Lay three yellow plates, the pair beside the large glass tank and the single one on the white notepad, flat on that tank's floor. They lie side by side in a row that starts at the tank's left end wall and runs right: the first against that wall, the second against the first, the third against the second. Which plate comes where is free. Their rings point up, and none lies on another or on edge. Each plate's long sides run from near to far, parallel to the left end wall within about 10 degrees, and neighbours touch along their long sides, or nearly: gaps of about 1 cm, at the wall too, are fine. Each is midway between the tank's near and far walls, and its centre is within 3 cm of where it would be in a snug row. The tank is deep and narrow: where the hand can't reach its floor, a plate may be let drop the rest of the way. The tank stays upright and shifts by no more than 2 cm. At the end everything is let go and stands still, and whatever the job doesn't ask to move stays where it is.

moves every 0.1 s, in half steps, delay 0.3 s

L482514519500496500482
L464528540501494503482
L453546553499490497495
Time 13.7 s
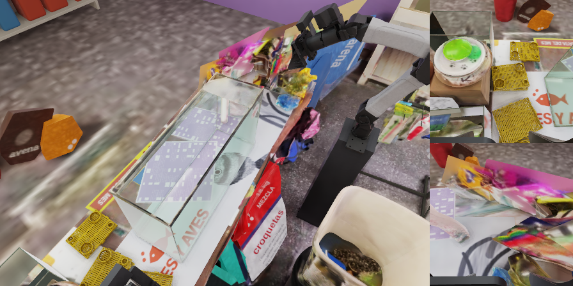C553 R573671476434566536550502587073 L456672268435566538551500586074

L470552540496490492505
L469554537496488492500
L459546542499486497500
L453556553497486497500
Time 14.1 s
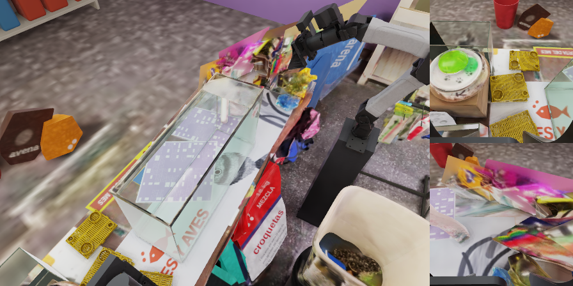C553 R573671476434566536550502587073 L450674274432563538550500587057

L466552539496488494500
L465548536498486495500
L457544541499486497500
L448550553500486500500
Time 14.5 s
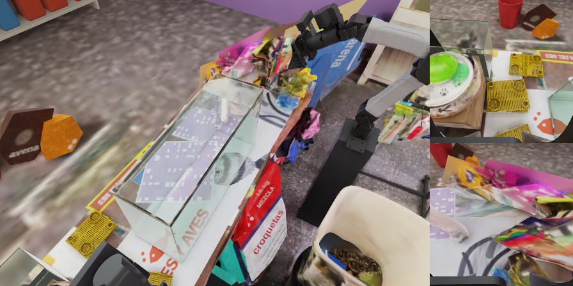C553 R573671476434566536550502587073 L443680281431563535545500589056

L466550539497488497500
L467554537496488494500
L457550541499486497500
L446554553500486500500
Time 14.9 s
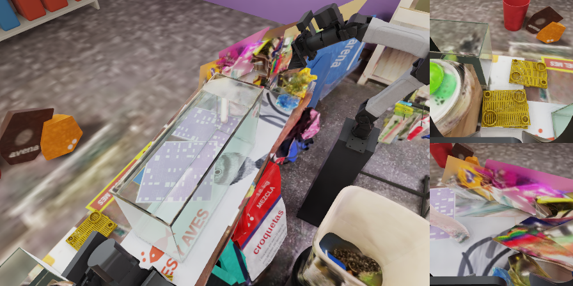C553 R573671476434566536550502587073 L435685288428562532541500591056

L468550535497490497500
L468554533498488495500
L458552538499488497500
L457552541499488497500
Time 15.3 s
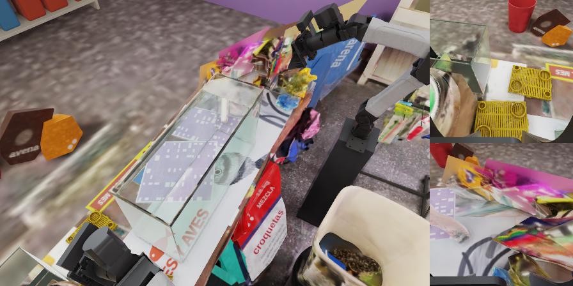C553 R573671476434566536550502587073 L428691295426561528536500593056

L457564541497488497500
L457566541497488497500
L457562541499488497500
L466556534499488497500
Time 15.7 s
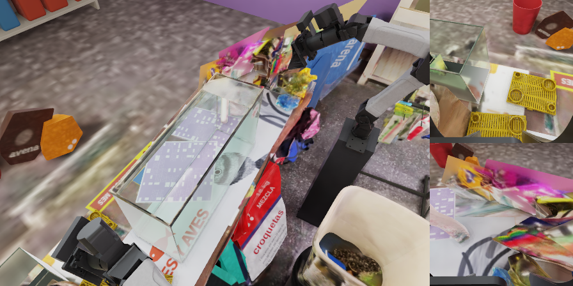C553 R573671476434566536550502587073 L420696300424561525531500595056

L472550528499490497500
L478544524499492497500
L482542521497494497500
L487544519497494497500
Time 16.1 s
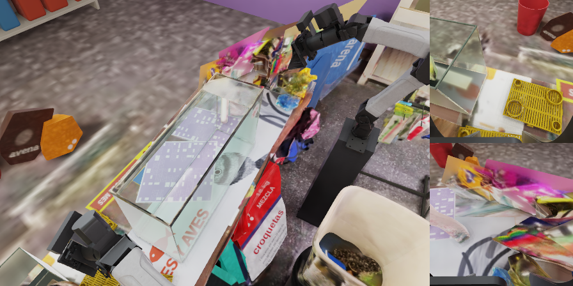C553 R573671476434566536550502587073 L412702306423560521526500597056

L492544516496494494500
L495546513496496494500
L497546514496496494500
L497548514496496494500
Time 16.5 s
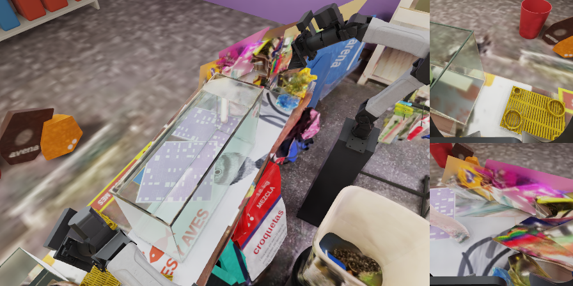C553 R573671476434566536550502587073 L408703309422559519523499597056

L497546514496496494500
L503544510496498494500
L508542507494498493500
L511540506494498493500
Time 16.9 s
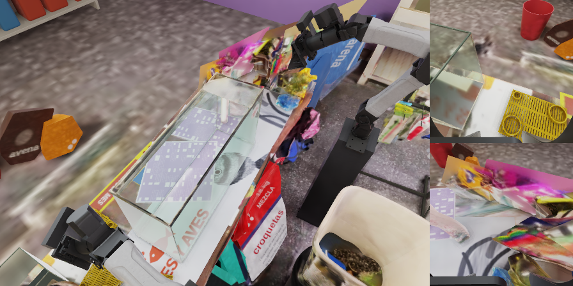C553 R573671476434566536550502587073 L405704310421558518522499598056

L511538506496498494500
L511540506496500492500
L511540506495500492500
L511538506494500493500
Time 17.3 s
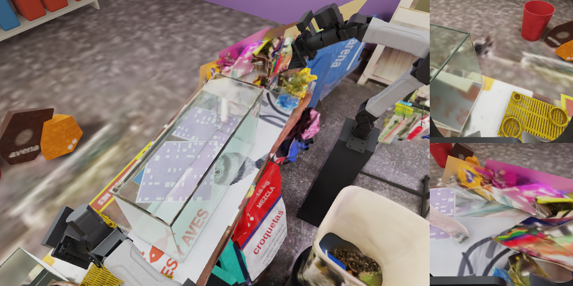C553 R573671476434566536550502587073 L405705310421558518521499598056

L507524503
L504506501
hold
L500498496
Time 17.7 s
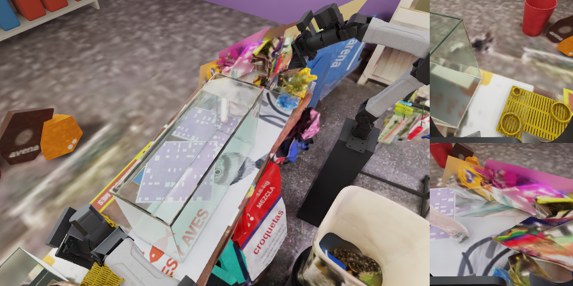C553 R573671476434566536550502587073 L406709311422561516521501598056

L500498496
hold
hold
hold
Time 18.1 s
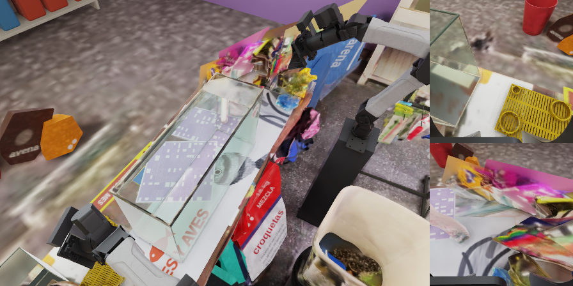C553 R573671476434566536550502587073 L406710312422561516521501598056

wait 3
L484508515
L470516529
L463518537
L475534527
L485540518
L490536515
L491528514
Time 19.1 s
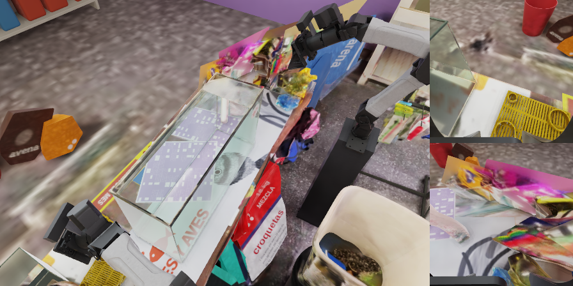C553 R573671476434566536550502587073 L402711315422561516521501598056

L493520512
L496520511
L499528508
L505538504
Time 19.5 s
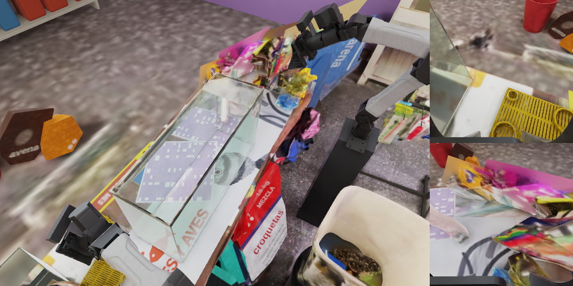C553 R573671476434566536550502587073 L401716316423562515521502598056

L508546501
L511550498496500494500
L511546498496500492500
L509540499498500495500
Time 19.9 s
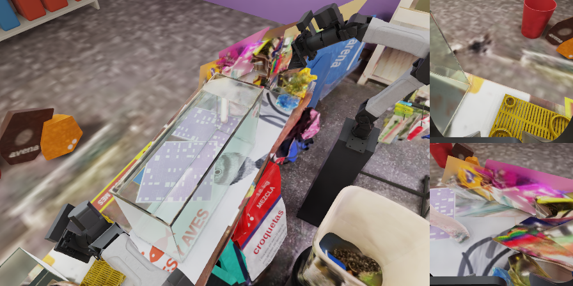C553 R573671476434566536550502587073 L400715317421559517521500598056

L509538499498502495500
L509538499498502495500
L509534499498502495500
L508528501
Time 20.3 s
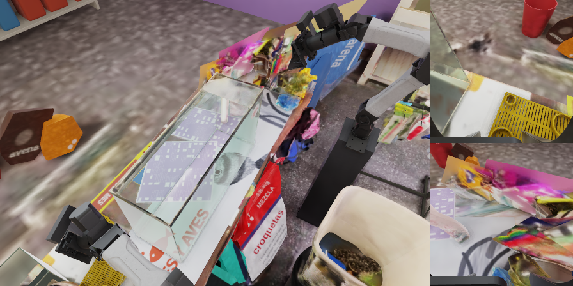C553 R573671476434566536550502587073 L400717317421559516520500598056

L506520502
L503510503
L502502505
L500498504
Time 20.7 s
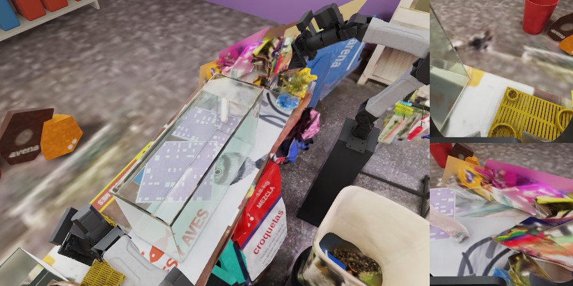C553 R573671476434566536550502587073 L401720316422561516520501598056

hold
hold
L501498503500500500460
L501498503500500500460
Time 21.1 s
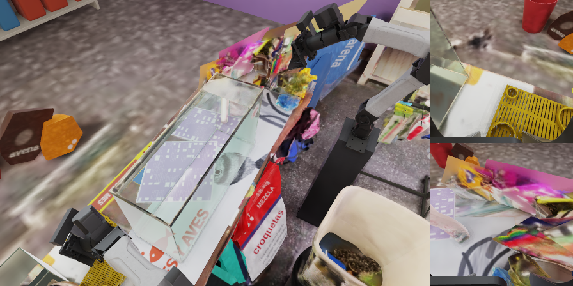C553 R573671476434566536550502587073 L401721316423561516521501598056

L500498500500500500460
L500498500500500500468
L500498500500500500468
L500498500500500500468
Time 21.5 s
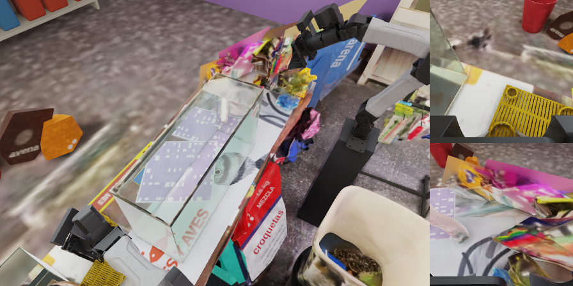C553 R573671476434566536550502587073 L401721316423561516521500598033

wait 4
L496478500
L493458502500504500490
L485446505499520502490
L476438512502534505490
L470444512504546508490
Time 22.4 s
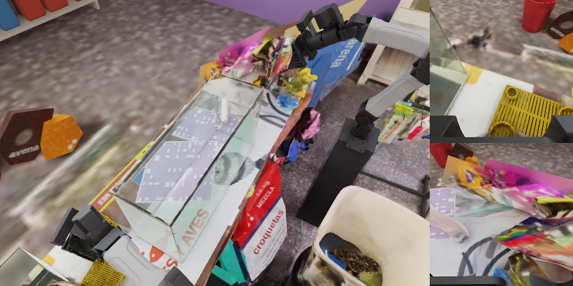C553 R573671476434566536550502587073 L402721316424563516521501598032

L467450507504550508490
L465464502503548510490
L467472503503544510490
L474480507503538510490
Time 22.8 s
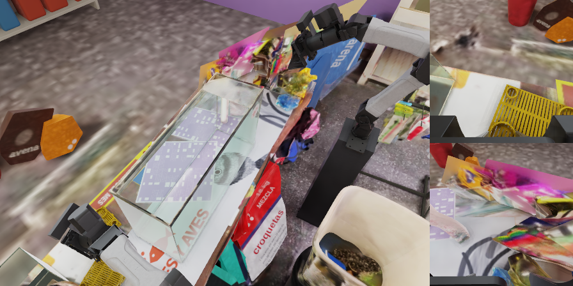C553 R573671476434566536550502587073 L402719319429565528537500593032

L479488509504526508490
L481494506504516508490
L480496501504510508490
L480498497502506507490
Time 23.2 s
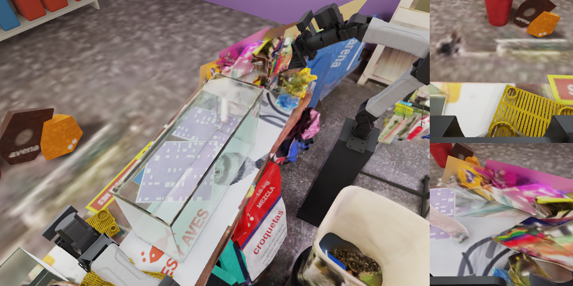C553 R573671476434566536550502587073 L400719318436564541554500584032

L482506491500504504490
L483508487
L482506485
L482498485
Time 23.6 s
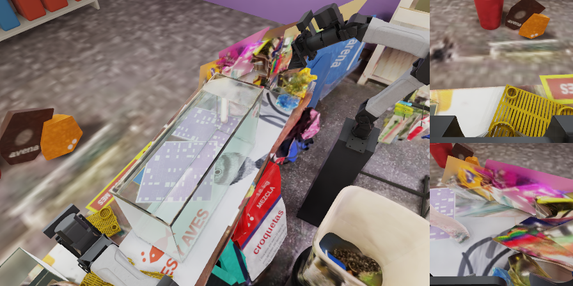C553 R573671476434566536550502587073 L399720321437562546559499581032

L482496485
L482496485
L482496485
L486498486
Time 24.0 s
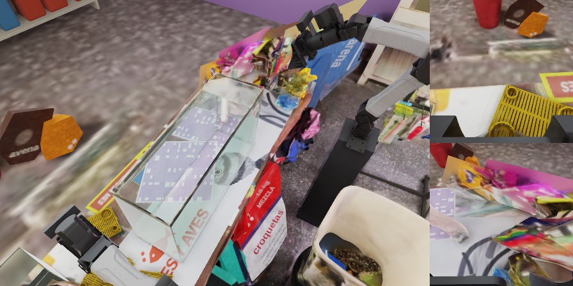C553 R573671476434566536550502587073 L399721321438563547560499580032

L491498490
L496500499
hold
L500500504
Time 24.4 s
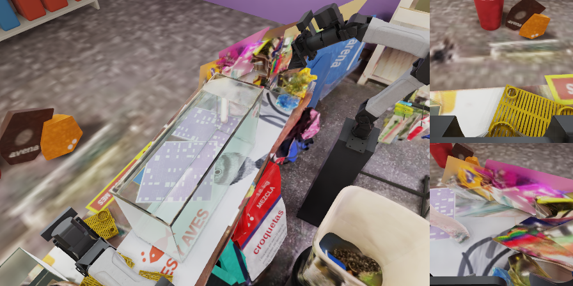C553 R573671476434566536550502587073 L397721319437562546559500581032

L500498504
L500496504
L500494504
L499494502
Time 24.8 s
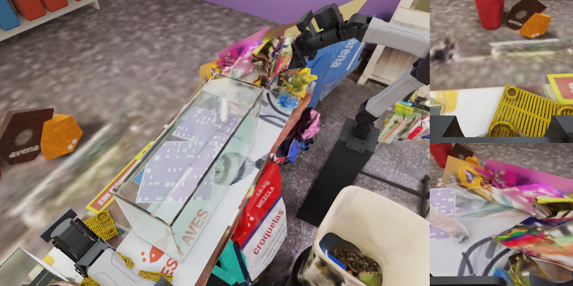C553 R573671476434566536550502587073 L397721318437562546559500581032

L499494502
L499496502
L499496502
L500496500
L500496500
hold
L500498500500500500524
L500496500500500500524
L500496500500500500523
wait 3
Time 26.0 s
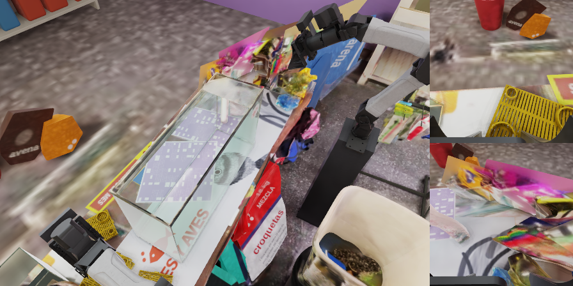C553 R573671476434566536550502587073 L397721318437562546559500581055

hold
L500472500
L500448500
L501424498504492506500
L503408497507486511500
L511420489508472514500
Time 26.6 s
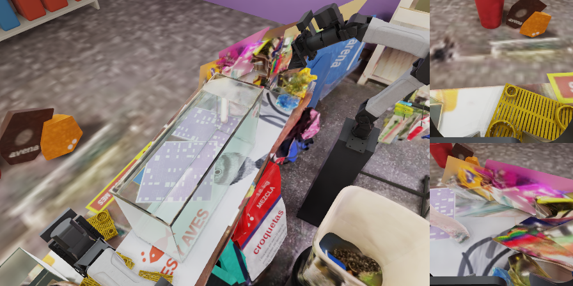C553 R573671476434566536550502587073 L398721318438564546559500581056

L521434484509460516500
L527460485508456514500
L533488485505458508500
L527498480504460506500
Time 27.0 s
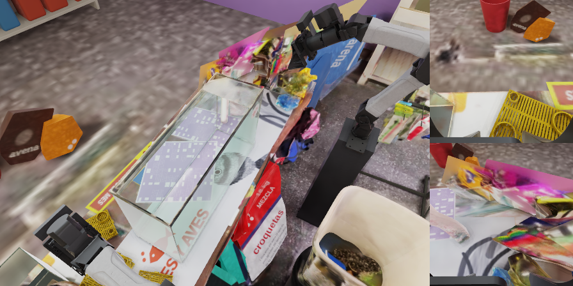C553 R573671476434566536550502587073 L397713317432560543554501584056

L522494476504462508500
L518484475505462510500
L520474480506464513500
L519472484504470512500
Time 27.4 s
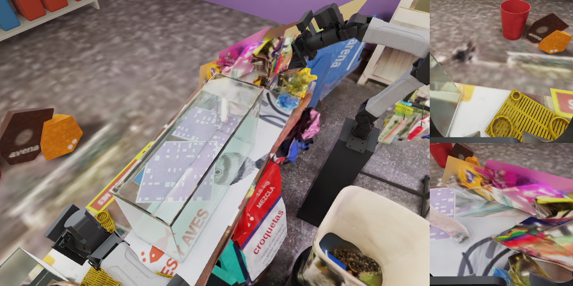C553 R573671476434566536550502587073 L401713316423556531538501593056

L515472489503480510500
L511474489502488507500
L508474490502492505500
L509474493503494503500
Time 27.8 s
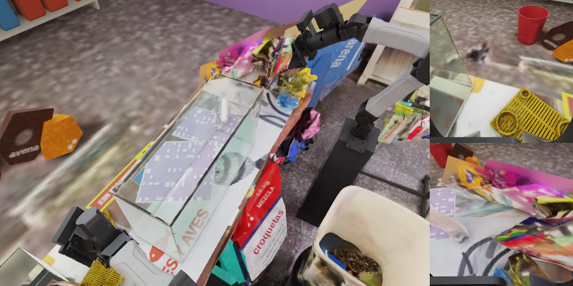C553 R573671476434566536550502587073 L403714315417553520524502597056

L510474495503494503500
L507476498503496503500
L506486500
L506500500
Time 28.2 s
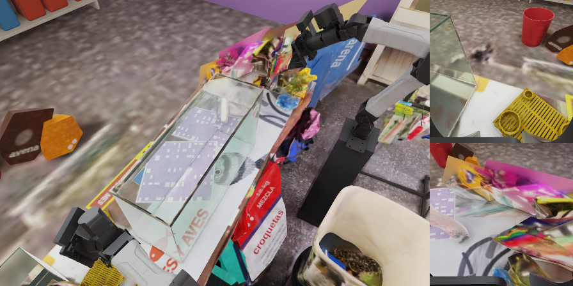C553 R573671476434566536550502587073 L403713314416552517521502598056

L504508500
L502508501
hold
hold
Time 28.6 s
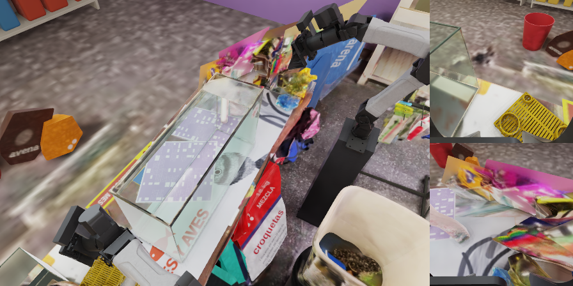C553 R573671476434566536550502587073 L403710314415550516519501598056

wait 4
L478510518
L462514528
L452518538
L464540527
L477556515
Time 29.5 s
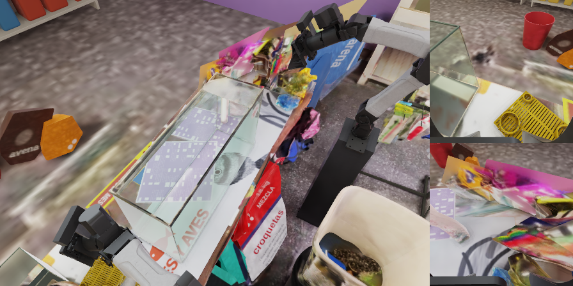C553 R573671476434566536550502587073 L402709315415550516519501598056

L486556508
L489548507
L487538506
L490534505
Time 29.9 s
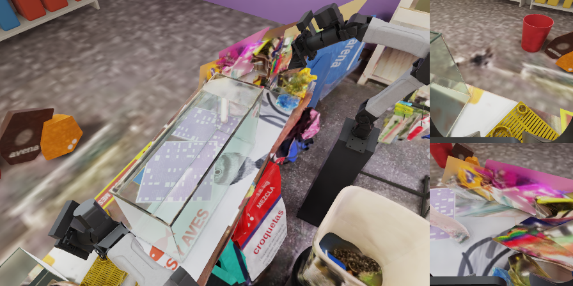C553 R573671476434566536550502587073 L398712318415550516519501598056

L493542502
L496550499
L500560496495502496500
L503562493494502493500
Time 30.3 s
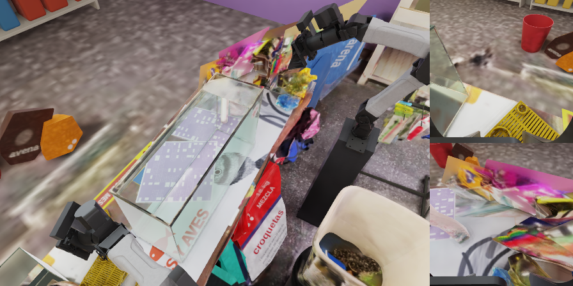C553 R573671476434566536550502587073 L397714319414548517519500598056

L505564491493500491500
L505558491493500491500
L503554493494502493500
L503554493494502493500
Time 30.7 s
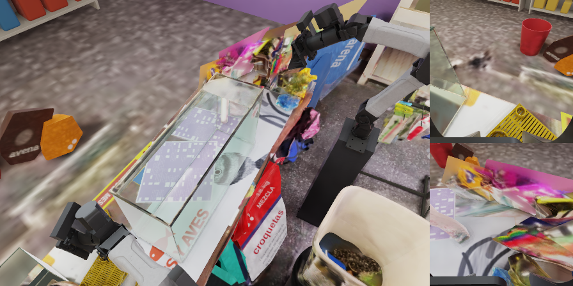C553 R573671476434566536550502587073 L396714320413546518519499598056

L505554493492500493500
L503546493494500493500
L502530494496500494500
L500508496
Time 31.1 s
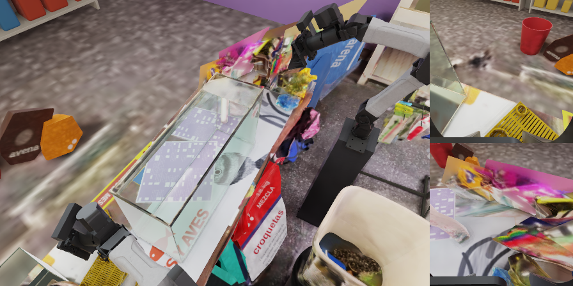C553 R573671476434566536550502587073 L397716320414547517519499598056

hold
L498496499
L498496499
L498496499
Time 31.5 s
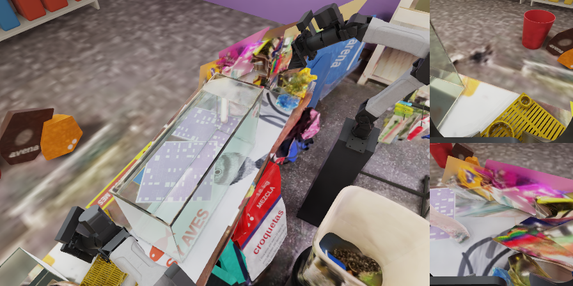C553 R573671476434566536550502587073 L397721319415550516519501598056

L498496499
L499496502
L499496502
L499496502
L497496501
L497496501
L497496501
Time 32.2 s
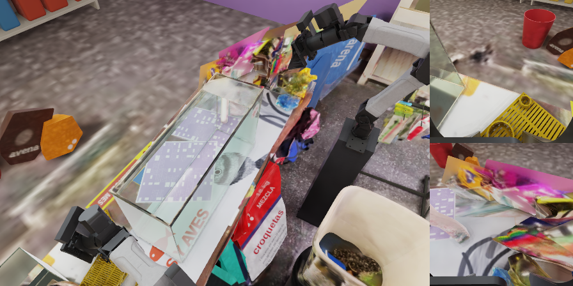C553 R573671476434566536550502587073 L398721319415550516519501598056

L499496502
L499496502
L497496501
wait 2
L499496502
L499496502501500503460
L499496502501500503460
L498498499499500502460
L499498497499500502469
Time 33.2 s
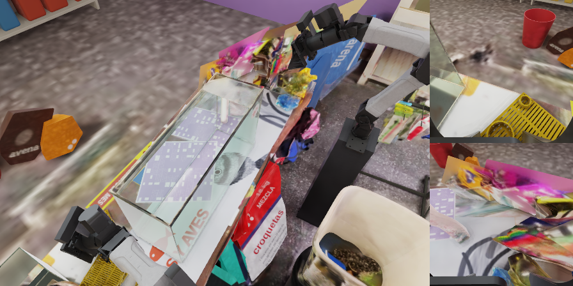C553 R573671476434566536550502587073 L398721319415550517520501598048

L498498499499500502469
L498498499499500502469
hold
hold
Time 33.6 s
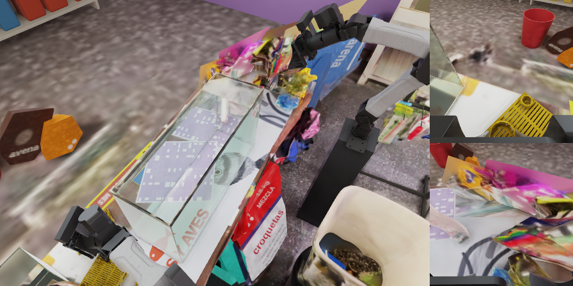C553 R573671476434566536550502587073 L398721319415550517520501598032

hold
hold
hold
hold
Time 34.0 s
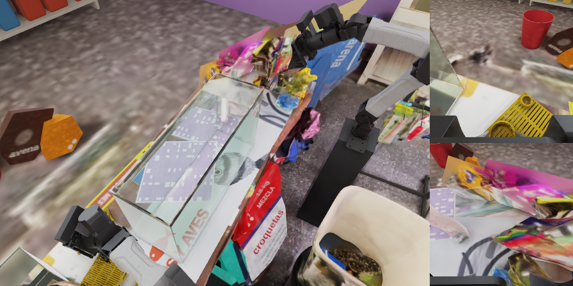C553 R573671476434566536550502587073 L397721319415550517520501598032

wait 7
L499476497
L497450497
L493408495502502501490
L491366495505504504490
L490326492509506510490
L483334500515506516490
L480356508517504517490
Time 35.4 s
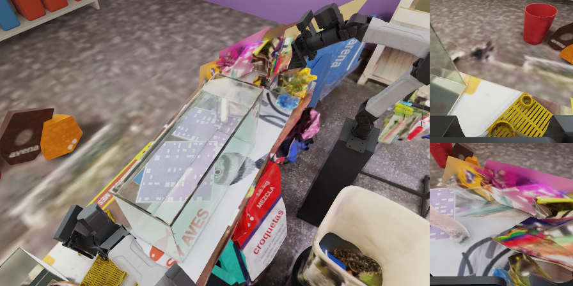C553 R573671476434566536550502587073 L399720318417554515520504598032

L489354502516506514490
L500346489513508511490
L503316480515510512490
L494326487518508515490
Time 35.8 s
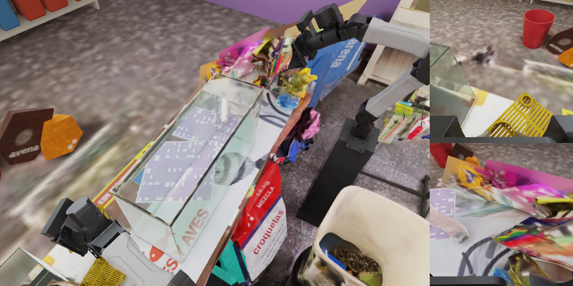C553 R573671476434566536550502587073 L398706316416552516521503598032

L490352498519506518490
L503358493516510514490
L515354482511514511490
L521324474514518514490
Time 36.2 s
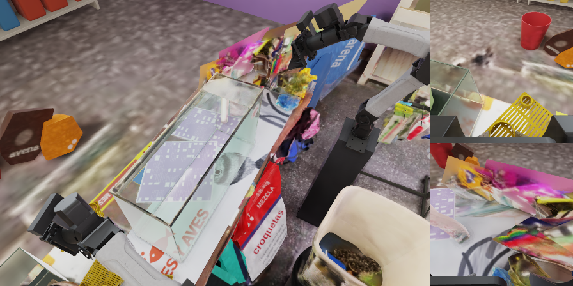C553 R573671476434566536550502587073 L398692313416551519523502597032

L511332481517514517490
L507358492516510519490
L517360489515514516490
L531358480513524511490
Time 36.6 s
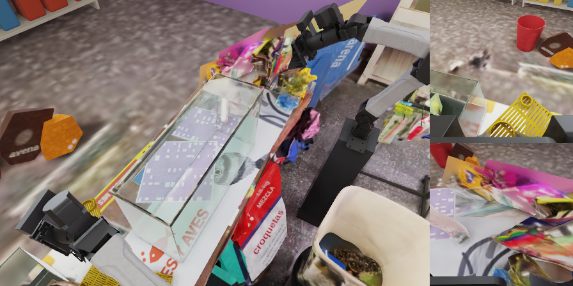C553 R573671476434566536550502587073 L399681310417551523527501596032

L540330468516530514490
L529336474518524520490
L544326478521532523490
L565336481519542518490
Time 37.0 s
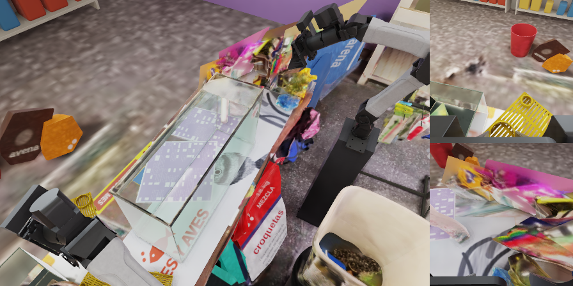C553 R573671476434566536550502587073 L401669307418549529533499594032

L585364495514550514490
L592376505512552513490
L583402512509544510490
L590434523504542506490
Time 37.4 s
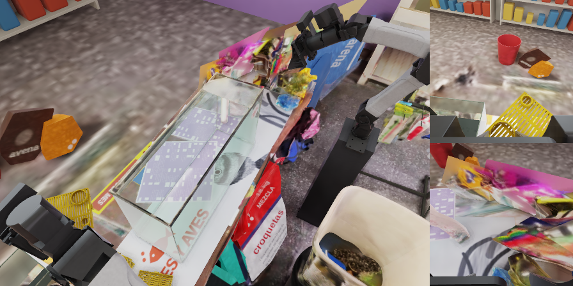C553 R573671476434566536550502587073 L406651302420543543545495589032

L591452532502542505490
L589460529500538504490
L601468538499542504490
L606476548497544503490
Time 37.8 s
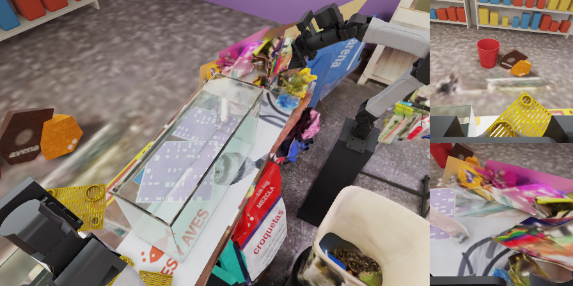C553 R573671476434566536550502587073 L415642303429540559562494578032

L601482544497542501490
L597488549498542499490
L596490551498542499490
L586488545498538499490
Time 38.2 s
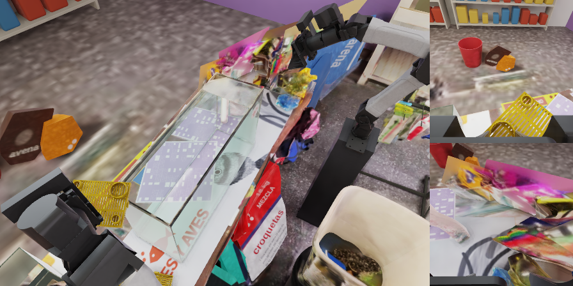C553 R573671476434566536550502587073 L427641308441542569575495567032

L581490547498540499490
L570488547499538497490
L558486550500536500490
L545484547504528501490
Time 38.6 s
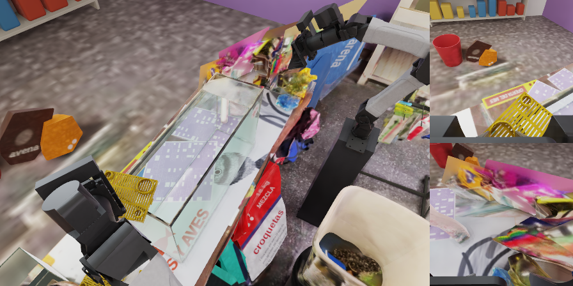C553 R573671476434566536550502587073 L438643316456546577585495552032

L535496539501524498490
L531502531499520497490
L526500529500518500490
L527498525500516500490
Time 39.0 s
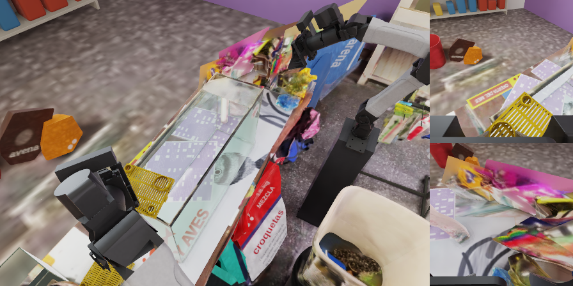C553 R573671476434566536550502587073 L444644321467549581591494540032

L526494522500514500490
L524494522502512501490
L523494524503512499490
L524496522501512498490
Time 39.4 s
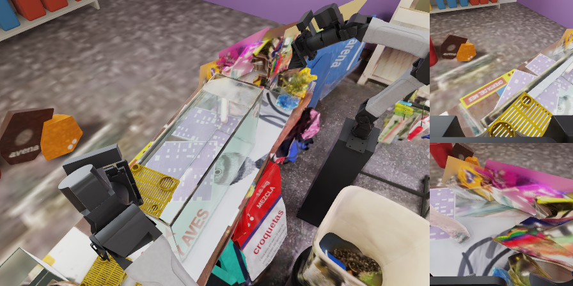C553 R573671476434566536550502587073 L446647324473551581593494535032

L520496520501512498490
L520492516503510499490
L517486513504508501490
L517486511504508500490
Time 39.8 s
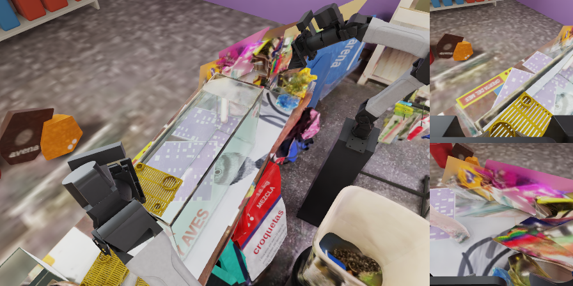C553 R573671476434566536550502587073 L447649326476553581594494533032

L517486511504508500490
L517486511504508500490
L514486509504506501490
L511490506
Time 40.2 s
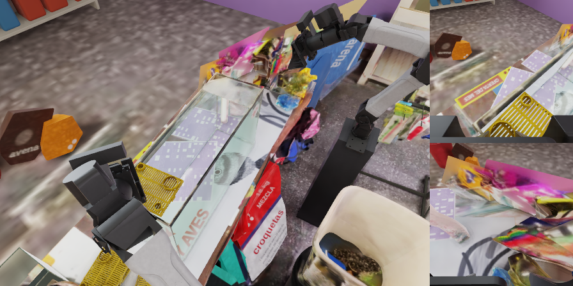C553 R573671476434566536550502587073 L448649326477553581595494531032

L504496501
hold
hold
hold
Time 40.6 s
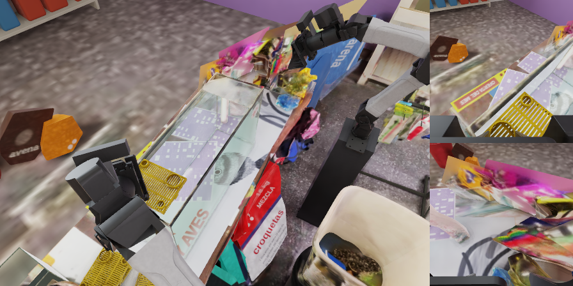C553 R573671476434566536550502587073 L450648328479552583596493528032

L498498499500498500515
L498498499500498500515
L498498499500498500514
hold
hold
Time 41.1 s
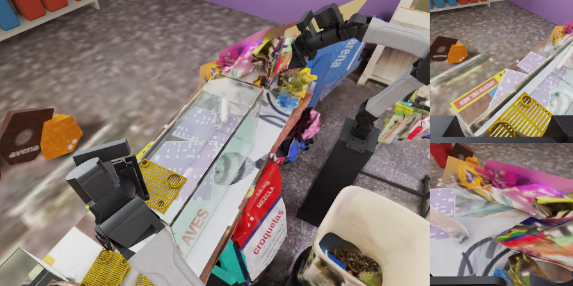C553 R573671476434566536550502587073 L450647328479551583596493528039

hold
hold
hold
hold
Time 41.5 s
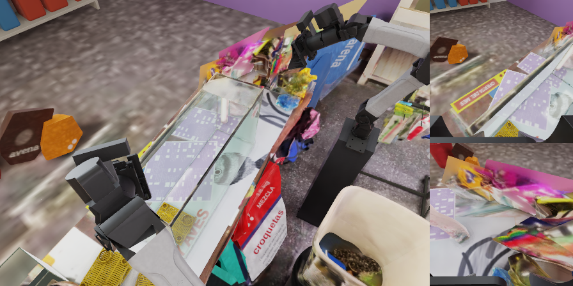C553 R573671476434566536550502587073 L450647328479551583596494528045

hold
L501496492507488503500
L503492482516474508500
L507488458516464508500
L512472440514458507500
L493466427510452508500
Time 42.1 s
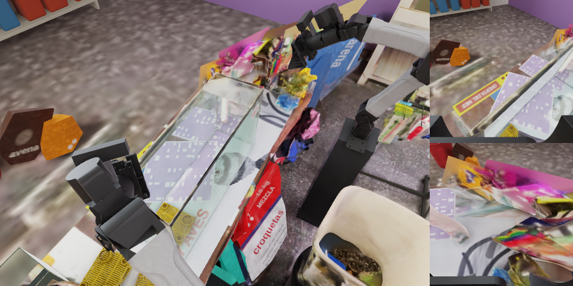C553 R573671476434566536550502587073 L448648329475548584595495531045

L476478421504448506500
L457508420497446503511
L444532421494446500510
L456530441494460498500
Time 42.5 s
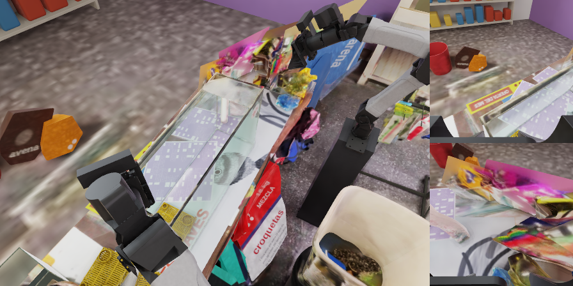C553 R573671476434566536550502587073 L449644322457541580588497548045

L455540443495462496500
L453546444497462497500
L456554445495464496500
L459562450496466494500
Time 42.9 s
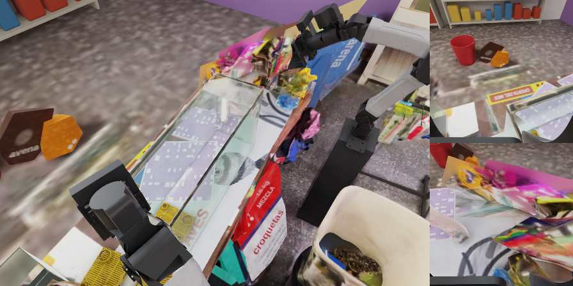C553 R573671476434566536550502587073 L443648315440543568575500566055

L462568458497468497500
L462584460496468494500
L466598464495472492500
L466600470495474492500
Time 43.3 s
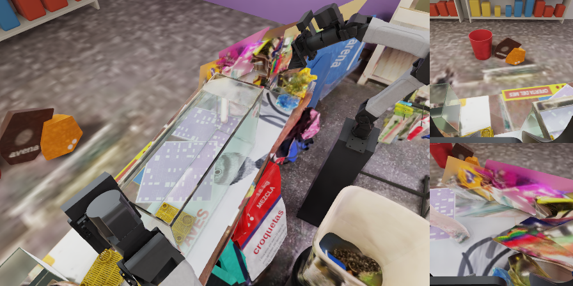C553 R573671476434566536550502587073 L436655310431545557564500577055

L469612474495478492500
L479590477495484492500
L484592475493486491500
L480590480496486494500
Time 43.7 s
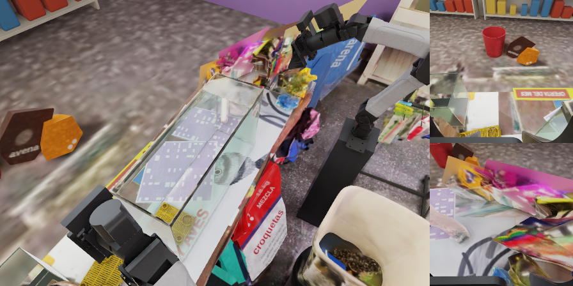C553 R573671476434566536550502587073 L432666308425545548554500584055

L480606480496486492500
L483624477493486489500
L486622475493488489500
L488606476495490492500
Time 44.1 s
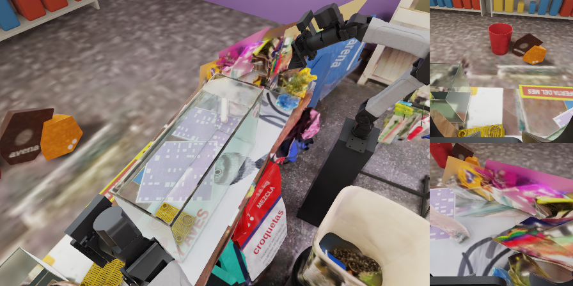C553 R573671476434566536550502587073 L429676308423546544549500587055

L491586478496490494500
L493574478496492494500
L495566479496492494500
L498562478496494494500
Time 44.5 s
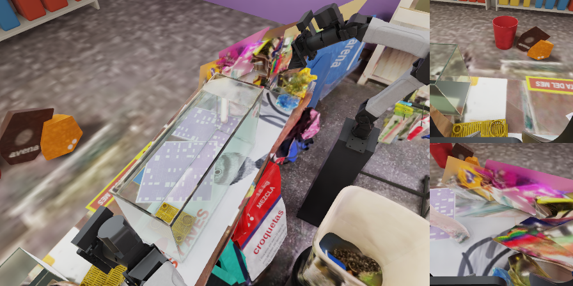C553 R573671476434566536550502587073 L426691307422548540546500589055

L499556478496494494500
L499552478496494494500
L499548478496494494500
L499548478496496494500
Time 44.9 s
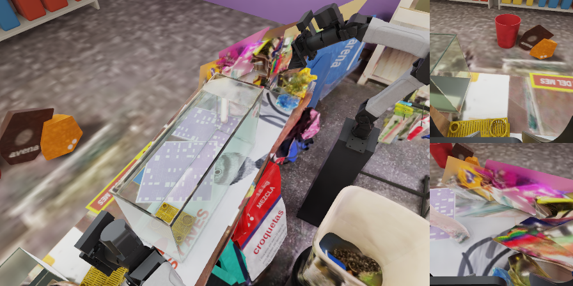C553 R573671476434566536550502587073 L425697308421548538544500590055

L499548478498496495500
L500546477498496495500
L502542477496496494500
L502536477496496494500
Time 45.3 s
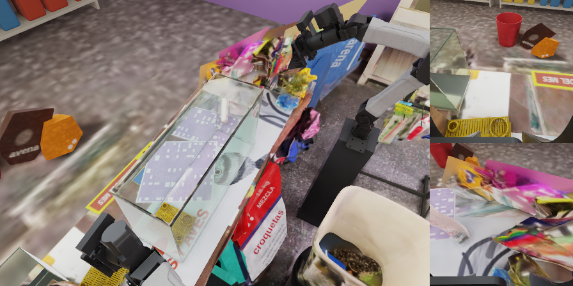C553 R573671476434566536550502587073 L425700308421549538543500590055

L503532480496496494500
L504530478498496495500
L503528480498496495500
L503524482498498495500
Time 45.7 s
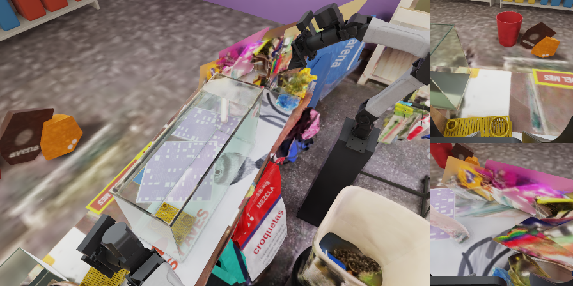C553 R573671476434566536550502587073 L424702307421549537543501590055

L500514489
L500506496
L502504501
L504502501
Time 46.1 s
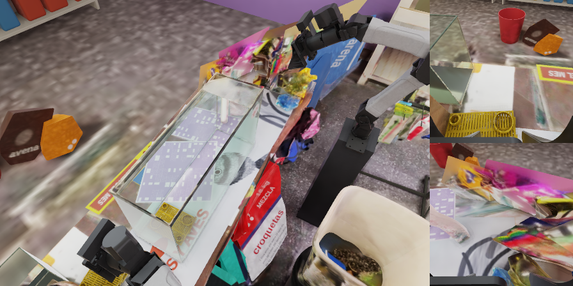C553 R573671476434566536550502587073 L425705305422551536542501591055

hold
hold
hold
hold
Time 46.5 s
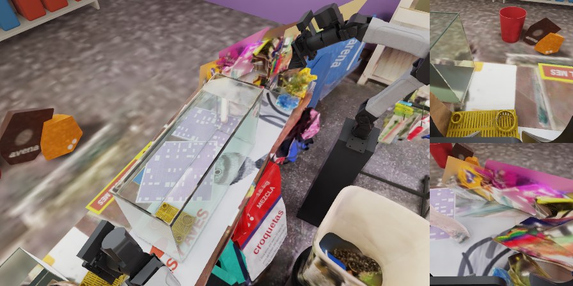C553 R573671476434566536550502587073 L425706304422551535541501591055

L478508518
L462514528
L449514534
L455504530504500506500
L466494523505500508500
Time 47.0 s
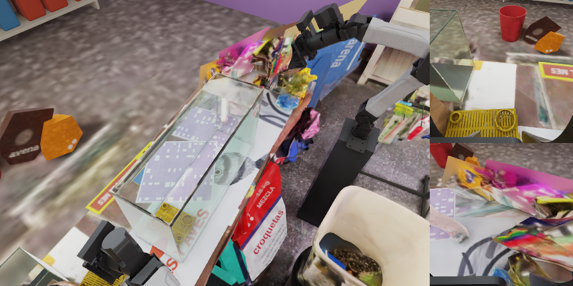C553 R573671476434566536550502587073 L424708305422553535542501591055

L474492518504500508500
L479494516502500505500
L482492515504500506500
L482488513504500508500
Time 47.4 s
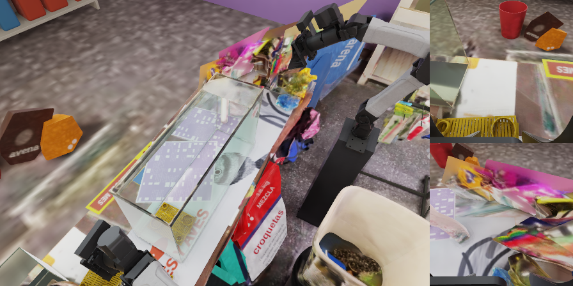C553 R573671476434566536550502587073 L420715308423554534541501591055

L485490511504500506500
L491498507
L493506506
L495504502
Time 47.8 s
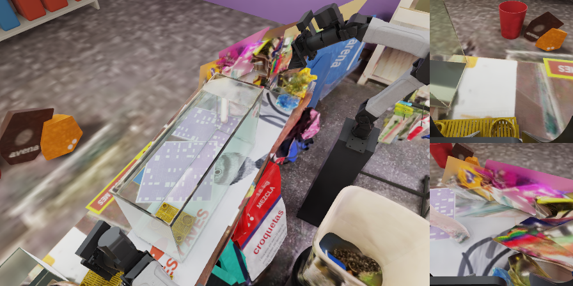C553 R573671476434566536550502587073 L419716309423553535541501591055

L497506501
L498504499
L501506498
L500504500
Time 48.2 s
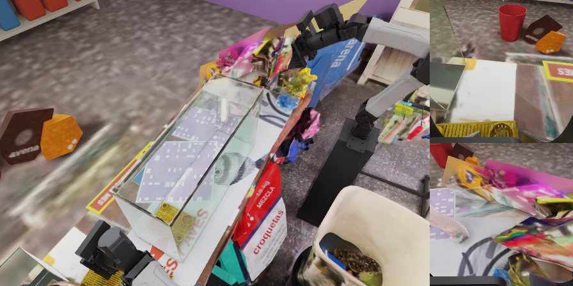C553 R573671476434566536550502587073 L418717309422551535541500591055

L501504498
L500504500
hold
hold
L500502500500500500460
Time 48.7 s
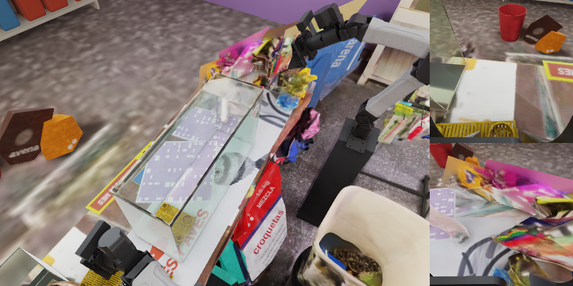C553 R573671476434566536550502587073 L418717309422551535541500591055

L500502500500500500460
L500502500500500500460
L501502498500500500468
L501502498498500499468
L501502498498500499468
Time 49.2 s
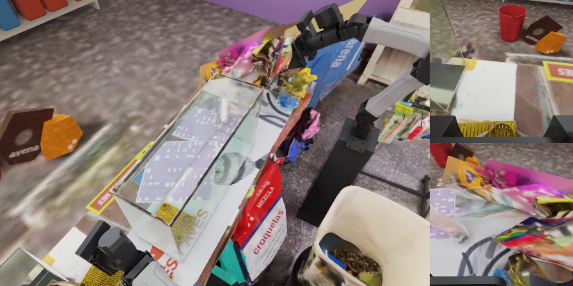C553 R573671476434566536550502587073 L418717309422551535541500591033

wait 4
L502484511500504500490
L502466522
L493450548500518500490
L480438570503528503490
L479438569505526508490
L475442578507536509490
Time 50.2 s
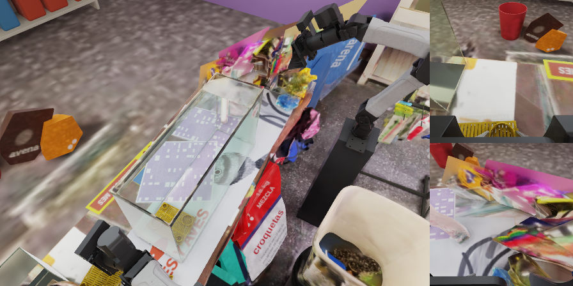C553 R573671476434566536550502587073 L418717309423554535542501591033

L473450588505544508490
L469456601505552508490
L467458601507556509490
L467462601507558509490
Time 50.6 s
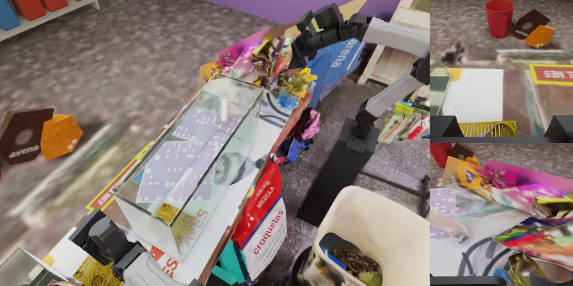C553 R573671476434566536550502587073 L415714317429555544553501585033

L469466595507556509490
L474464569509542510490
L480476548508532512490
L482484536507524511490
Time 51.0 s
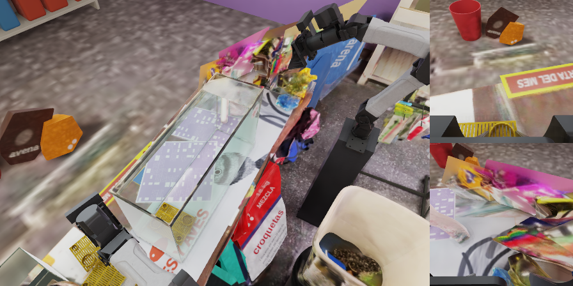C553 R573671476434566536550502587073 L411715332444556561573499568033

L482490532507520509490
L483492528505516508490
L483484522505512508490
L483474517507508509490
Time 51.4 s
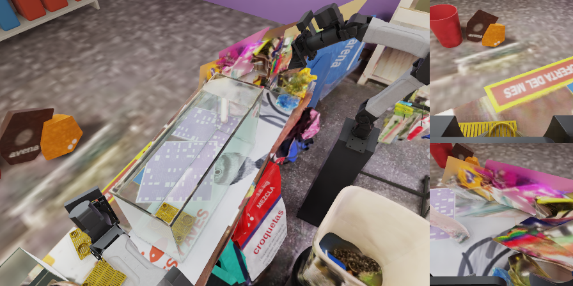C553 R573671476434566536550502587073 L409717338454555570583498555033

L484474513507504509490
L485482511507502509490
L485488511505502508490
L488494508504502506490
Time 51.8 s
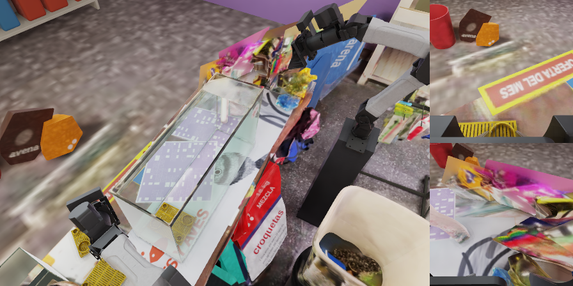C553 R573671476434566536550502587073 L409721340458555572586498551033

L490492509504502506490
L491492507505502504490
L492492505
L493492506
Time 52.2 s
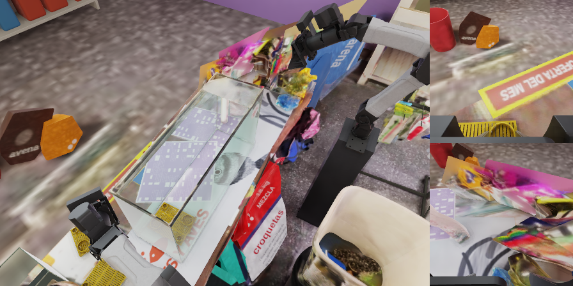C553 R573671476434566536550502587073 L408721341458554573586499551033

L493492506
L493492506
L494492504
L494492504
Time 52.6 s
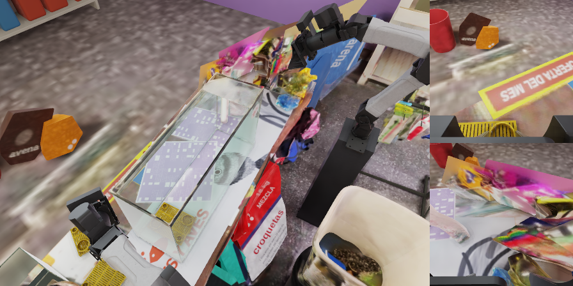C553 R573671476434566536550502587073 L407721341458553574586499550033

L495490502
L497490503
L497492503
L497492503
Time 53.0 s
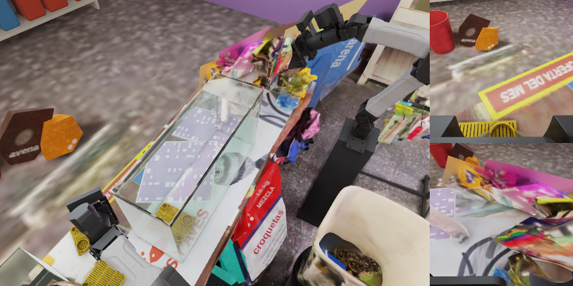C553 R573671476434566536550502587073 L407721341458552574587500550033

L497492501
L497492501
L497492501
L497492501
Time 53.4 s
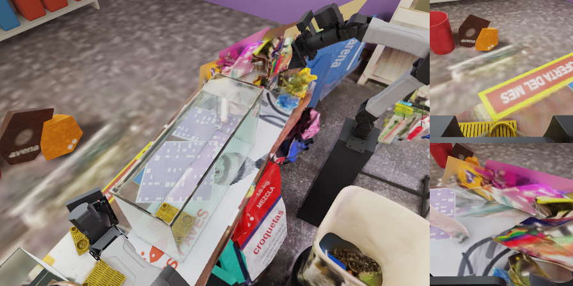C553 R573671476434566536550502587073 L407721342458552574587500550033

L500494500
L500494500
L500496500
L500496500
L500496500
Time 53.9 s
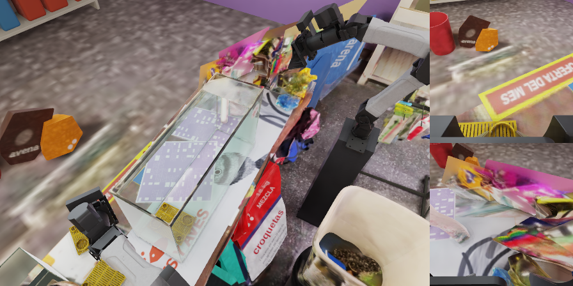C553 R573671476434566536550502587073 L407721342458552575587500550033

L500496500
L500496500
L500496500
hold
L500496500
L500496500499500502524
L500496500499500502524
L500496500499500502523
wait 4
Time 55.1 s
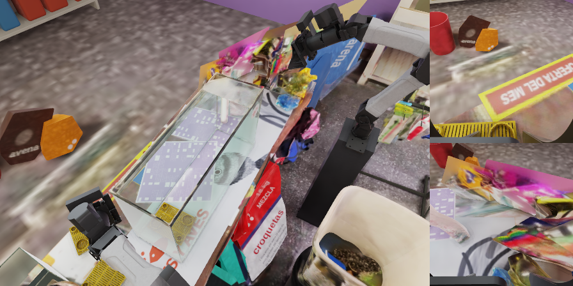C553 R573671476434566536550502587073 L407721342458552575587499550057

L500474500500500500489
L501450498500500500489
L498422493501494503500
L495394490506490507500
L490400475507476509510
L488416464511464511510
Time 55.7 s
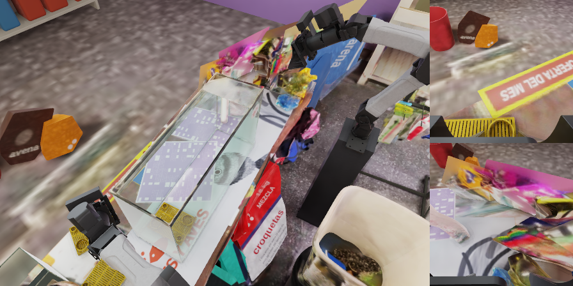C553 R573671476434566536550502587073 L408721341459555573587498550046

L492456448509456505500
L498500437503452497500
L498524435500450494500
L497522435501448496500
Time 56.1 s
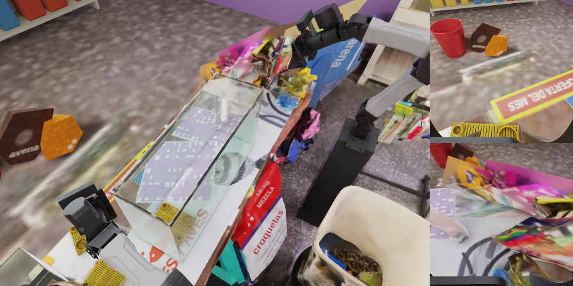C553 R573671476434566536550502587073 L406707338448548570581502559057

L495508434504448500500
L494494436506448502500
L495488440505450504500
L498488448505456504500
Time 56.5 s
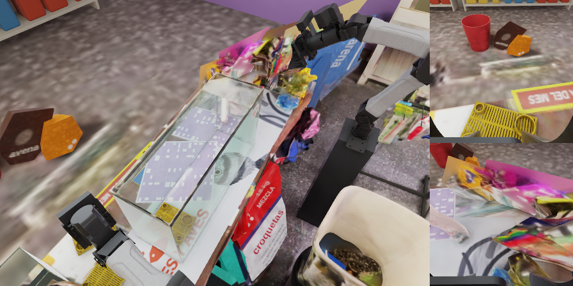C553 R573671476434566536550502587073 L405711329432548556564502577056

L501494458506462502500
L508494473504476501500
L510494480504480501500
L510492485504484501500
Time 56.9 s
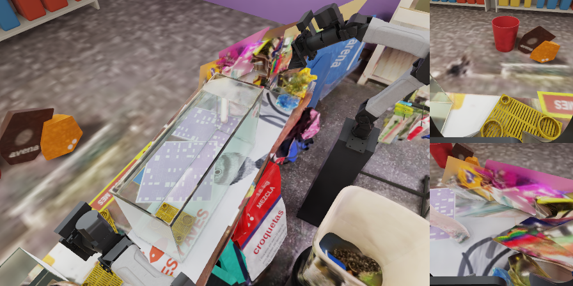C553 R573671476434566536550502587073 L402711320420546539544502590056

L510490485504484501500
L512492485504484501500
L512492485504484501500
L513492488504486501500
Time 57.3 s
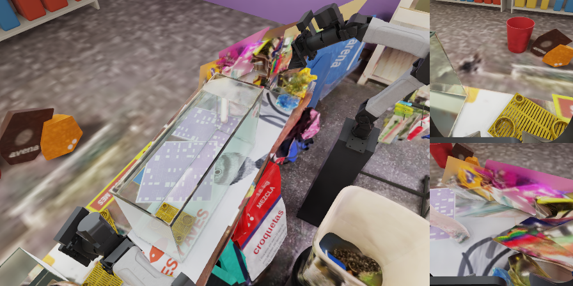C553 R573671476434566536550502587073 L402712316416545529534502594056

L515490495504490501500
L515490501504494501500
L515488506
L515490506
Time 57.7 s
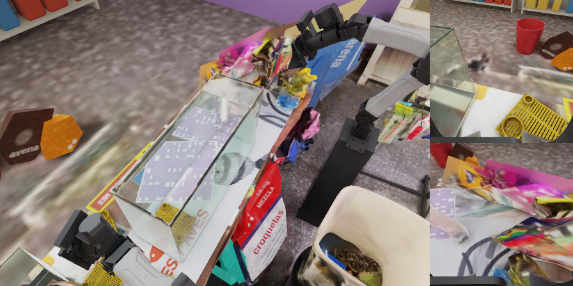C553 R573671476434566536550502587073 L401712313413545522526502596056

L515490506
L512490507
L507494505
L504500501
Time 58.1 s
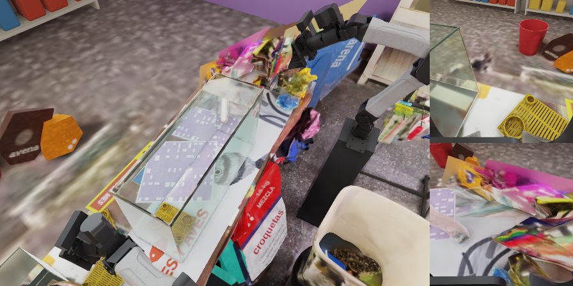C553 R573671476434566536550502587073 L402712312413544521524502597056

L503504499
L501504498
hold
hold
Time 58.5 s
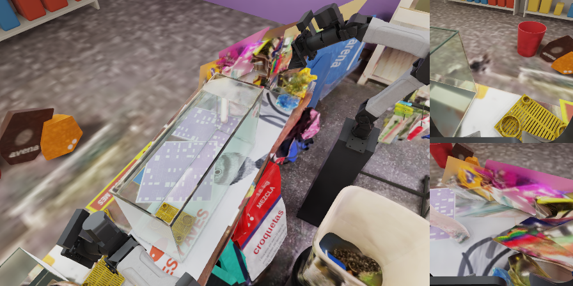C553 R573671476434566536550502587073 L403710313413543522524501597056

hold
L480508518
L465512532
L454516543
L464546534
L480572520496500494500
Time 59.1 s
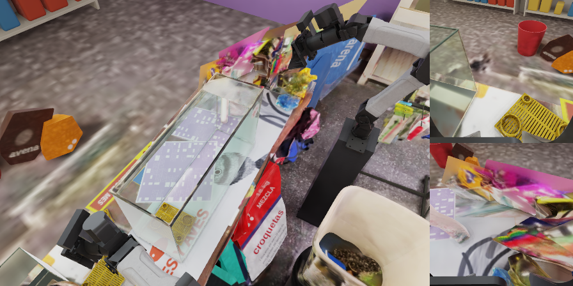C553 R573671476434566536550502587073 L402709314412543522524501597056

L489576511494500493500
L492566510495502496500
L492550510
L495550509
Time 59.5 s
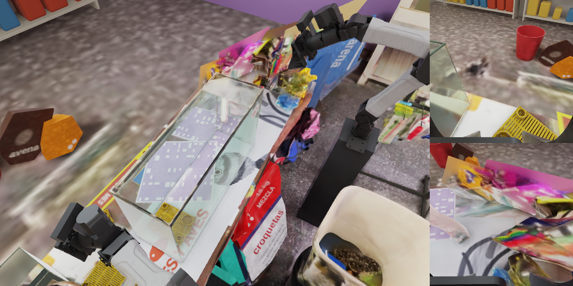C553 R573671476434566536550502587073 L398711318412542522524500597056

L499560504496500494500
L501568503494500493500
L503574499492500493500
L504574500492502493500
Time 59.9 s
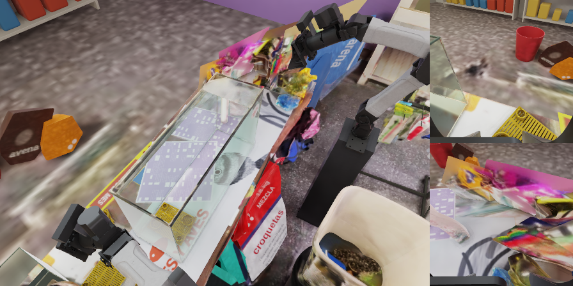C553 R573671476434566536550502587073 L396712319411540523524499597056

L505572498493502491500
L508570496491502490500
L508570496491502490500
L508570496491502490500
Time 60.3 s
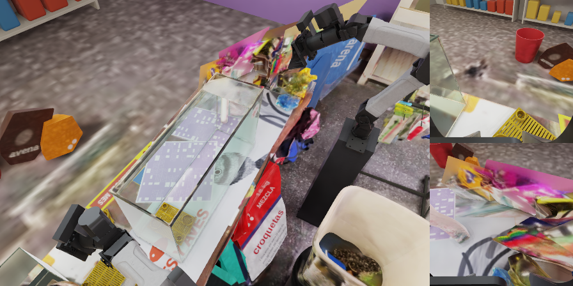C553 R573671476434566536550502587073 L396713319411539523524498597056

L508570496491502490500
L507560498493502491500
L504536500496502494500
L502510501
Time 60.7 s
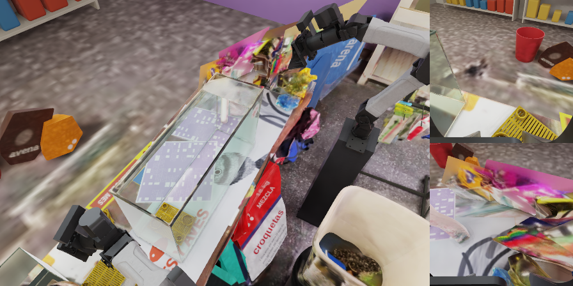C553 R573671476434566536550502587073 L396715319411540523524499597056

hold
hold
hold
L499498502500500500460
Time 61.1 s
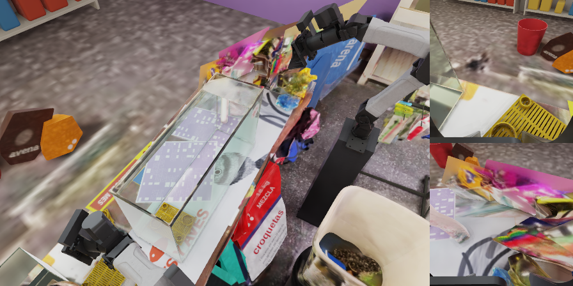C553 R573671476434566536550502587073 L397722319413543521524501597056

L499498502500500500460
L500498500500500500460
L500498500500500500469
L500498500500500500469
L500498500500500500469
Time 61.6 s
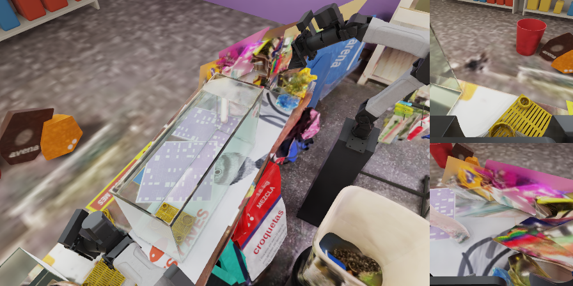C553 R573671476434566536550502587073 L397721319413543522525500597032

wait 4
L496472499
L494444498
L491400495
L486358491504502508490
L480314486510504514490
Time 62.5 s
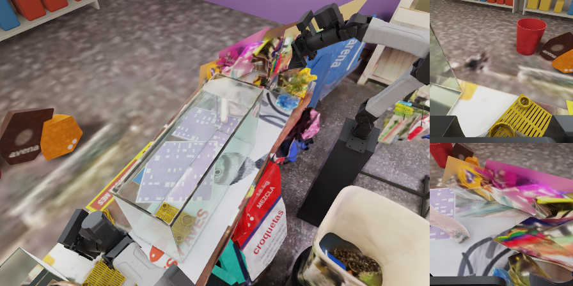C553 R573671476434566536550502587073 L397721319413545522525501597032

L472324494515504518490
L470344501518502522490
L473338488516500521490
L483330470513502516490
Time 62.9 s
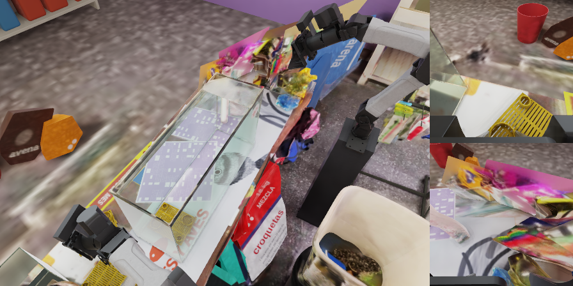C553 R573671476434566536550502587073 L400715317417552521527504596032

L480344473513500516490
L474354484518500522490
L480336480518500522490
L492324471515506518490
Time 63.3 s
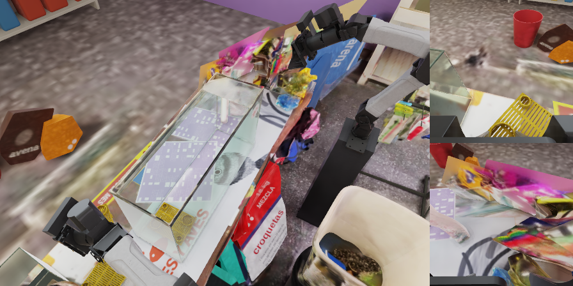C553 R573671476434566536550502587073 L400703316418551524530503595032

L489338472515504518490
L484352481516502521490
L490340475516504521490
L506328468515510518490
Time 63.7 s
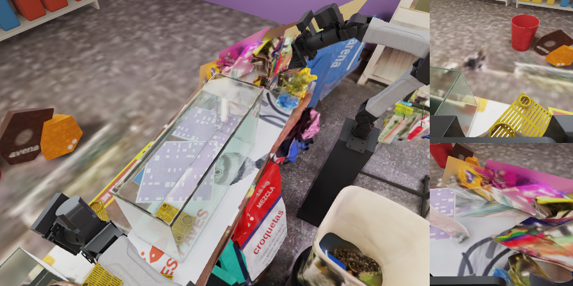C553 R573671476434566536550502587073 L400691314418550527532501595032

L503344469515508518490
L494356476516504521490
L503342474516510521490
L523332468515520518490
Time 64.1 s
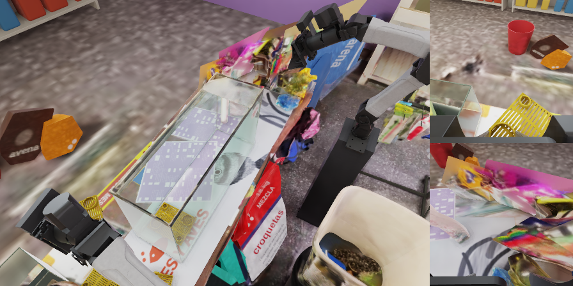C553 R573671476434566536550502587073 L400680312418549531535500594032

L518346468516516519490
L507360475517510523490
L520348475518516522490
L547346483515528518490
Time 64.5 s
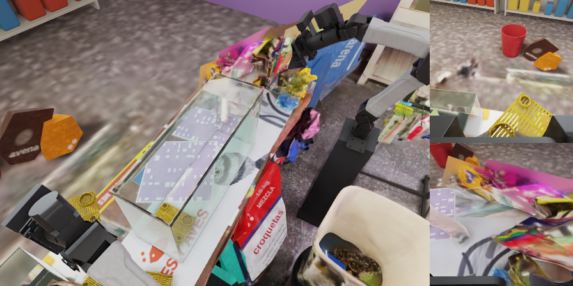C553 R573671476434566536550502587073 L402668309420547537541498591032

L539362482515524518490
L554342488519530522490
L570358502518534520490
L580376515516538519490
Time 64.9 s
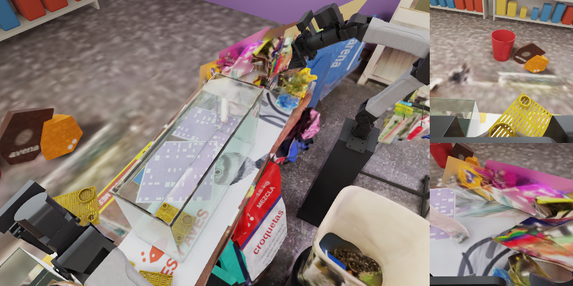C553 R573671476434566536550502587073 L406657308424545546550495587032

L580390521515536518490
L584414527511534515490
L590438540509536510490
L595454548508536507490
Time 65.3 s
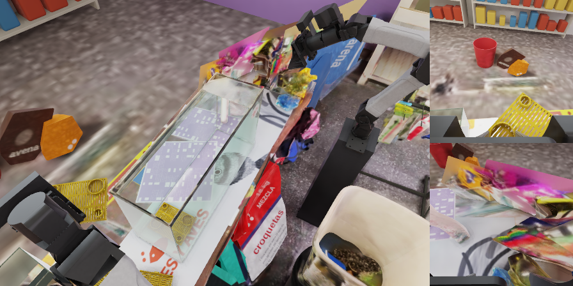C553 R573671476434566536550502587073 L414644309431539561563492577032

L571462533506526507490
L567466532506524507490
L569466532505524508490
L581466541505528508490
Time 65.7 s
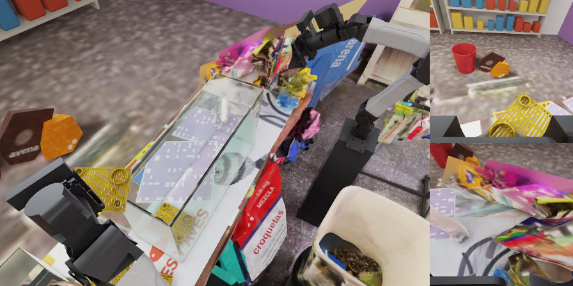C553 R573671476434566536550502587073 L426640316442536573576491565032

L565460531507522509490
L563462532507522509490
L562468534505522510490
L571474544505524510490
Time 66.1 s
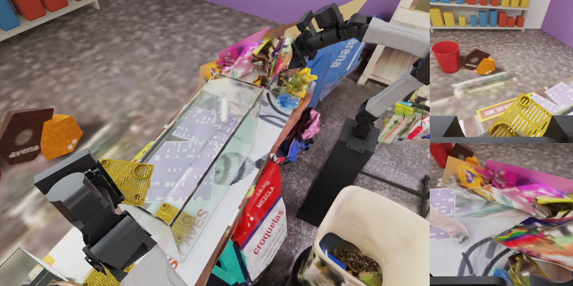C553 R573671476434566536550502587073 L436642324453538580584490554032

L560472533505520508490
L554480533504518508490
L549488535503516510490
L555498548499518508490
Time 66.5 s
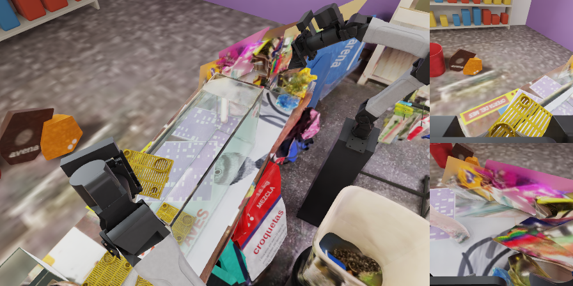C553 R573671476434566536550502587073 L445643331463538585590490543032

L544500538500514506490
L532514540495512507490
L524530543490512509490
L517530540488510508490
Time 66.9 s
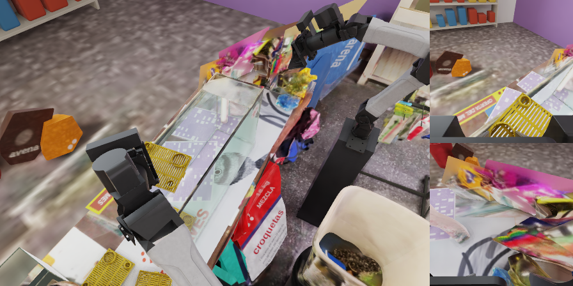C553 R573671476434566536550502587073 L454644338472539588594492534032

L514528537488510510490
L503510531490506515490
L500500528493506519490
L497490520498502516490
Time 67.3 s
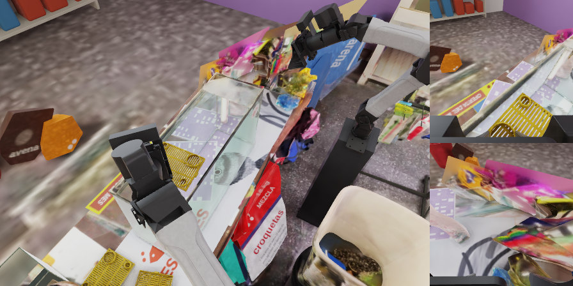C553 R573671476434566536550502587073 L460652345480546586596493526032

L494494515496502516490
L489494513497500514490
L488496515497500514490
L491496514497500514490
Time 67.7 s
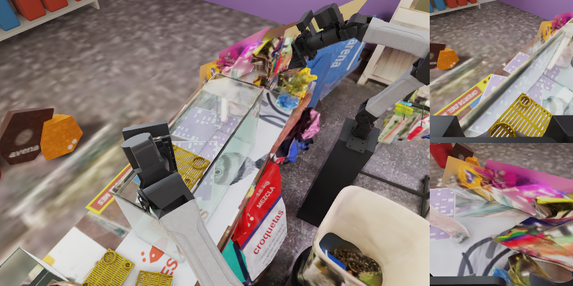C553 R573671476434566536550502587073 L463657349483551584598498521032

L493494512497500514490
L491490512497500514490
L491488512498500512490
L489488513500500513490
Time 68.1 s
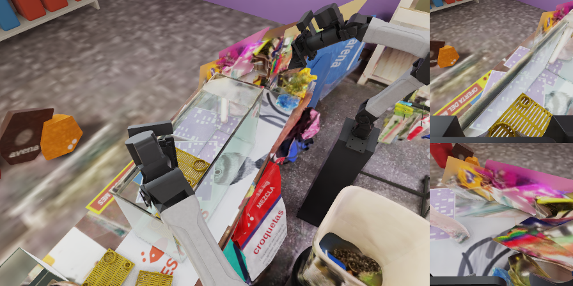C553 R573671476434566536550502587073 L463660350483555582598502519032

L488486510502498511490
L489482507503498510490
L490478505504498508490
L490478505505498508490
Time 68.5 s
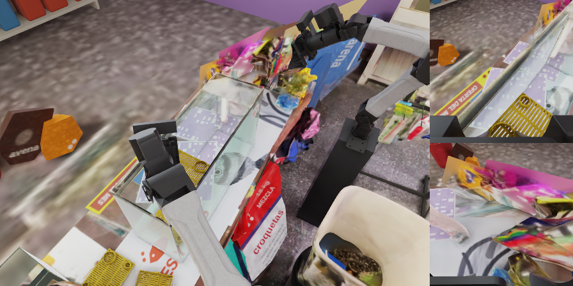C553 R573671476434566536550502587073 L464662351483558580598505517032

L489478507506498507490
L490480505506498507490
L492480505504498506490
L492484504504498506490
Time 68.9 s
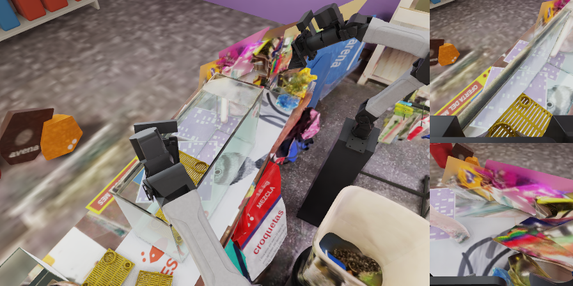C553 R573671476434566536550502587073 L463662351483558579598506517032

L495490502
hold
hold
hold
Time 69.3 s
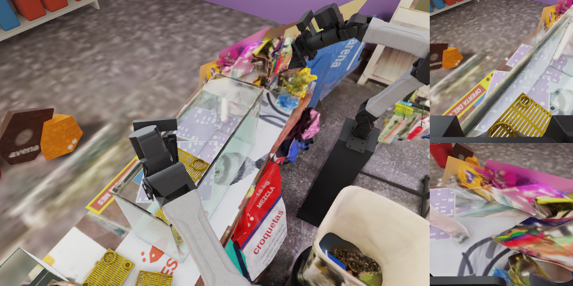C553 R573671476434566536550502587073 L462660352481556581598508518032

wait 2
L503502497
L503502497
L503500497
L501496496
L501494498
L501494498
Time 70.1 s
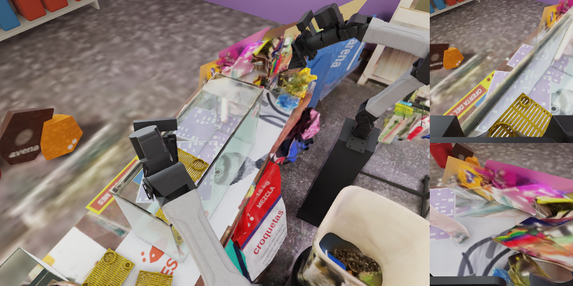C553 R573671476434566536550502587073 L462661352480556580598509518032

L501494498
L501494498
L501494498
L501494498
L501494498
L502500501496502505490
L501506503493504512490
L500510504489506517490
L499512508488508521490
L497516507488508521490
L492518510489510519490
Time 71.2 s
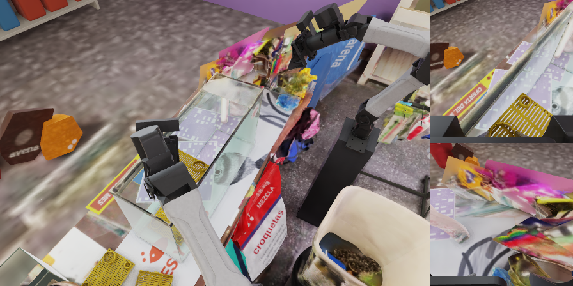C553 R573671476434566536550502587073 L463661352480558579598512516032

L489524511487510519490
L489528513487510519490
L489530517487508517490
L491538518486508514490
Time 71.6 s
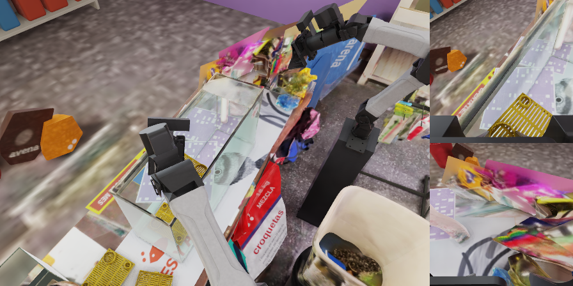C553 R573671476434566536550502587073 L464662352479560578597521510032

L491542518487508512490
L492542516488508510490
L492544516488508510490
L494548517486510510490
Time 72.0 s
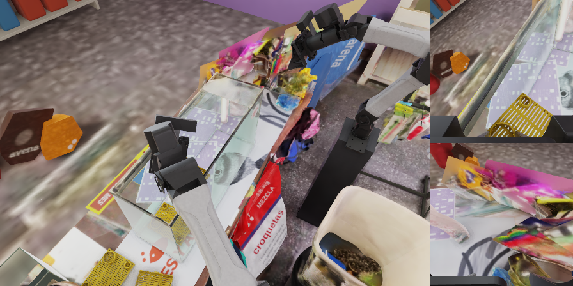C553 R573671476434566536550502587073 L464663353478561576595530504032

L494554517486510510490
L494554517486508508490
L494556515485506505490
L494560515485506505490
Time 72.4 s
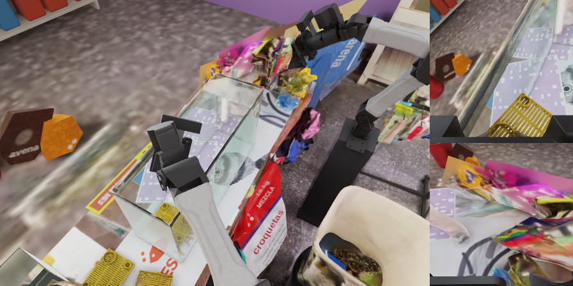C553 R573671476434566536550502587073 L464664354478562575594535499032

L494564515485508505490
L495564513483508504490
L493564512483508504490
L495564513483508504490
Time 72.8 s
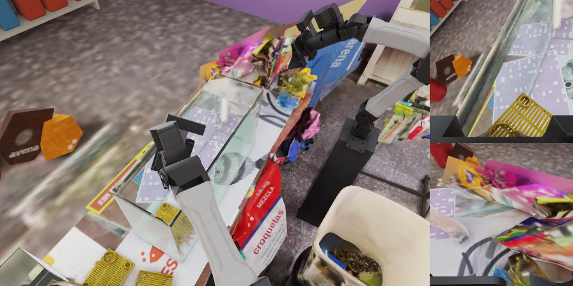C553 R573671476434566536550502587073 L464665355478563574592539494032

L496564511483508504490
L496564511483508504490
L497562509484506503490
L495566507485506501490
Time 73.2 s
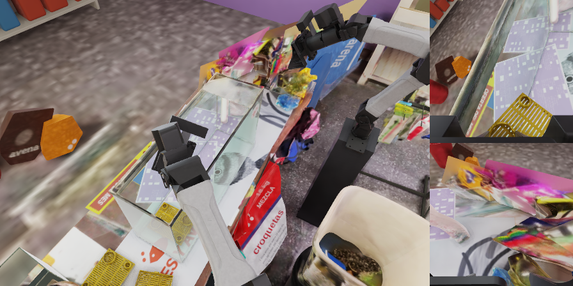C553 R573671476434566536550502587073 L464668356478565573590543489032

L493570506484506498490
L494570504484506498490
L494566504484506498490
L493566502484506498490
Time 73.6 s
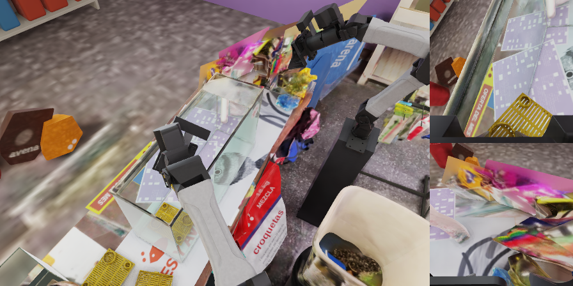C553 R573671476434566536550502587073 L464670356479566572588545485032

L493570502484506498490
L493572502482506496490
L493572502482506496490
L491570501484506496490
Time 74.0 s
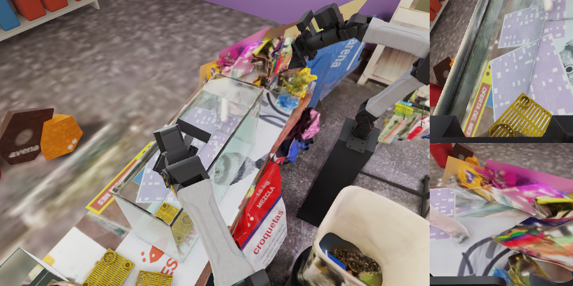C553 R573671476434566536550502587073 L463672356480568571587546481032

L490562503486506497490
L491562501487506495490
L491564501487506495490
L490568498485506494490
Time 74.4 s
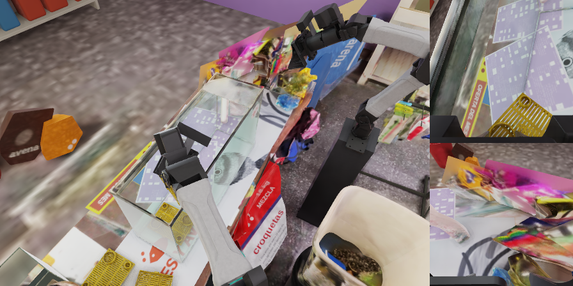C553 R573671476434566536550502587073 L463677356481571568586545477032

L491570497483506494490
L489572494482506491490
L489570496484506492490
L487560500486506493490
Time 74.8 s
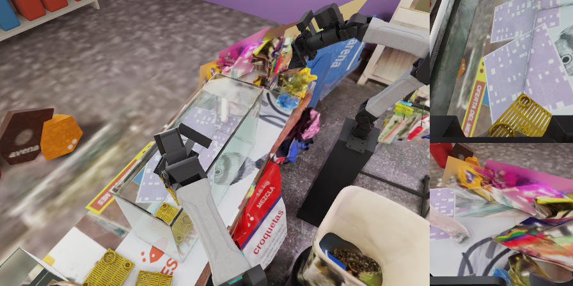C553 R573671476434566536550502587073 L463678356482572567585546473032

L484550498489506496490
L479544499491504497490
L479544499491504497490
L480546497489504496490
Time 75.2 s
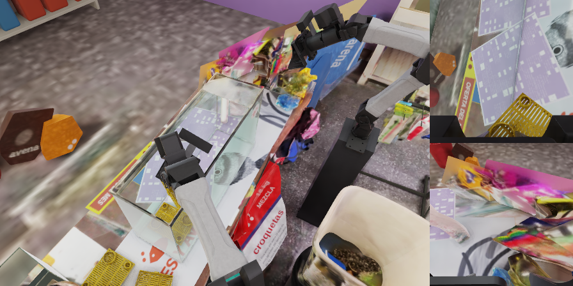C553 R573671476434566536550502587073 L464684354486577562585541467032

L479546499489504494490
L479544499491504495490
L479540499493504495490
L482542497490506498490
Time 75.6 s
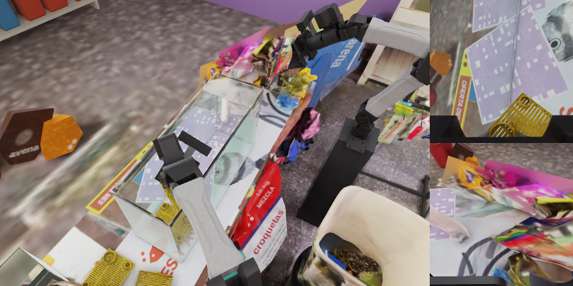C553 R573671476434566536550502587073 L464687353488580559584540463032

L484546496489508502490
L484548498488508504490
L482550496485510505490
L483556494483510506490
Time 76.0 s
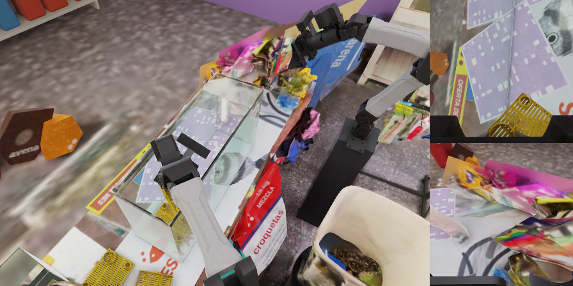C553 R573671476434566536550502587073 L463689353490582557583539460032

L484560492481508506490
L483554494484504503490
L483546494487502501490
L484540496491500501490
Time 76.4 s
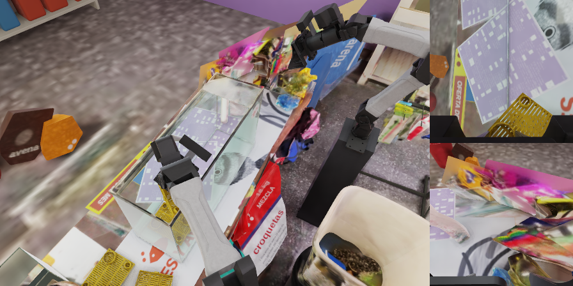C553 R573671476434566536550502587073 L462690352490583555579540454032

L484532498494498500490
L485532499494498500490
L485532499
L489528500
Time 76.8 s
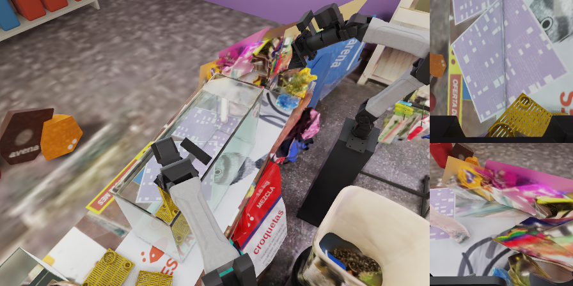C553 R573671476434566536550502587073 L462693352490585552578539451032

L491516501
L495502502
L496490500
L497492501
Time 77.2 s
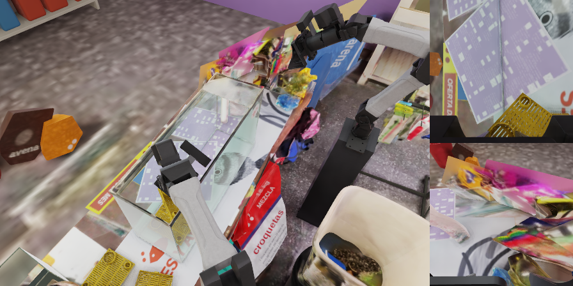C553 R573671476434566536550502587073 L461697352490587549578537450032

L498494499
L499496497
hold
hold
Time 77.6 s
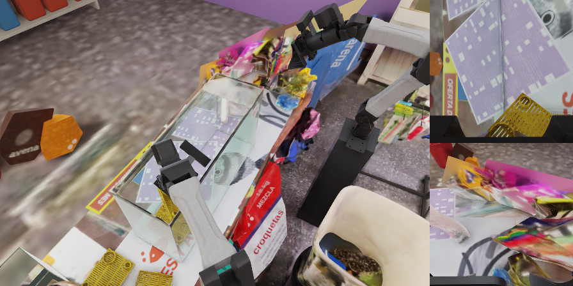C553 R573671476434566536550502587073 L461697352490586550578538450032

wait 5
L501506498497502501490
L501512498495504502490
L501518498492506505490
L500518500492506504490
L503522503492506504490
L504526506492506505490
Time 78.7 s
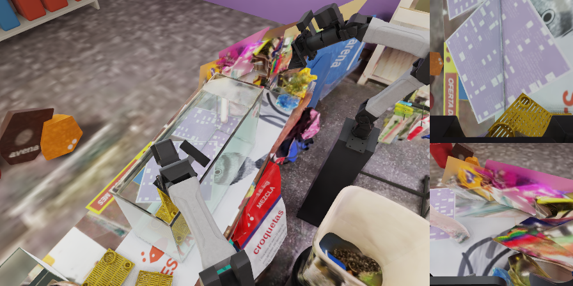C553 R573671476434566536550502587073 L460697352490587549577538449032

L504530508490508505490
L502528507490506505490
L505530510492508505490
L506526513492508505490
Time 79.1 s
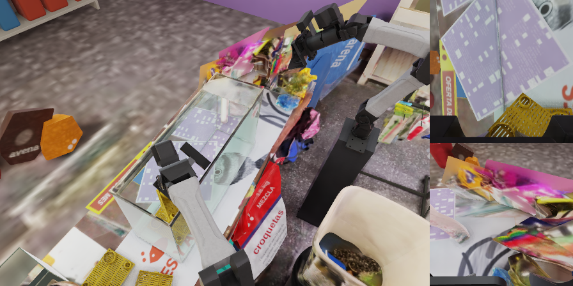C553 R573671476434566536550502587073 L460698350489588546576538446032

L510524512492508505490
L507524509491506507490
L506520507491504507490
L503514503493504508490
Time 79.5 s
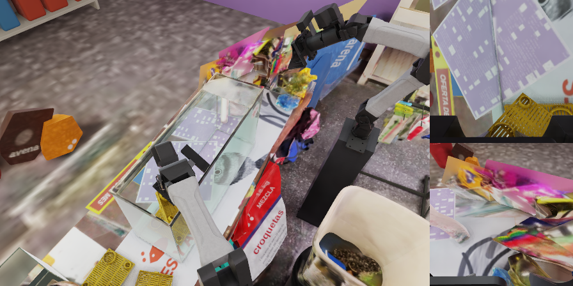C553 R573671476434566536550502587073 L459701349488590542574536443032

L502512501493502508490
L501510498493502508490
L498510493490500509490
L495510490488500508490
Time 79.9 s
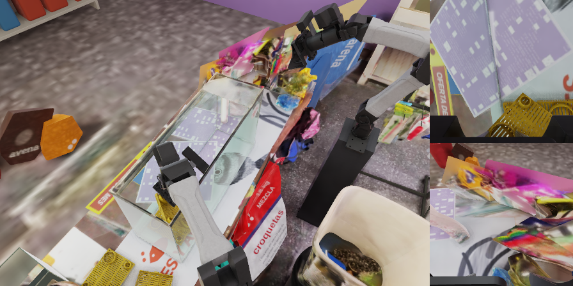C553 R573671476434566536550502587073 L458702349486591538573536441032

L494510487488500510490
L493508491490500509490
L494508493493500508490
L495508492491500507490
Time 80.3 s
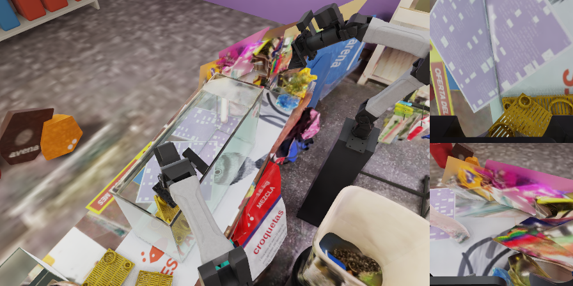C553 R573671476434566536550502587073 L457702347483592535572536440032

L493508489488500508490
L492508486490500509490
L494506498495500507490
L497508501
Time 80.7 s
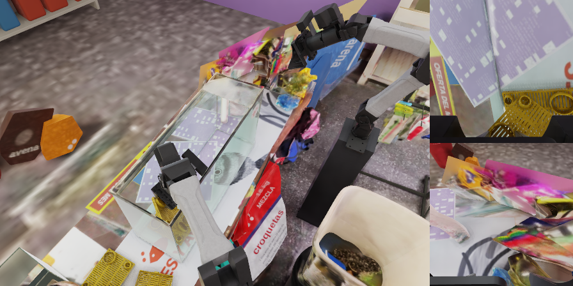C553 R573671476434566536550502587073 L456702345479593531571536440032

L501506503
L501506503
L501506503
L501506503
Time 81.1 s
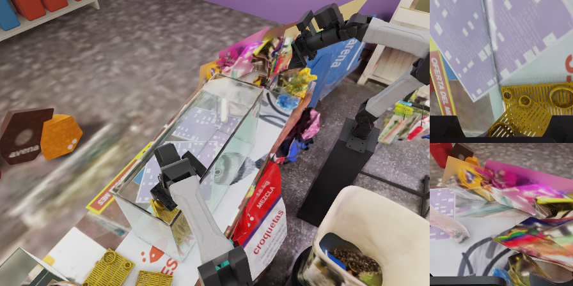C553 R573671476434566536550502587073 L455702343477593529571536439032

L501506503
L501506503
L502506501
L502506501
L502506501
L500500500
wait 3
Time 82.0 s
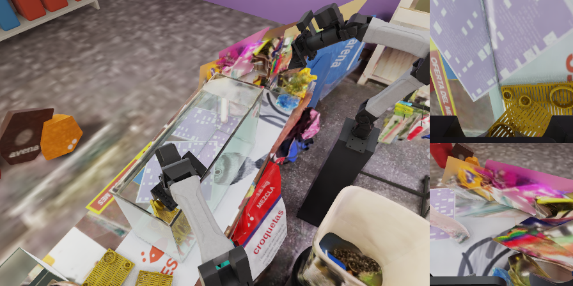C553 R573671476434566536550502587073 L455702343476593528570536439032

L505500504503502497490
L509500510507506492490
L514500514511508489490
L500500500500500500490
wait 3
L502494501
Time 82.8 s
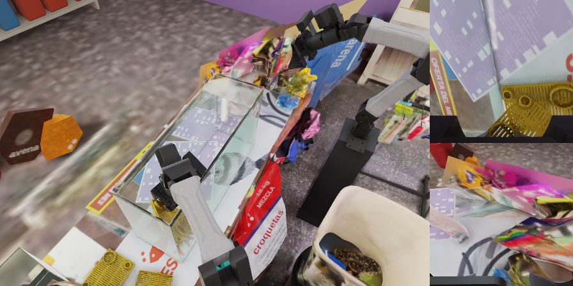C553 R573671476434566536550502587073 L455702343476593528570537438032

L504488501
L506488502
L508490512507502494490
L511494517510506491490
L516496521514508486490
L517498523514508484490
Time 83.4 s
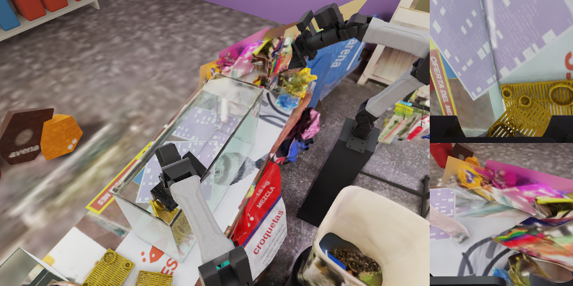C553 R573671476434566536550502587073 L455702343476593527570536438032

L519498522515508482490
L516496519514506484490
L516496519511506487490
L517498517509504488490
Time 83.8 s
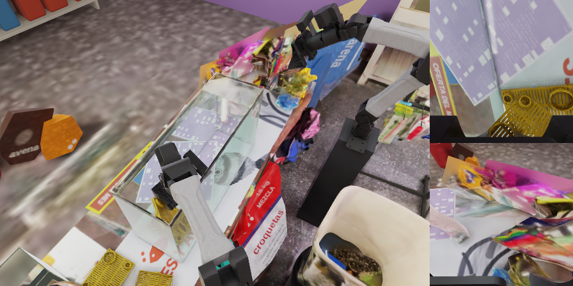C553 R573671476434566536550502587073 L457702345480593531569536437032

L516498521509504488490
L514498520508504490490
L516500521508504490490
L516498519508504490490
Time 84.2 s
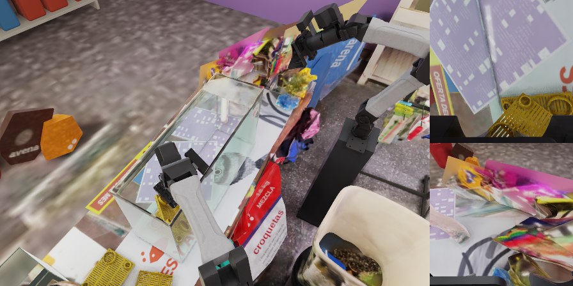C553 R573671476434566536550502587073 L458702347484592535569535437032

L516498519508504490490
L515502516506502489490
L514508514505502491490
L513510511505502493490
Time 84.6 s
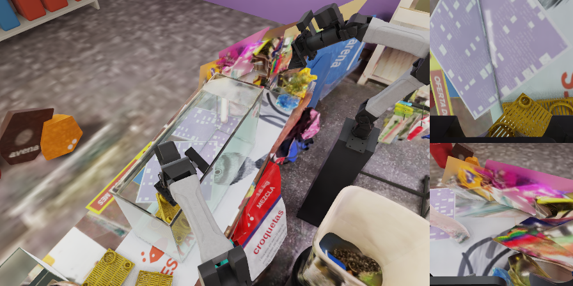C553 R573671476434566536550502587073 L459703349487592537569535437032

L512512509505500493490
L509512505504500495490
L509512503504500495490
L508512501
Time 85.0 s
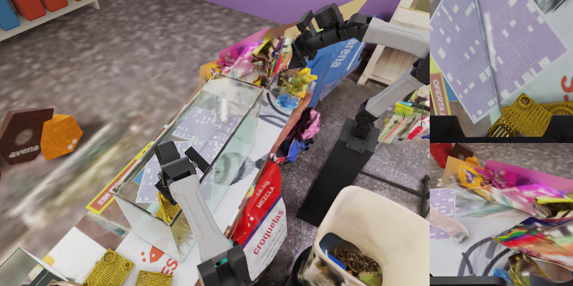C553 R573671476434566536550502587073 L459704350488592537569535437032

L508510501
L500500500500500500490
L500500500
hold
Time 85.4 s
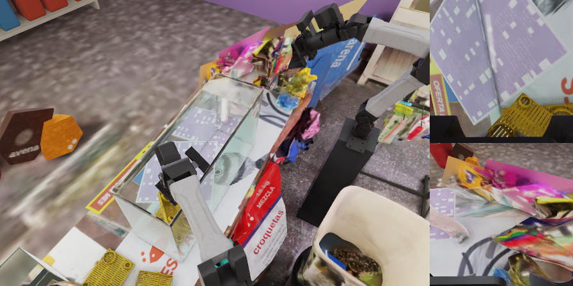C553 R573671476434566536550502587073 L460704351489592538569535437032

hold
hold
hold
L502500501
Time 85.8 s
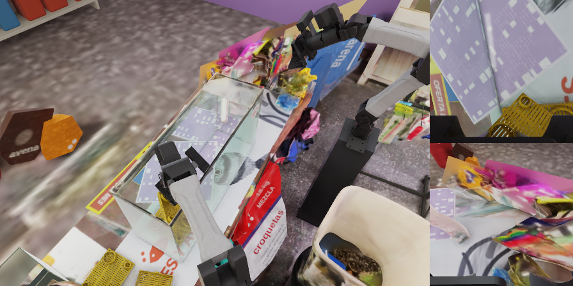C553 R573671476434566536550502587073 L459704350488592538569535437032

L501502496500500500490
L499502491497500501490
L499504487495498502490
L494504481492498505490
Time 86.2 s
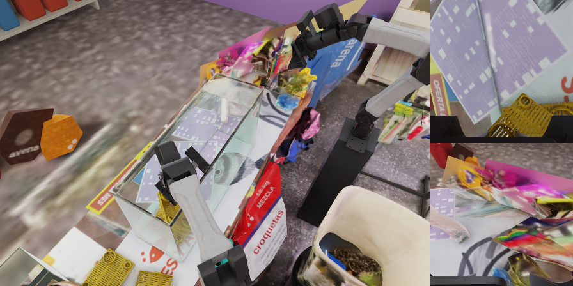C553 R573671476434566536550502587073 L459704350488592538569535437032

L489502477488498508490
L489502477488498508490
L489502477488498508490
L491502478491498507490
L491502478491498507490
L490500475491494507490
L486500474490488509490
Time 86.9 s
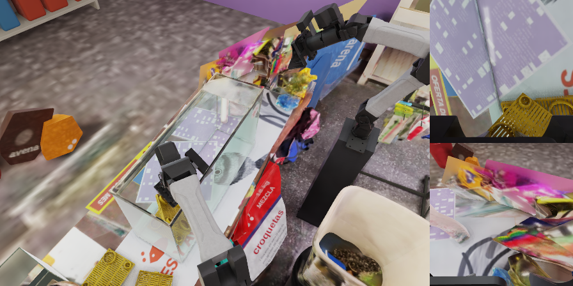C553 R573671476434566536550502587073 L458704348485593534569534436032

L483498470489484511490
L483498470489486511490
L486498475491488507490
L488500476493490506490
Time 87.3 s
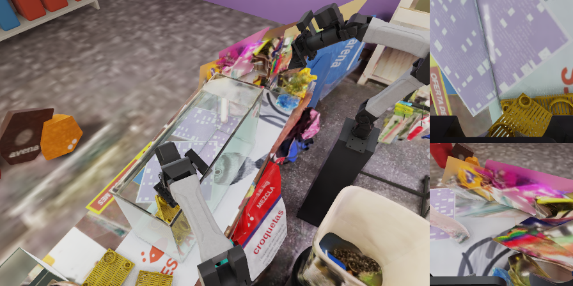C553 R573671476434566536550502587073 L458704348484593533569535436032

L490500481494492504490
L493502485497494501490
L493502485497494501490
L497502486
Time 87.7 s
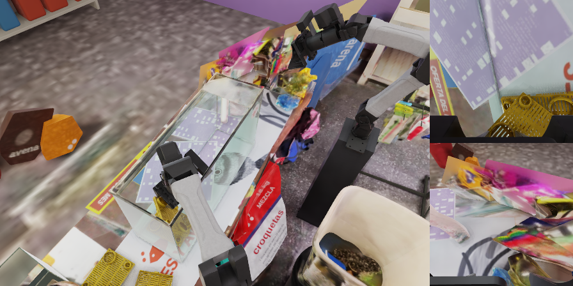C553 R573671476434566536550502587073 L457703346479593530569535437032

L500500500500500500490
hold
hold
hold
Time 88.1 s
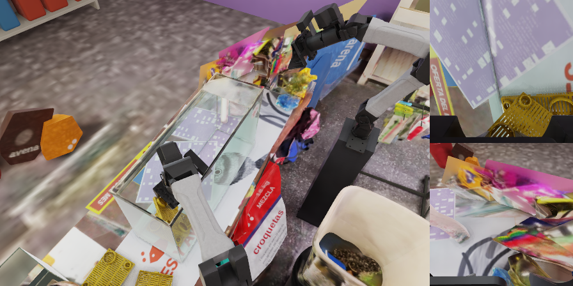C553 R573671476434566536550502587073 L457703346479593530570536438032

L500500494497502501490
L502500490494502500490
L499500485493500502490
L496498483492498504490
L494500487492500504490
L493500485492500505490
L492500486492500505490
L494502487494500504490
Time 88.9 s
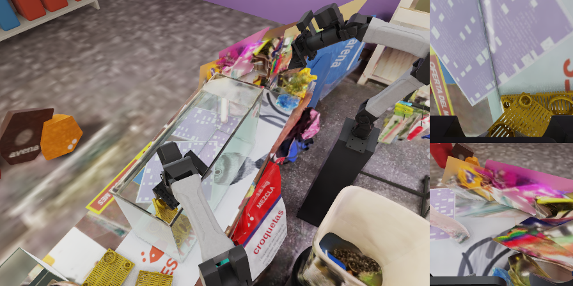C553 R573671476434566536550502587073 L456703344477594527570535438032

L495502490495502502490
L499504491
L500504494
L502504494
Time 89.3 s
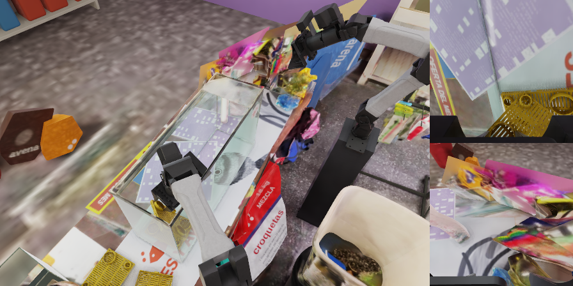C553 R573671476434566536550502587073 L455702343475594524570535438032

L502504494
L504504495
L504504495
L504504495
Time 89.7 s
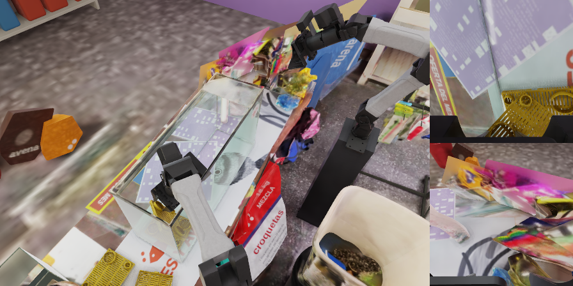C553 R573671476434566536550502587073 L455702343474593524569535437032

L504504495
L503504497
L503504497
L503504497
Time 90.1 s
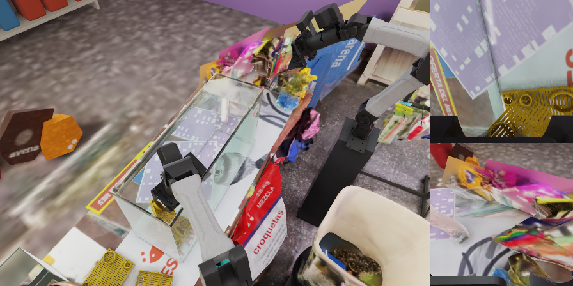C553 R573671476434566536550502587073 L455702342474594524569535436032

L503498497501500496490
L503492497503500497490
L503486499507502498490
L506488507510504491490
L508490514513508483490
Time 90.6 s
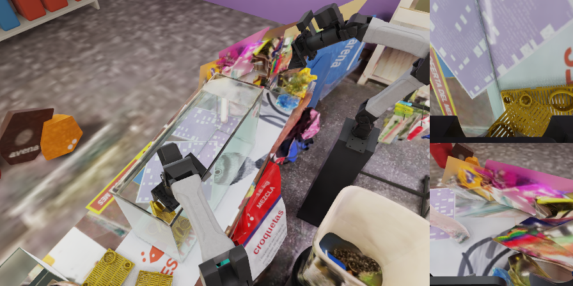C553 R573671476434566536550502587073 L455702342474594523568535436032

L508490518514508484490
L509488527514506492490
L513488533513502500490
L514488537511498504490
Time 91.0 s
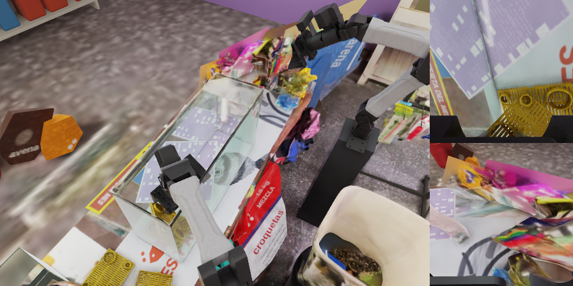C553 R573671476434566536550502587073 L455703341478595524569533435032

L511490538511496506490
L511490538510496508490
L510490536511498506490
L508490531511498506490
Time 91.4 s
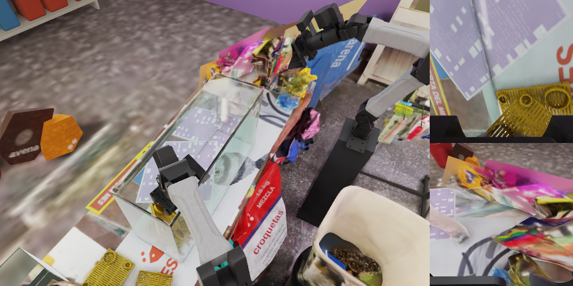C553 R573671476434566536550502587073 L455703341479595525570532436032

L504490529511498506490
L505492526509498505490
L505492521507498505490
L504492518505498504490
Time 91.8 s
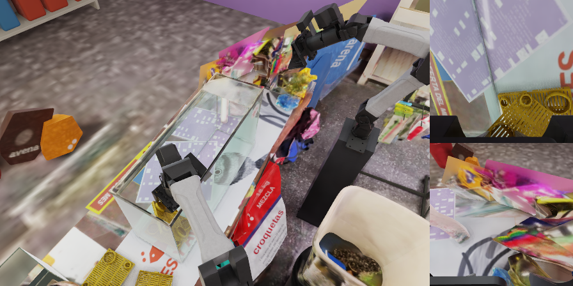C553 R573671476434566536550502587073 L456703342478594526570534436032

L500494513
L495492509
L494490504
L496490505
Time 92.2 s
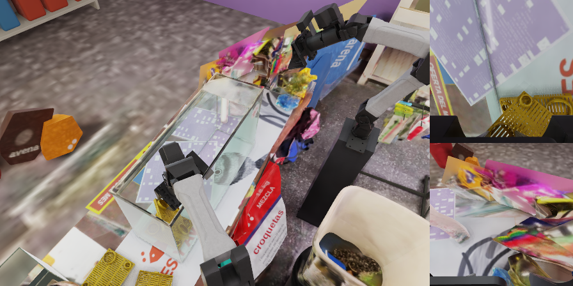C553 R573671476434566536550502587073 L458703344477594527570535437031

L497494503
hold
hold
hold
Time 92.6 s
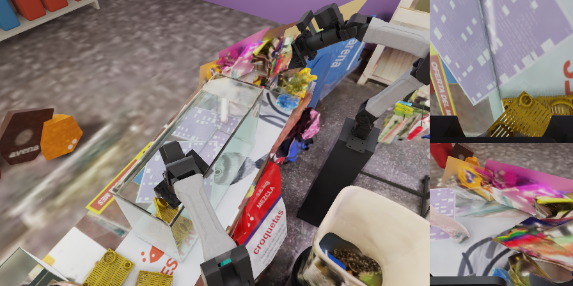C553 R573671476434566536550502587073 L457702345476593528570537438031

hold
hold
hold
hold
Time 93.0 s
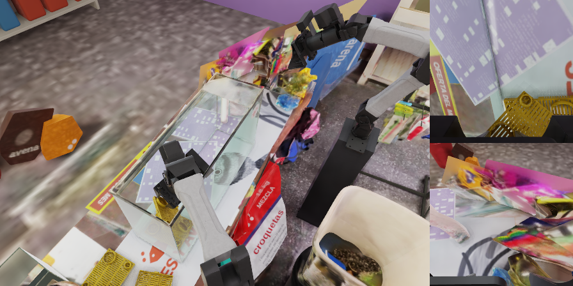C553 R573671476434566536550502587073 L457702346476593529569537438031

L498496495499498502490
L495492490497496503490
L492488486496494505490
L492488488498494506490
L490492488498494506490
L489494483497494503490
L488496481497494503490
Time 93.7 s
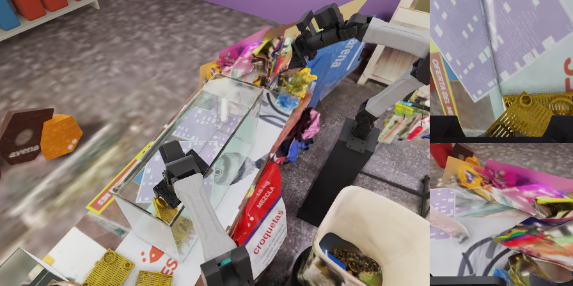C553 R573671476434566536550502587073 L457701344474593527570537439031

L487496478497494503490
L486496474497494503490
L488494474497494503490
L491484479507498498490
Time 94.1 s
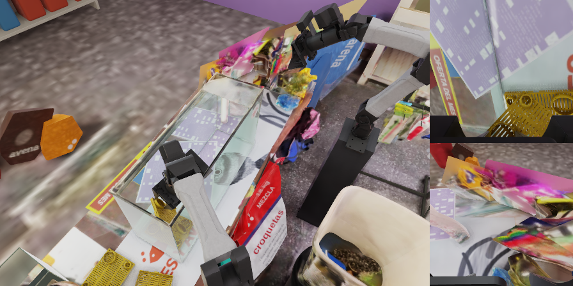C553 R573671476434566536550502587073 L456701344472593525570538439031

L491480479514504492490
L492480480520508486490
L494478481522510481490
L497476484523514479490
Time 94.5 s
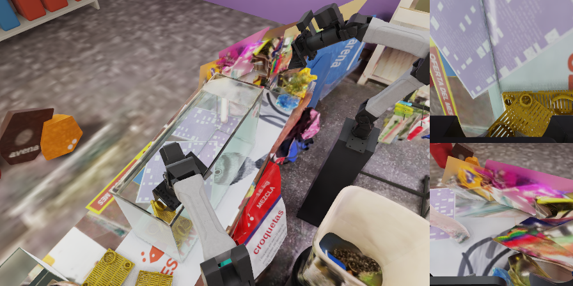C553 R573671476434566536550502587073 L456703343472593525570538440031

L502474490525516479490
L508472496518514487490
L507472498510510495490
L507474503504506500490
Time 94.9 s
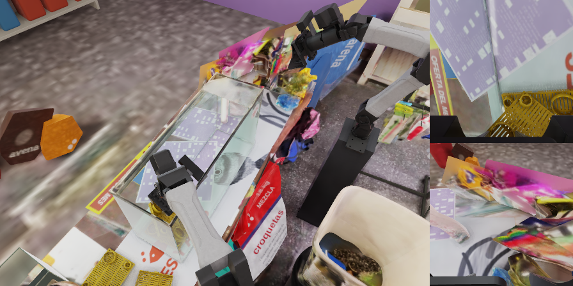C553 R573671476434566536550502587073 L454704341481592535572537441031

L509474505501504503490
L507472509500502504490
L503478514498502506490
L506494513
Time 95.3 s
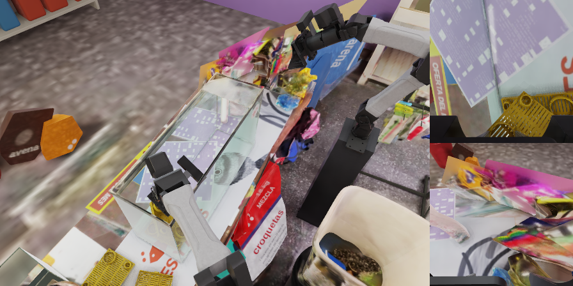C553 R573671476434566536550502587073 L455703342486591538572536440031

L510506514494502504490
L510506514494502504490
L509502516494500504490
L508500518496500505490
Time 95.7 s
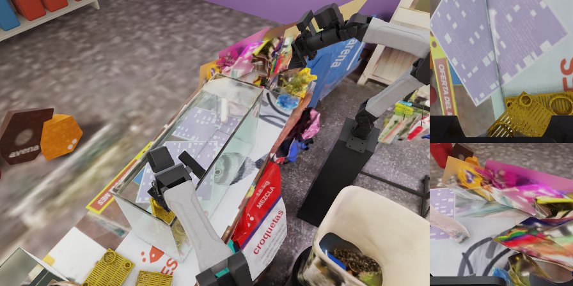C553 R573671476434566536550502587073 L456700344485591538571537440031

L508500518496500505490
L507500511
L504500508
hold
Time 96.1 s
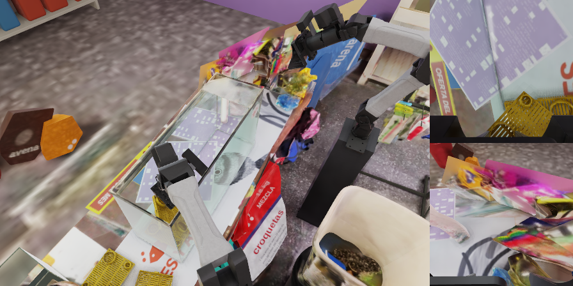C553 R573671476434566536550502587073 L457701346484592535570536438031

hold
hold
L499502497497500501490
L500508494496502499490
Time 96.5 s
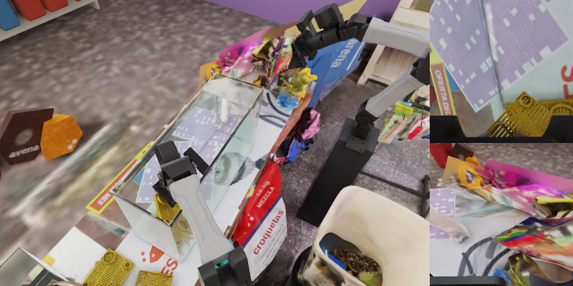C553 R573671476434566536550502587073 L458701347483593534569536437031

L499512491494504498490
L499514491494506498490
L499518491495504496490
L499522491495504496490
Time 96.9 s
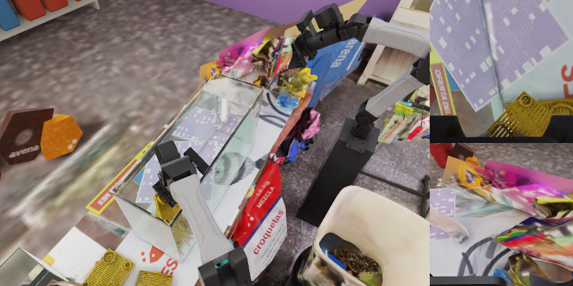C553 R573671476434566536550502587073 L457701347483593533569535437031

L500524489493504495490
L500526489494504493490
L499526491496502494490
L501526492496502494490
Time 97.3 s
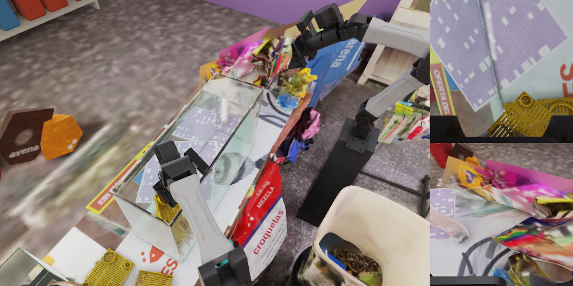C553 R573671476434566536550502587073 L458701347483593533569535436031

L502524490495502496490
L501520492495502496490
L499516491497502497490
L498512493
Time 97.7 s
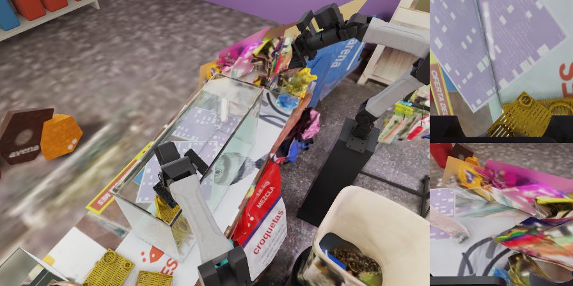C553 R573671476434566536550502587073 L458703346484593532569534436031

L501510492
L502506494
L502504494
L501504496
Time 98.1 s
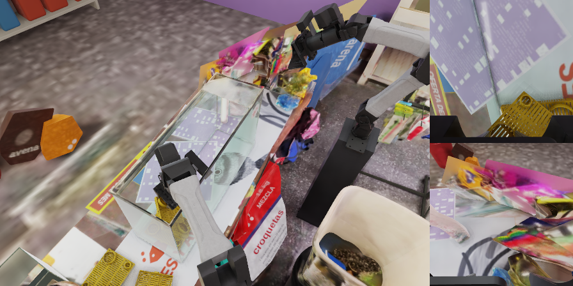C553 R573671476434566536550502587073 L458704346484594531568533435031

L501504496
L500502496
hold
hold
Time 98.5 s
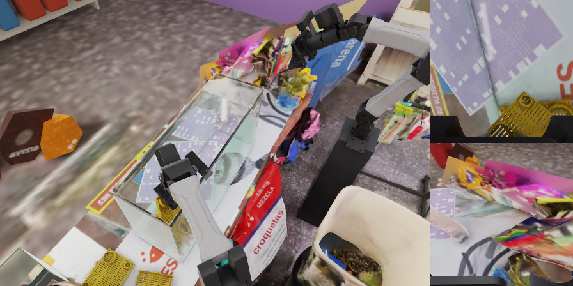C553 R573671476434566536550502587073 L458704346485594531568533434031

hold
L496502494498500499490
L492502488496500500490
L492502488
L489500485
L485500482497496503490
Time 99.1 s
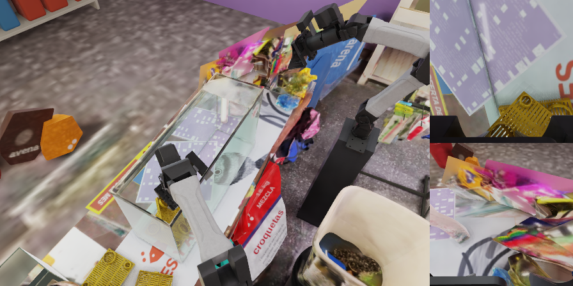C553 R573671476434566536550502587073 L458705346485594531568532434031

L485500482497496503490
L485500482493496506490
L485498482490496509490
L484496479487494512490
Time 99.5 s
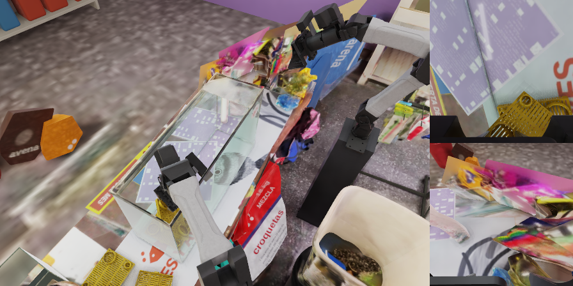C553 R573671476434566536550502587073 L458705345486594531568532433031

L481494478484494515490
L481492487491496514490
L482492497496496511490
L485494499498498510490
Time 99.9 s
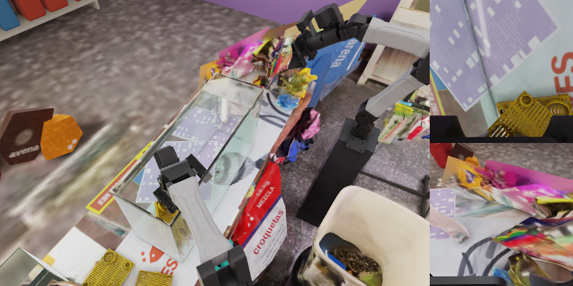C553 R573671476434566536550502587073 L458705342485595527568530433031

L485492501498498510490
L487494500498498510490
L487492500497498507490
L487492500497498507490
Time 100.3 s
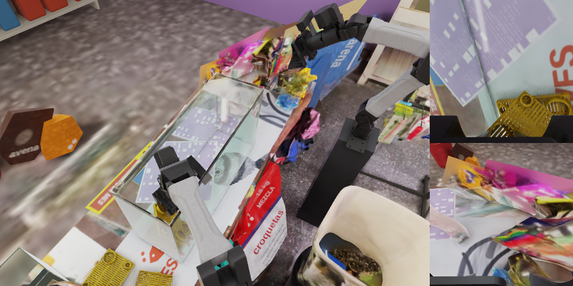C553 R573671476434566536550502587073 L457705341483595524568529433031

L489492500499498508490
L491492501499498508490
L491494501500498506490
L494496500
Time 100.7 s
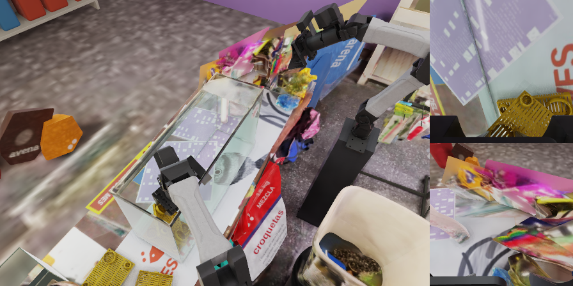C553 R573671476434566536550502587073 L457705341482595524568529433031

L496496500
L496496500
L496498500
L496498500
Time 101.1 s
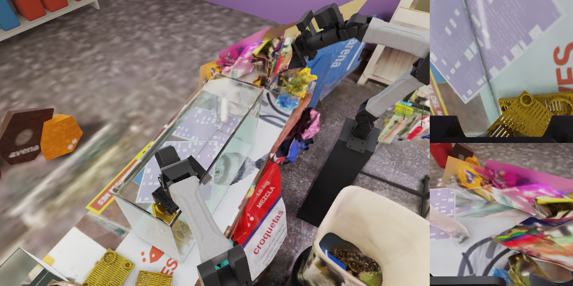C553 R573671476434566536550502587073 L456704341480595523567531433031

L496498500
hold
hold
L500496506
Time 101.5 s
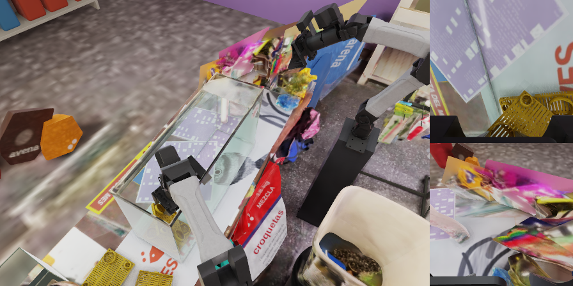C553 R573671476434566536550502587073 L456704341479595523567531433031

L502494511504500500490
L508494514506500496490
L514494514507500494490
L517490517508498495490
L518486520512496496490
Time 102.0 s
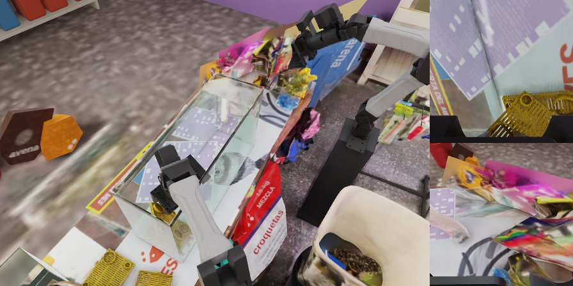C553 R573671476434566536550502587073 L455703341476594523567533434031

L519482522513494499490
L518484522511496498490
L515484518511498498490
L515484518510500497490
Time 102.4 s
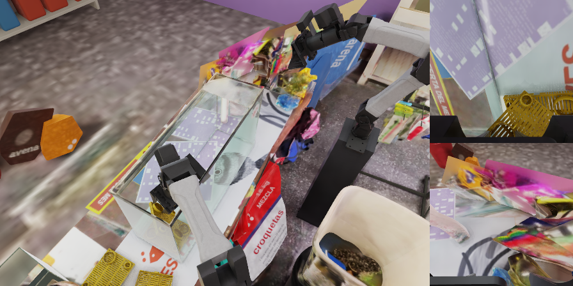C553 R573671476434566536550502587073 L454703341476594523568533435031

L515484516510502497490
L515484518509502499490
L515484516509502499490
L513486516509502499490
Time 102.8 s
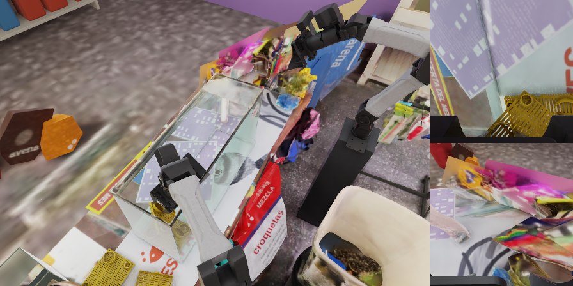C553 R573671476434566536550502587073 L454703342476594524570534437031

L513486516507504498490
L511486511505504498490
L508488507505504498490
L507488505
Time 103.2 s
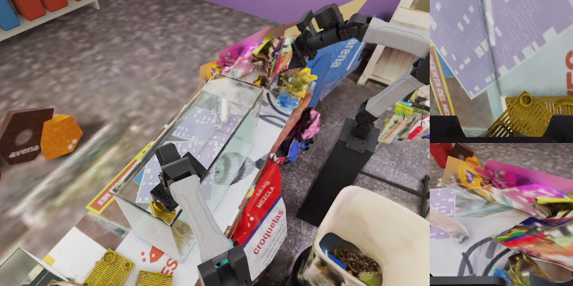C553 R573671476434566536550502587073 L455703343475594525571535439031

L506488502
L504490500
L503490497
L501494496
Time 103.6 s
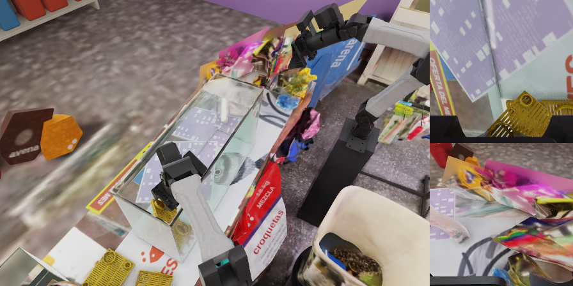C553 R573671476434566536550502587073 L456703344476593527570536438031

L500500494
L500506494
L500508494
L500508494
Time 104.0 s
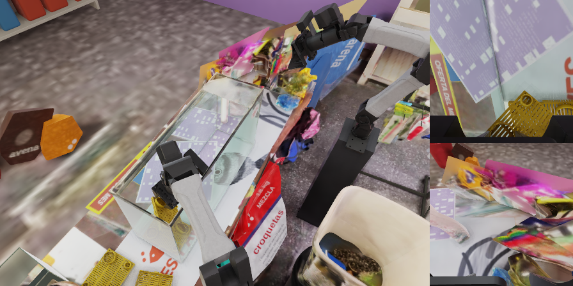C553 R573671476434566536550502587073 L456700345476593529570537438031

L500506496
L499504497
hold
hold
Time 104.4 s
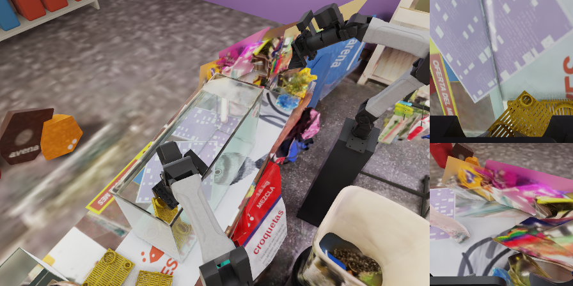C553 R573671476434566536550502587073 L456701344477593528570536438031

L501496503505496498490
L502490505511494493490
L504486506517492489490
L506482507520492486490
L507486505516494487490
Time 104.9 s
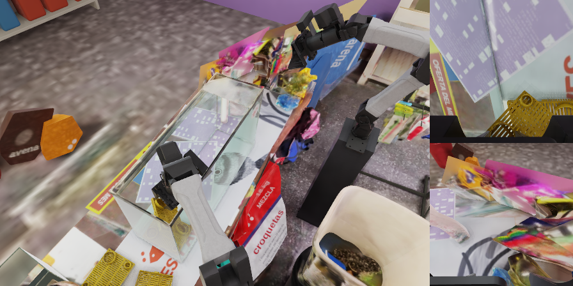C553 R573671476434566536550502587073 L456701344476593528570537438031

L507488505514492486490
L502492505516492487490
L502492507518490485490
L500486504518490485490
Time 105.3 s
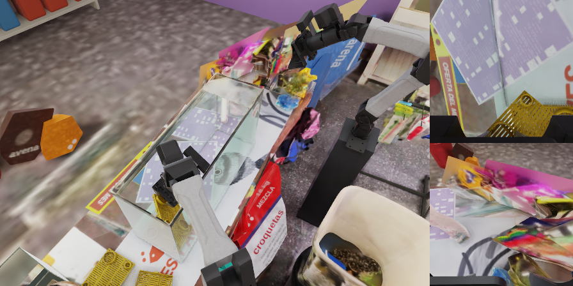C553 R573671476434566536550502587073 L458698346478591535572540443031

L501486503516490485490
L502488505516490487490
L503490503513490488490
L503490503511490489490
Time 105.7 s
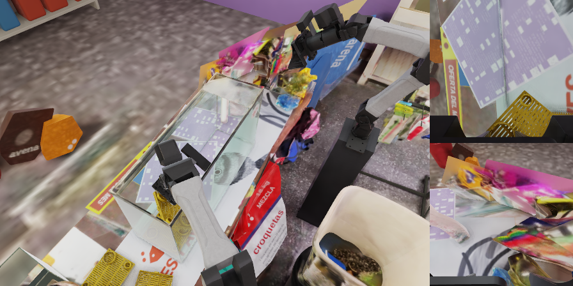C553 R573671476434566536550502587073 L458696347480589542575541448031

L503488503511490489490
L502484507512490492490
L503478510514492492490
L502474511515492493490
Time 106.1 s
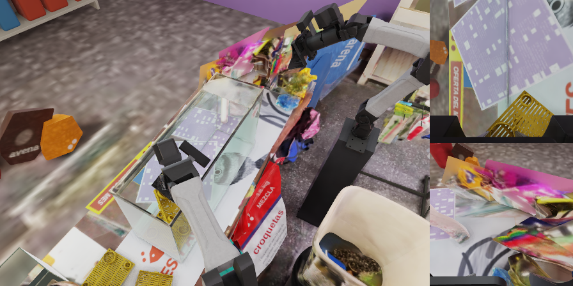C553 R573671476434566536550502587073 L459694348481587546578541454031

L503472510515492493490
L504478508512492492490
L504482506509492493490
L504484508510492495490
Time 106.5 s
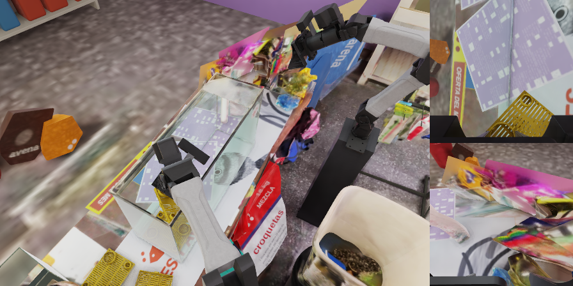C553 R573671476434566536550502587073 L459692349481585549581542458031

L502478507510494495490
L500472506512492496490
L502472505510492497490
L502472507511492498490
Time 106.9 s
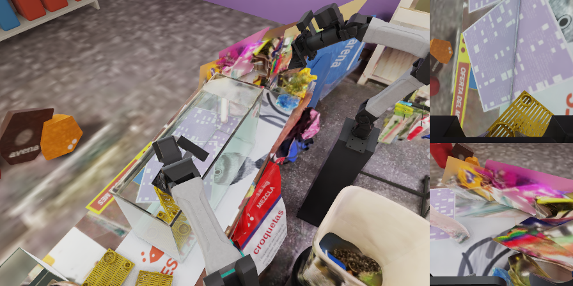C553 R573671476434566536550502587073 L460690350480584551583542463031

L503470510513492499490
L505466510513494499490
L507470505509494499490
L508478507507494498490
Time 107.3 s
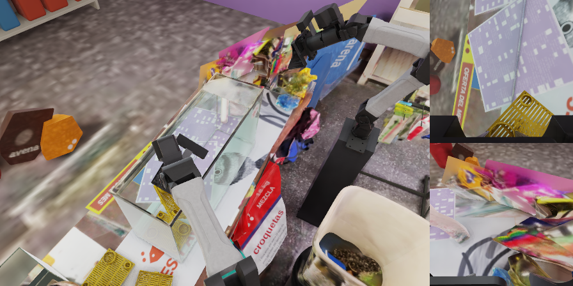C553 R573671476434566536550502587073 L460688351479582554584543467031

L507482509509492499490
L507480509509494499490
L506476507509494499490
L506478502508492496490
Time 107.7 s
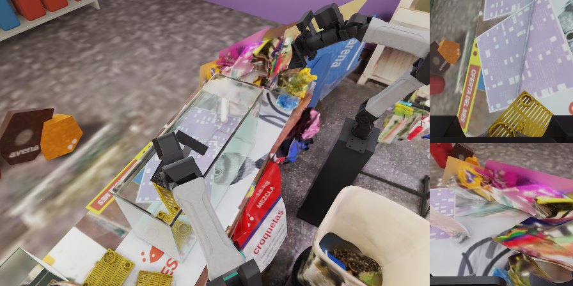C553 R573671476434566536550502587073 L460685351478580556585544471031

L505480504508492496490
L505476504510492495490
L506470507512492496490
L506466507514492497490
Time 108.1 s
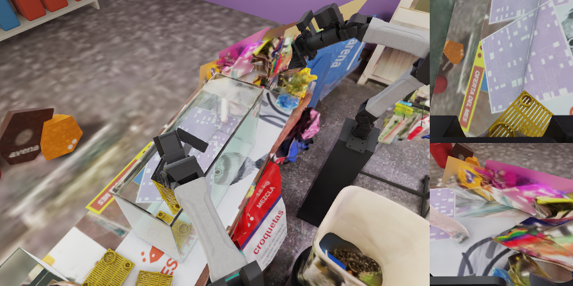C553 R573671476434566536550502587073 L460682352476578558586545475031

L504466506513492499490
L505470504511492498490
L506478502508492495490
L506488502506492496490
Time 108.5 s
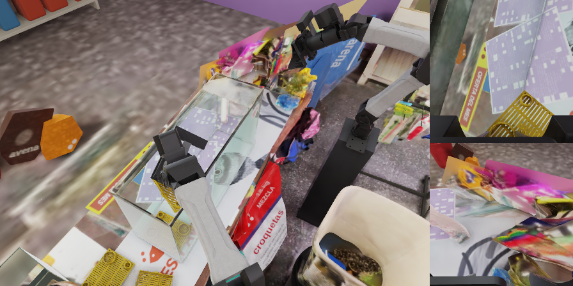C553 R573671476434566536550502587073 L460679352474575561587545480031

L505486504507492494490
L504482501509492493490
L504474501512490492490
L502468501514490492490
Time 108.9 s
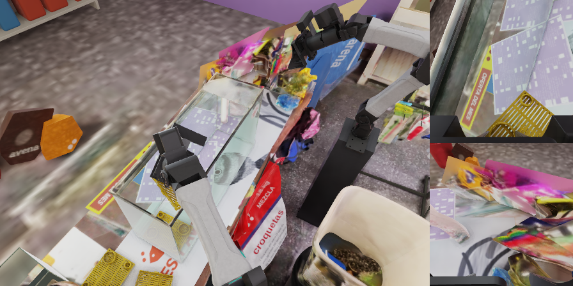C553 R573671476434566536550502587073 L461676352473573562588545485031

L500464500516490491490
L498462499516490491490
L496466499516490491490
L496470499515490489490
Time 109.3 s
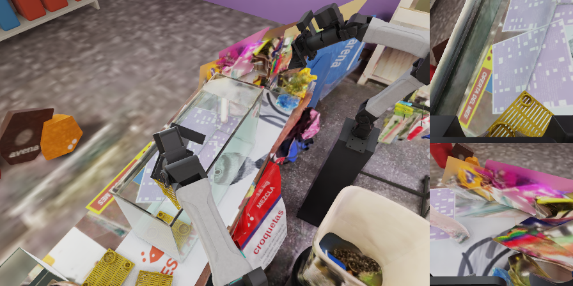C553 R573671476434566536550502587073 L461675351472573563590543490031

L496472499516490487490
L495474496517488483490
L492470493517488483490
L492470493516488485490
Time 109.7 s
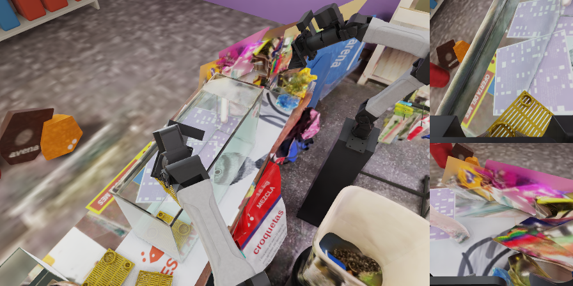C553 R573671476434566536550502587073 L462672351472570566591541496031

L493470495521486478490
L495472496524484470490
L497478497521486474490
L501484496519484466490
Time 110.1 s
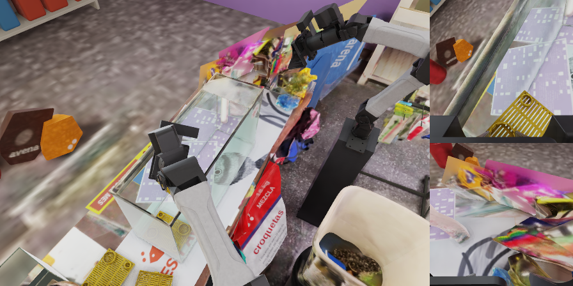C553 R573671476434566536550502587073 L461669350472568568594535503031

L506490500520482463490
L507492503521480456490
L507492503522480453490
L509494505525480452490
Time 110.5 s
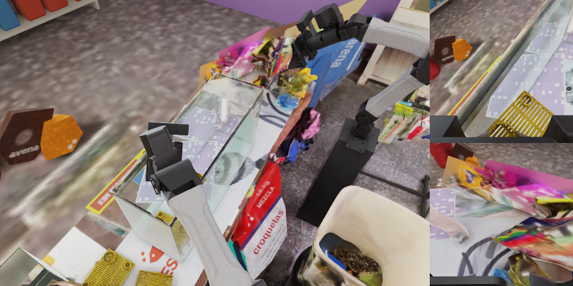C553 R573671476434566536550502587073 L461667349474565571596523514031

L510494508525480452490
L513500505516486463490
L512502502510492474490
L507502503506496485490
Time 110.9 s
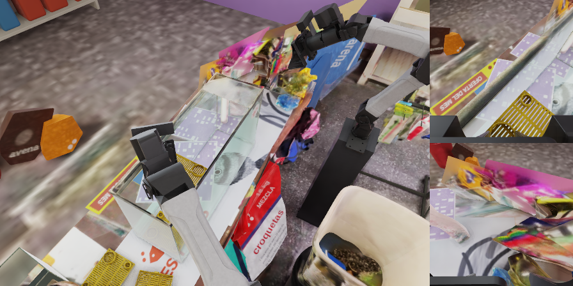C553 R573671476434566536550502587073 L462666350479562575597502526031

L502500501504498489490
L500498500503500493490
L500498500503500493490
hold
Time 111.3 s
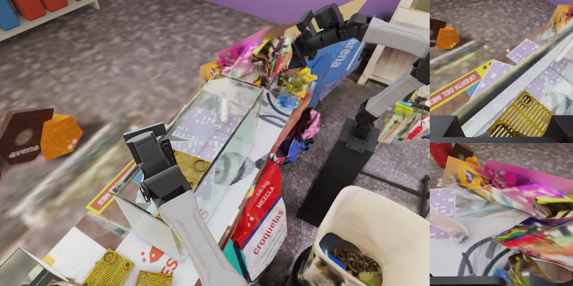C553 R573671476434566536550502587073 L463667350481561577595491530031

L496498499
hold
hold
hold
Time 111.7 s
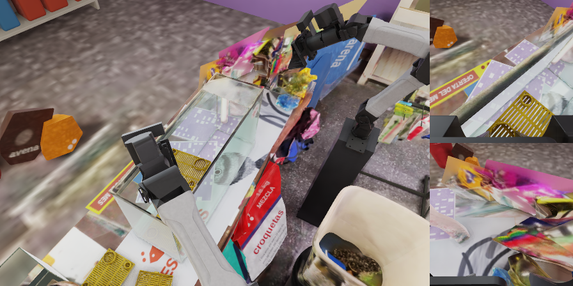C553 R573671476434566536550502587073 L464666350483561578594488530031

hold
hold
L497506501
L499508502
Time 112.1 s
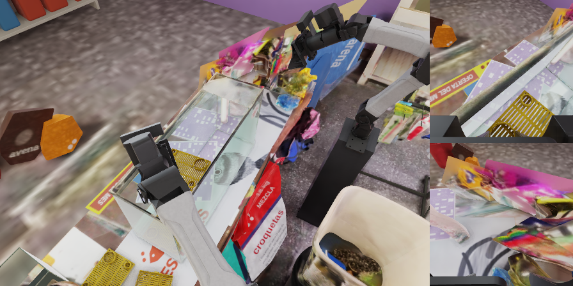C553 R573671476434566536550502587073 L464666350483561578594487530031

L497508501
L497508501498500499515
L499508502497500501515
L497508501499500502515
L497510501
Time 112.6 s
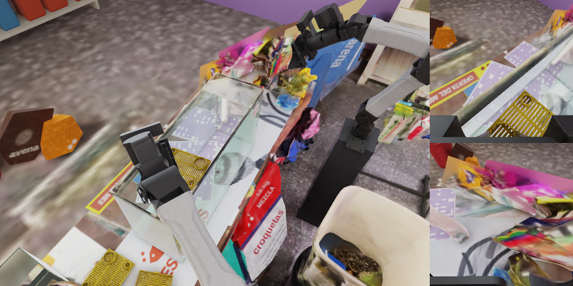C553 R573671476434566536550502587073 L464665350483560578594487530032

L497510501
L501514498
L501512498
L501512498
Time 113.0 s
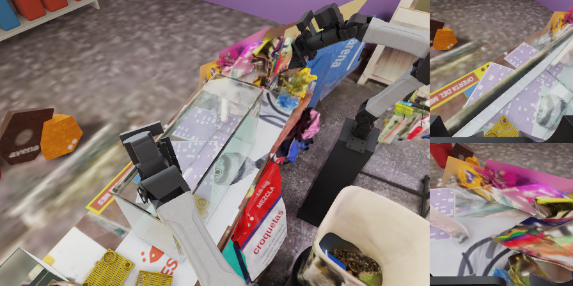C553 R573671476434566536550502587073 L463665350483559579594487530047

hold
hold
hold
L500496500
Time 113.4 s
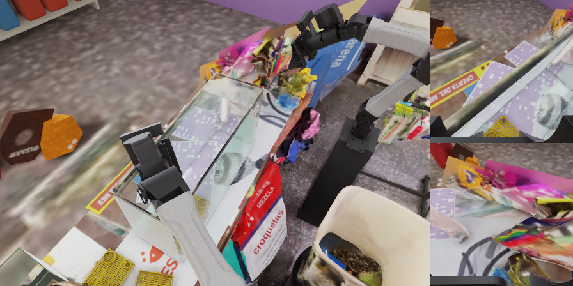C553 R573671476434566536550502587073 L463666350483560578594487530047

L500496500
L501494498
L501496498
L501496498
L501494498
L501492498
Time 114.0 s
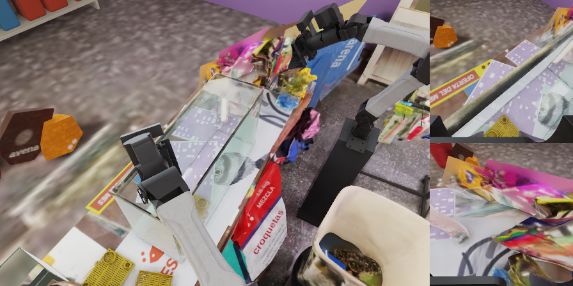C553 R573671476434566536550502587073 L463667350483561577594488531047

L503492499
L501492498
L501492498
L501492498
L502492501
L502492501
L500494500
L500494500
L500494500
L500494500
L500496500
L500496500
L500496500
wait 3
L495478485507494505500
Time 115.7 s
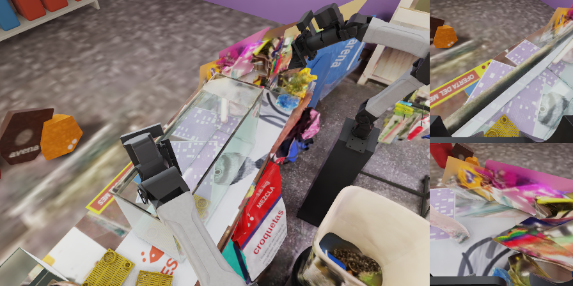C553 R573671476434566536550502587073 L463667350483561578594488531047

L490458471514488509500
L485442449519480513500
L476440433520474514500
L467454424517472513500
L462470420512470509500
L458490423503472503500
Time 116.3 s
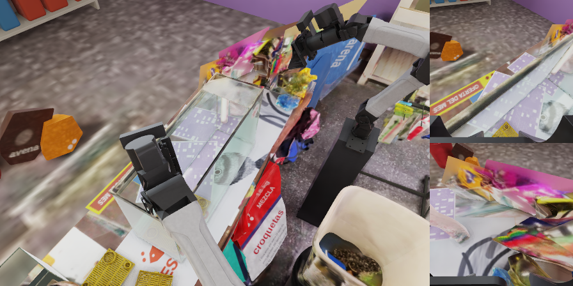C553 R573671476434566536550502587073 L463656346475550583594492533047

L455500426499474502500
L454504428497474501500
L451514426494472500500
L448520427493472497500
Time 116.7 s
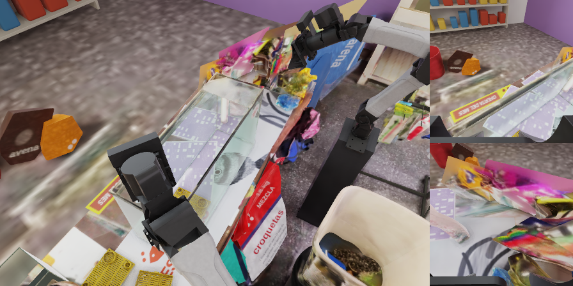C553 R573671476434566536550502587073 L458644333460538583589497545047

L444530426491470497500
L459538449489478494500
L457554454488474491509
L449566453488470487509
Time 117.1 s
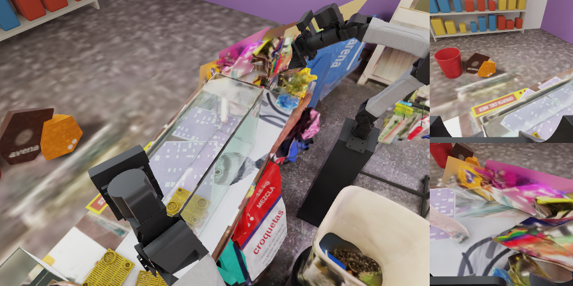C553 R573671476434566536550502587073 L451640321448535577583499556047

L448570451488468487505
L445582454487466484500
L447596459485466482500
L449600466486466480500
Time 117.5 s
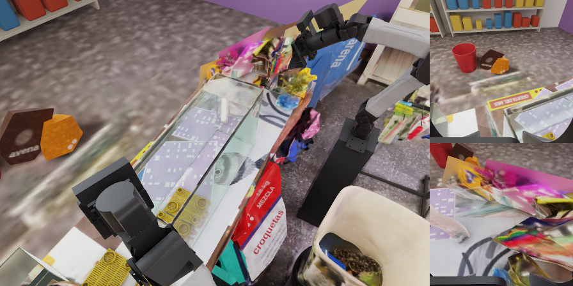C553 R573671476434566536550502587073 L445642313438538569575501566057

L450618475486468480500
L452636484485470477500
L454652487484470475500
L465628491487476478500
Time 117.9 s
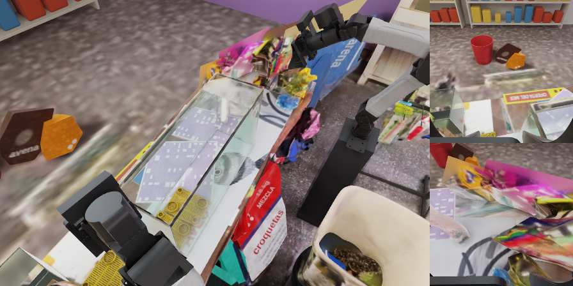C553 R573671476434566536550502587073 L438647306430542558564501577057

L469624493489480479500
L472624496492482482500
L472640496490482481500
L481630495488486481500
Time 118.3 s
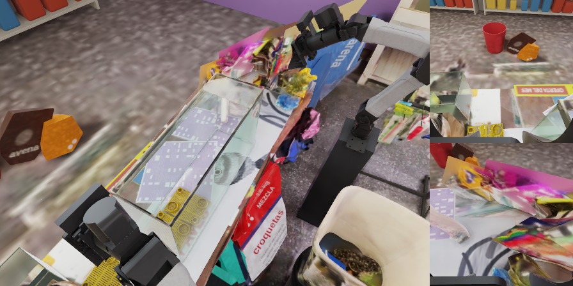C553 R573671476434566536550502587073 L434660305427549547555501584057

L483634494488488481500
L482630496491488484500
L482644496490488481500
L489632494488490481500
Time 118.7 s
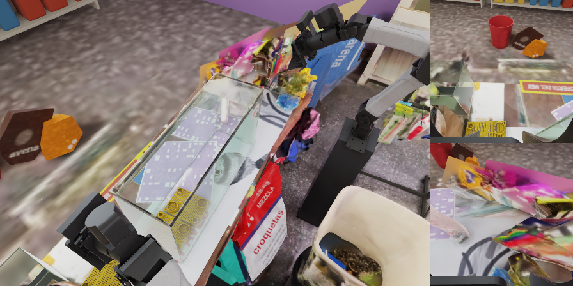C553 R573671476434566536550502587073 L431671305426552542550500587057

L490636492490490481500
L490630492492492486500
L493632491490492486500
L498634489487492482500
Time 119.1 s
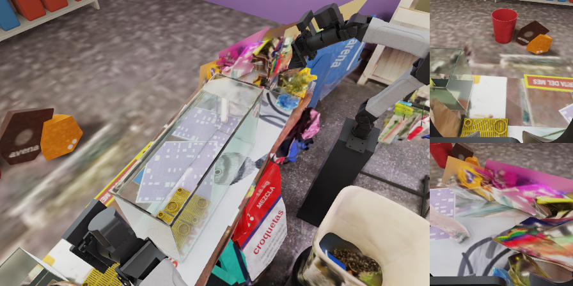C553 R573671476434566536550502587073 L429682305426554539547500588057

L498622489489492483500
L500606489492494486500
L502598488492494486500
L503594486492494486500
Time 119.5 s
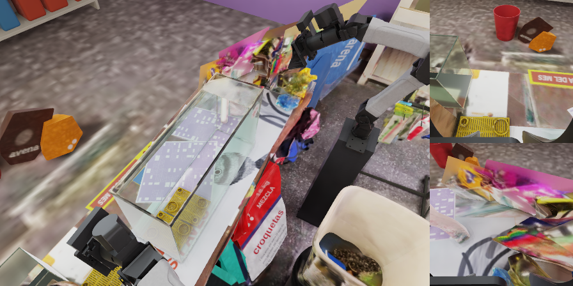C553 R573671476434566536550502587073 L427692306426555538545500589057

L503592486490494486500
L503590486490494486500
L503588486492494486500
L503588486492496486500
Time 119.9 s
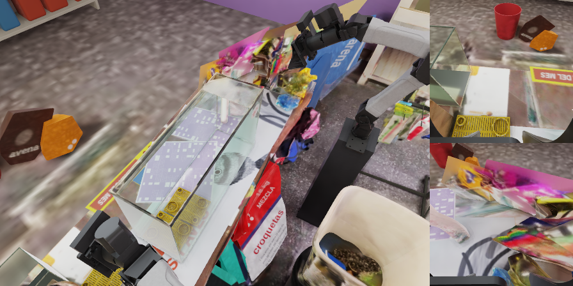C553 R573671476434566536550502587073 L426697306425555537544499590057

L506588485492496486500
L507582486490496486500
L507576486490496486500
L507570486492496486500
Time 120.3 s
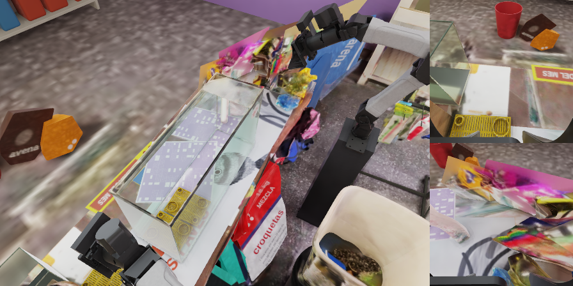C553 R573671476434566536550502587073 L425700307425555537544499590057

L507568486492496488500
L509568486492496488500
L507568486492496488500
L507560488493496489500
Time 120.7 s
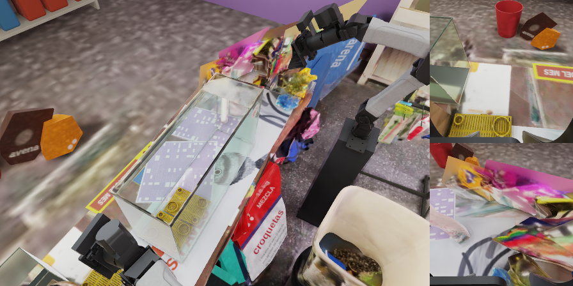C553 R573671476434566536550502587073 L425701307426556536544499590057

L505536491496498492500
L500510496
L498496499
L499496502
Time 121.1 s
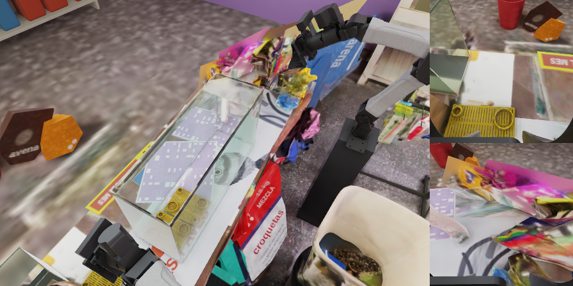C553 R573671476434566536550502587073 L427710305428561533542500591057

L499496502
L499496502
L501496503
L501496503
L501496503
L501496503
L499496502
L499496502
L501496503
L501496503
L499496502
L499496502
L499496502
hold
L477504515
L460512528
L451516535
L461530524
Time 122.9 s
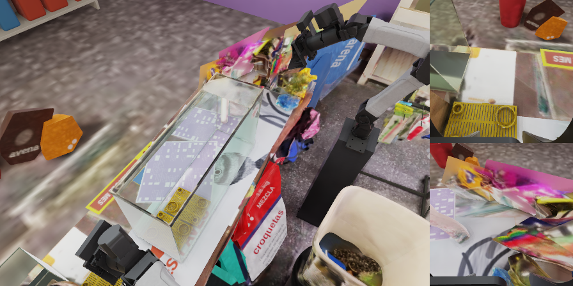C553 R573671476434566536550502587073 L426710304428561533542500591057

L475536514
L482532508
L485526507
L487520506
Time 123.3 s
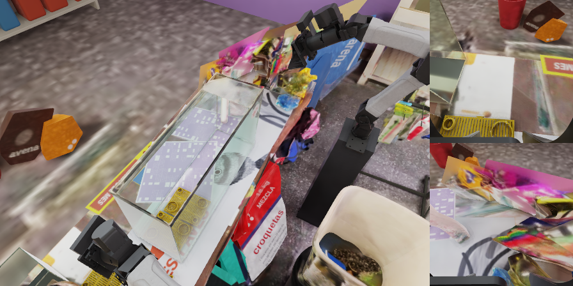C553 R573671476434566536550502587073 L421713309428561533542500591057

L490520503
L494526500
L497534497
L502540494
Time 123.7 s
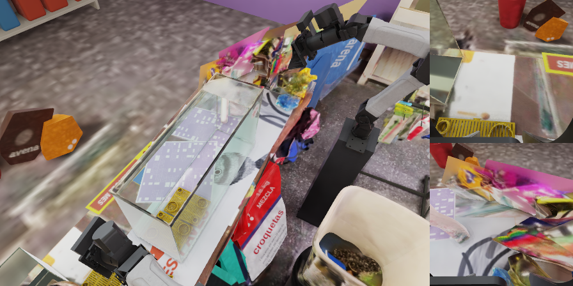C553 R573671476434566536550502587073 L420716310428561533542500591057

L505542491495500496500
L507542488493500495500
L507540488493500495500
L506536489493500495500
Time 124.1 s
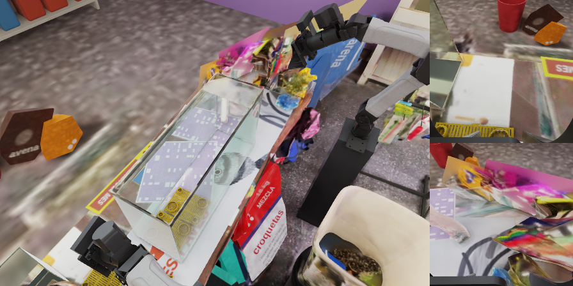C553 R573671476434566536550502587073 L419716311427558534542499591057

L506534489493500495500
L505534491495500496500
L505534491494500493500
L505530491494500493500
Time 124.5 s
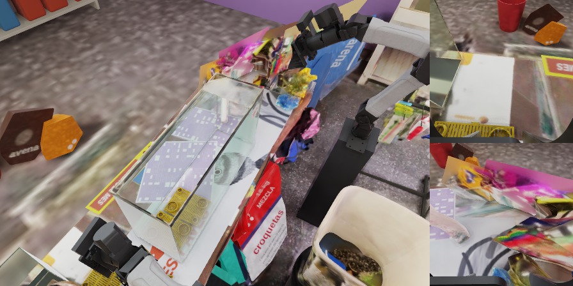C553 R573671476434566536550502587073 L419717311427559534542499591057

L505518493
L501504496
hold
hold
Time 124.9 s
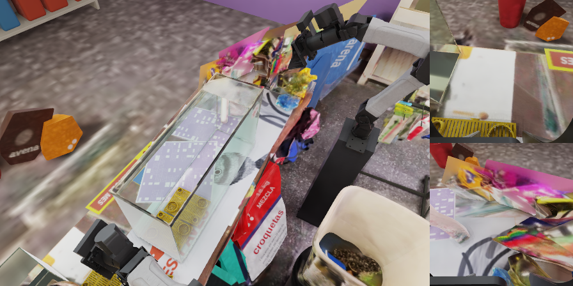C553 R573671476434566536550502587073 L420721310428561533542500591057

hold
hold
L500498500500500500460
L500498500500500500460
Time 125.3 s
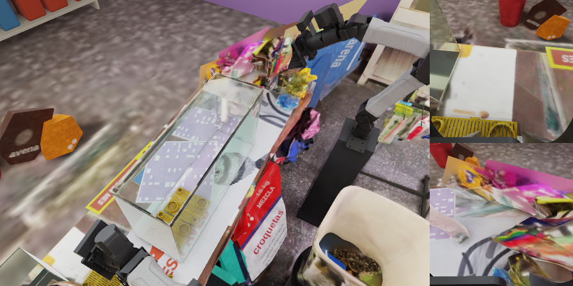C553 R573671476434566536550502587073 L420721310428561533542500591057

L500498500502500501460
L502498501502500501468
L502498501502500501468
L500498500500500500468
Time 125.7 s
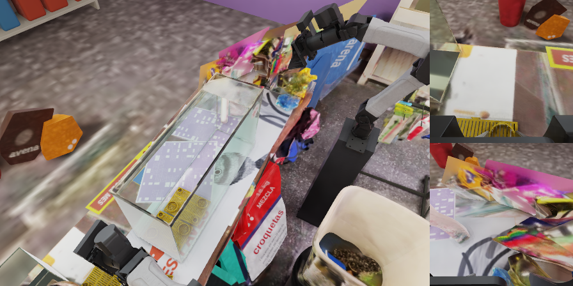C553 R573671476434566536550502587073 L420721309428561533542500591033

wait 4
L497482507
L494466517
L481456534502506501490
L463446552506508502490
L442446575509514505490
L432458586509518505490
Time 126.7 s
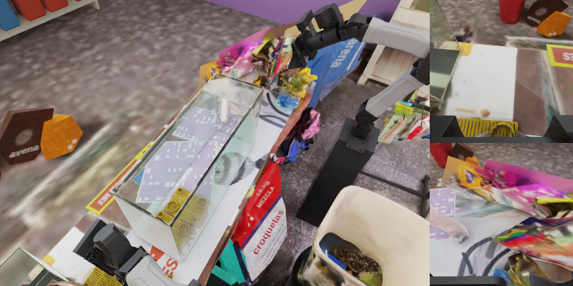C553 R573671476434566536550502587073 L420721309430564532542501591033

L446474571507516505490
L450484571505520504490
L453484568505520504490
L451478569507520505490
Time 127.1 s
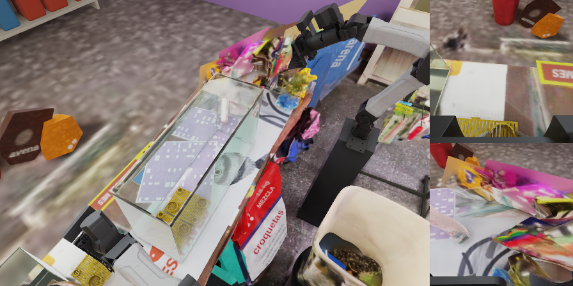C553 R573671476434566536550502587073 L413716318432564536546499589033

L461476554504516506490
L474482548505516508490
L482490542503514510490
L489496541503514510490
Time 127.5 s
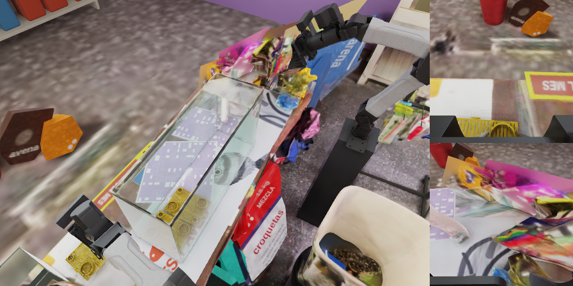C553 R573671476434566536550502587073 L407717326437565542554498584033

L490498539503512510490
L489498530503510510490
L490494528503508510490
L492494527503506510490
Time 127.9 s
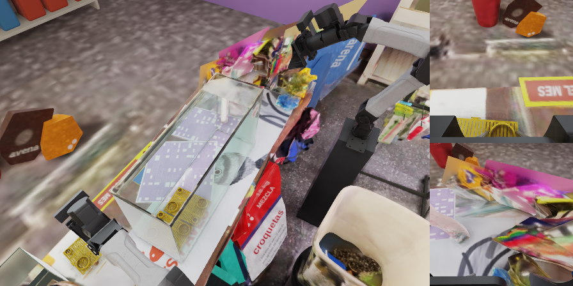C553 R573671476434566536550502587073 L405718329438565545558498581033

L492498527504506508490
L495500526504504508490
L495502524502504505490
L499498521502504505490
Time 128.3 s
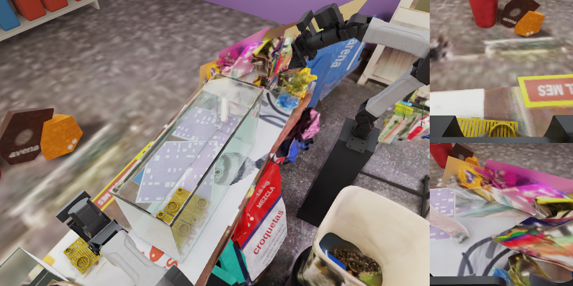C553 R573671476434566536550502587073 L404720330439564547560499580033

L499496521502504505490
L499494521502504505490
L499496521502504505490
L501496520
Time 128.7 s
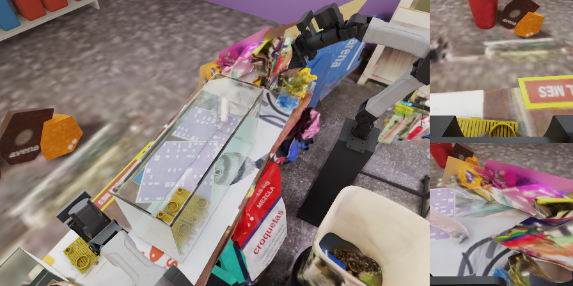C553 R573671476434566536550502587073 L404721331438563547560499580033

L500492517
L500490513
L498490506
L496492500
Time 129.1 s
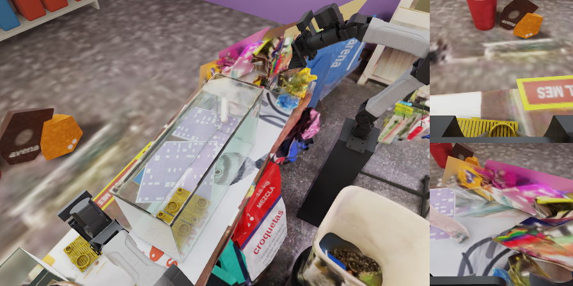C553 R573671476434566536550502587073 L404721332438562548561500579033

L496494499
L496494499
L496494499
L496496499
L498498499
L499500497
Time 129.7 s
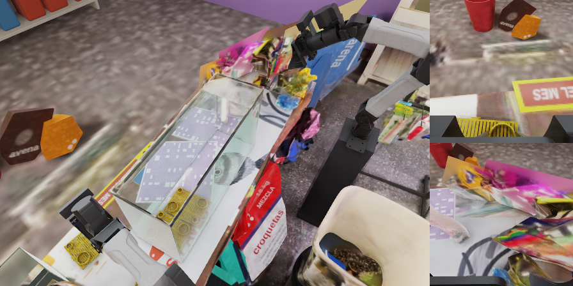C553 R573671476434566536550502587073 L404721333438561549562500579033

hold
L499500497500500500524
L499500497500500500524
L499500497500500500523
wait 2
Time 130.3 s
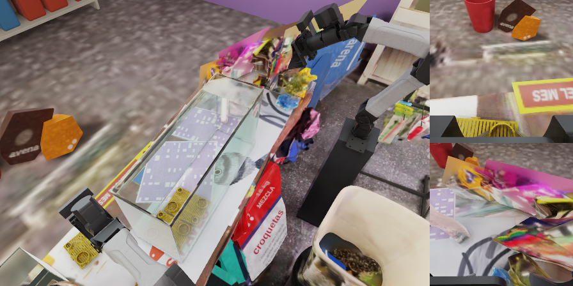C553 R573671476434566536550502587073 L404720334438561549562500579043

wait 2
L503476499
L503452499
L496424483502492501500
L484398475506486507500
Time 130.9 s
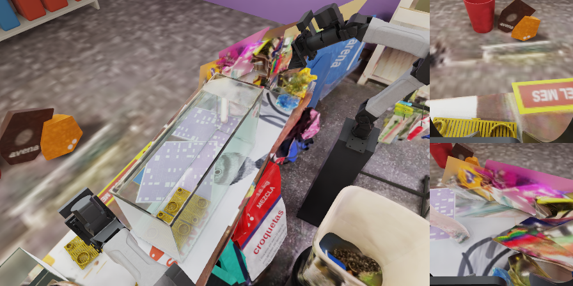C553 R573671476434566536550502587073 L404720334438561549562500579057

L474412450509472510500
L461418428514460514500
L466434432510464512500
L480462422507458509500
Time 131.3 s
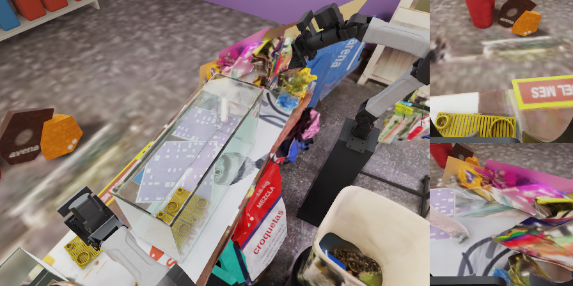C553 R573671476434566536550502587073 L405717332439564547561500579057

L493484423505454508500
L509494418504448508500
L517488419505446510500
L522478425506446513500
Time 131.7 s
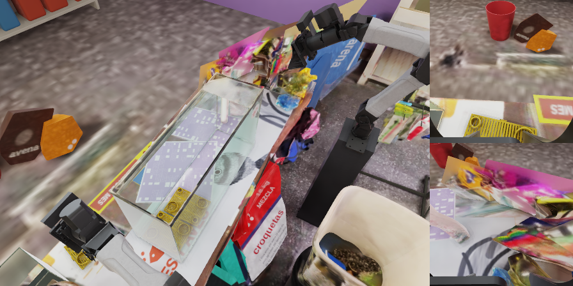C553 R573671476434566536550502587073 L399710324427556539547499588057

L522472436506450513500
L525470450504458512500
L522470470505470510500
L522472476503476510500
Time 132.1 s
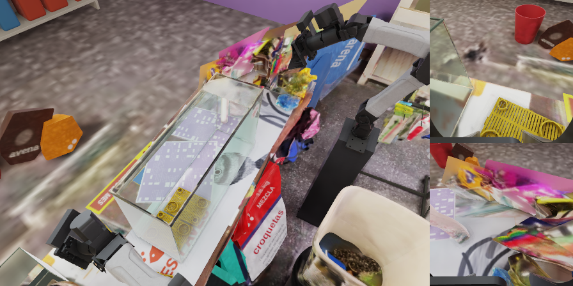C553 R573671476434566536550502587073 L401714312418553521525501597057

L521472478503478510500
L524474477504478508500
L523474479504480508500
L522474481504482508500
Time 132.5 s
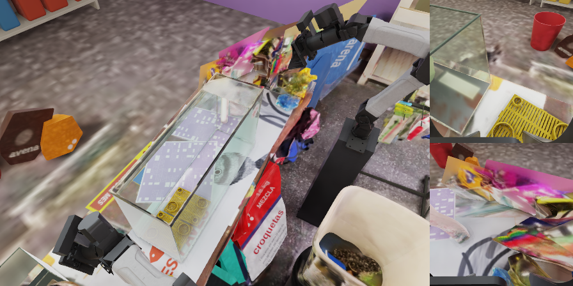C553 R573671476434566536550502587073 L403713308414550509512502599057

L522472481503482510500
L522472482504484508500
L519472490504488508500
L515472493504490506500
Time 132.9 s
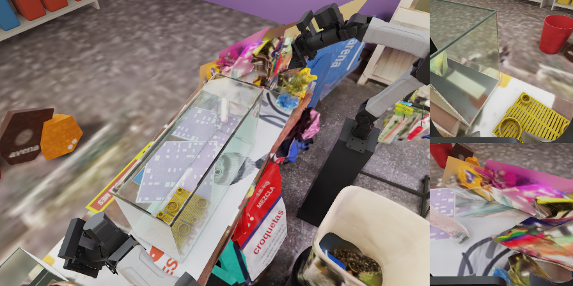C553 R573671476434566536550502587073 L405714305412548502504502600057

L513472494504494506500
L514474497505494504500
L514474497505496504500
L514474497503496503500
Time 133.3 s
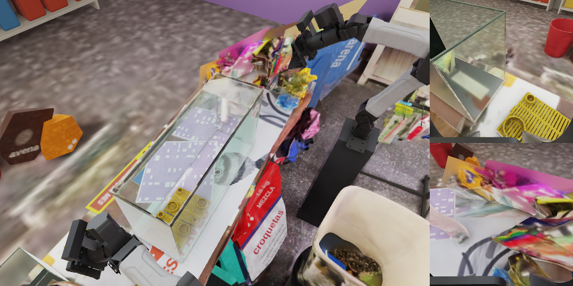C553 R573671476434566536550502587073 L405714304412547498499503600057

L511476500
L506486500
L505500498
L504508495
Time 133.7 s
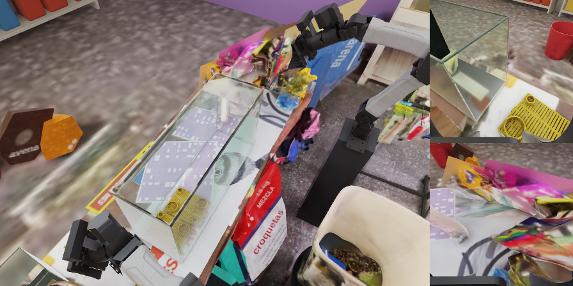C553 R573671476434566536550502587073 L406711304411545498498501600057

L501508496
L501504498
hold
hold
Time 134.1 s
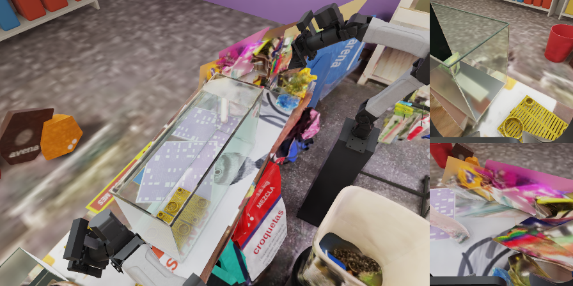C553 R573671476434566536550502587073 L407710304411545497497501600057

L479510516
L462516528
L449518541
L456540533
L471556519
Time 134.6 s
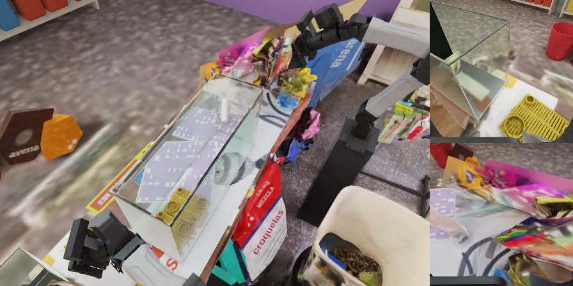C553 R573671476434566536550502587073 L407710304411545497497501600057

L481556512
L481548510
L481536510
L484534509
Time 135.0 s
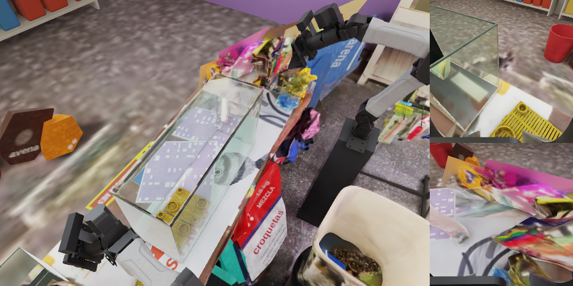C553 R573671476434566536550502587073 L402713308411545497497501600057

L487538506
L490546503
L494554500
L497556497
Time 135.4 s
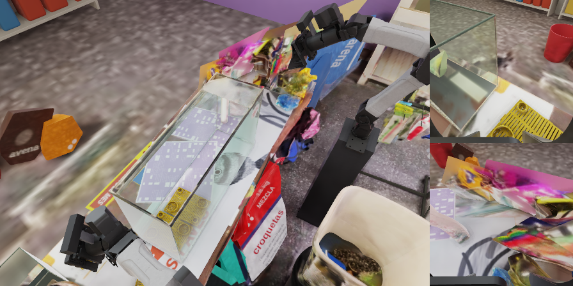C553 R573671476434566536550502587073 L401714309410544497497500600057

L498556495496500494500
L500556494496500494500
L500554496496500494500
L500552496494500493500
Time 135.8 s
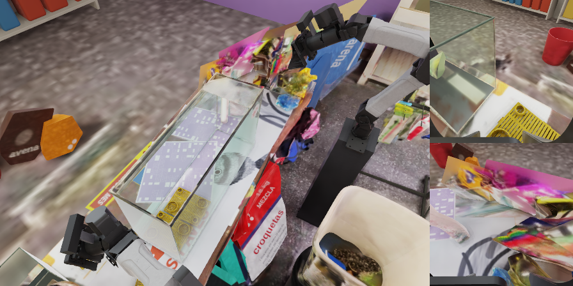C553 R573671476434566536550502587073 L401715310410543498497498600057

L498550495496500494500
L498550495496500494500
L498542495495500496500
L499524497
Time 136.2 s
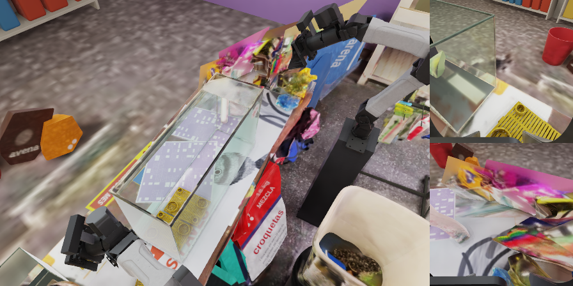C553 R573671476434566536550502587073 L401716309410543498497498600057

L498506499
hold
hold
L498500499500500500460
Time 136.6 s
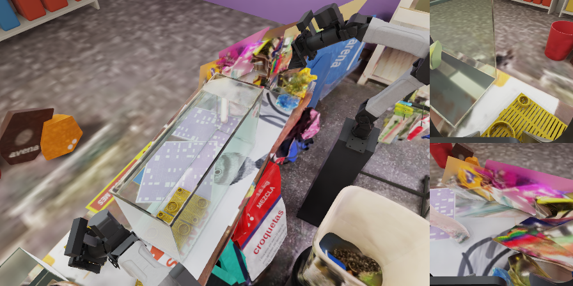C553 R573671476434566536550502587073 L401721309411545497497501600057

L500500500500500500460
L500500500500502500460
L500500500500502500469
L500500500500502500469
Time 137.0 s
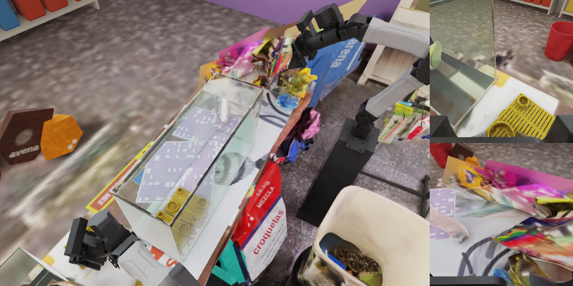C553 R573671476434566536550502587073 L401721309411545497497500600036

L502500501500500500469
hold
hold
hold
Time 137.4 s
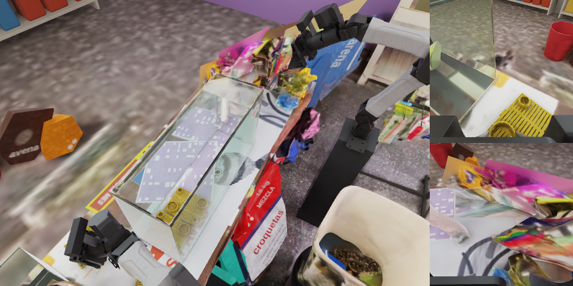C553 R573671476434566536550502587073 L401721309410544497497500600032

hold
L499474497
L495446496
L495402496500504500490
L493360497503506503490
L488318498507510511490
L478328507513506518490
L477352511516504519490
L485344505515506518490
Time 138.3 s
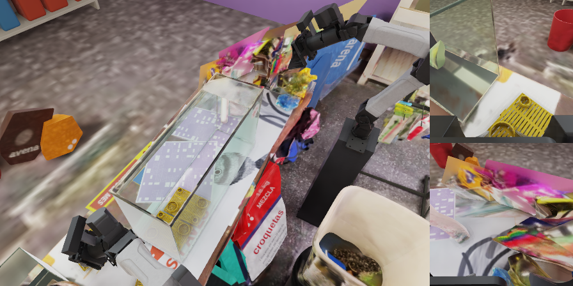C553 R573671476434566536550502587073 L404718307414551496499506600032

L500332496510510512490
L495344496511508515490
L486354503516504519490
L492340499515508518490
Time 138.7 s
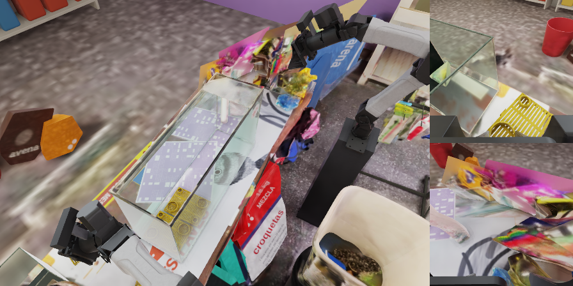C553 R573671476434566536550502587073 L403705307413549500503505600032

L503324493511514515490
L502340494513512518490
L494356498516508521490
L502342494516510519490
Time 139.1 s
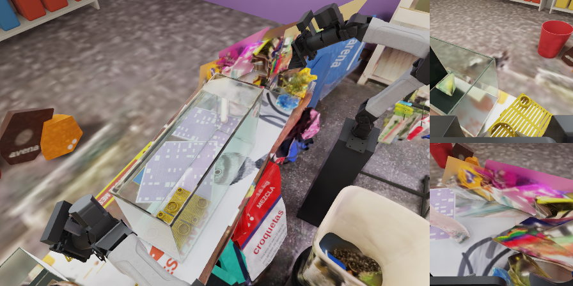C553 R573671476434566536550502587073 L403694307413549503506504600032

L510326491515520516490
L509340488515518516490
L503356493516512521490
L512344492515516518490
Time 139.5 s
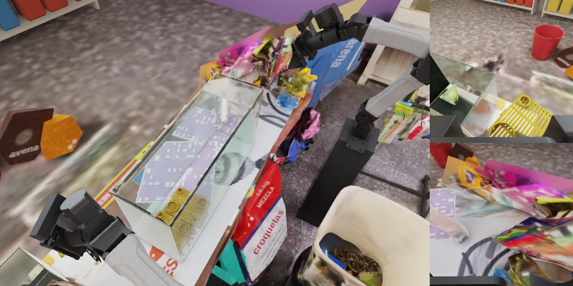C553 R573671476434566536550502587073 L404682306413548509512503599032

L523330489513528516490
L519344490515524516490
L523320485519530522490
L523352489515522518490
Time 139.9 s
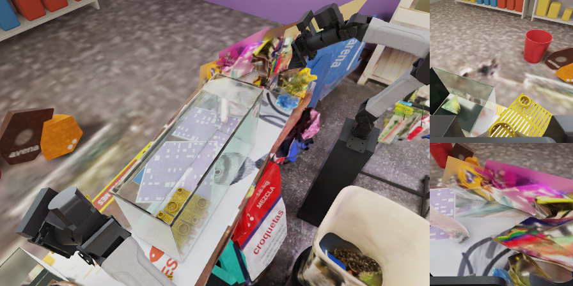C553 R573671476434566536550502587073 L405670305413546517520501598032

L540354502515532516490
L557352513517542517490
L574360525518548515490
L584362533520548516490
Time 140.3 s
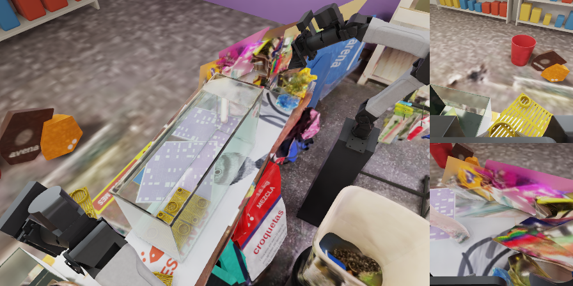C553 R573671476434566536550502587073 L406656304415543530531497595032

L577378529518540515490
L579398534517538513490
L586416543515538510490
L593426549514538509490
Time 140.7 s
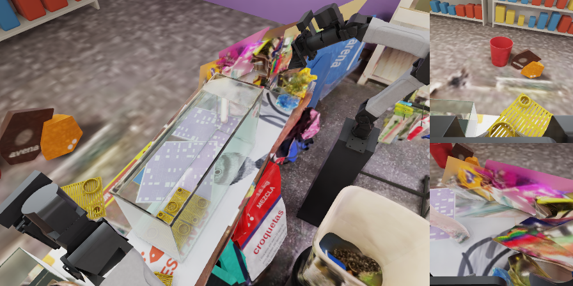C553 R573671476434566536550502587073 L414646308422541548550493586032

L601438557512540507490
L599450556511538506490
L596458557509538505490
L574460541509528505490
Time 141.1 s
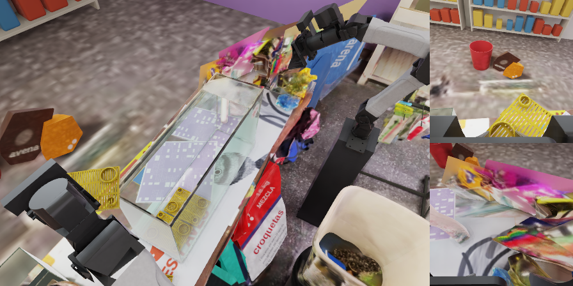C553 R573671476434566536550502587073 L423640314432537563564490576032

L574460541509526505490
L578458542511526506490
L590458551511530506490
L576454537511524506490
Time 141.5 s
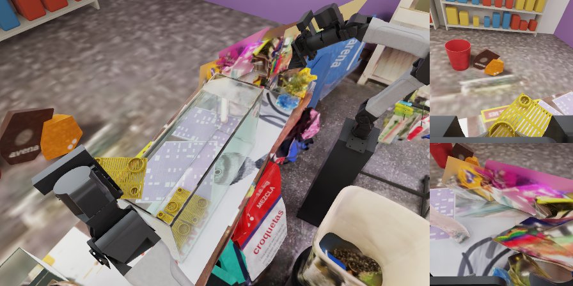C553 R573671476434566536550502587073 L433641323444538574576487564032

L573458538511524506490
L570460541511522506490
L581466552509526503490
L568466540509522503490
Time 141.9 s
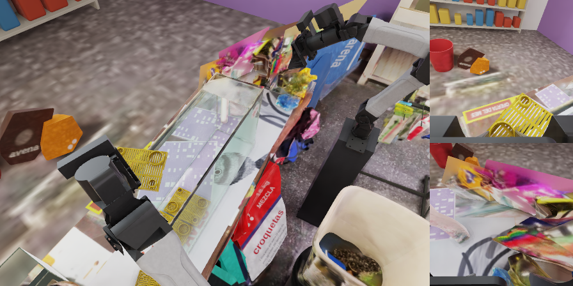C553 R573671476434566536550502587073 L442642332454537581583485554032

L562474545507520503490
L558482551507518503490
L563492566506520502490
L550492555506516502490
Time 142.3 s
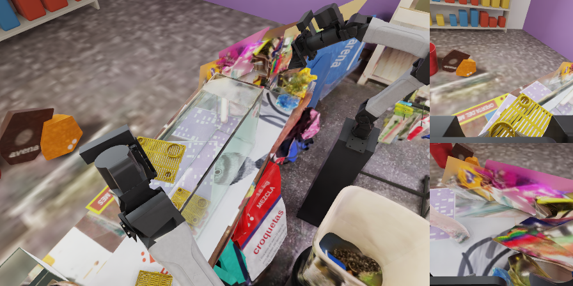C553 R573671476434566536550502587073 L451642340463536586588484544032

L545496555504514501490
L542490558507512503490
L548486565507512503490
L551496568506512502490
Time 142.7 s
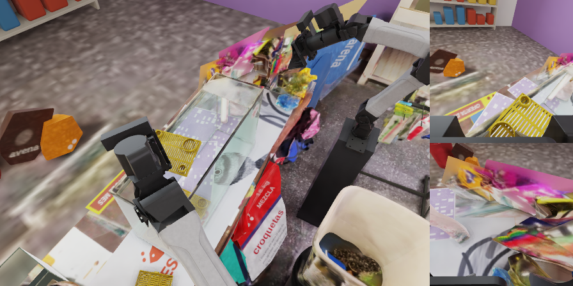C553 R573671476434566536550502587073 L459646348472537589592484536032

L549504568504510501490
L533496544504504501490
L528498540504502501490
L525500541504500501490
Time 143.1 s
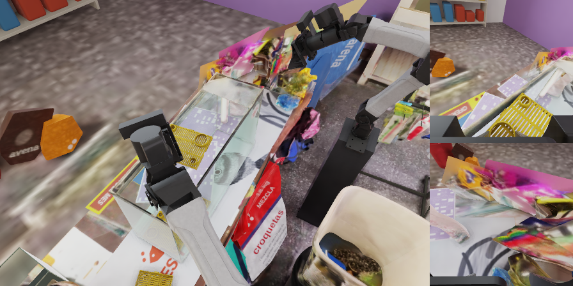C553 R573671476434566536550502587073 L466650358479538590594483529032

L526506546501500503490
L529512543
L525510535500498500490
L513494522
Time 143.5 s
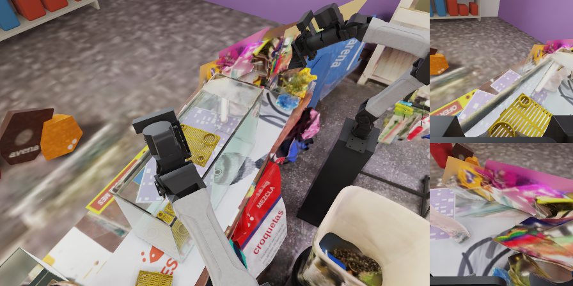C553 R573671476434566536550502587073 L471657364483541590595483526032

L508494518
L507492515502496501490
L511490515
L513492518
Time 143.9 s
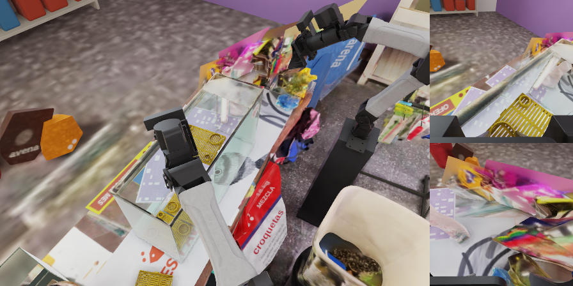C553 R573671476434566536550502587073 L474663369484543589595484525032

L513492516502498501490
L511494515
L509498516500496500490
L511494515
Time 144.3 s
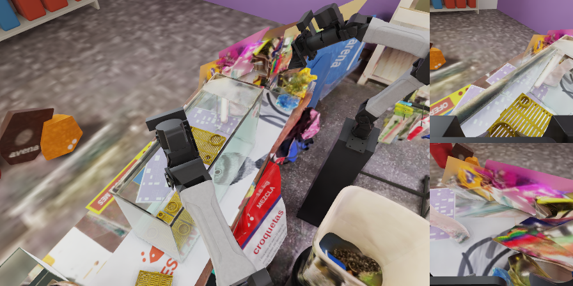C553 R573671476434566536550502587073 L475665370484544588595484526032

L510484512
L509474510
L506470507506498500490
L506470507506498500490
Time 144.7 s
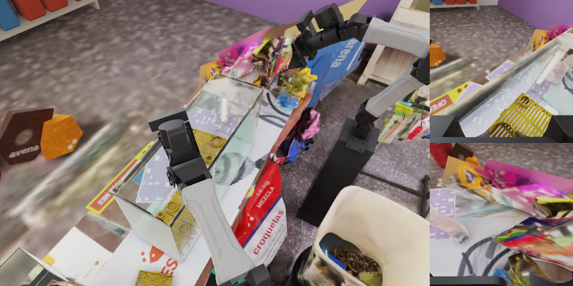C553 R573671476434566536550502587073 L475669372484547587595484526032

L506470507506498500490
L506470507506498500490
L506474507
L505486504
L504496501
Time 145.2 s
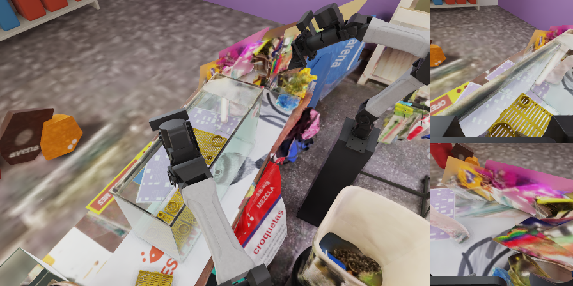C553 R573671476434566536550502587073 L475668372483546587595484527032

hold
hold
hold
L500502500500500500515
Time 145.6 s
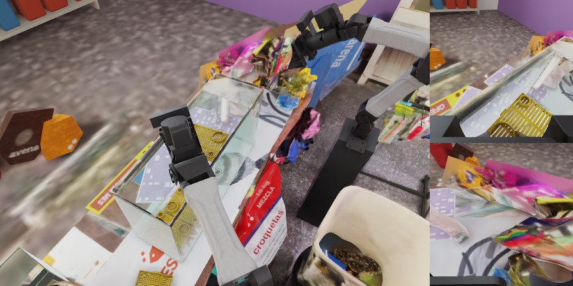C553 R573671476434566536550502587073 L476665373483544588595484527032

L500502500500500500515
L500502500500500500514
hold
hold
hold
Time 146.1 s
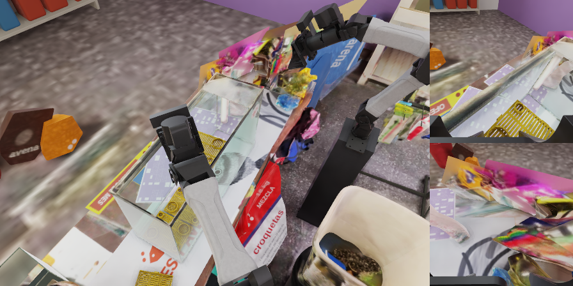C553 R573671476434566536550502587073 L476665373483544588595484527046

hold
hold
hold
hold
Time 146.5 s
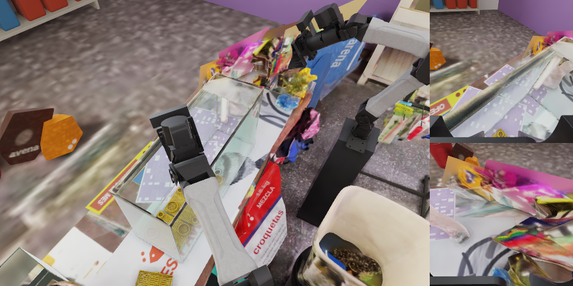C553 R573671476434566536550502587073 L476665373483544588595484527045

hold
L501504498
L501504498
L501504498
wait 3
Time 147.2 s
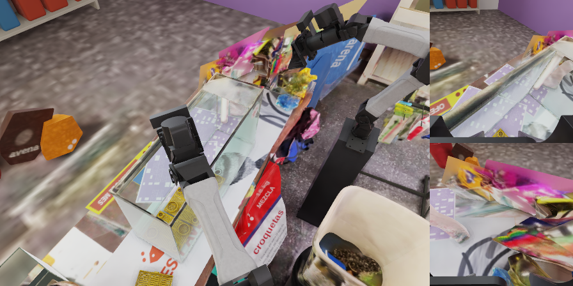C553 R573671476434566536550502587073 L476666373483544588595484527045

L501496498
L501496498
L500494500
L500492500
L500492500
L489482479501498503500
L477474457500494504500
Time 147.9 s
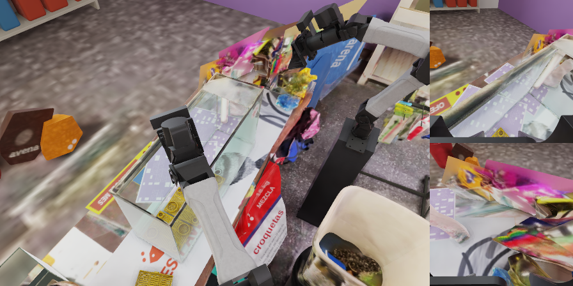C553 R573671476434566536550502587073 L476666373483545588595484527045

L467462434502492507500
L457440422507490511500
L447434420508488512500
L443436419508488514500
L449448419504490512500
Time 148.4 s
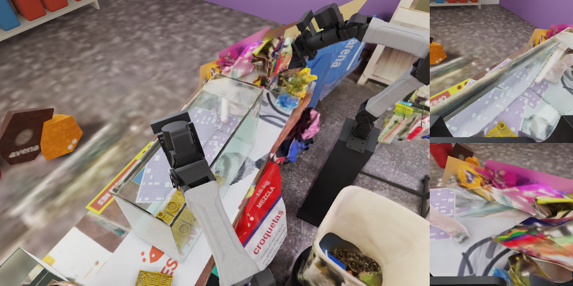C553 R573671476434566536550502587073 L476667368482547586595484528045

L452458418500490511500
L450458417500490511500
L451458413500490511500
L454458412500490511500
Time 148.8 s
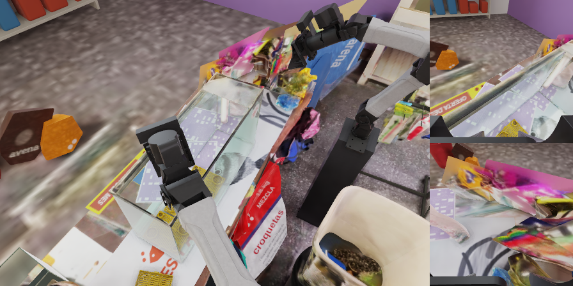C553 R573671476434566536550502587073 L469658356474543587593488534045

L456460411500492511500
L458462414500492511500
L459464414499494508500
L461464415499494508529
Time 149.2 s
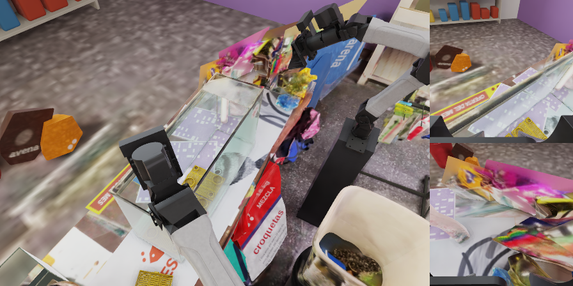C553 R573671476434566536550502587073 L461652344466541585591492540045

L464466420499496508529
L469470429499496508515
L477476440500498506500
L485482449
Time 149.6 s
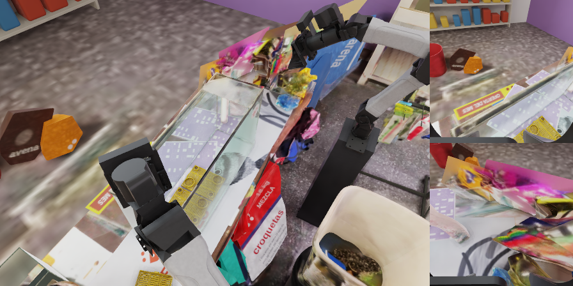C553 R573671476434566536550502587073 L454647331459539583589496546067

L488488457499500504500
L490488464
L493488467
L492488469
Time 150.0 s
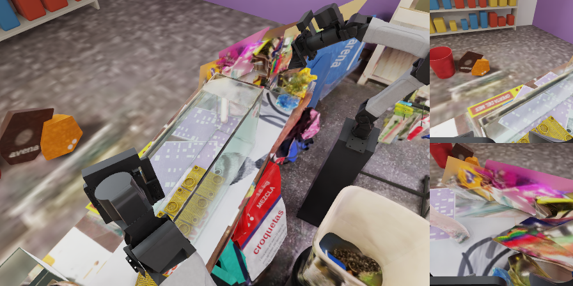C553 R573671476434566536550502587073 L450643323455537581587498549074

L492486471499500504500
L493482472
L495478473
L495476474
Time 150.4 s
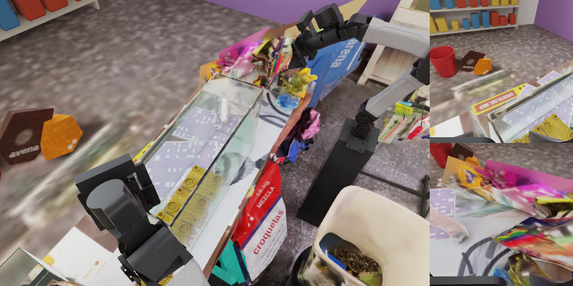C553 R573671476434566536550502587073 L448643320455538581587499549074

L497476480
L500476483504502506500
L501476485504502506500
L499478485
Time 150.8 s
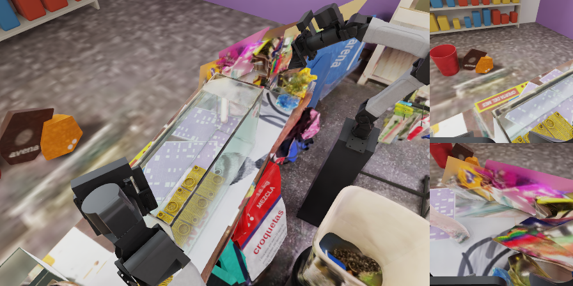C553 R573671476434566536550502587073 L447643317454539580587499550074

L499482487
L496488488
L499488491
L501490496
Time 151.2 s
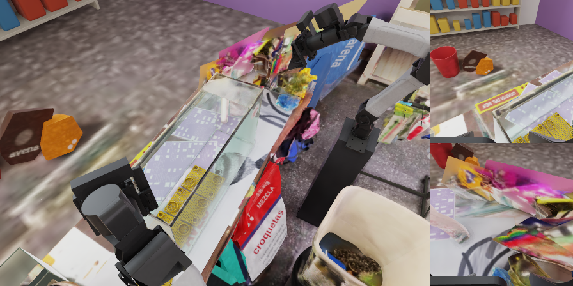C553 R573671476434566536550502587073 L447641317454538580587500550074

L501494498
hold
hold
hold
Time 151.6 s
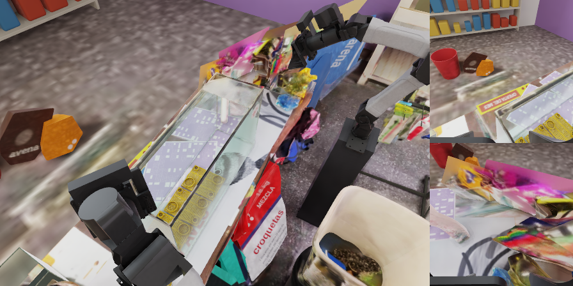C553 R573671476434566536550502587073 L447640316454537581587501549074

hold
hold
hold
hold
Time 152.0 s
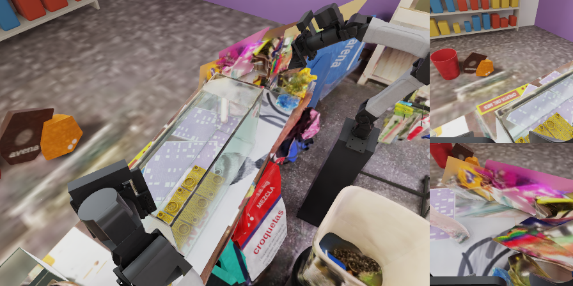C553 R573671476434566536550502587073 L447640315454536581587501549074

hold
hold
hold
hold
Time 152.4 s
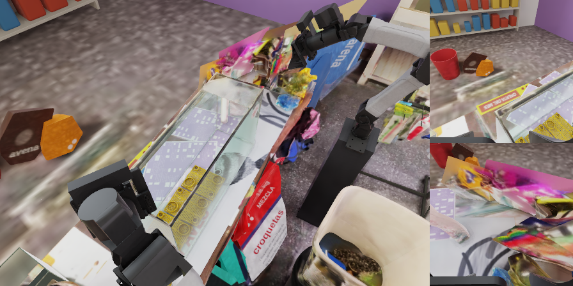C553 R573671476434566536550502587073 L447640315454536581587501549074

hold
hold
hold
hold
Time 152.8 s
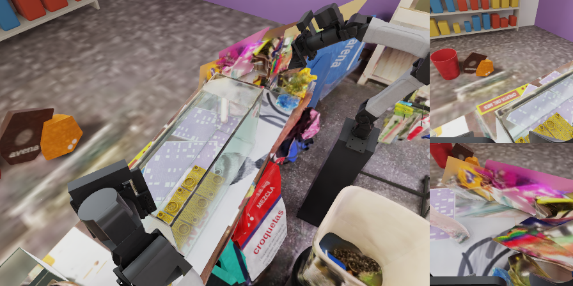C553 R573671476434566536550502587073 L447640315454536581587501549074

done
